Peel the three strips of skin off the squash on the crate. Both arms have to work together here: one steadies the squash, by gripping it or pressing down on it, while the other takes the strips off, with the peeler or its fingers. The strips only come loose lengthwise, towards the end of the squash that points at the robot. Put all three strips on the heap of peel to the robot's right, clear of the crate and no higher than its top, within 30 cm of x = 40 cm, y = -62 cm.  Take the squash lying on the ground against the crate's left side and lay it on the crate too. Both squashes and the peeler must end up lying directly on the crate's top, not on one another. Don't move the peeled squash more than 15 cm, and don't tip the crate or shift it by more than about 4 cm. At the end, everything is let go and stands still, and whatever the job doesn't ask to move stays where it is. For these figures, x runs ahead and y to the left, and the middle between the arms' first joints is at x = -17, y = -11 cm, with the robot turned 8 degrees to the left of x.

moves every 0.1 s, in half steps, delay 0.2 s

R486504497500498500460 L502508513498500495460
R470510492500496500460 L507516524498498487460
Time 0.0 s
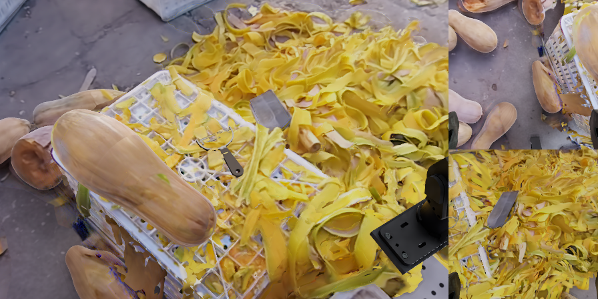C557 R567589387480585549590497542098 L417588302479588543590500544098

R440518485500494500460 L513532551496496475460
R418522482502494501460 L519542572497494464460
R394524477505494503460 L528554602499490449460
R378528476507496504470 L537560622500488438469
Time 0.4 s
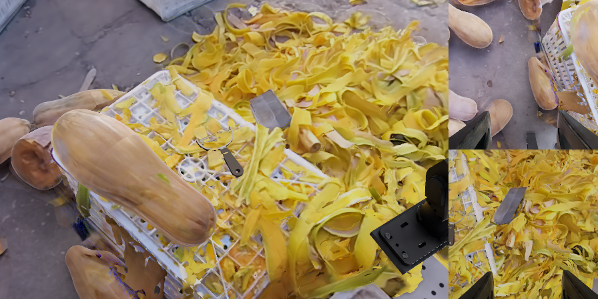C557 R561592384478586545588498548040 L417592306485591539590496544041

R364532477509498505485 L545566642499486428484
R357534482508500507500 L549570651499484424500
R354540487508502507500 L552568653498484421500
R351542488508502507500 L557566649499482419500
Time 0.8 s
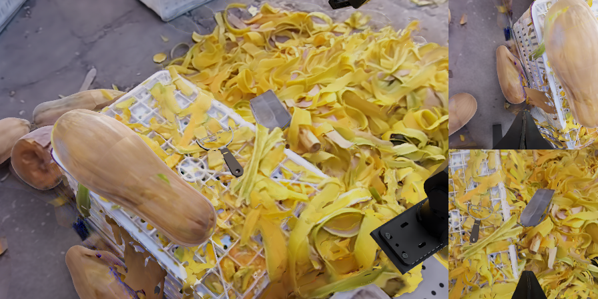C557 R540598376472587542581498559000 L420604325510594533583473549000

R348540486508500507500 L558556631499484424500
R344538484508498507500 L559550611499486428500
R340530484509498509500 L560546593496490445500
R335520484510496515500 L560546586495492460500
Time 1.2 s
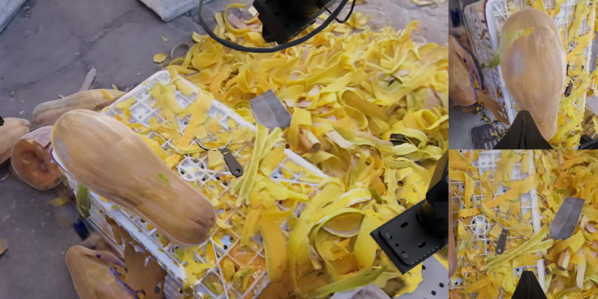C557 R516609369471588538576497565000 L424618348539586532565450556000

R335516484510494515500 L563550581492494473500
R334520481508494514500 L562558578488496480500
R335528479509492512500 L548550561491496483500
R338536478508492511500 L536540546492496486500
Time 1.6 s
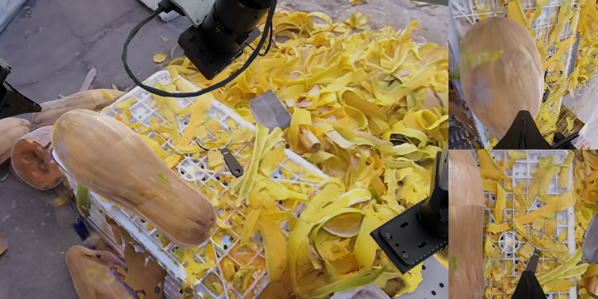C557 R491617363467587536571497570000 L431627362551581530555442560000

R349550482507494508500 L523520520493496487500
R355560490505498507500 L514502512497496489500
R380564497506502506500 L511498504499496490500
R402564503504504505500 L512498502499498490500
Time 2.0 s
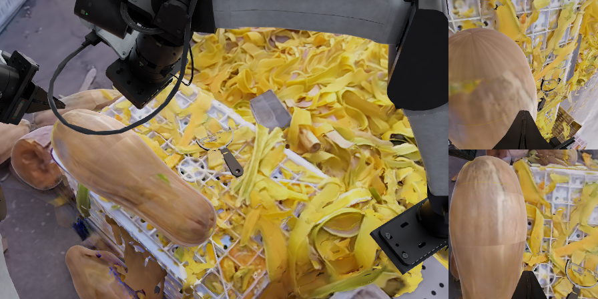C557 R465626359462586534565499576000 L435634369552580528554443562000

R436548503505506503500 L513500501497498489500
R453532506505506503500 L514500499497500489500
R475514504506506501500 L512500500498500492500
R487504502504504500500 L509502500497500494500
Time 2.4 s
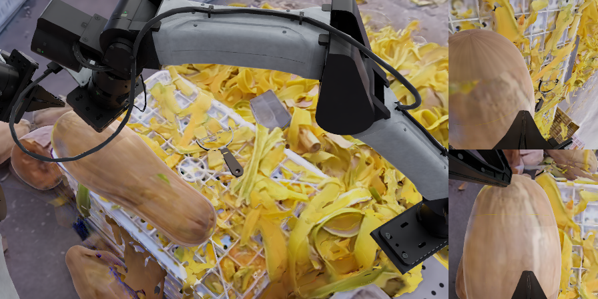C557 R450637358460585534565500576000 L435634369553580529552442563000

R497502501504504497500 L508502498
R502506501504504497500 L506502497
R502508501504504497500 L507500492
R502510501505504496500 L504500493
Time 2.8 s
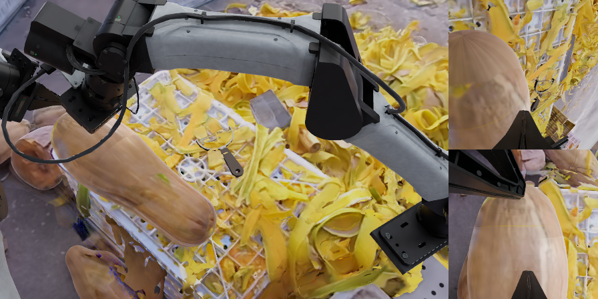C557 R447637358459584535565500576000 L435634370555578530551441563000

R502510501 L503500495
R502510501
R502506501
hold
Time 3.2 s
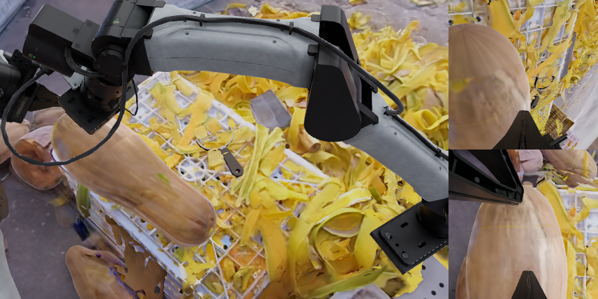C557 R447638358460584537566499575000 L436633370556578528550441564000

R499494502
R497494501
hold
hold
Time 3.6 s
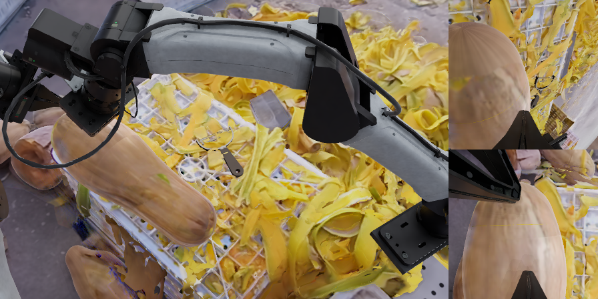C557 R447638359461584538567498575000 L436633369556578528550441564000

R501506498
R501506498
R500504500
R500504500
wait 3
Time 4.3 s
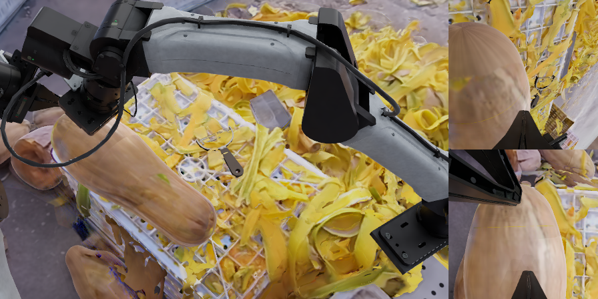C557 R447638359461584538567498575000 L436633369556578528550442564000

hold
L500512496
L500524491
R497512496 L503538486
R492524493 L501534487
R487536490 L494514494513500505500
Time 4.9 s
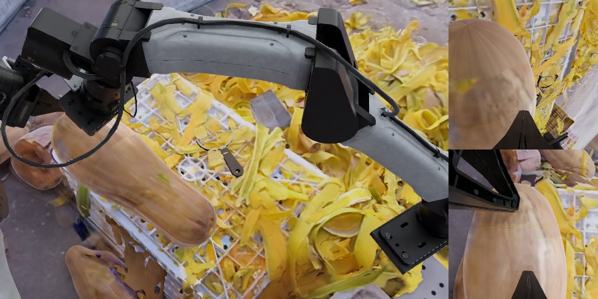C557 R447638359461584538567498575000 L437638368557578525549443566000

R482542488 L489508496513500510500
R484542491 L488516493510500508500
R489538496 L485522489506500506500
R495526497 L485522489503500506500
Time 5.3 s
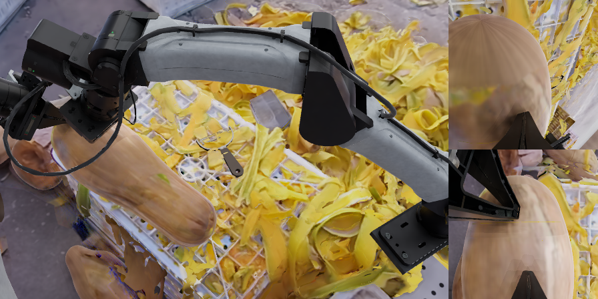C557 R447642357462585537566497575000 L438641366558577527548441565000

R497514496501502507500 L487522490501502507500
R506514490499502506500 L487522490501502507500
R516514484 L487522490500502509500
R525516475 L487522490500502509500
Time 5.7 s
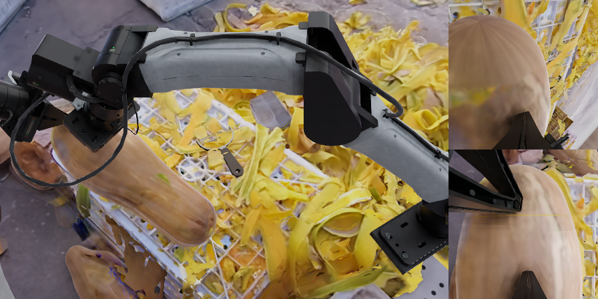C557 R447646356462584538566496575000 L437641366558576529548440564000

R534518468 L488522489500502509500
R541520463496498495500 L490520490499502506500
R552522456493496492500 L489520491498502508500
R561526449493494487500 L490520490496502507500
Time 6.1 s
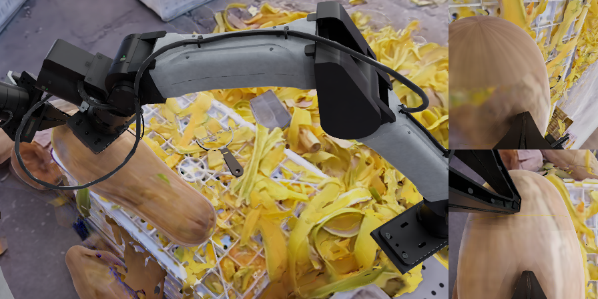C557 R447646356457581541568499573000 L438641366558576529548439563000

R568528444491494483500 L490520490496502507500
R568532444491494483500 L490520490496500507500
R565532449491494483500 L491520491496500507500
R552528460490494485500 L491520491494500506500
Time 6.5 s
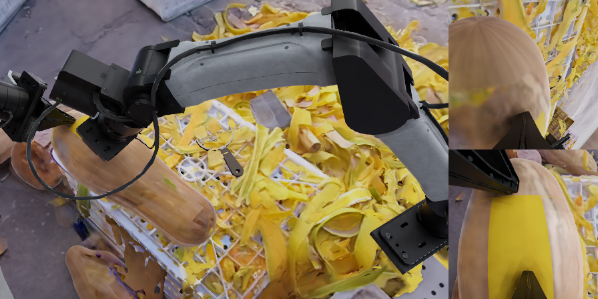C557 R451646353456579543569500573000 L438641366558576530548439562000

R544526467488494484500 L491520491494500506500
R532510475488494484500 L491520491494500506500
R528496479488494484500 L491520491494500506500
R528480479488494484540 L491520491494500506500
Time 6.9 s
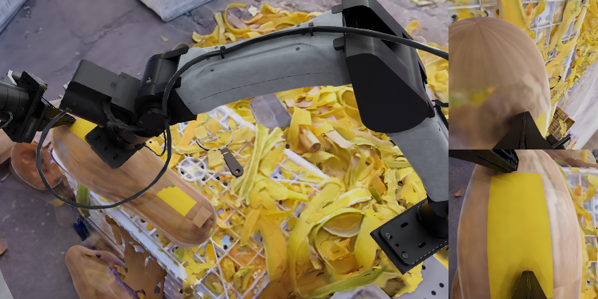C557 R454647351456579543569499572000 L438641366558576530549438562000

R522464480489494487540 L491520491494500506500
R531464469488494489537 L491520491494500506500
R545470456488494489513 L493520492494500506500
R578480434484494484507 L493520492494500506500
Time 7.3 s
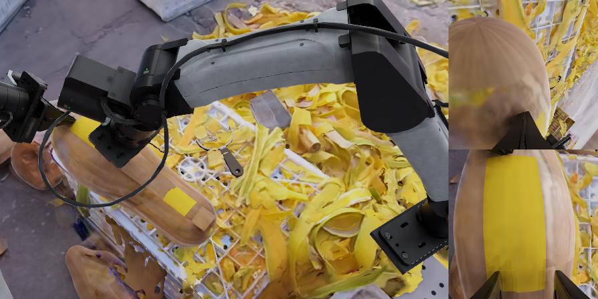C557 R457645350461583540568496573041 L438641366558576530549438562000

R601472417482494483500 L491520491494500506500
R623460404478496483500 L491520491494500506500
R633456398478496483500 L491520491494500506500
R627470404479498488500 L491520491494500506500
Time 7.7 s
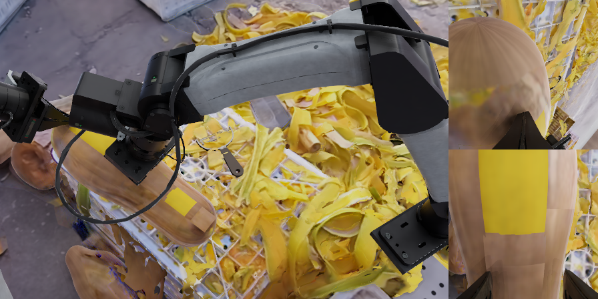C557 R469647341471589535565492575051 L438641366558576530549438562000

R620488411483500490500 L491520491494500506500
R605508426485502494500 L491520491494500506500
R589518435488502500500 L491520491494500506500
R564512451490504506500 L491520491493500505500
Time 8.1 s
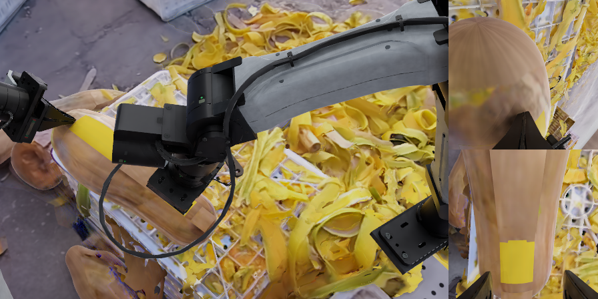C557 R485646328477593529563491577051 L438641366558576530549438562000

R538500461491504511500 L493520492493500505500
R508482477491504516500 L493520492494500506500
R498474487493502517500 L493520492494500506500
R496472491494502515500 L491520491493500505500
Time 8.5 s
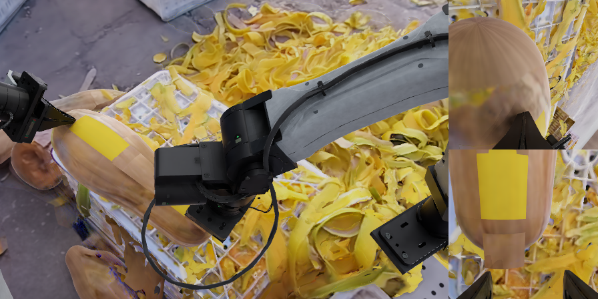C557 R500653320484595527563488577051 L438641366558576530549438562000

R498472492493500512500 L491520491493500505500
R499474493494500510500 L491520491493500505500
R499474493494500510500 L491520491493500505500
R499478493495500509500 L491520491493500505500
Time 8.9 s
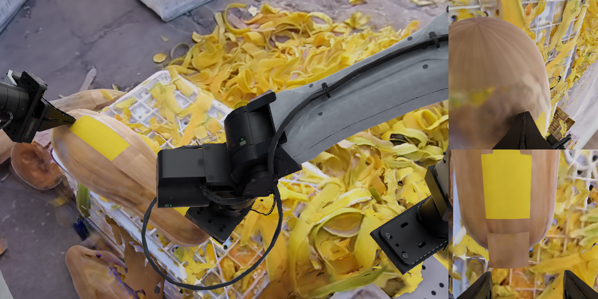C557 R499652319482595527564490576051 L438641366558576530549438562000

R499486493495500504500 L491520491493500505500
R500498496 L491520491493500505500
R502504497 L493520492493500505500
R503504499 L491520491493500505500
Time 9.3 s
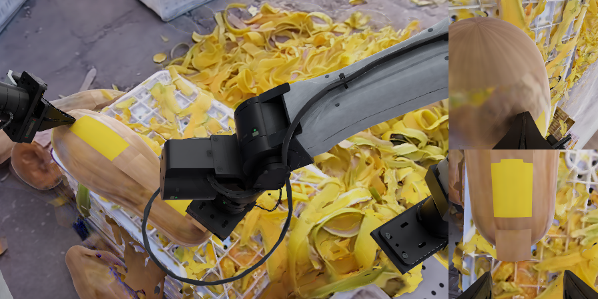C557 R499649318478594525564495576051 L438641366558576530549438562000

L491520491493500505500
L491520491493500505500
L493518492493500505500
L493518492493500505500
L493518492493500505500
L493518492494500503500
L493518492493500505500
R498514499 L493518492493500505500
R495526497 L493518492493500505500
R490538494 L493518492493500505500
R483548493 L493518492493500505500
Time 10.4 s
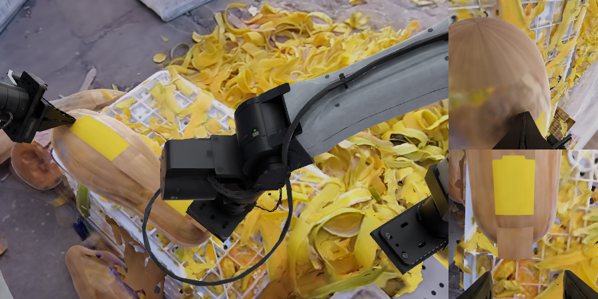C557 R499649318478594525564495577051 L438641366558576530549438561000

R482552495 L493518492494500503500
R484550500 L493518492494500503500
R483542502 L493518492493500505500
R482538504 L493518492493500505500
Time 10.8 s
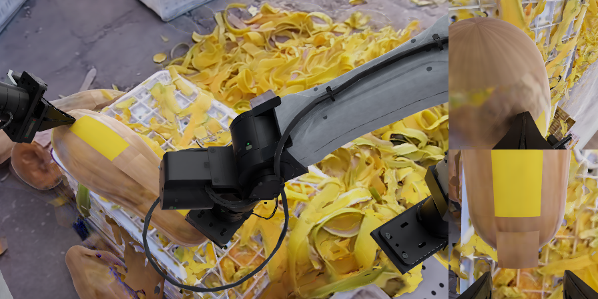C557 R499654317478595525564495577051 L438641366558576530549438561000

R486530504 L493518492493500505500
R491524504 L493518492493500505500
R493518505500500500495 L493518492494500503500
R495516504501500498495 L493518492494498503500
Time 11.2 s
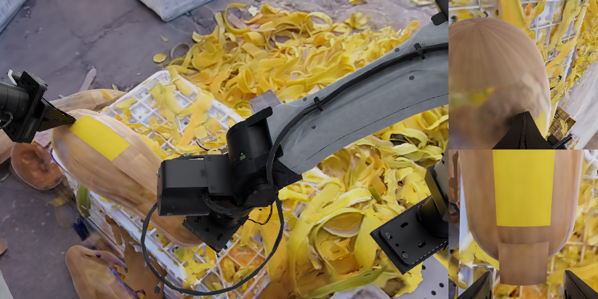C557 R497658317478594524564495577051 L438641366558576530549438561000

R495518504501500498492 L493518492493498505500
R498516503501500498492 L493518492493498505500
R498510503501500498492 L493518492493498505500
R499502502500500500492 L493518492494498503500
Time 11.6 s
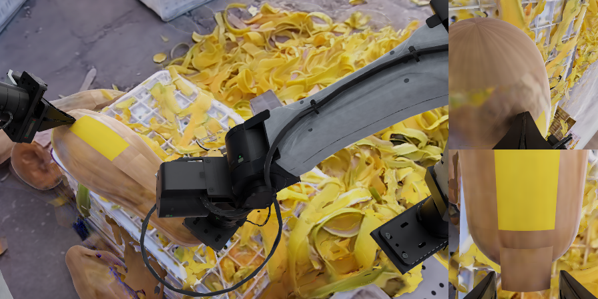C557 R496659317477594524564495577045 L438641366558576530549438561000

R499500502502500501492 L493518492494498503500
R499498502502500501492 L493518492493498505500
R499498502500500500492 L493518492493498505500
R501498503500500500495 L493518492494498503500
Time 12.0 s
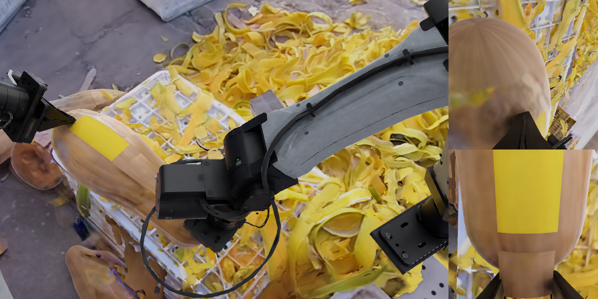C557 R496660317478594524564495577032 L438641366558576530549438561000

R499498502500500500495 L493518492494498503500
R502482501500500500506 L493518492493498505500
R503466499 L493518492493498505500
R506438501 L493518492493498505500
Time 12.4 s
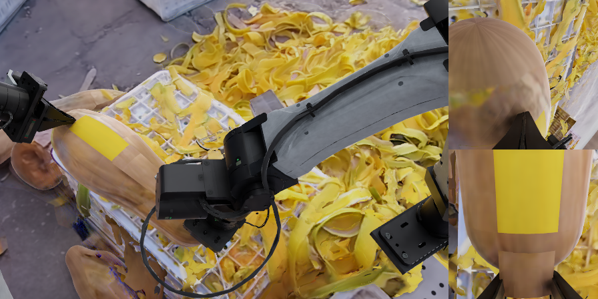C557 R496660317478594524564495577032 L438641366558576530549438561000

R506408501 L493518492494498503500
R519398515499502502500 L493518492494498503500
R536396529498504503500 L493518492493498505500
R567428560496508500500 L493518492493498505500
R588458584494510494500 L493518492494498503500
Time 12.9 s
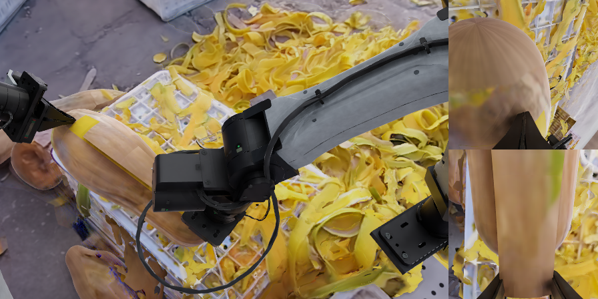C557 R497653318478594525564495576032 L438641366558576530549438561000

R616488604491512491500 L493518492494498503500
R628500611491510488500 L493518492493498505500
R628500611490508490500 L493518492493498505500
R620496608490506494500 L493518492494498503500
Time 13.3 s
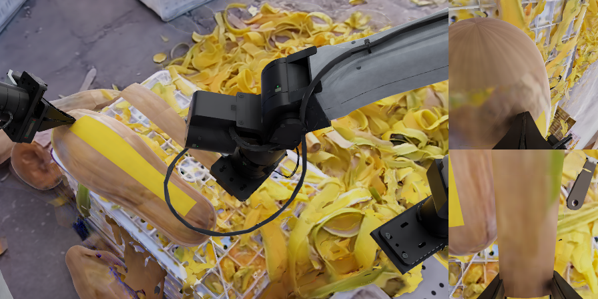C557 R510648333483595524572495569032 L438641366558576530549438561000

R618500605489504496500 L493518492494498503500
R620502601489500496500 L493518492493498505500
R618504600489498496500 L493518492493498505500
R615504598489496496500 L493518492494498503500
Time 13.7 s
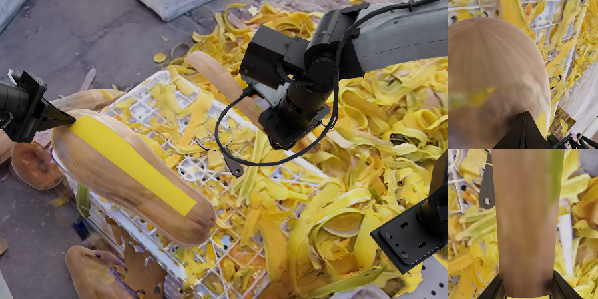C557 R531651355491597522581494559032 L438641366558576530549438561000

R613504597489496496500 L493518492494498503500
R611508596487496495500 L493518492493498505500
R606514601485496494500 L493518492493498505500
R600512608487496495500 L493518492493498505500
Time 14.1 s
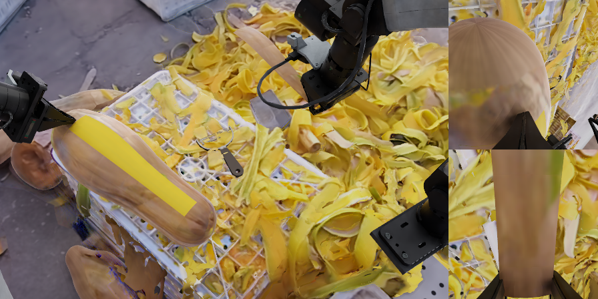C557 R551653374496598518586494550032 L438641366558576530549438561000

R593526612489498496500 L493518492493498505500
R589542607489500496500 L493518492494498503500
R580570599488502498500 L493518492494498503500
R570588601488504498500 L493518492494498503500
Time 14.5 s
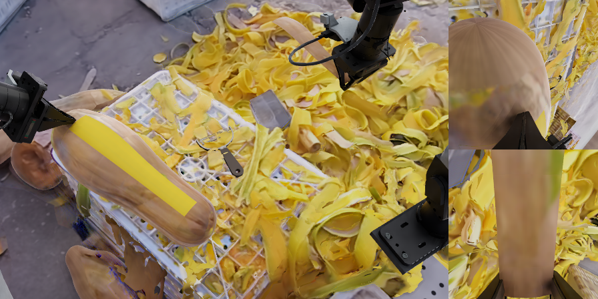C557 R570659393502599511590493544032 L438641366558576530549438561000

R556606597492504498500 L493518492493498505500
R545618596495506497500 L493518492493498505500
R538622588495508497500 L493518492494498503500
R536624587496510495500 L493518492494498503500
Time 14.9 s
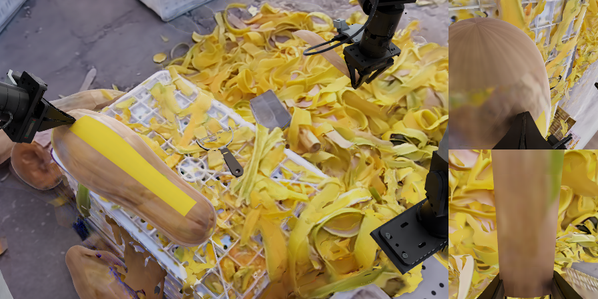C557 R582676407504600501592496539032 L438641366558576530549438561000

R536608575497510494500 L493518492493498505500
R532592561497510494500 L493518492493498505500
R525568541498508495500 L493518492493498505500
R519556527500506496500 L493518492494498503500
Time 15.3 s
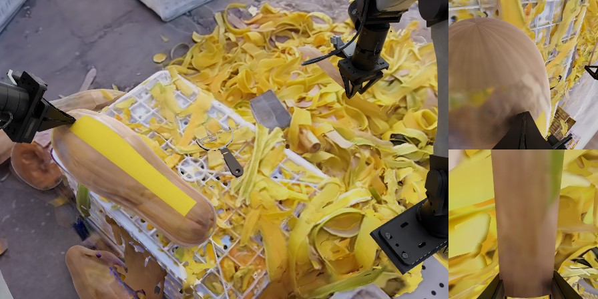C557 R587698418505600496594496534032 L438641366558576530549438561000

R514544512 L493518492494498503500
R511540509 L493518492493498505500
R510526508499504497518 L493518492493498505500
R509512509499504497518 L493518492493498505500
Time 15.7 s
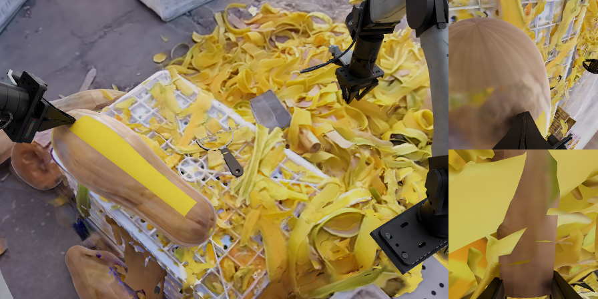C557 R588708422506600495594496533032 L438641366558576530549438561000

R509502509501504498511 L493518492494498503500
R510498508 L493518492493498505500
R510500503 L493518492493498505500
R509500500 L493518492494498503500
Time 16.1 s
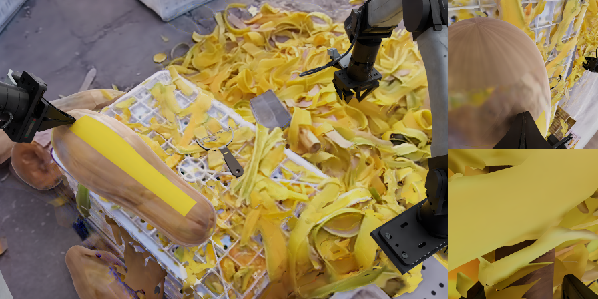C557 R588711422506600496594496533049 L438641366558576530549438561000

R508482498 L493518492494498503500
R504466493 L493518492493498505500
R497430485 L493518492493498505500
R493392480 L493518492494498503500
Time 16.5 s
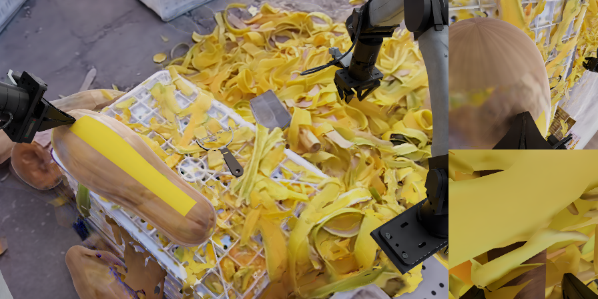C557 R589711423506600496595495532049 L438641366558576530549438561000

R480342470 L493518492494498503500
R468306471 L493518492493498505500
R443308454500494504509 L493518492493498505500
R416330433494490510509 L493518492493498505500
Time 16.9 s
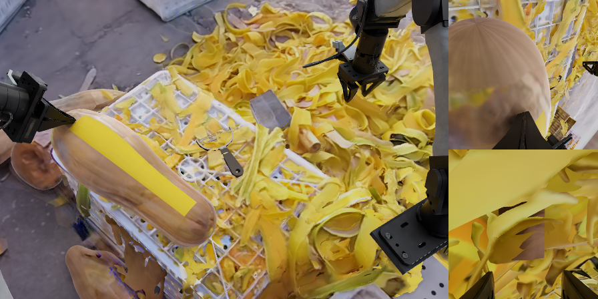C557 R589699421506600495595495530049 L438641366558576530549438561000

R383368402486484522505 L493518492494498503500
R361396384481482530500 L493518492494498503500
R346412377479480538500 L493518492493498505500
R339414378481482542500 L493518492493498505500
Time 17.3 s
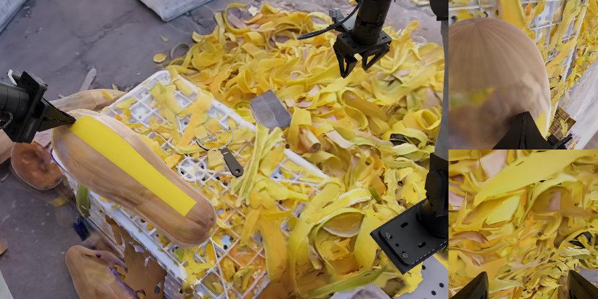C557 R578676416504600498593497536057 L438641366558576530549438561000

R336412383485482544500 L493518492494498503500
R334410382485484544500 L493518492494498503500
R336410383484484546500 L493518492493498505500
R337412382484484546500 L493518492493498505500
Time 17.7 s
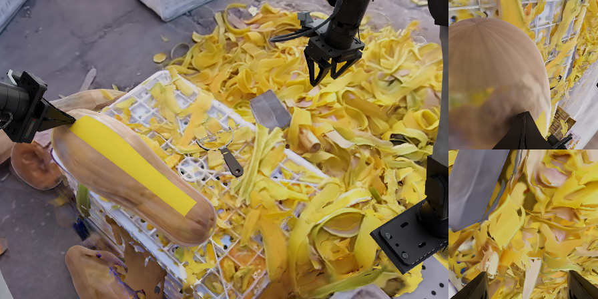C557 R555666401489599491588514546057 L438641366558576530549438561000

R341412379482484545500 L493518492494498503500
R343410378482484545500 L493518492494498503500
R344408381482486545500 L493518492493498505500
R344406385483486548500 L493518492493498505500
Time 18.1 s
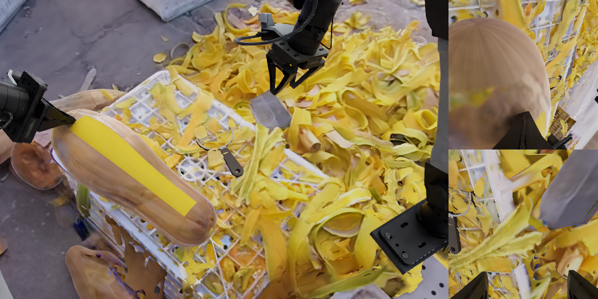C557 R530657386473595484578531554057 L438641366558576530549438561000

R338404391486486550500 L493518492494498503500
R333400397487484552500 L493518492494498503500
R334414400491486550500 L493518492493498505500
R340434397491488545500 L493518492493498505500
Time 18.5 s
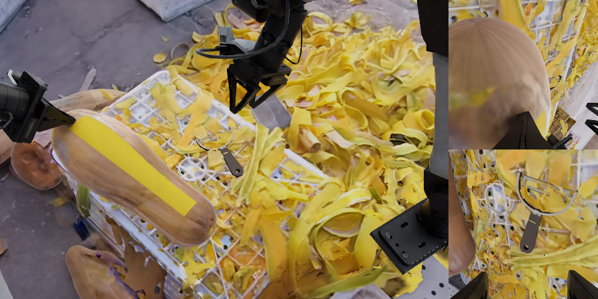C557 R509650368462589473568546557057 L438641366558576530549438561000

R365470402492494535500 L493518492494498503500
R382494411493498526500 L493518492494498503500
R413508435495500518500 L493518492493498505500
R439518450493502512500 L493518492493498505500
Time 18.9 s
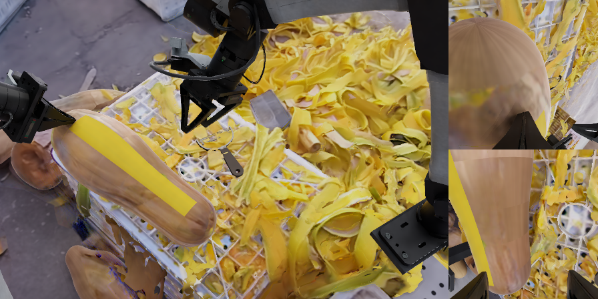C557 R487644353451582470556556561057 L438641366558576530549438561000

R465512469493502508500 L493518492494498503500
R477502480495500509500 L493518492494498503500
R484496484498498508500 L493518492493498505500
R487496482498496508500 L493518492493498505500
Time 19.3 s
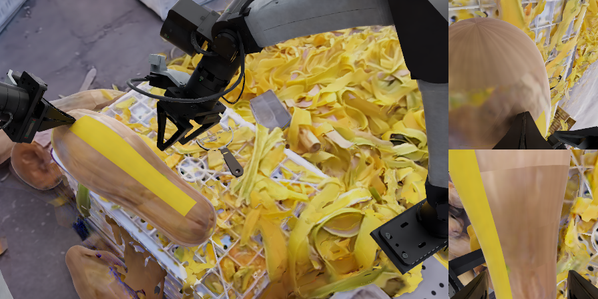C557 R479647348448580469556559559057 L438641366558576530549438561000

R490498481499496506500 L493518492494498503500
R492498482499494506500 L493518492494498503500
R494498483497494505500 L493518492493498505500
R493494487497496505500 L493518492493498505500
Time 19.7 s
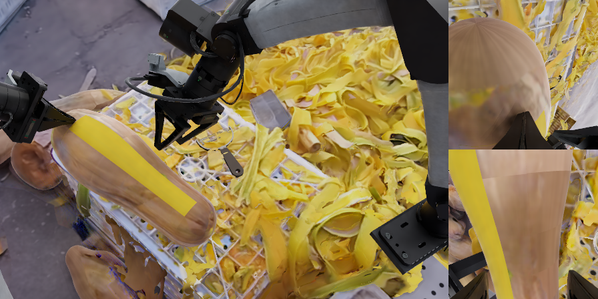C557 R478647348447579469555560558057 L438641366558576530549438561000

R496494491 L493518492494498503500
R499496493 L493518492494498503500
R498496495 L493518492493498505500
R499496497 L493518492493498505500
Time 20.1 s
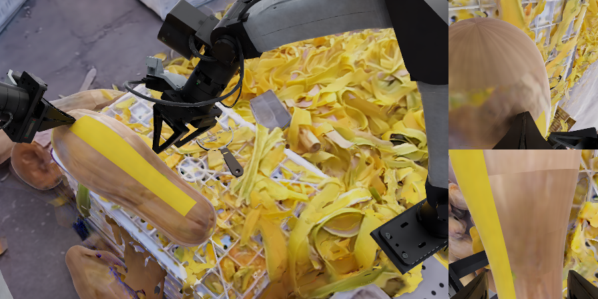C557 R477647346446578469554561559057 L438641366558576530549438561000

R499496497 L493518492493498505500
L493518492494498503500
L493518492494498503500
L493518492493498505500
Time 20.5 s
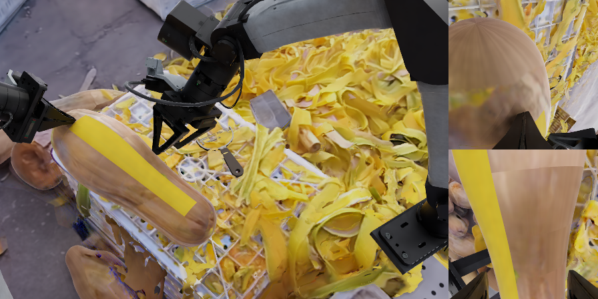C557 R477647346446577467553562558057 L438641366558576530549438561000

L493518492493498505500
L493518492494498503500
L493518492494498503500
R493506496503500499500 L493518492493498505500
R485514489 L493518492493498505500
R480522487 L493518492494498503500
R478532490505502496500 L493518492494498503500
R480540495505504496500 L493518492494498503500
R481544501506504494500 L493518492493498505500
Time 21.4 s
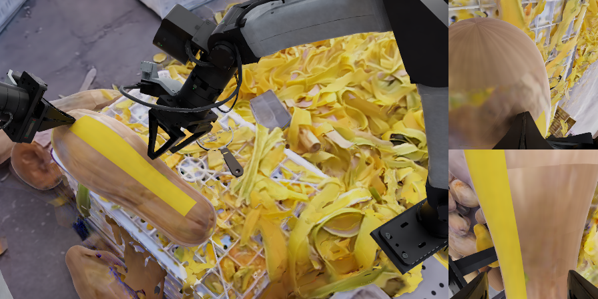C557 R475647343445577466551562559057 L438641366558576530549438561000

R483538506505506496500 L493518492493498505500
R484538507506506497500 L493518492494498503500
R487530511506506497500 L493518492494498503500
R493524512506504497500 L493518492493498505500
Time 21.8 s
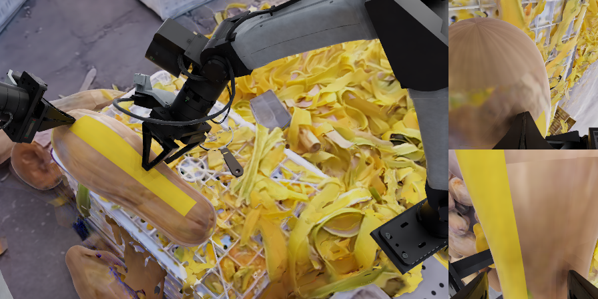C557 R472651340446577465551563559057 L438641366558576530549438561000

R498522512506504494500 L493518492493498505500
R498522512506504494500 L493518492494498503500
R498522512506504494495 L493518492494498503500
R498522512506504494495 L493518492493498505500
R498522512506504494492 L493518492493498505500
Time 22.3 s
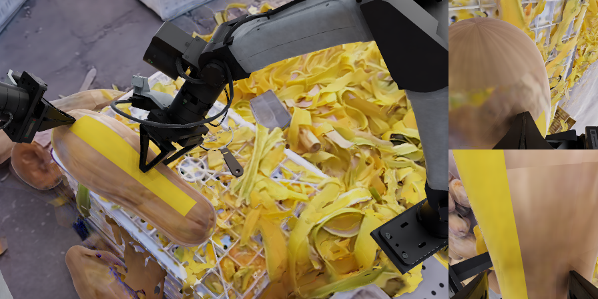C557 R471651340445576466551563559056 L438641366558576530549438561000

R496520511505504496492 L493518492494498503500
R497518510504502497492 L493518492494498503500
R496514507503502499492 L493518492494498503500
R494512506503500499492 L493518492493498505500
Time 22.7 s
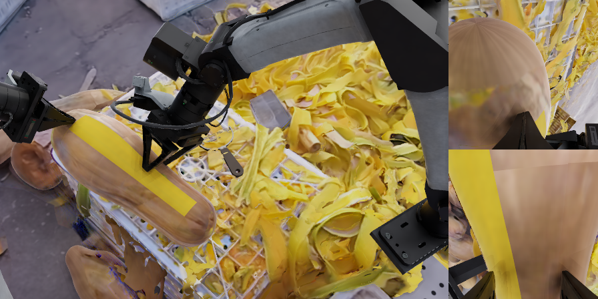C557 R472652341447578467553561559046 L438641366558576530549438561000

R494510503502500501492 L493518492493498505500
R492508502502500501492 L493518492494498503500
R490506501501498503492 L493518492494498503500
R491504500501498503492 L493518492494498503500
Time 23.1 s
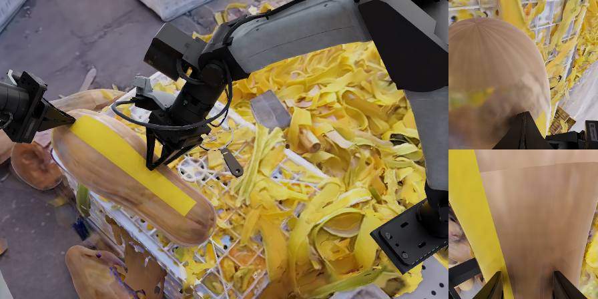C557 R472653341447579469555560559036 L438641366558576530549438561000

R489504499500498504492 L493518492493498505500
R489504499500498504495 L493518492493498505500
R489504499500498504492 L493518492494498503500
R489504499500498504495 L493518492494498503500
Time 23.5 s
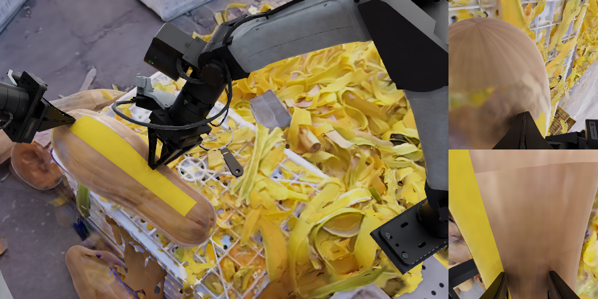C557 R473654342448580469555559559029 L438641366558576530549438561000

R489504499500498504495 L493518492493498505500
R489504499500498504506 L493518492493498505500
R489506499 L493518492493498505500
R489506499 L493518492494498503500
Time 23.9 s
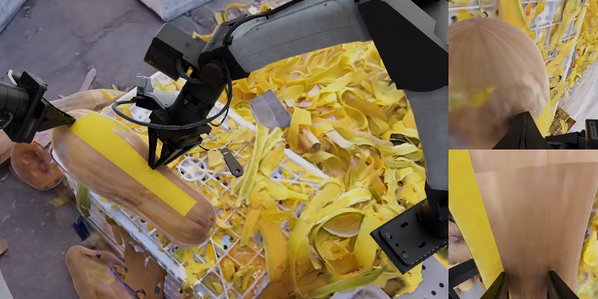C557 R473653342448580469555559559029 L438641366558576530549438561000

R489506499 L493518492494498503500
R489506499 L493518492493498505500
R489504499 L493518492493498505500
R489506499 L493518492494498503500
R489506499 L493518492494498503500
R489506499 L493518492494498503500
R488504498 L493518492493498505500
R489504499 L493518492493498505500
R489504499 L493518492494498503500
R488504498 L493518492494498503500
R498502495 L493518492494498503500
R509500489 L493518492493498505500
R518502480 L493518492493498505500
R528504470 L493518492494498503500
R537502463 L493518492494498503500
R545502456 L493518492494498503500
R547486457502498488500 L493518492493498505500
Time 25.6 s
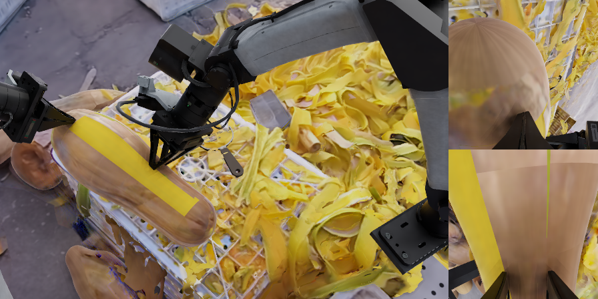C557 R473654342444578471553560560028 L438641366558576530549438561000

R547470460507498479500 L493518492493498505500
R547438473520498472500 L493518492493498505500
R550410484529498468500 L493518492494498503500
R559404510531500469500 L493518492494498503500
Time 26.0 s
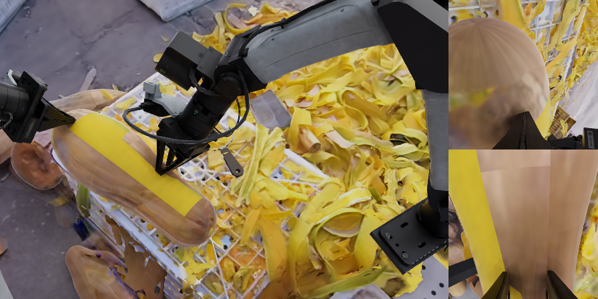C557 R476654339447581474555556562027 L438641366558576530549438561000

R567408535531502474500 L493518492493498505500
R597440564524506474500 L493518492493498505500
R617468581515508474500 L493518492494498503500
R640486610511512472500 L493518492494498503500
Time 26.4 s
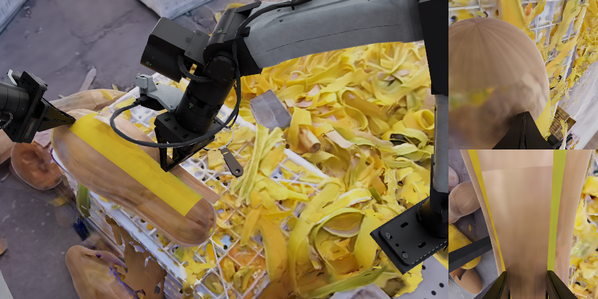C557 R481645338459590483561541568027 L438641366558576530549438561000

R655496621510514474500 L493518492494498503500
R664502617509510471500 L493518492493498505500
R663502610507508472500 L493518492494498503500
R658500607507506472500 L493518492494498503500
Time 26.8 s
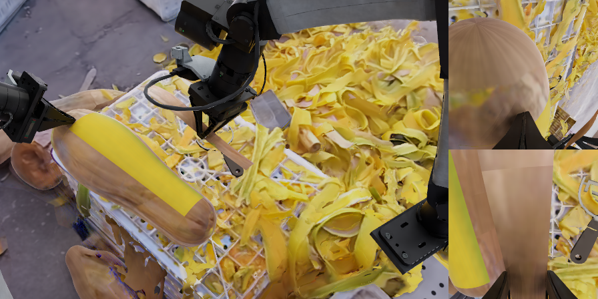C557 R498647356469595490572530563027 L438641366558576530549438561000

R660504603507504472500 L493518492493498505500
R661510601504504468500 L493518492493498505500
R660514599502504467500 L493518492494498503500
R658522599499504465500 L493518492494498503500
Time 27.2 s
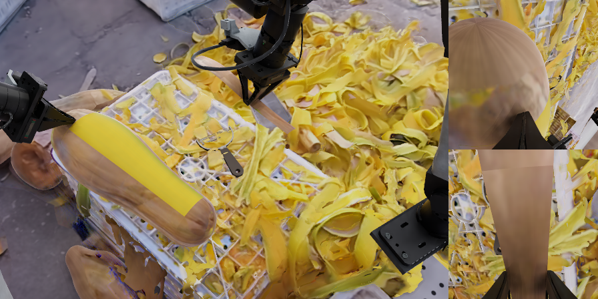C557 R519649377479598496580519556027 L438641366558576530549438561000

R654522602499504465500 L493518492493498505500
R648530601499504465500 L493520492493498505500
R642540598499506465500 L493518492494498503500
R630564591494506469500 L493518492494498503500
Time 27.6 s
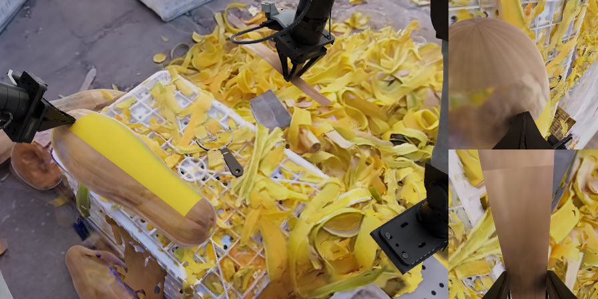C557 R541655396492600499587507549027 L438641366558576530549438561000

R620582588487508474500 L493518492494498503500
R602602580484510480500 L493518492493498505500
R588614577484510484500 L493518492493498505500
R574618564483510486500 L493518492493498505500
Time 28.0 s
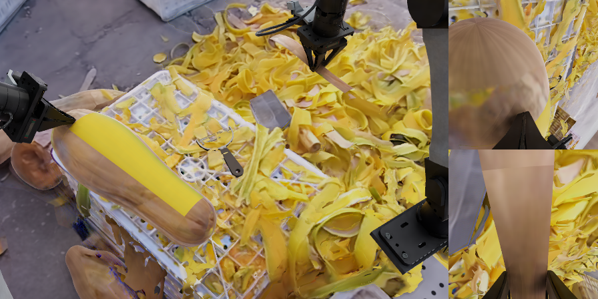C557 R558669414504600497591497542027 L438641366558576530549438561000

R564618561484510489500 L493518492494498503500
R558600548484510489500 L493518492494498503500
R554582530483508490500 L493518492493498505500
R547558506483506490500 L493518492493498505500
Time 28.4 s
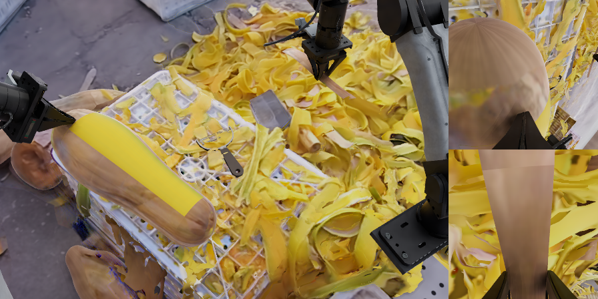C557 R566692428508599492594495535027 L438641366558576530549438561000

R540542490482504492500 L493518492494498503500
R533530477483502493500 L493518492493498505500
R531526474485500494500 L493518492493498505500
R530512471485500494519 L493518492493498505500
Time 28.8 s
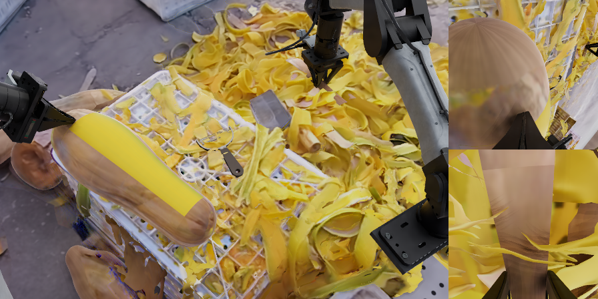C557 R569706434509599490595495532027 L438641366558576530549438561000

R529502477488500493519 L493518492494498503500
R529494482490500494511 L493518492494498503500
R526492482490500494500 L493518492493498505500
R526492482490500494500 L493518492493498505500
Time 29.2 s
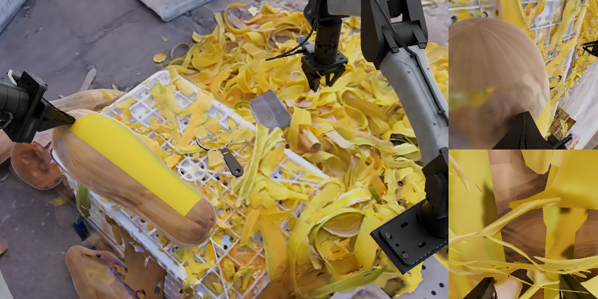C557 R570709433510599488595495532045 L438641366558576530549438561000

R526492482490500494500 L493518492494498503500
R523476479490500494500 L493518492494498503500
R515462477490500497500 L493518492494498503500
R505428475494500499500 L493518492493498505500
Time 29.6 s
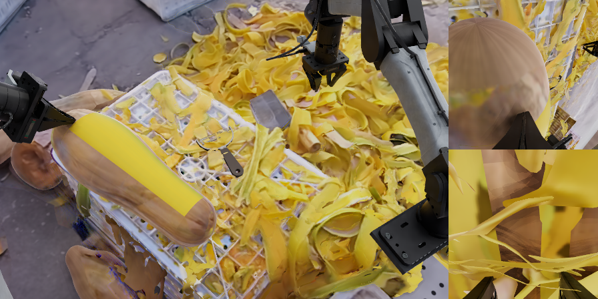C557 R571709433511599487595494532045 L438641366558576530549438561000

R495392476 L493518492493498505500
R484342471 L493518492494498503500
R471304479 L493518492494498503500
R448298466512494502512 L493518492493498505500
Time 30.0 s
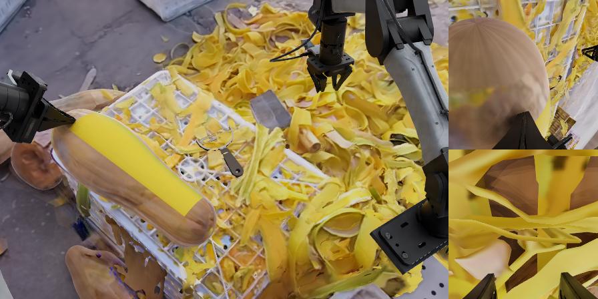C557 R573704428512597481595494532045 L438641366558576530549438561000

R429314447516490504512 L493518492494498503500
R401350415522484505507 L493518492494498503500
R383380405529480509500 L493518492494498503500
R371402407541478513500 L493518492493498505500
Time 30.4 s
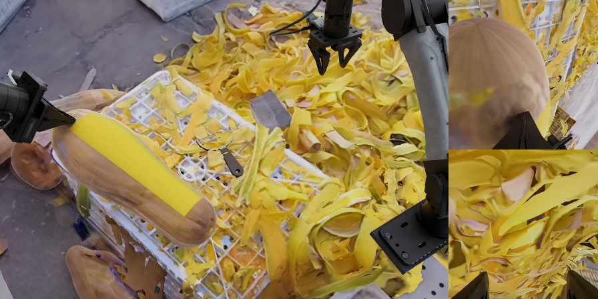C557 R568679422512598486593494536057 L438641366558576530549438561000

R363412421549478518500 L493518492493498505500
R359416428553480520500 L493518492494498503500
R360418431555482521500 L493518492494498503500
R362418427552484522500 L493518492494498503500
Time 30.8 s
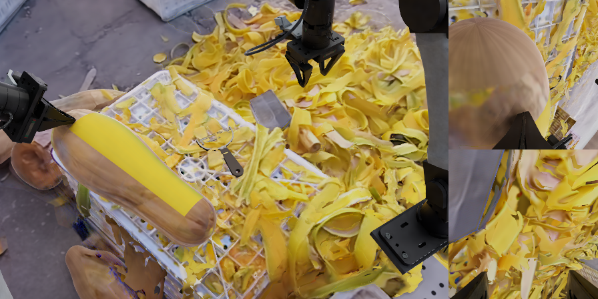C557 R551666402511599498586491550057 L438641366558576530549438561000

R364418424552484522500 L493518492493498505500
R366416420551486524500 L493518492493498505500
R368416417549486523500 L493518492493498505500
R370414413548486525500 L493518492494498503500
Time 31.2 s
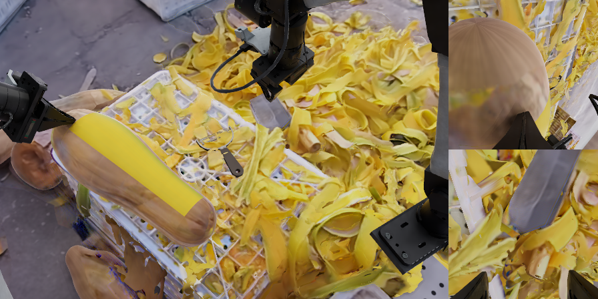C557 R530658386504598519577485562057 L438641366558576530549438561000

R371414414547488526500 L493518492493498505500
R371410414546488528500 L493518492493498505500
R366400416547488531500 L493518492494498503500
R361392418548486534500 L493518492494498503500
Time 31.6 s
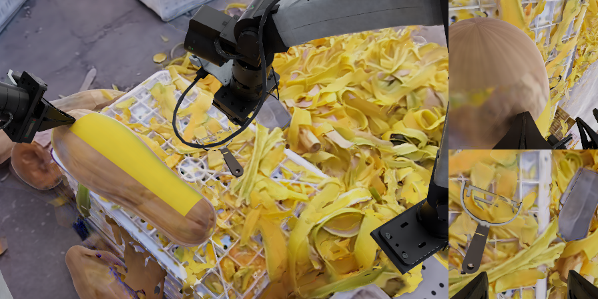C557 R511651369497593536567476570057 L438641366558576530549438561000

R362402414545486530500 L493518492493498505500
R378440407544488520500 L493518492493498505500
R390472402543492510500 L493518492494498503500
R412510398545498498500 L493518492494498503500
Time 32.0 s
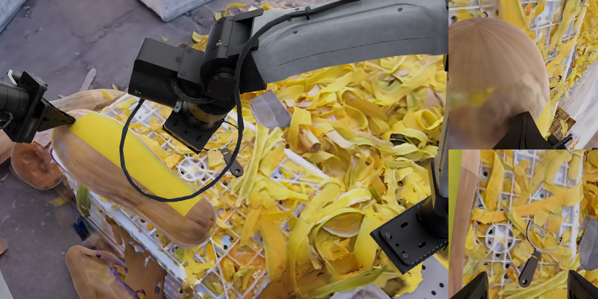C557 R487638353478582552560469574057 L438641366558576530549438561000

R425532401547504490500 L493518492493498505500
R447538418544508488500 L493518492493498505500
R466536433539510487500 L493518492494498503500
R486514460533510491500 L493518492494498503500
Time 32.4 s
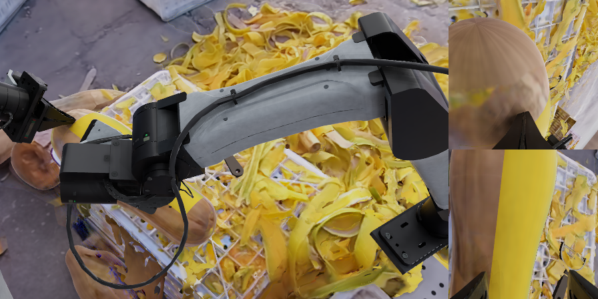C557 R470643335477572565552452571057 L438641366558576530549438561000

R494498474527510497500 L493518492494498503500
R505484491521508500500 L493518492493498505500
R508478498514506503500 L493518492493498505500
R508478498511504504500 L493518492494498503500
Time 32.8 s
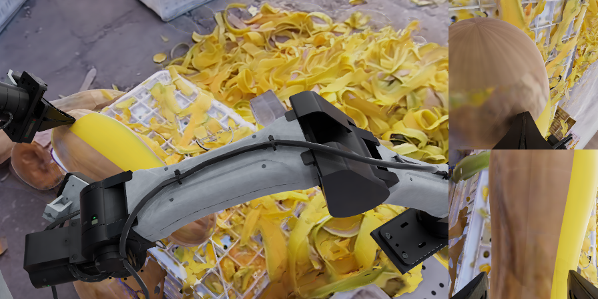C557 R465650327483565575549440563057 L438641366558576530549438561000

R502480497508502507500 L493518492494498503500
R498480495508502507500 L493518492493498505500
R498482495506502506500 L493518492493498505500
R498484495506502506500 L493518492493498505500
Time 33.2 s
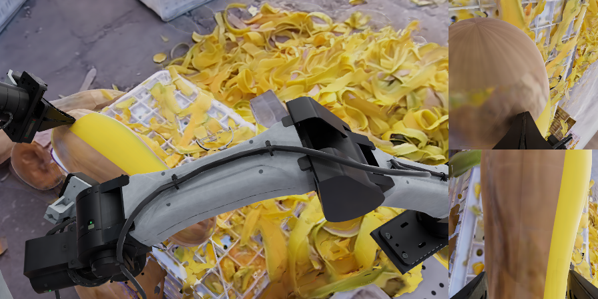C557 R467650328485563577549437561057 L438641366558576530549438561000

R500492496 L493518492494498503500
L493518492494498503500
L493518492494498503500
L493518492493498505500
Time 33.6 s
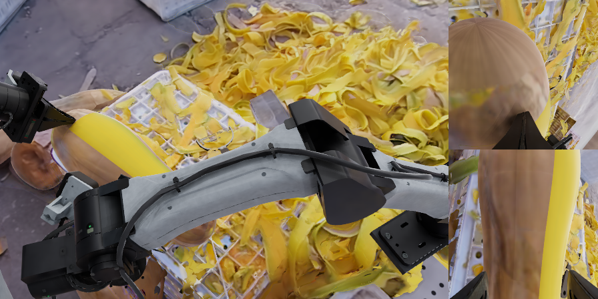C557 R466647327484560578551437559057 L438641366558576530549438561000

L493518492493498505500
L493518492494498503500
L493518492494498503500
L493518492493498505500
L493518492493498505500
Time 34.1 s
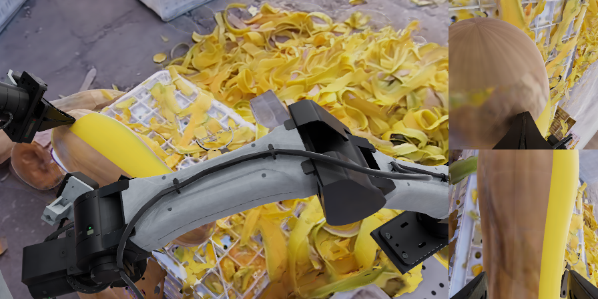C557 R466647327484560579551437558057 L438641366558576530549438561000

L493518492494498503500
R499508511 L493518492494498503500
R497516521 L493518492494498503500
R496522528 L493518492493498505500
R491524532 L493518492493498505500
R487516536 L493518492494498503500
R484512537497498505500 L493518492494498503500
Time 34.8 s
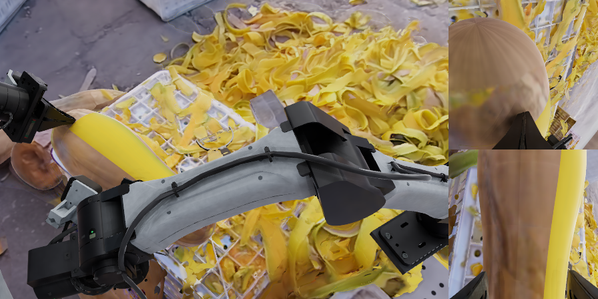C557 R467650328486560579550435558057 L438641366558576530549438561000

R484510532497498505500 L493518492494498503500
R484506528497498505500 L493518492493498505500
R485496519498498508500 L493518492493498505500
R488494514498498508500 L493518492494498503500
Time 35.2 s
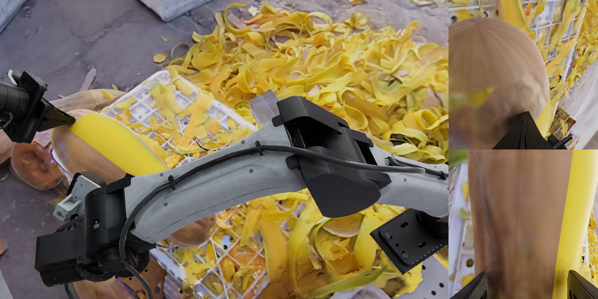C557 R467655332487560579549435557057 L438641366558576530549438561000

R490492510497498505500 L493518492494498503500
R490486510497498505500 L493518492494498503500
R491486509497498505495 L493518492494498503500
R491486509497498505495 L493518492493498505500
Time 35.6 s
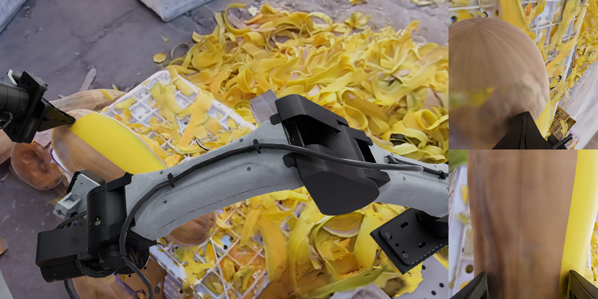C557 R466656333486560579550435558057 L438641366558576530549438561000

R492488510497498505495 L493518492493498505500
R493490508497500505492 L493518492494498503500
R493490508497500505495 L493518492494498503500
R496492507497502505492 L493518492493498505500
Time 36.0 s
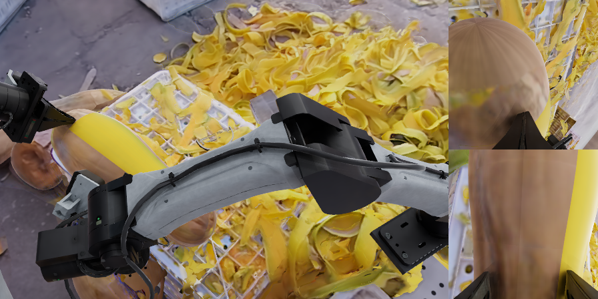C557 R466655333485559579549435558052 L438641366558576530549438561000

R497496505498502503492 L493518492493498505500
R500496504498502503492 L493518492494498503500
R500500504497502501492 L493518492494498503500
R501502503497502501492 L493518492493498505500
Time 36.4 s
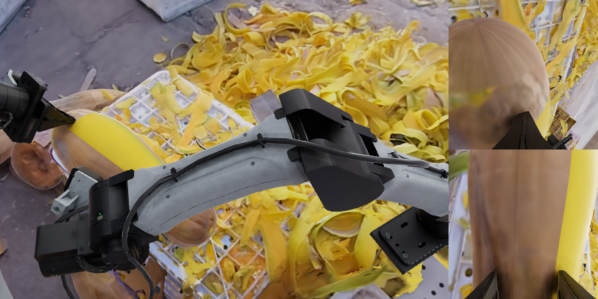C557 R465654334484560579549436559043 L438641366558576530549438561000

R501502503498502499492 L493518492493498505500
R503504504498502499492 L493518492493498505500
R503506504501502498492 L493518492493498505500
R501506503501500498492 L493518492494498503500
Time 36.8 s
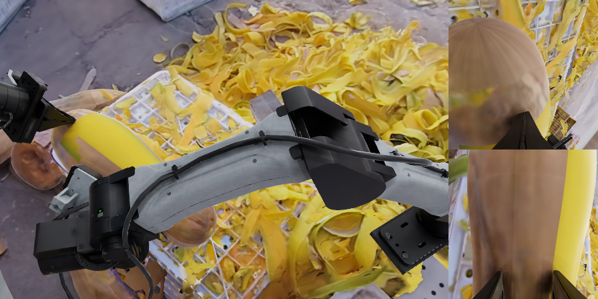C557 R465653334483560578551437559035 L438641366558576530549438561000

R501506503502500497492 L493518492494498503500
R503508504502500497495 L493518492493498505500
R501508503502500497492 L493518492493498505500
R501508503502498497495 L493518492494498503500
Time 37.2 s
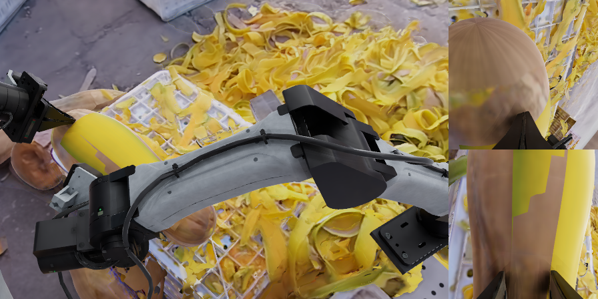C557 R465653334483561578552438559032 L438641366558576530549438561000

R501508503502498497495 L493518492494498503500
R503508504503498495495 L493518492494498503500
R503508504503498495506 L493518492493498505500
R501508503 L493518492493498505500
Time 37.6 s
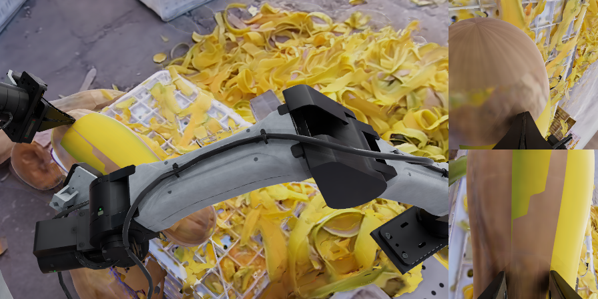C557 R465653334483561578552438559031 L438641366558576530549438561000

R501508503 L493518492494498503500
R501508503 L493518492494498503500
R501508503 L493518492493498505500
R501508503 L493518492493498505500
R503508504 L493518492494498503500
R501508503 L493518492494498503500
R501508503 L493518492494498503500
R501508503 L493518492493498505500
R501508503 L493518492494498503500
R501508503 L493518492494498503500
R509506496 L493518492493498505506
R518506487 L493518492493498505500
R530508483 L493518492493498505500
R540510474 L493518492494498503500
R549508470502498492500 L493518492494498503500
R558506466501498489506 L493518492493498505500
R559484469494498490500 L493518492493498505500
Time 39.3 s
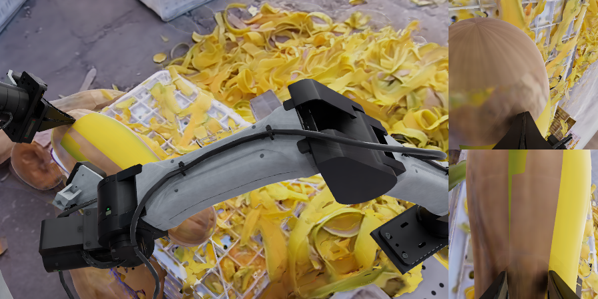C557 R465653334480560578555441559029 L438641366558576530549438561000

R554460473489498491506 L493518492493498505500
R548426479478498502500 L493518492493498505500
R538396482470498513500 L493518492493498505500
R544396499463502516500 L493518492493498505500
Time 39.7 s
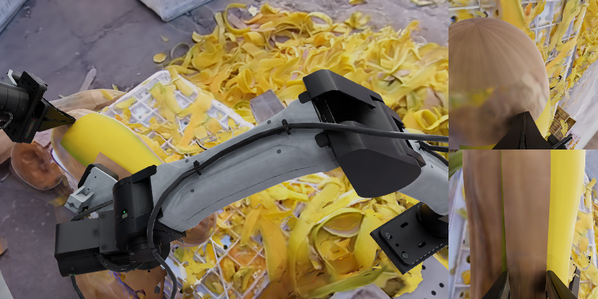C557 R470652332480562576555443561027 L438641366558576530549438561000

R549412516463504514500 L493518492493498505500
R573464541465508501500 L487504486493498505500
R590508557463510493500 L484490480493498505500
R606532573460512489500 L477470467493498505500
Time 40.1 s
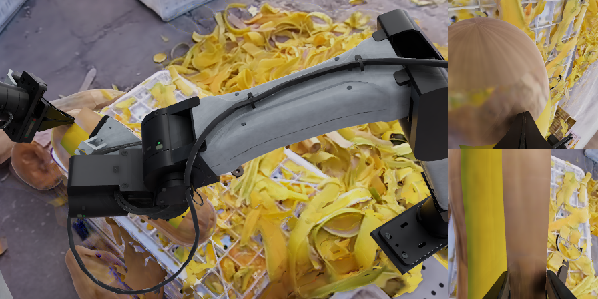C557 R476636336476571567562459566027 L438641366558576530549438561000

R606534580458512493500 L472452457493498505500
R601524582458512497500 L471454445497498498500
R595520580458510502500 L474456440503500490500
R592524581456508501500 L487476429519502478500
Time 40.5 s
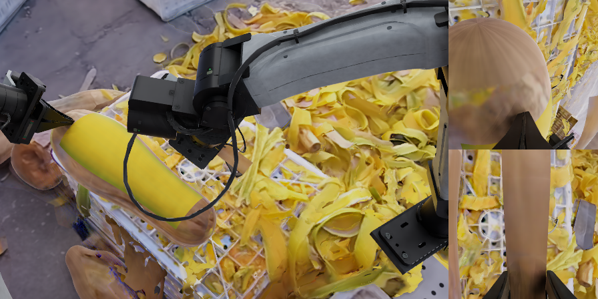C557 R497642354492583555568464564027 L436641365557576529550439561000

R592528581456506501500 L502492423532506467500
R592530581456506501500 L514496430552508456500
R591530578456504501500 L511488451575508452500
R590528578456504501500 L509476471583506455500
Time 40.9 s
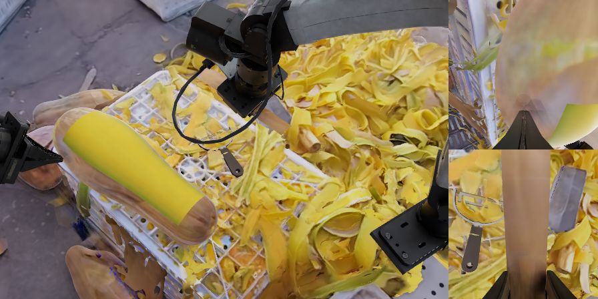C557 R518647373501592539577475558027 L433649348565572525544438565000

R589536579454502497500 L506468485582504459500
R583552581450502495500 L509464509570502468500
R581566577448502494500 L515472518554500473500
R574584569451504493500 L526468535539498479500
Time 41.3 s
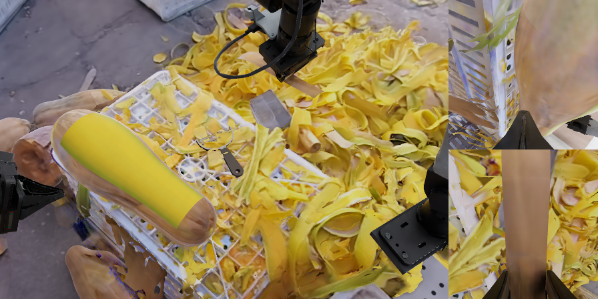C557 R537651394505597523584484551027 L433654336578551537532417546000

R566598562455504495500 L530462553530494483500
R549616555461506496500 L528460564524492486500
R539630549465506497500 L531458568519492486500
R526638544469508499500 L527450566517492486500
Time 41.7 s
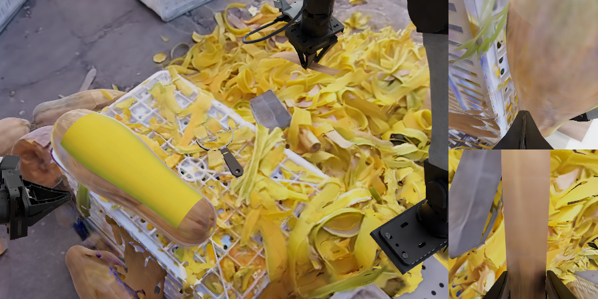C557 R553664412510599506589488545027 L436656336581542540529411535000

R519642540471508498500 L523442566515490485500
R511626529473508499500 L522434563515490485500
R506610517473508499500 L528428568518492487500
R498586495475504500500 L537422578525496491500
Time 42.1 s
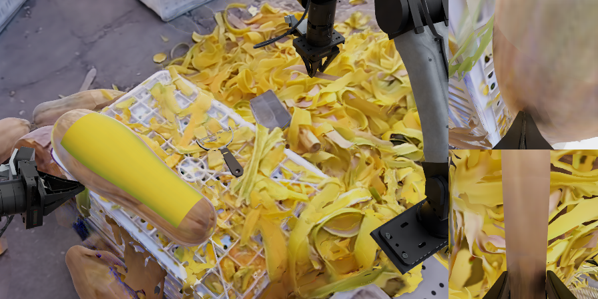C557 R561687425513599496591490539027 L440657341581542541527411537000

R491572479478502499500 L544420586532500492500
R486562460477500501500 L546424590533502493500
R482558458479498500500 L544432582529504493500
R482544458481498501519 L534432570521500491500
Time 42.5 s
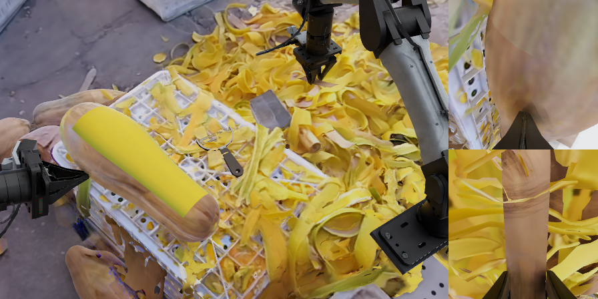C557 R564700432514599493593490536027 L443654346581541543524411539000

R482536458483498502519 L523430566519496490500
R481532460483498502512 L525426566519496490500
R481524464485498503500 L525424566519498490500
R478510462485498503500 L526422565519500490500
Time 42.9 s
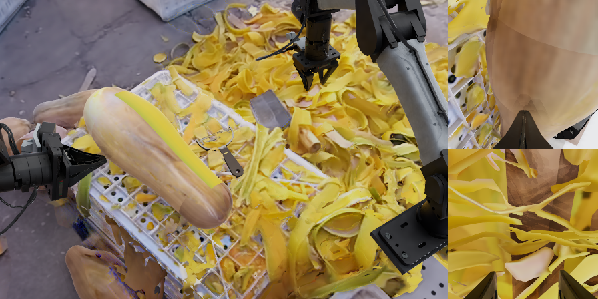C557 R565703431514599491593490536045 L449654354581540543526410536000

R477494460485498503500 L529420567520502493500
R474460456486498501500 L538416576525504496500
R473428450486498501500 L545416584531506499500
R470378451487500502500 L545422580531506499500
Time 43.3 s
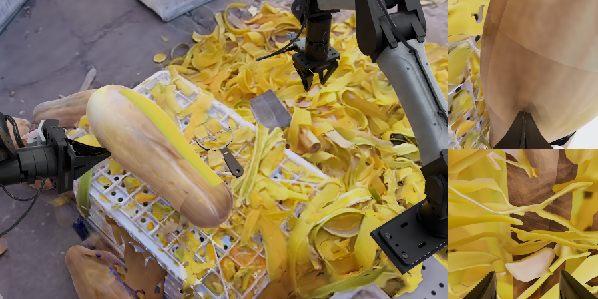C557 R565704430514599490593490536045 L451653357580540544521412542000

R460330464495500504500 L539426570524504498500
R456320473 L516430553521502496500
R456336464 L504436541519500495500
R464384454489500503500 L495430529523502497500
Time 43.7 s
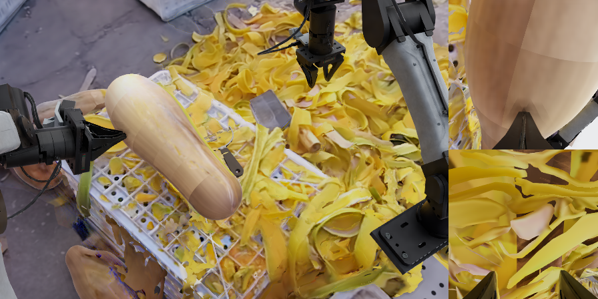C557 R565691427515598488593491537045 L457650364581539544523410538000

R470418451486502501500 L489420516523504497500
R471442461488502500500 L472412496522504498540
R471450470492502502500 L458402477521504500540
R471452479 L436414459511504504540
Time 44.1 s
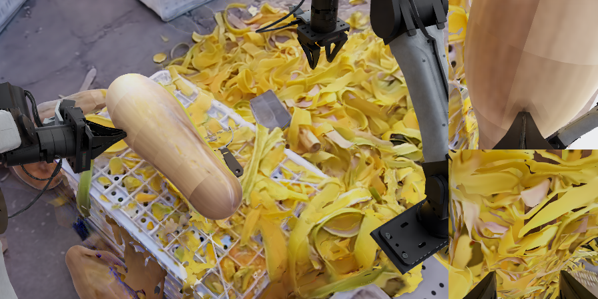C557 R563677425514598487592491538045 L457650364581539544522411539008

R470454481 L421426449504504509540
R470456483 L409452433491508516540
R470458483 L404482414481508517531
R474460485 L398508400470510517516
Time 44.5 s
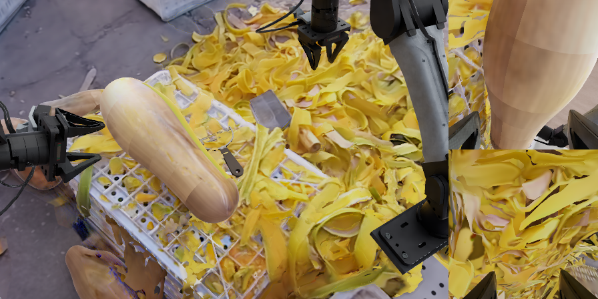C557 R563676424515598485592492538045 L446648358578545544527413541074

R483470490 L395532389461508517506
R494484494 L400544392458508518500
L405544399460508519500
R504506497 L421546424466508515500
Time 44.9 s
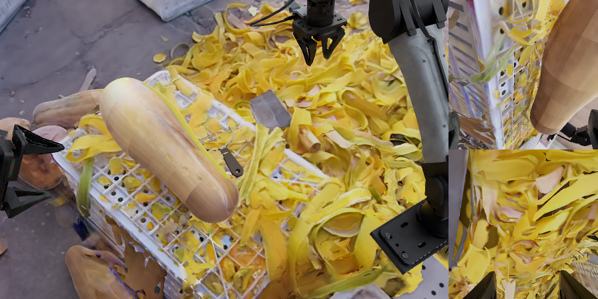C557 R559671422513598485592493538045 L427654344571562534539425554097

R503508499 L435550443472506514500
R504508500 L452572466483504506500
R504508500 L461590480493502501500
R502508501 L467614502
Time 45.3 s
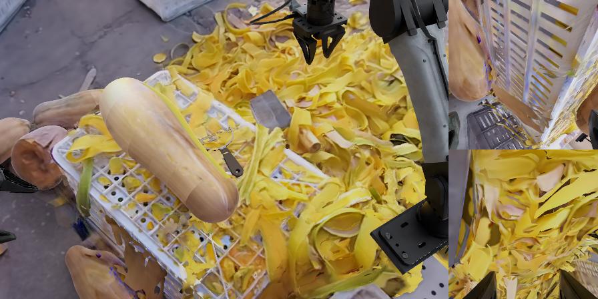C557 R559670422513598485593494537045 L414668332564574518549442565097

R502508501 L468632524507498499500
R500508500 L469634540512496502500
R502508501 L470630550516496504500
R500508500 L472608551517496503500
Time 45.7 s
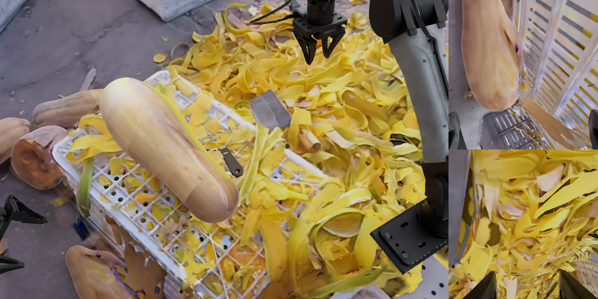C557 R559670422513598485593494537045 L411691327566574510549447569097

R502506501 L473590549515496502500
R500506500 L477556545515496502500
R500506500 L482530540513494501500
R500506500 L486500533513494498500
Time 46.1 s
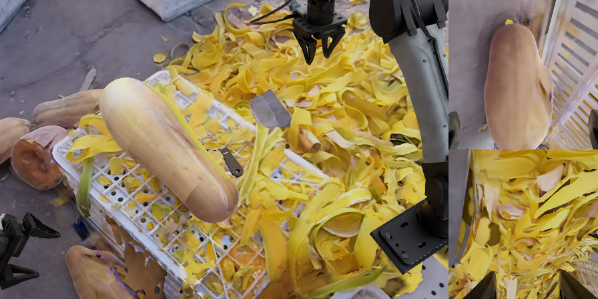C557 R559670422513598485593494537045 L409714330565575511550447568097

R502506501 L486486533513494498500
R502506501 L490478531511494497500
R500506500 L492478530511496497500
R500506500 L492478530511494497500
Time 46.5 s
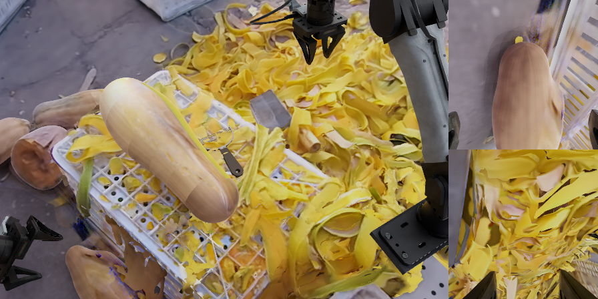C557 R559670422513598485593494537045 L408719330564576512551447567097

R500506500 L493478528509494496500
R502506501 L496480523507494495500
R500506500 L501482519507496495500
R500506500 L506486510504496493500
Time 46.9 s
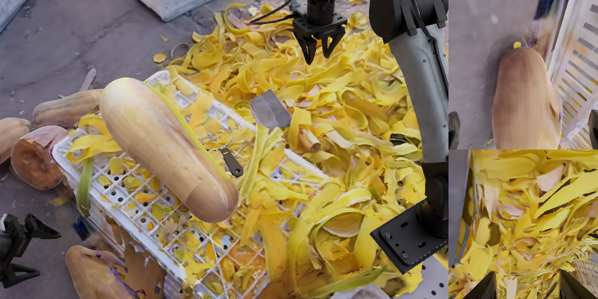C557 R559670422513598485593494537045 L406718332563577514551446566097

R500506500 L507490504501496494500
R502506501 L504492500
R500504500 L504494497
R500504500 L505496496
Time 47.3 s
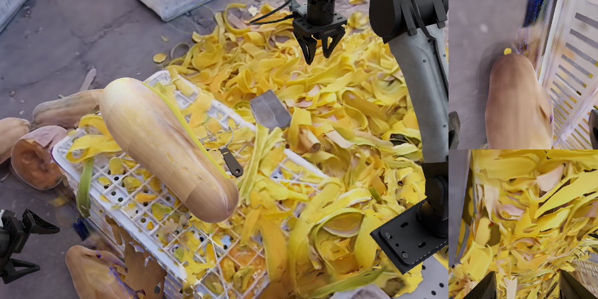C557 R559670422513598485593494537045 L406717334564575518550443565097

L504496497
L502496497
L502496497
hold
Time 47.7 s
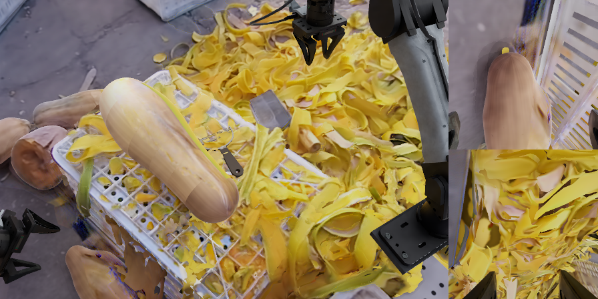C557 R559671422513598485593494537045 L406717334564574518549442566097

hold
hold
L497496501
L496496503
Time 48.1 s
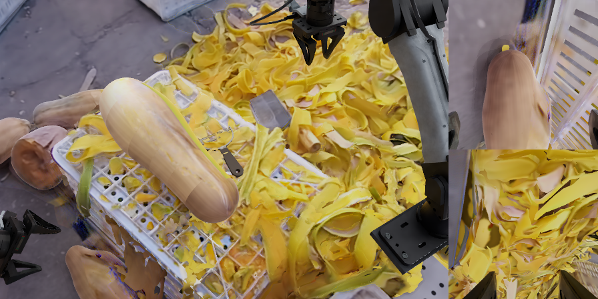C557 R559671422513598485593494537045 L407717334565574517548443566097

L496496503
L496496503
R494494485503500499495 L496496503
R487488474506498501495 L496496503
R473468450514498503492 L496496503
R449428448530496508492 L496496503
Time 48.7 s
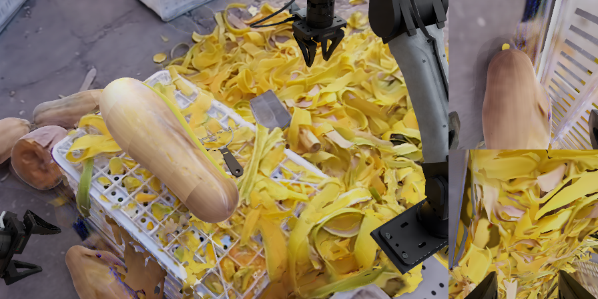C557 R559674420514597482593494537042 L407717334565574517548443566097

R425392437548496513492 L496496503
R410384431557496516492 L496496503
R407392416559498517492 L496496503
R409402413558500519492 L496498503
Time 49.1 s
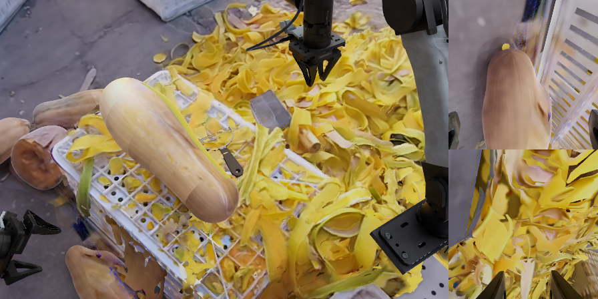C557 R554670403515598486591492541031 L407717334565574517548443566097

R412408412556502518492 L496498503
R414406408556504518492
R415406407556506518492
R418406401556506518492
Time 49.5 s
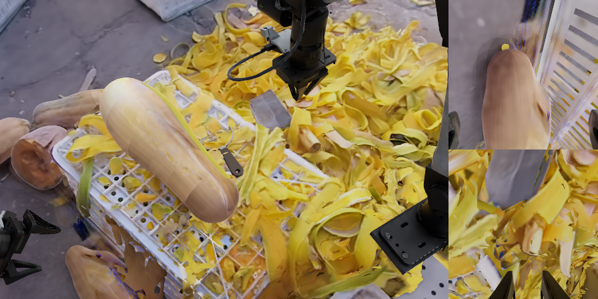C557 R541658383509599508588488546019 L407716334565574517548443566097

R416414400556510520493
R414420399556512520495
R410434402545514518495
R406442406536518518495
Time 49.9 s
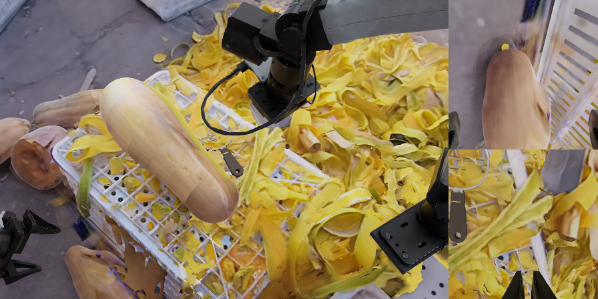C557 R526648362502595531585482550007 L407716334565574517548443566097

R394450415526522515500
R388470414517522510500
R393486413513520505500
R399492414511518504500
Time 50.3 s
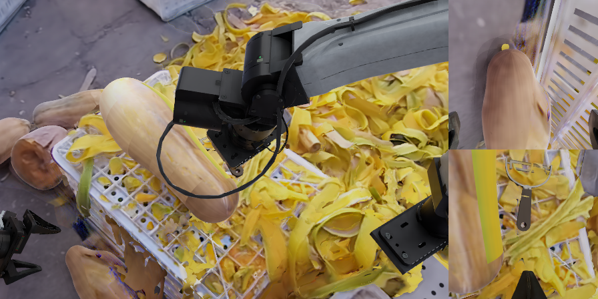C557 R507643343495590543585481549000 L407716334565574517548443566097

R417502431510516503506
R433512447509514500500
R462540470506514490500
R473560483505514480500
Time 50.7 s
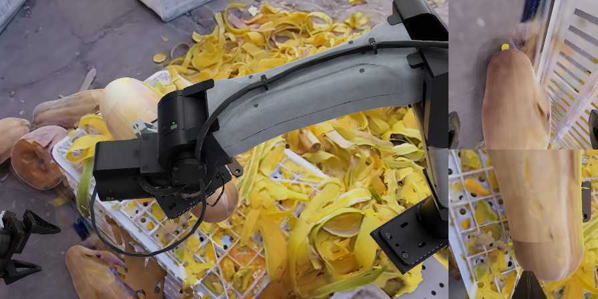C557 R489645328495590544587482546000 L407716334565574517548443566097

R490578492502512476500
R500584496499512474500
R517566503497510480500
R520548509498508487500
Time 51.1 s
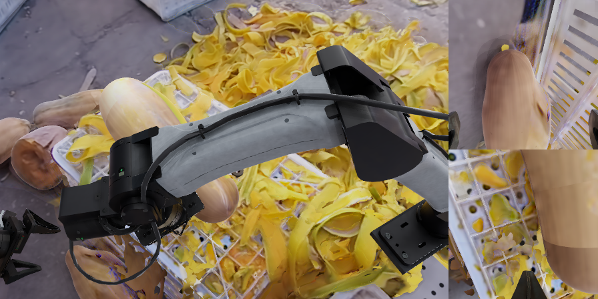C557 R482659323507589545587473541000 L407716334565574517548443566097

R527526517498506495500
R529522526
R525510530
R510488531500504509500
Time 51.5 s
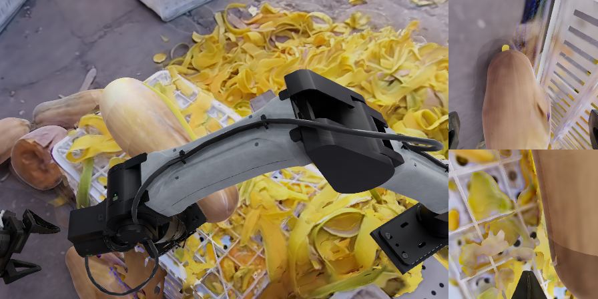C557 R487670323516588544584464540000 L407716334565574517548443566097

R499470527499502513500
R499458527499500513500
R507456533500500512500
R513456539502500508500
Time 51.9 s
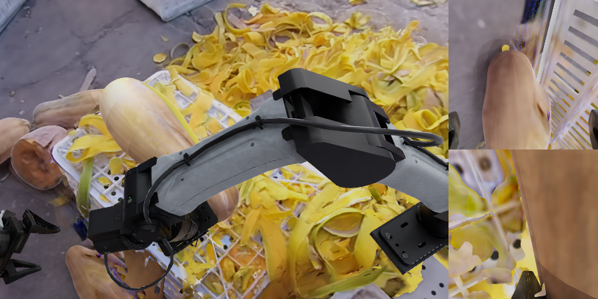C557 R491675325518588543584463539000 L407716334565574517548443566097

R519456545504502505500
R522456551505502503500
R524458555508504502500
R527458559508504502500
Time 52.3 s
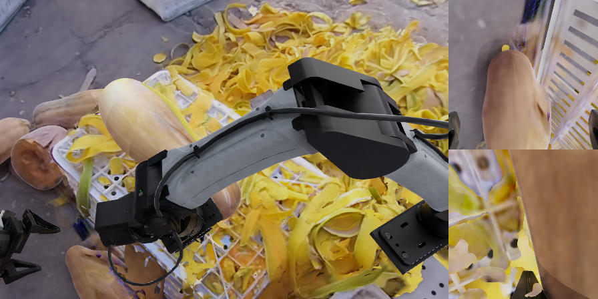C557 R492675326515590540585467541000 L407716334565574517548443566097

R526458560510504503500
R525458562511502501500
R518458558512502502500
R509460553514502503500
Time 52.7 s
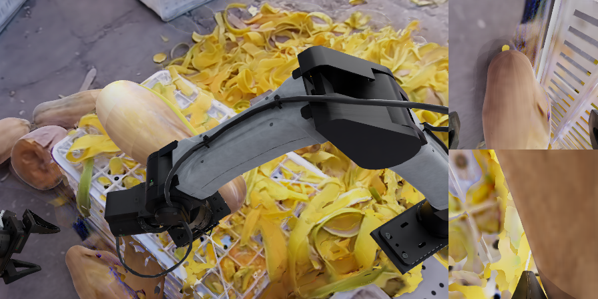C557 R495675328515591538585468542000 L407716334565574517548443566097

R505460549513502505500
R503460548514504503500
R496450537514504503500
R485442526514504503500
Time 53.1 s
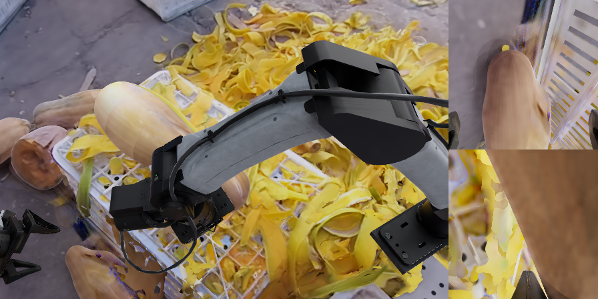C557 R496675329516591538585468542000 L407716334565574517548443566097

R477422512515504506500
R470408500513502510500
R483386493513500514500
R498364495513498521500
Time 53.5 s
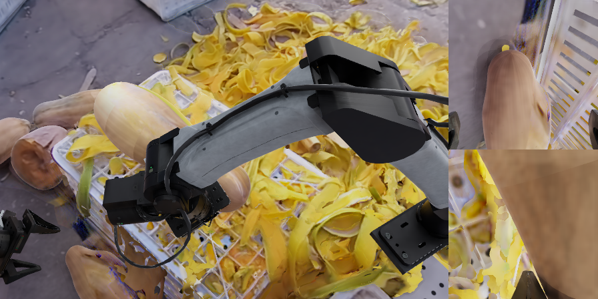C557 R494670331515590540586468541000 L407716334565574517548443566097

R510348506514494528500
R517344519515492534500
R543380549512492523500
R558418576509492509500
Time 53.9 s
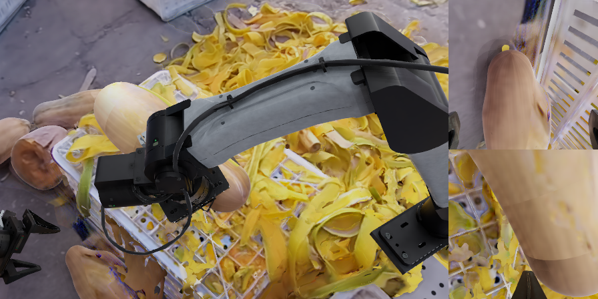C557 R492654332505590544588475540000 L407716334565574517548443566097

R573452612505492503500
R578466635504492505500
R582468640503488506500
R573464637501484510500
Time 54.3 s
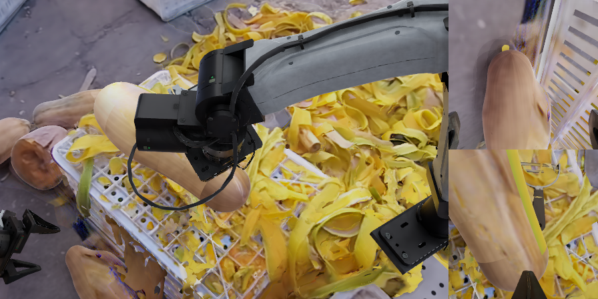C557 R505644345503589546589477539000 L407716334565574517548443566097

R563464629500480512500
R560470627500478512500
R549474610500476512500
R536474596500476512500
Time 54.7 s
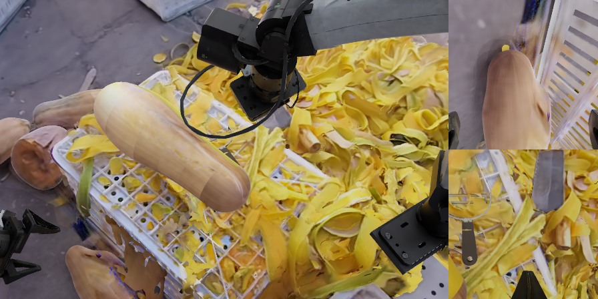C557 R523641369507589545590475537000 L407716334565574517548443566097

R513474567502476513500
R500474548504476514500
R484474525506480515500
R475474511506484515500
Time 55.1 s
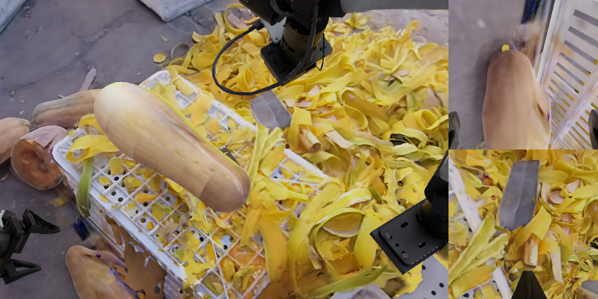C557 R535641385506590542588475540000 L407716334565574517548443566097

R472474505506488515500
R473474503506490515500
R473474503506492515500
R475472504507494516500
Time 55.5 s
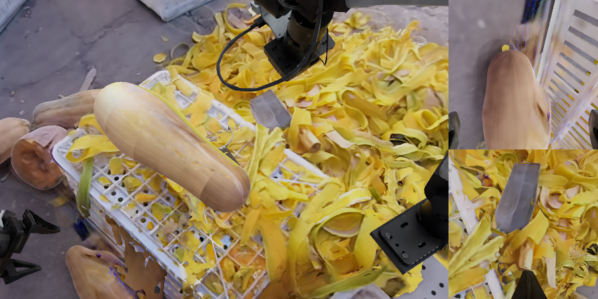C557 R535641386504591542586475545000 L407716334565574517548443566097

R476476505506496515500
R482482504506498510500
R487492502502498505500
R493498501
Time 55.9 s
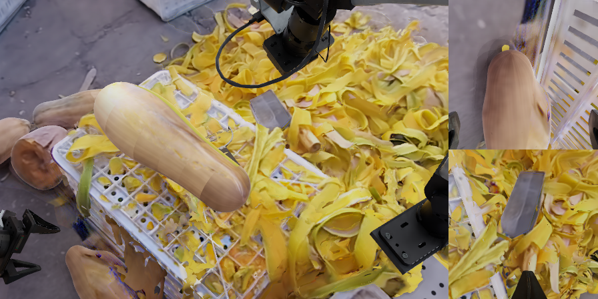C557 R533639387499590544586479546000 L407716334565574517548443566097

R497498501
hold
hold
hold
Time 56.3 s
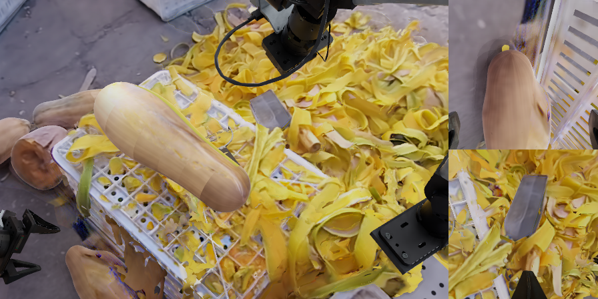C557 R532638387497590544586480547000 L407716334565574517548443566097

L509514496499502497500
L518528492496502495500
L535548487493504492500
L556572478489504487500
L576588471487504486500
L586594465486502483500
L583588471491500488500
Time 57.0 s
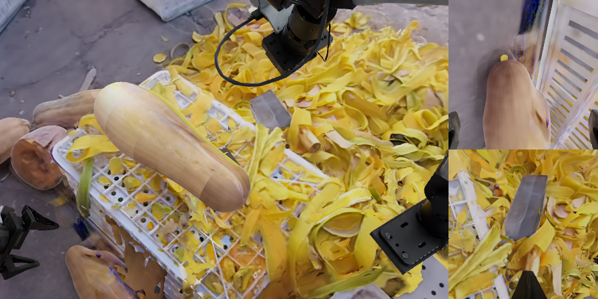C557 R532638387497590544586480547000 L406718336564575517550442565097

L576584478496500491500
L574574477498498492500
L571564475499498493500
L570550468499496493500
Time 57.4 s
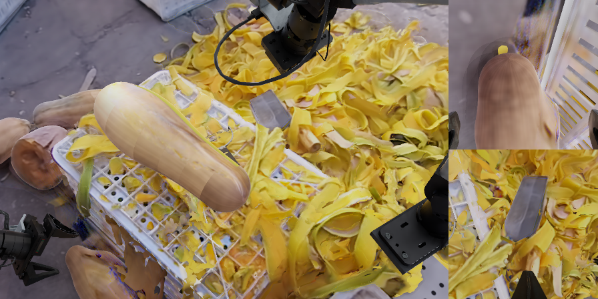C557 R532638387497590544586480546000 L415725334566574512550444566097

L561536472503496495500
L547520485505496498500
L532504504512496502500
L522504505510498503500
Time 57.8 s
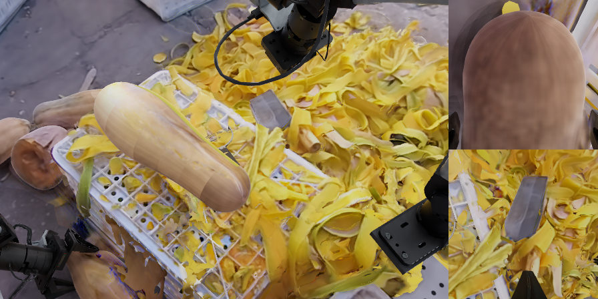C557 R532638387496590544586481546000 L426731327569571509547445569097

L517506507509498500500
L517506507505500498500
L517506507506500497500
L517504507506500497460
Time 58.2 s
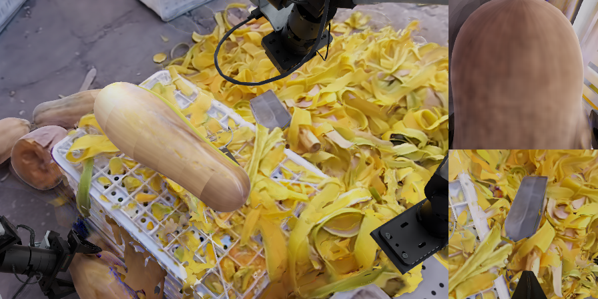C557 R532638387496590544586481546000 L427731327567573511548445569097

L517506507506500497460
L517506507506500497460
L517506507506500497490
L517504507505500496490
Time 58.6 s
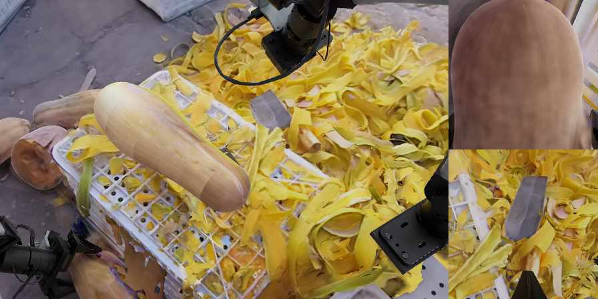C557 R532638387496590544586481546000 L427731327567573511548445569097

L519492504510502503490
L521480500514504508490
L524462498524508518490
L528448491527510522490
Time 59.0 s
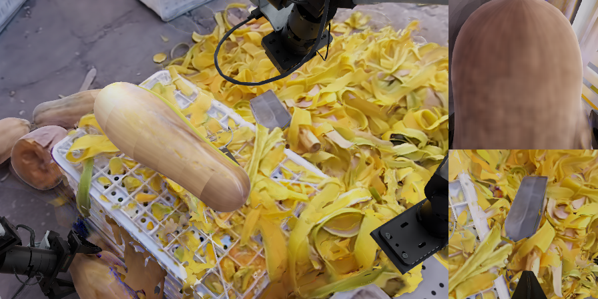C557 R532638387496590544586481546000 L427730327565574513549445567097

L526442490528510520490
L526440487521508516490
L532430475519506515490
L537418466522506519490
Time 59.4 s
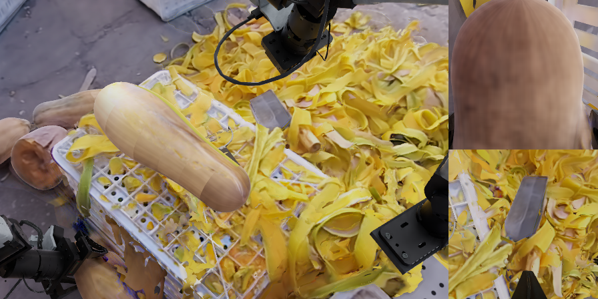C557 R532638387496590544586481546000 L431725325554582521563444554097

L543410464525506525490
L548412458525506525490
L546416464526506528490
L540416470526504528490
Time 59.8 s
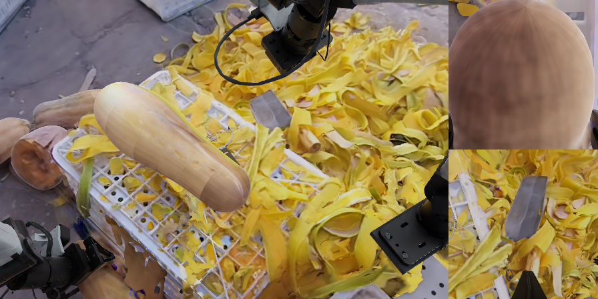C557 R532638387496590544586481546000 L438715319541587529576450543096

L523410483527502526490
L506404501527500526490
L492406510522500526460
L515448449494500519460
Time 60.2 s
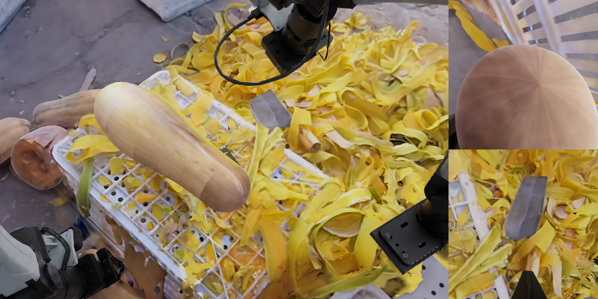C557 R532638387496590544586481546000 L444699316526586543587459529075

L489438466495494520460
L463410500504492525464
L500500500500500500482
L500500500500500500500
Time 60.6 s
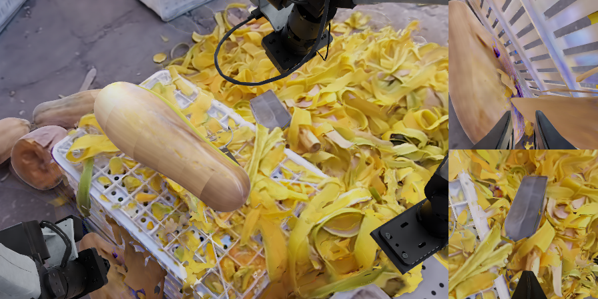C557 R532638387497590544586480546000 L449684314523584549590463522010

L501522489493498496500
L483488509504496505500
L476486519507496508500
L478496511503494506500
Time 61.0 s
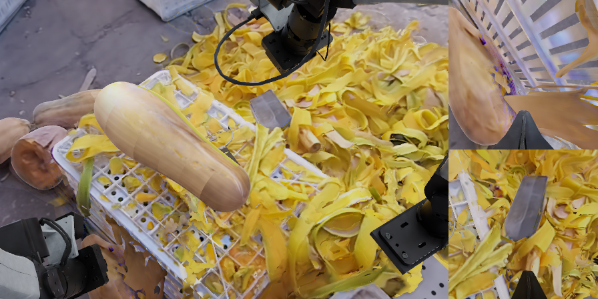C557 R532638387497590544586480547000 L451682313525584549590462520000

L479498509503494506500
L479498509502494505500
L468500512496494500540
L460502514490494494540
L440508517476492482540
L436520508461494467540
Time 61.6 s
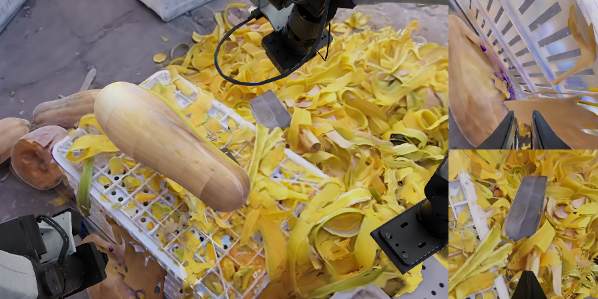C557 R532638387497590544586480547000 L449681315524583550590461521026

L437536494444496453540
L444542482435498441533
L461546471430498436517
L478546462429498431507
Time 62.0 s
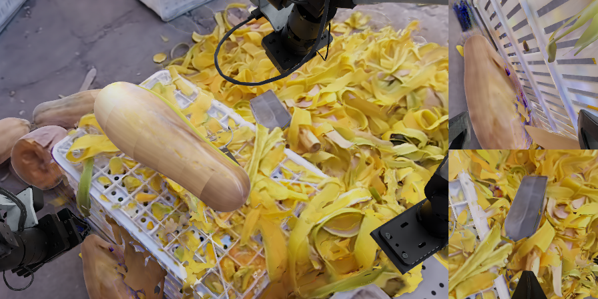C557 R532638387497590544586480547000 L431681326529585543584456532086

L502542455438500438500
L515536453448500446500
L515540460461502460500
L500552479472502468500
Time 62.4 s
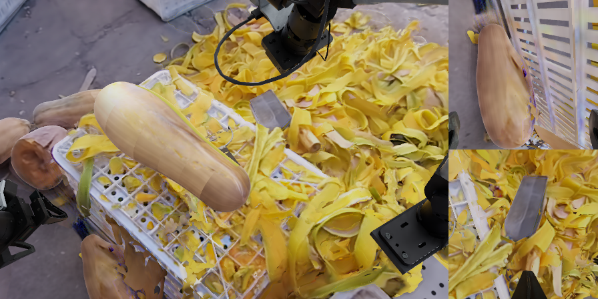C557 R532638387497590544586480547000 L419688331547585524571448547097

L487584502479502477500
L481608517483502481500
L490614517485502482500
L498608512485502482500
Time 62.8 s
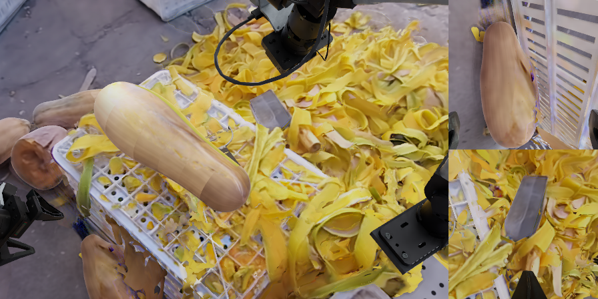C557 R532638387497590544586480547000 L414696335553583517567446551097

L510580499485502482500
L514560492485502482500
L527534476485502482500
L530522471485500482500
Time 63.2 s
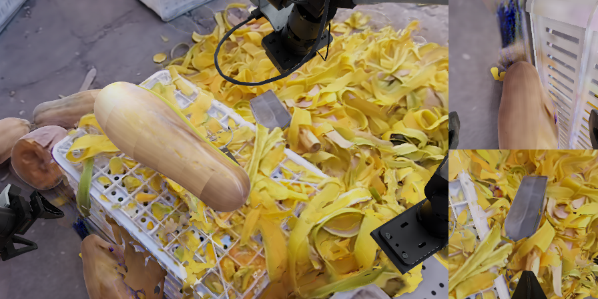C557 R532638387497590544586480547000 L407712342554583517567446551097

L537516463485502482500
L536518465485502482500
L533518466485502485500
L532520467487502486500
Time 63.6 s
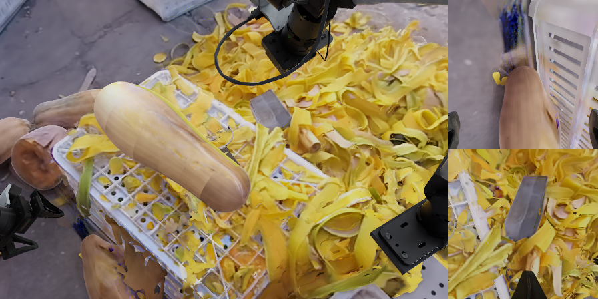C557 R532638387497590544586480547000 L407713343554582517566446552097

L529518468487502486500
L523512476490502490500
L514504487494502494500
L504496497
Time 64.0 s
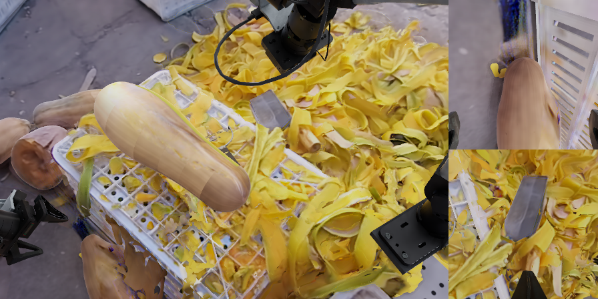C557 R532638387497590544586480547000 L410715340559580513563445554097

L498494503
L497494505
L495494504
L495494504
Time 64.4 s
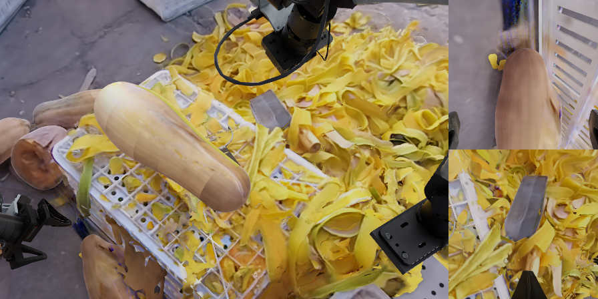C557 R532638387497590544586480547000 L411716339560579511563445555097

L495496504
L495496504
L495496504
L495496504
L495496504
L507506504
L517516503501498498500
L534534501
L547552499500498496500
L551562499498496495500
L549568502500494496500
L550576493498494495500
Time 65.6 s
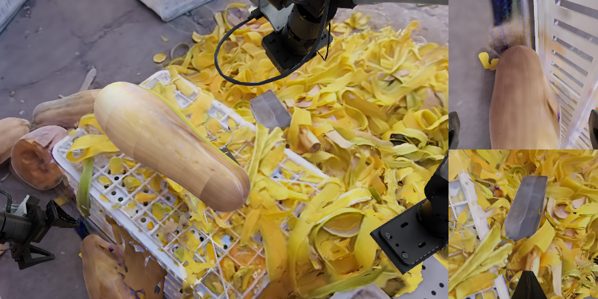C557 R532638387497590544586480547000 L416718339562578510563444554097

L551578487497492496500
L549570486497492498500
L547564485498492499500
L542552482500494500500
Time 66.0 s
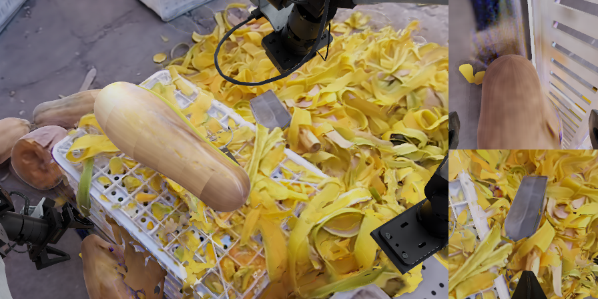C557 R532638387497590544586480547000 L422724340563577510562443553097

L539542476500494500500
L536532472500494500500
L531518478502494501500
L521506491505494503500
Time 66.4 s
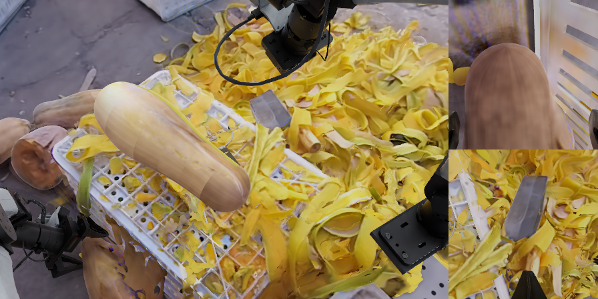C557 R532638387497590544586480547000 L430730336564577508561443555097

L512494502509494505500
L503492506508496507500
L503492506504496505500
L503492506
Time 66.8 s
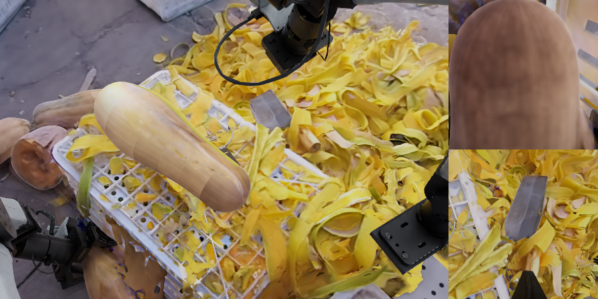C557 R532638387497590544586480547000 L434732332564576509560443556097

L503492506
L504494505502498501460
L504494505502498501460
L503494506502498501460
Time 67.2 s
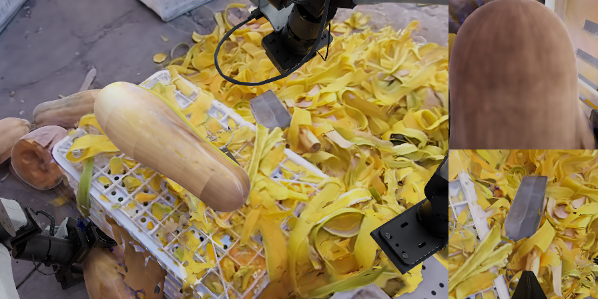C557 R532638387497590544586480547000 L434732332563577510561443555098

L503494506
L503496506
L502496505
L503496506
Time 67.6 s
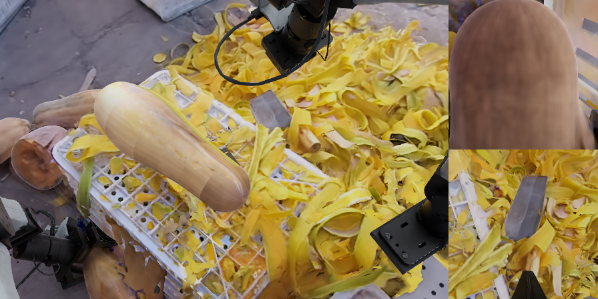C557 R532638387497590544586480547000 L434732332562578510561443555097

L502496505
L502496505
L502496505
L502496505
L502496505
L502496505
L502496505
L502496505
L503496504
L503496504
L503496504
L504484500505502503490
L506472497512504507490
L511454492521510512490
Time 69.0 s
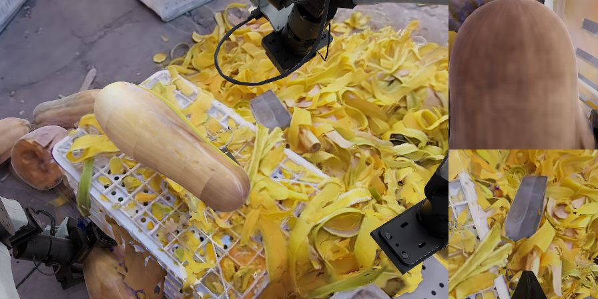C557 R532638387497590544586480547000 L434732332562578511561444555097

L512438486528516516490
L515430481527518513490
L514426478524516511490
L514426476524514511490
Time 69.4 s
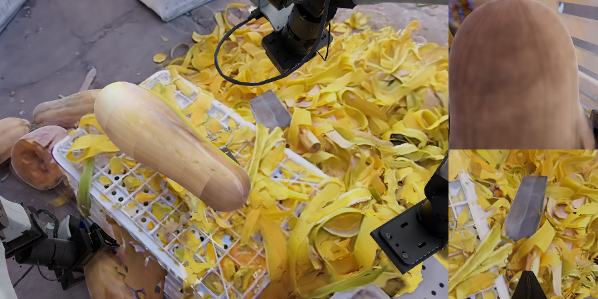C557 R532638387497590544586480547000 L437728330555582517569445547097

L513424477528512516490
L518422469527514517490
L519426465529514518490
L521434466529514518490
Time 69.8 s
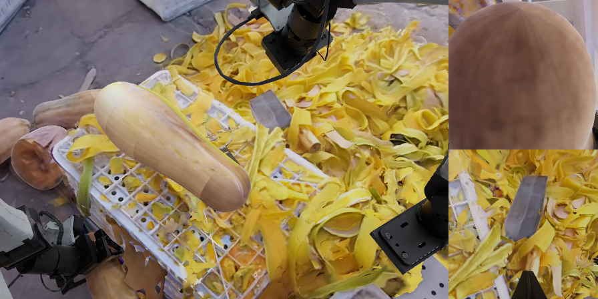C557 R532638387497590544586480547000 L441718324548585522577447535096

L521438466529514521490
L517434470528514520490
L508430477529514523490
L496422491529512523490
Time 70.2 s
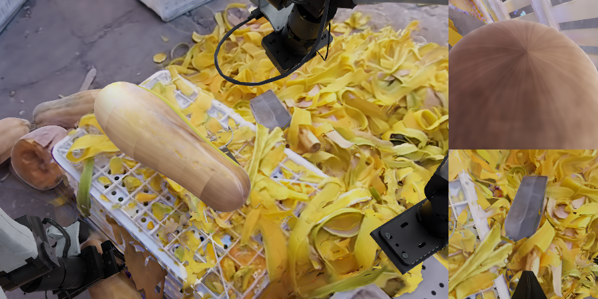C557 R532638387497590544586480547000 L446708316540587529585453524096

L485418506532512525490
L473410524535512527490
L465406538537510528490
L464416544536510525490
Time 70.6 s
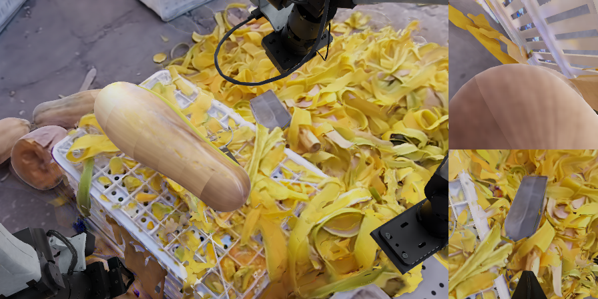C557 R532638387497590544586480547000 L451699306534589530590460518094

L470430538532510520490
L477454529524510514490
L481472522517508510490
L481482522514506508490
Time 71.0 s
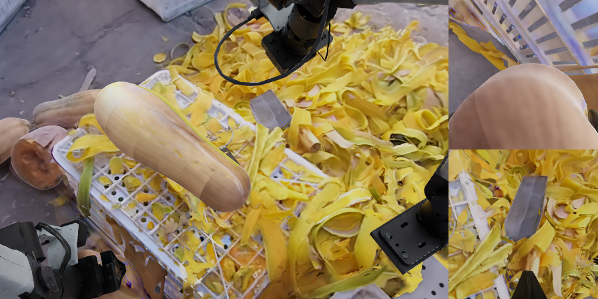C557 R532638387497590544586480547000 L448689308526588539594467512094

L479480529516506509490
L473478540520506509490
L471474548524506511490
L472474551525504509490
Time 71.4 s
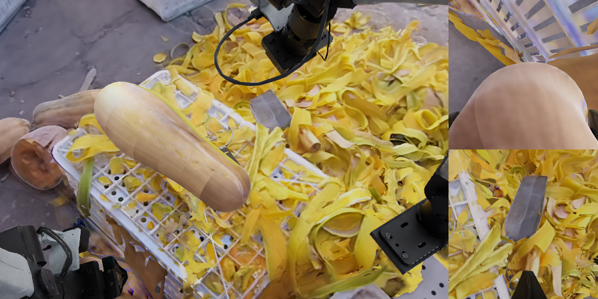C557 R532638387497590544586480547000 L450689305527589535594467512093

L475476548523502508490
L477480545521500507490
L483482539518500505490
L488486530512500502490
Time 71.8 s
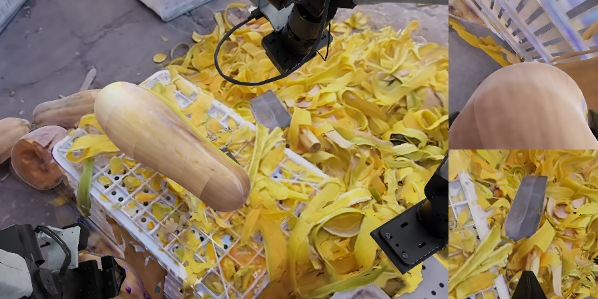C557 R532638387497590544586480547000 L449688307526589538595469509093

L494490519509500500490
L499494511
L503498504
hold
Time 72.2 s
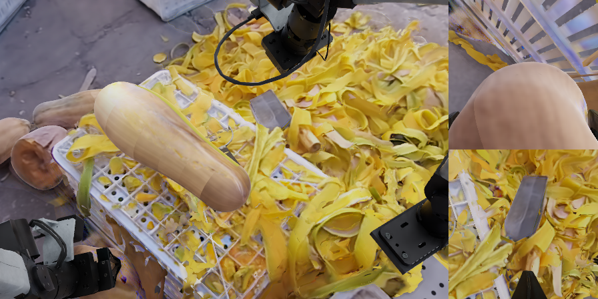C557 R532638387497590544586480547000 L446686310524587543595470507093

hold
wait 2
L500484500
L500466500
L501432498
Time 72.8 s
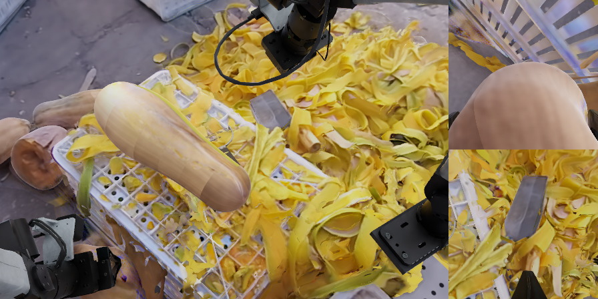C557 R532638387497590544586480547000 L447686311524587544595470506093

L503408495
L506388490493500496490
L508380486490500494490
L508374486486500492490
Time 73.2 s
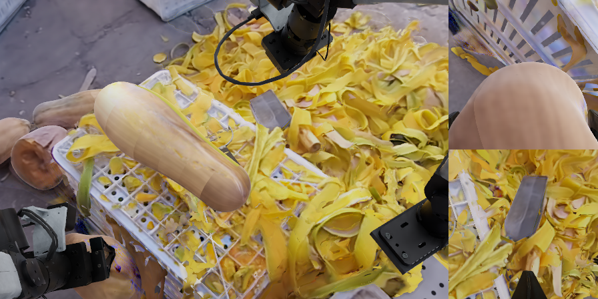C557 R532638387497590544586480547000 L446674312522585548596472505093

L508370486486500492490
L507364488488500493490
L504360489489500496490
L503354490489500496490
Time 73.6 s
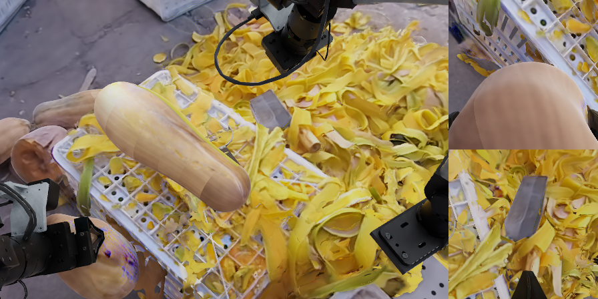C557 R532638387497590544586480547000 L446654312523585548596472505093

L502350492490500497490
L504346493493500496490
L505344491495500497490
L521352487495500497490
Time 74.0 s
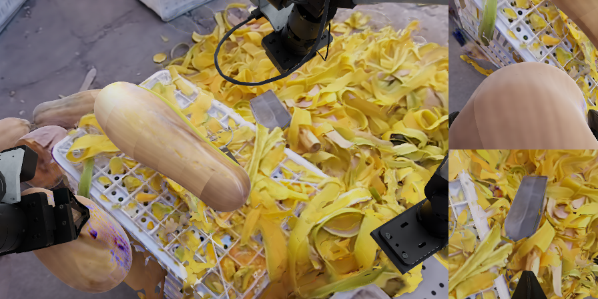C557 R532638387497590544586480547000 L446633313524586546595471505093

L538362482495500497490
L569396475493490496490
L596424467490480497490
L616458460489470496490
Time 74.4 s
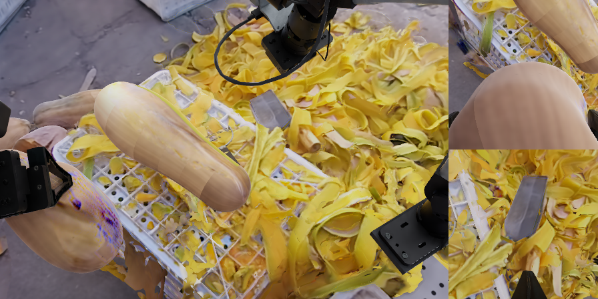C557 R532638387497590544586480547000 L448612314524585548596471504093

L614476460488460498490
L600490473492452502490
L584502489496444507490
L572506506502436513490
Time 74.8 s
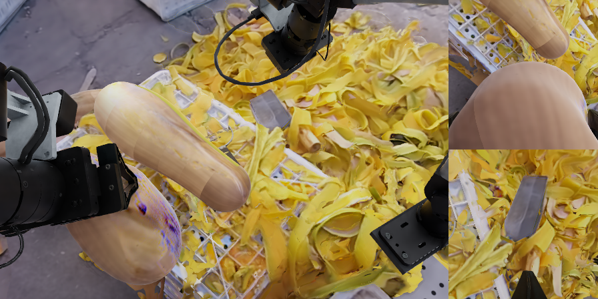C557 R532638387497590544586480547000 L469605308528585544594467503093

L566500521510432515490
L560492536516432516490
L559488551521432516490
L540474564528438516490
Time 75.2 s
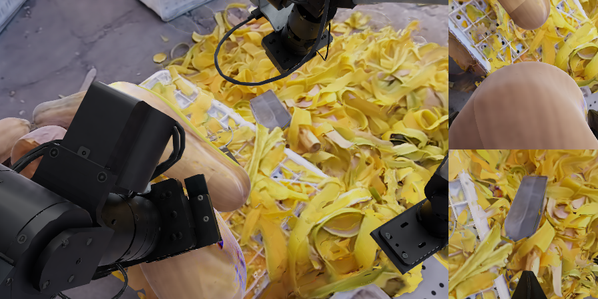C557 R532638387497590544586480547000 L493609297525590535594468515093

L526454572539446513490
L501440576544456511490
L484438578546464512490
L477444579544470515490
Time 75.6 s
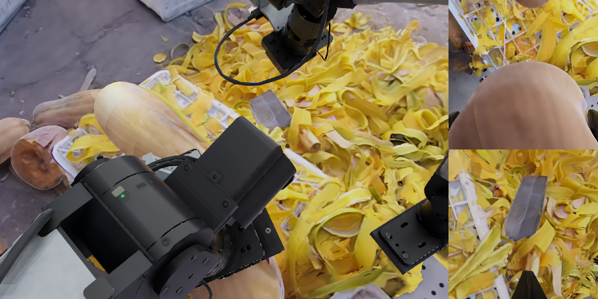C557 R532638387497590544586480547000 L505614294517594531591473531093

L476448576541474516490
L478448572540478515490
L481448572540480515490
L478450568540482515490
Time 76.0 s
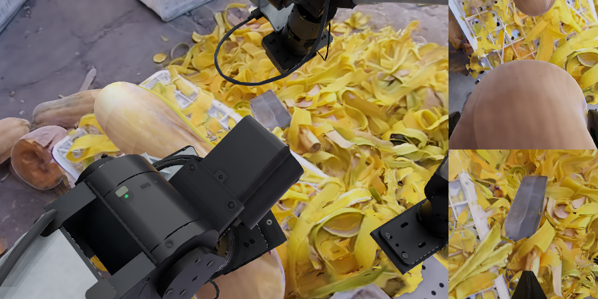C557 R532638387497590544586480547000 L505613296515593534589472536093

L475456562537482516490
L471466552534484517490
L470476545529486518490
L471484539525488516490
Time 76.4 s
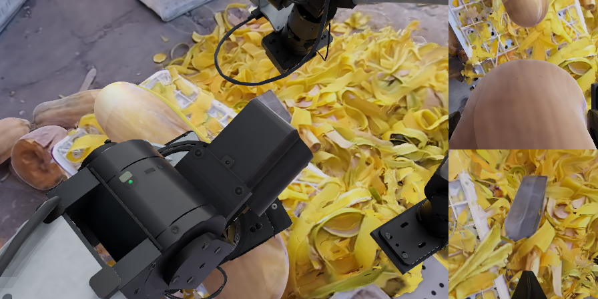C557 R532638387497590544586480547000 L506609299515591539588470538093

L473486533521490516490
L475486528520492513490
L479486525518492512490
L483488522515494511490
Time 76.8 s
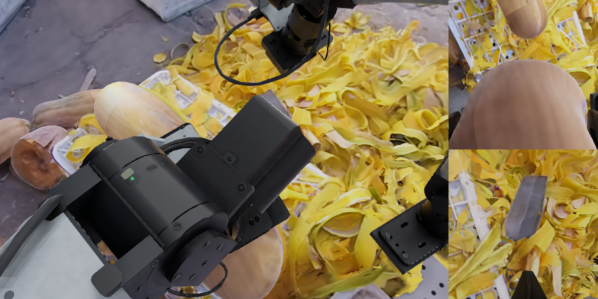C557 R532638387497590544586480547000 L505609302511590543588471538093

L485490519514494508490
L487492516510496506490
L490494510509496505490
L492496507504498505490
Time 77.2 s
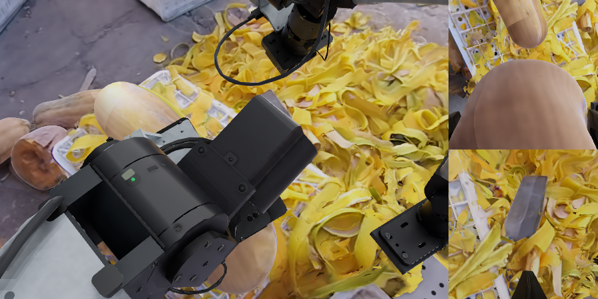C557 R532638387497590544586480547000 L503608304508588547588471538093

L494498503
L496498500
hold
hold
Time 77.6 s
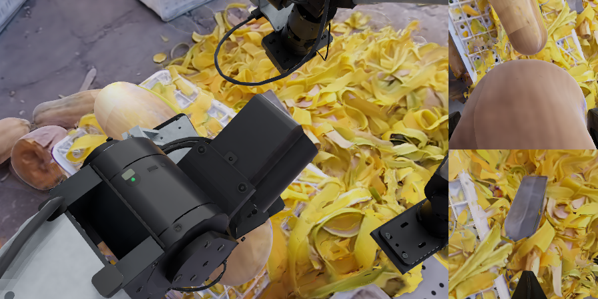C557 R532638387497590544586480547000 L503607305506586550588472539093

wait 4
L497502498
L497502498
L497504498
L497520496
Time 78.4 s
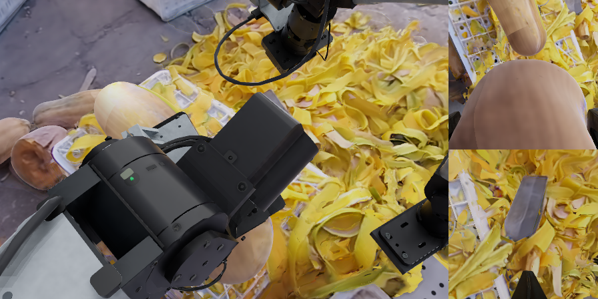C557 R532638387497590544586480547000 L503607305506586550588471539093

L498536495
L502560492
L503582490
L502580488
L501564489
L501546494504498493490
L505540498505496491490
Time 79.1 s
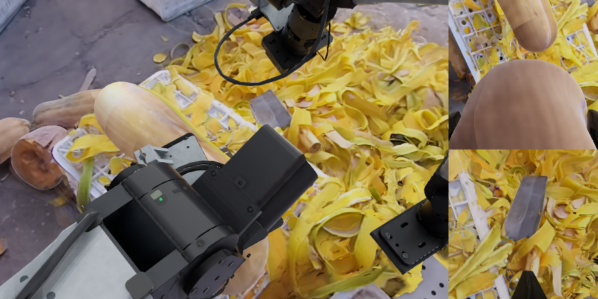C557 R532638387497590544586480547000 L503617304503588548589476538093

L504538497506496490490
L500538496505496491490
L497540494503496495490
L493540492
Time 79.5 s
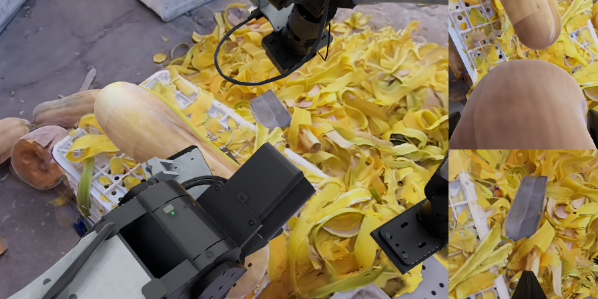C557 R532638387497590544586480547000 L504622304504587549589475538093

L491530491
L493522492
L493522492
L493522492
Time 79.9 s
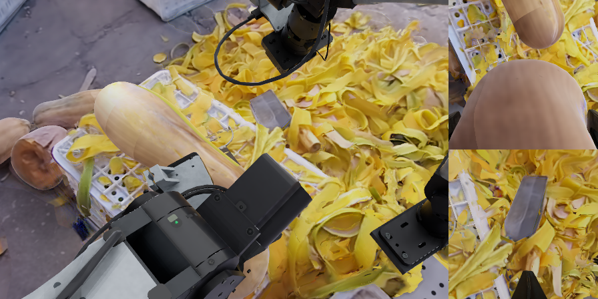C557 R532638387497590544586480547000 L504625304504587549589474538093

L481528501499496493490
L471532511499496490490
L455542527496496486490
L442550543493498484490
L438560546491500483490
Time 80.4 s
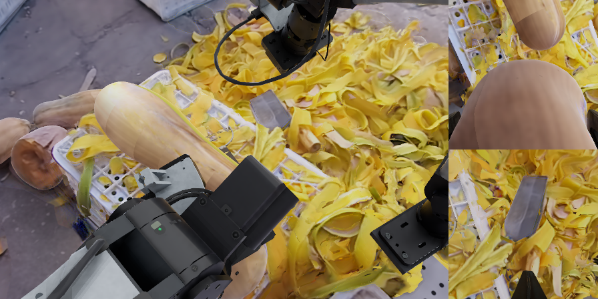C557 R532638387497590544586480547000 L501625305507586550587470539093

L444570540488506484490
L449578529484510480490
L454586525478512474490
L456594521475512468490
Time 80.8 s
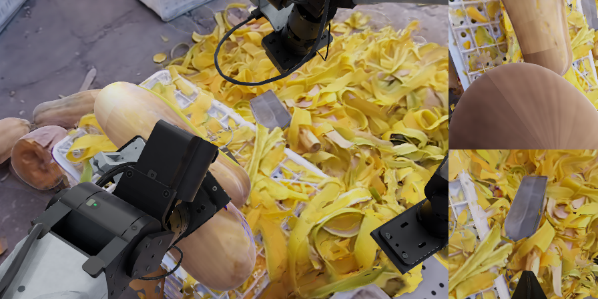C557 R532638387497590544586480547000 L490628316511585552579461547091

L460600523473514467490
L463604521474514465490
L471606516473516462490
L476608510473516458490
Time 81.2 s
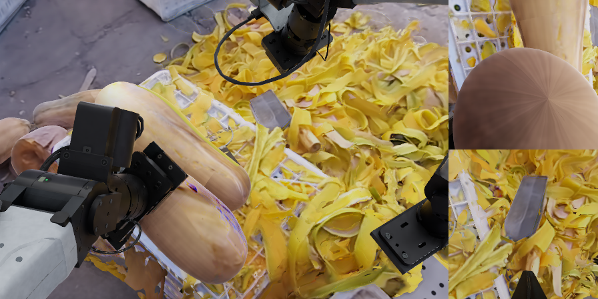C557 R532638387497590544586480547000 L478634325520585549570452554090

L480608503471514454490
L489598496471516454490
L495588493470516456490
L500578488473516455490
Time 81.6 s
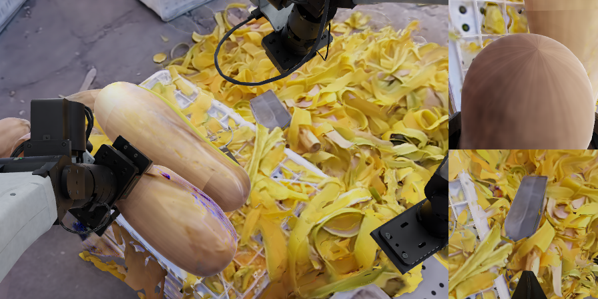C557 R532638387497590544586480547000 L468643333529584546560447560089

L502570485473512455490
L501564482473508455490
L498558483473506453490
L499552481473504453490
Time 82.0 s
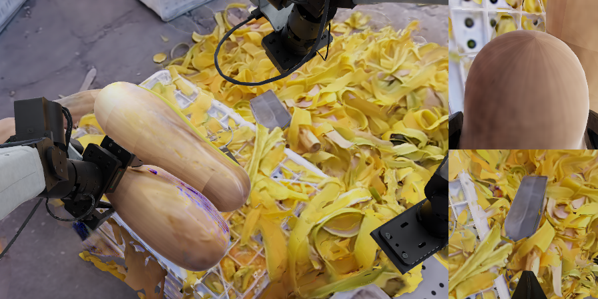C557 R532638387497590544586480547000 L462654340541583538550444566089

L497552480473500455490
L507540472478500462490
L512530466482500467490
L515524460484502471490
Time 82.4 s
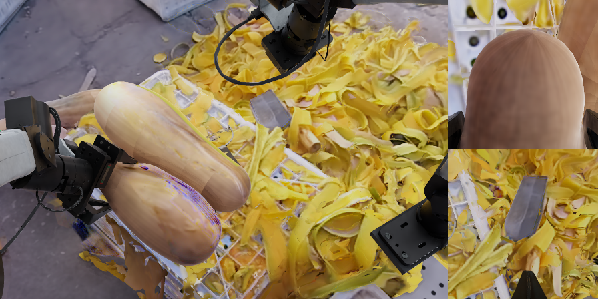C557 R532638387497590544586480547000 L459658343550580532545444570089

L515524460485502473490
L515524460485500473490
L515524460483500472490
L515524460483500472490
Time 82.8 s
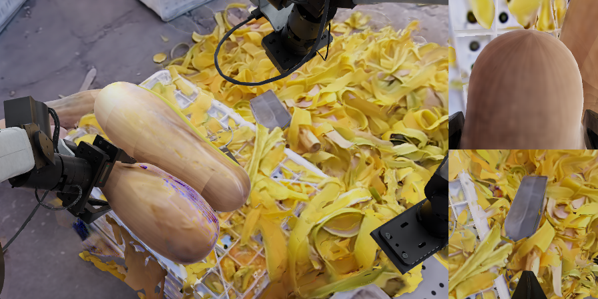C557 R532638387497590544586480547000 L459659344551580532545444570089

L515524460483500472490
L517520461485500473490
L521516462487502479490
L523512463486504483490
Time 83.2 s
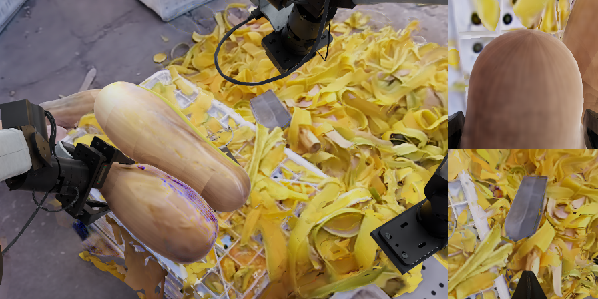C557 R532638387497590544586480547000 L458660344554578532541443571089

L523510463487504486490
L522510464486504488490
L522510464486504488490
L522510464485502489490
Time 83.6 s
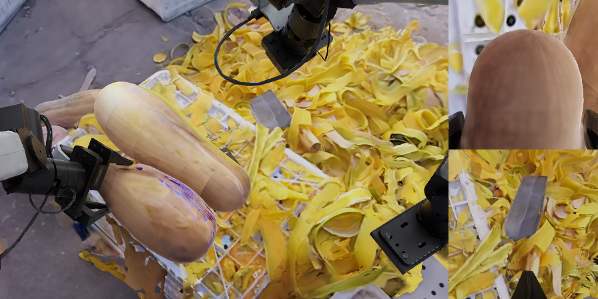C557 R532638387497590544586480547000 L457660344556576532540441570089

L520508468487502490490
L520508468486502492490
L522508469486502492490
L521508471486502492490
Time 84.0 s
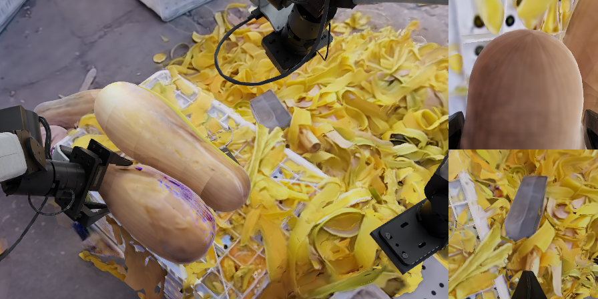C557 R532638387497590544586480547000 L457660344557575533539440570089

L521508471486502492490
L518506471485502494490
L516506472485502494490
L516506472485500494490
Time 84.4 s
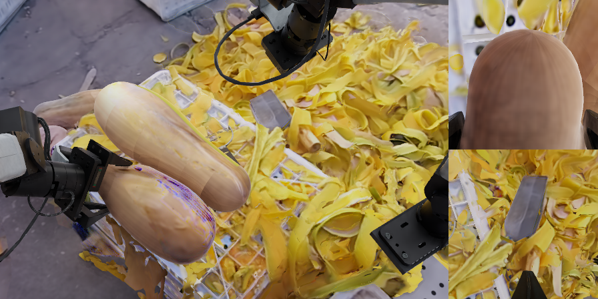C557 R532638387497590544586480547000 L457661343557575533538439570089

L516506472485500494490
L516506472485500494490
L516506472485500494490
L516506472485500494490
L516506472487500495490
L516506472487500495490
L516506472485500494490
L515506474487502495490
L515506474487502495490
L503506490487502495490
L491506509487502495490
L491506509487502495490
L493504505490502497490
L494498503498502499514
L494498503499502502510
L494498503499502502509
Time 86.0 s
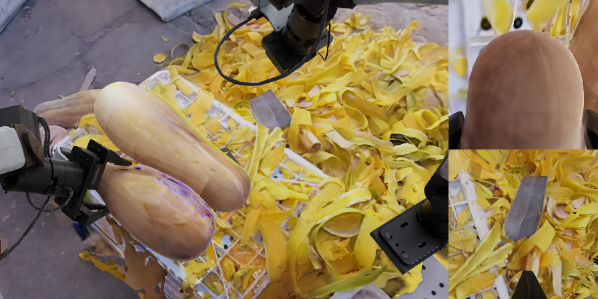C557 R532638387497590544586480547000 L457662344559575529537442573089

L486498524510500506500
L485500526510500506500
L485500526510500506500
L472498530510500506500
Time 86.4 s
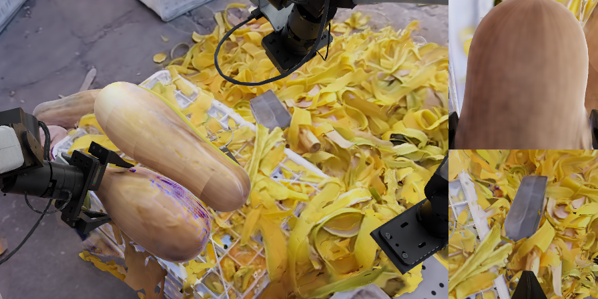C557 R532638387497590544586480547000 L458662341562575525536445576097

L458494534510500508500
L443484532510498508500
L429472529510498508500
L425456515510498508500
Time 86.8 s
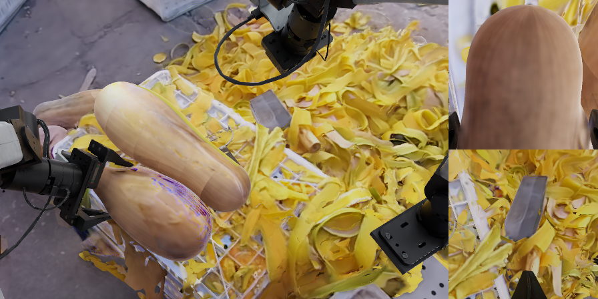C557 R532638387497590544586480547000 L456662342562575524537445575097

L426444502508498507500
L446434474509496509500
L464422457511494513500
L486396430516492520500
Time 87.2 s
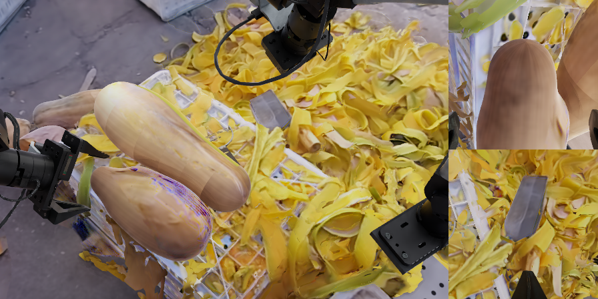C557 R532638387497590544586480547000 L446656343562574525536445575097

L496380413519490527500
L496388413518488529500
L494406421515486527500
L490438444511488522500
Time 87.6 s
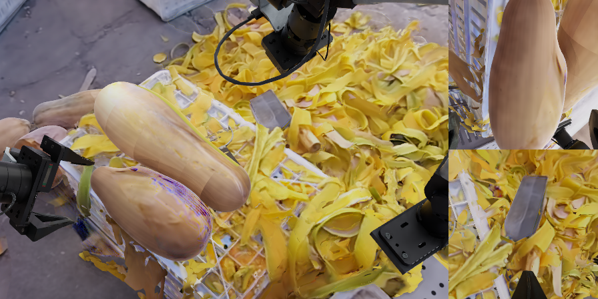C557 R532638387497590544586480547000 L446641330558576530536443574097

L489460457506488517500
L484482480506490515500
L481494494504492514500
L479498504507494513500
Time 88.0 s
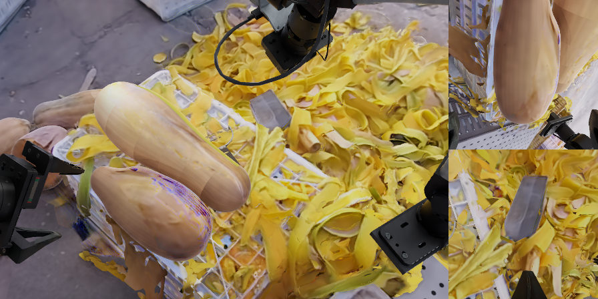C557 R532638387497590544586480547000 L448629320552578535537443573097

L479498509507494513500
L478496511509494512500
L478496511509494512500
L480496512509494512500
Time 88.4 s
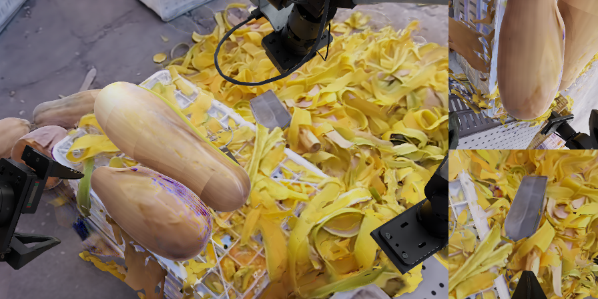C557 R532638387497590544586480547000 L448629318552579533537444574097

L483494514510496510500
L487496516510496508500
L490498513506496506500
L495500509
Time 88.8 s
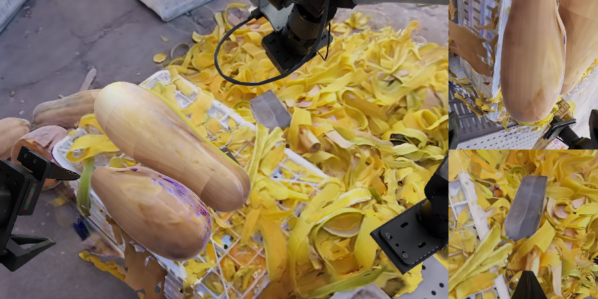C557 R532638387497590544586480547000 L447629318548580535538444574097

L497500505
hold
hold
hold
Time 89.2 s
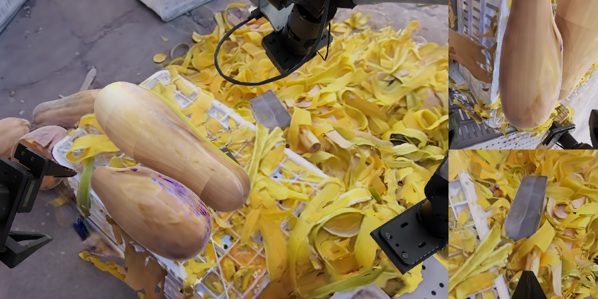C557 R532638387497590544586480547000 L446629319546580538538444573097

hold
R500500500500500500540
R500500500500500500540
R500500500500500500540
R500500500500500500521
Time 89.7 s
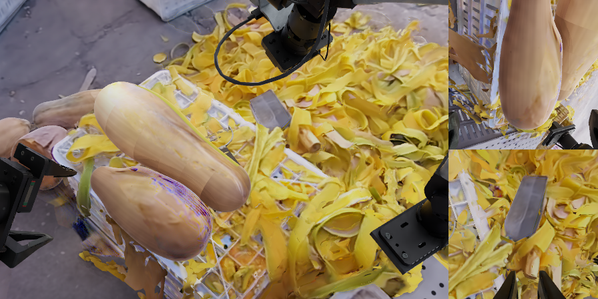C557 R532638387497590544586480547028 L446629319546580538538443573097

R500500500500500500512
hold
hold
hold
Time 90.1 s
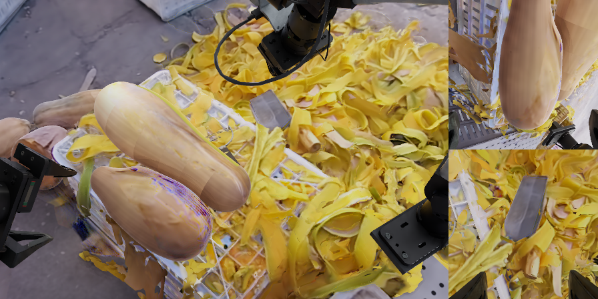C557 R532638387497590544586480547059 L446629319546580538538444573097

hold
hold
hold
hold
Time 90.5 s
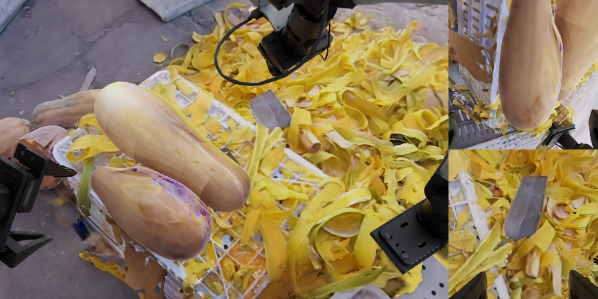C557 R532638387497590544586480547059 L446629319546580538538444573097

hold
hold
hold
hold
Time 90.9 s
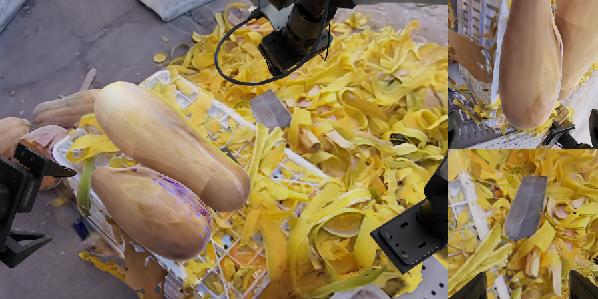C557 R532638387497590544586480547059 L446629319546580538538444573097

hold
hold
hold
hold
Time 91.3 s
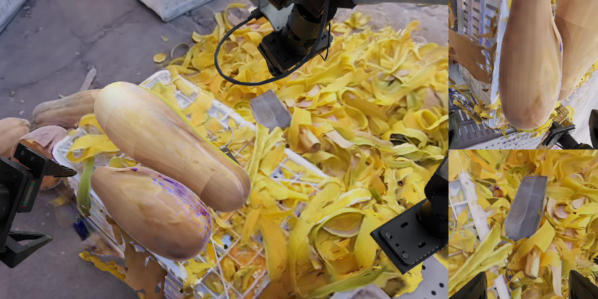C557 R532638387497590544586480547059 L446629319546580538538444573097

done
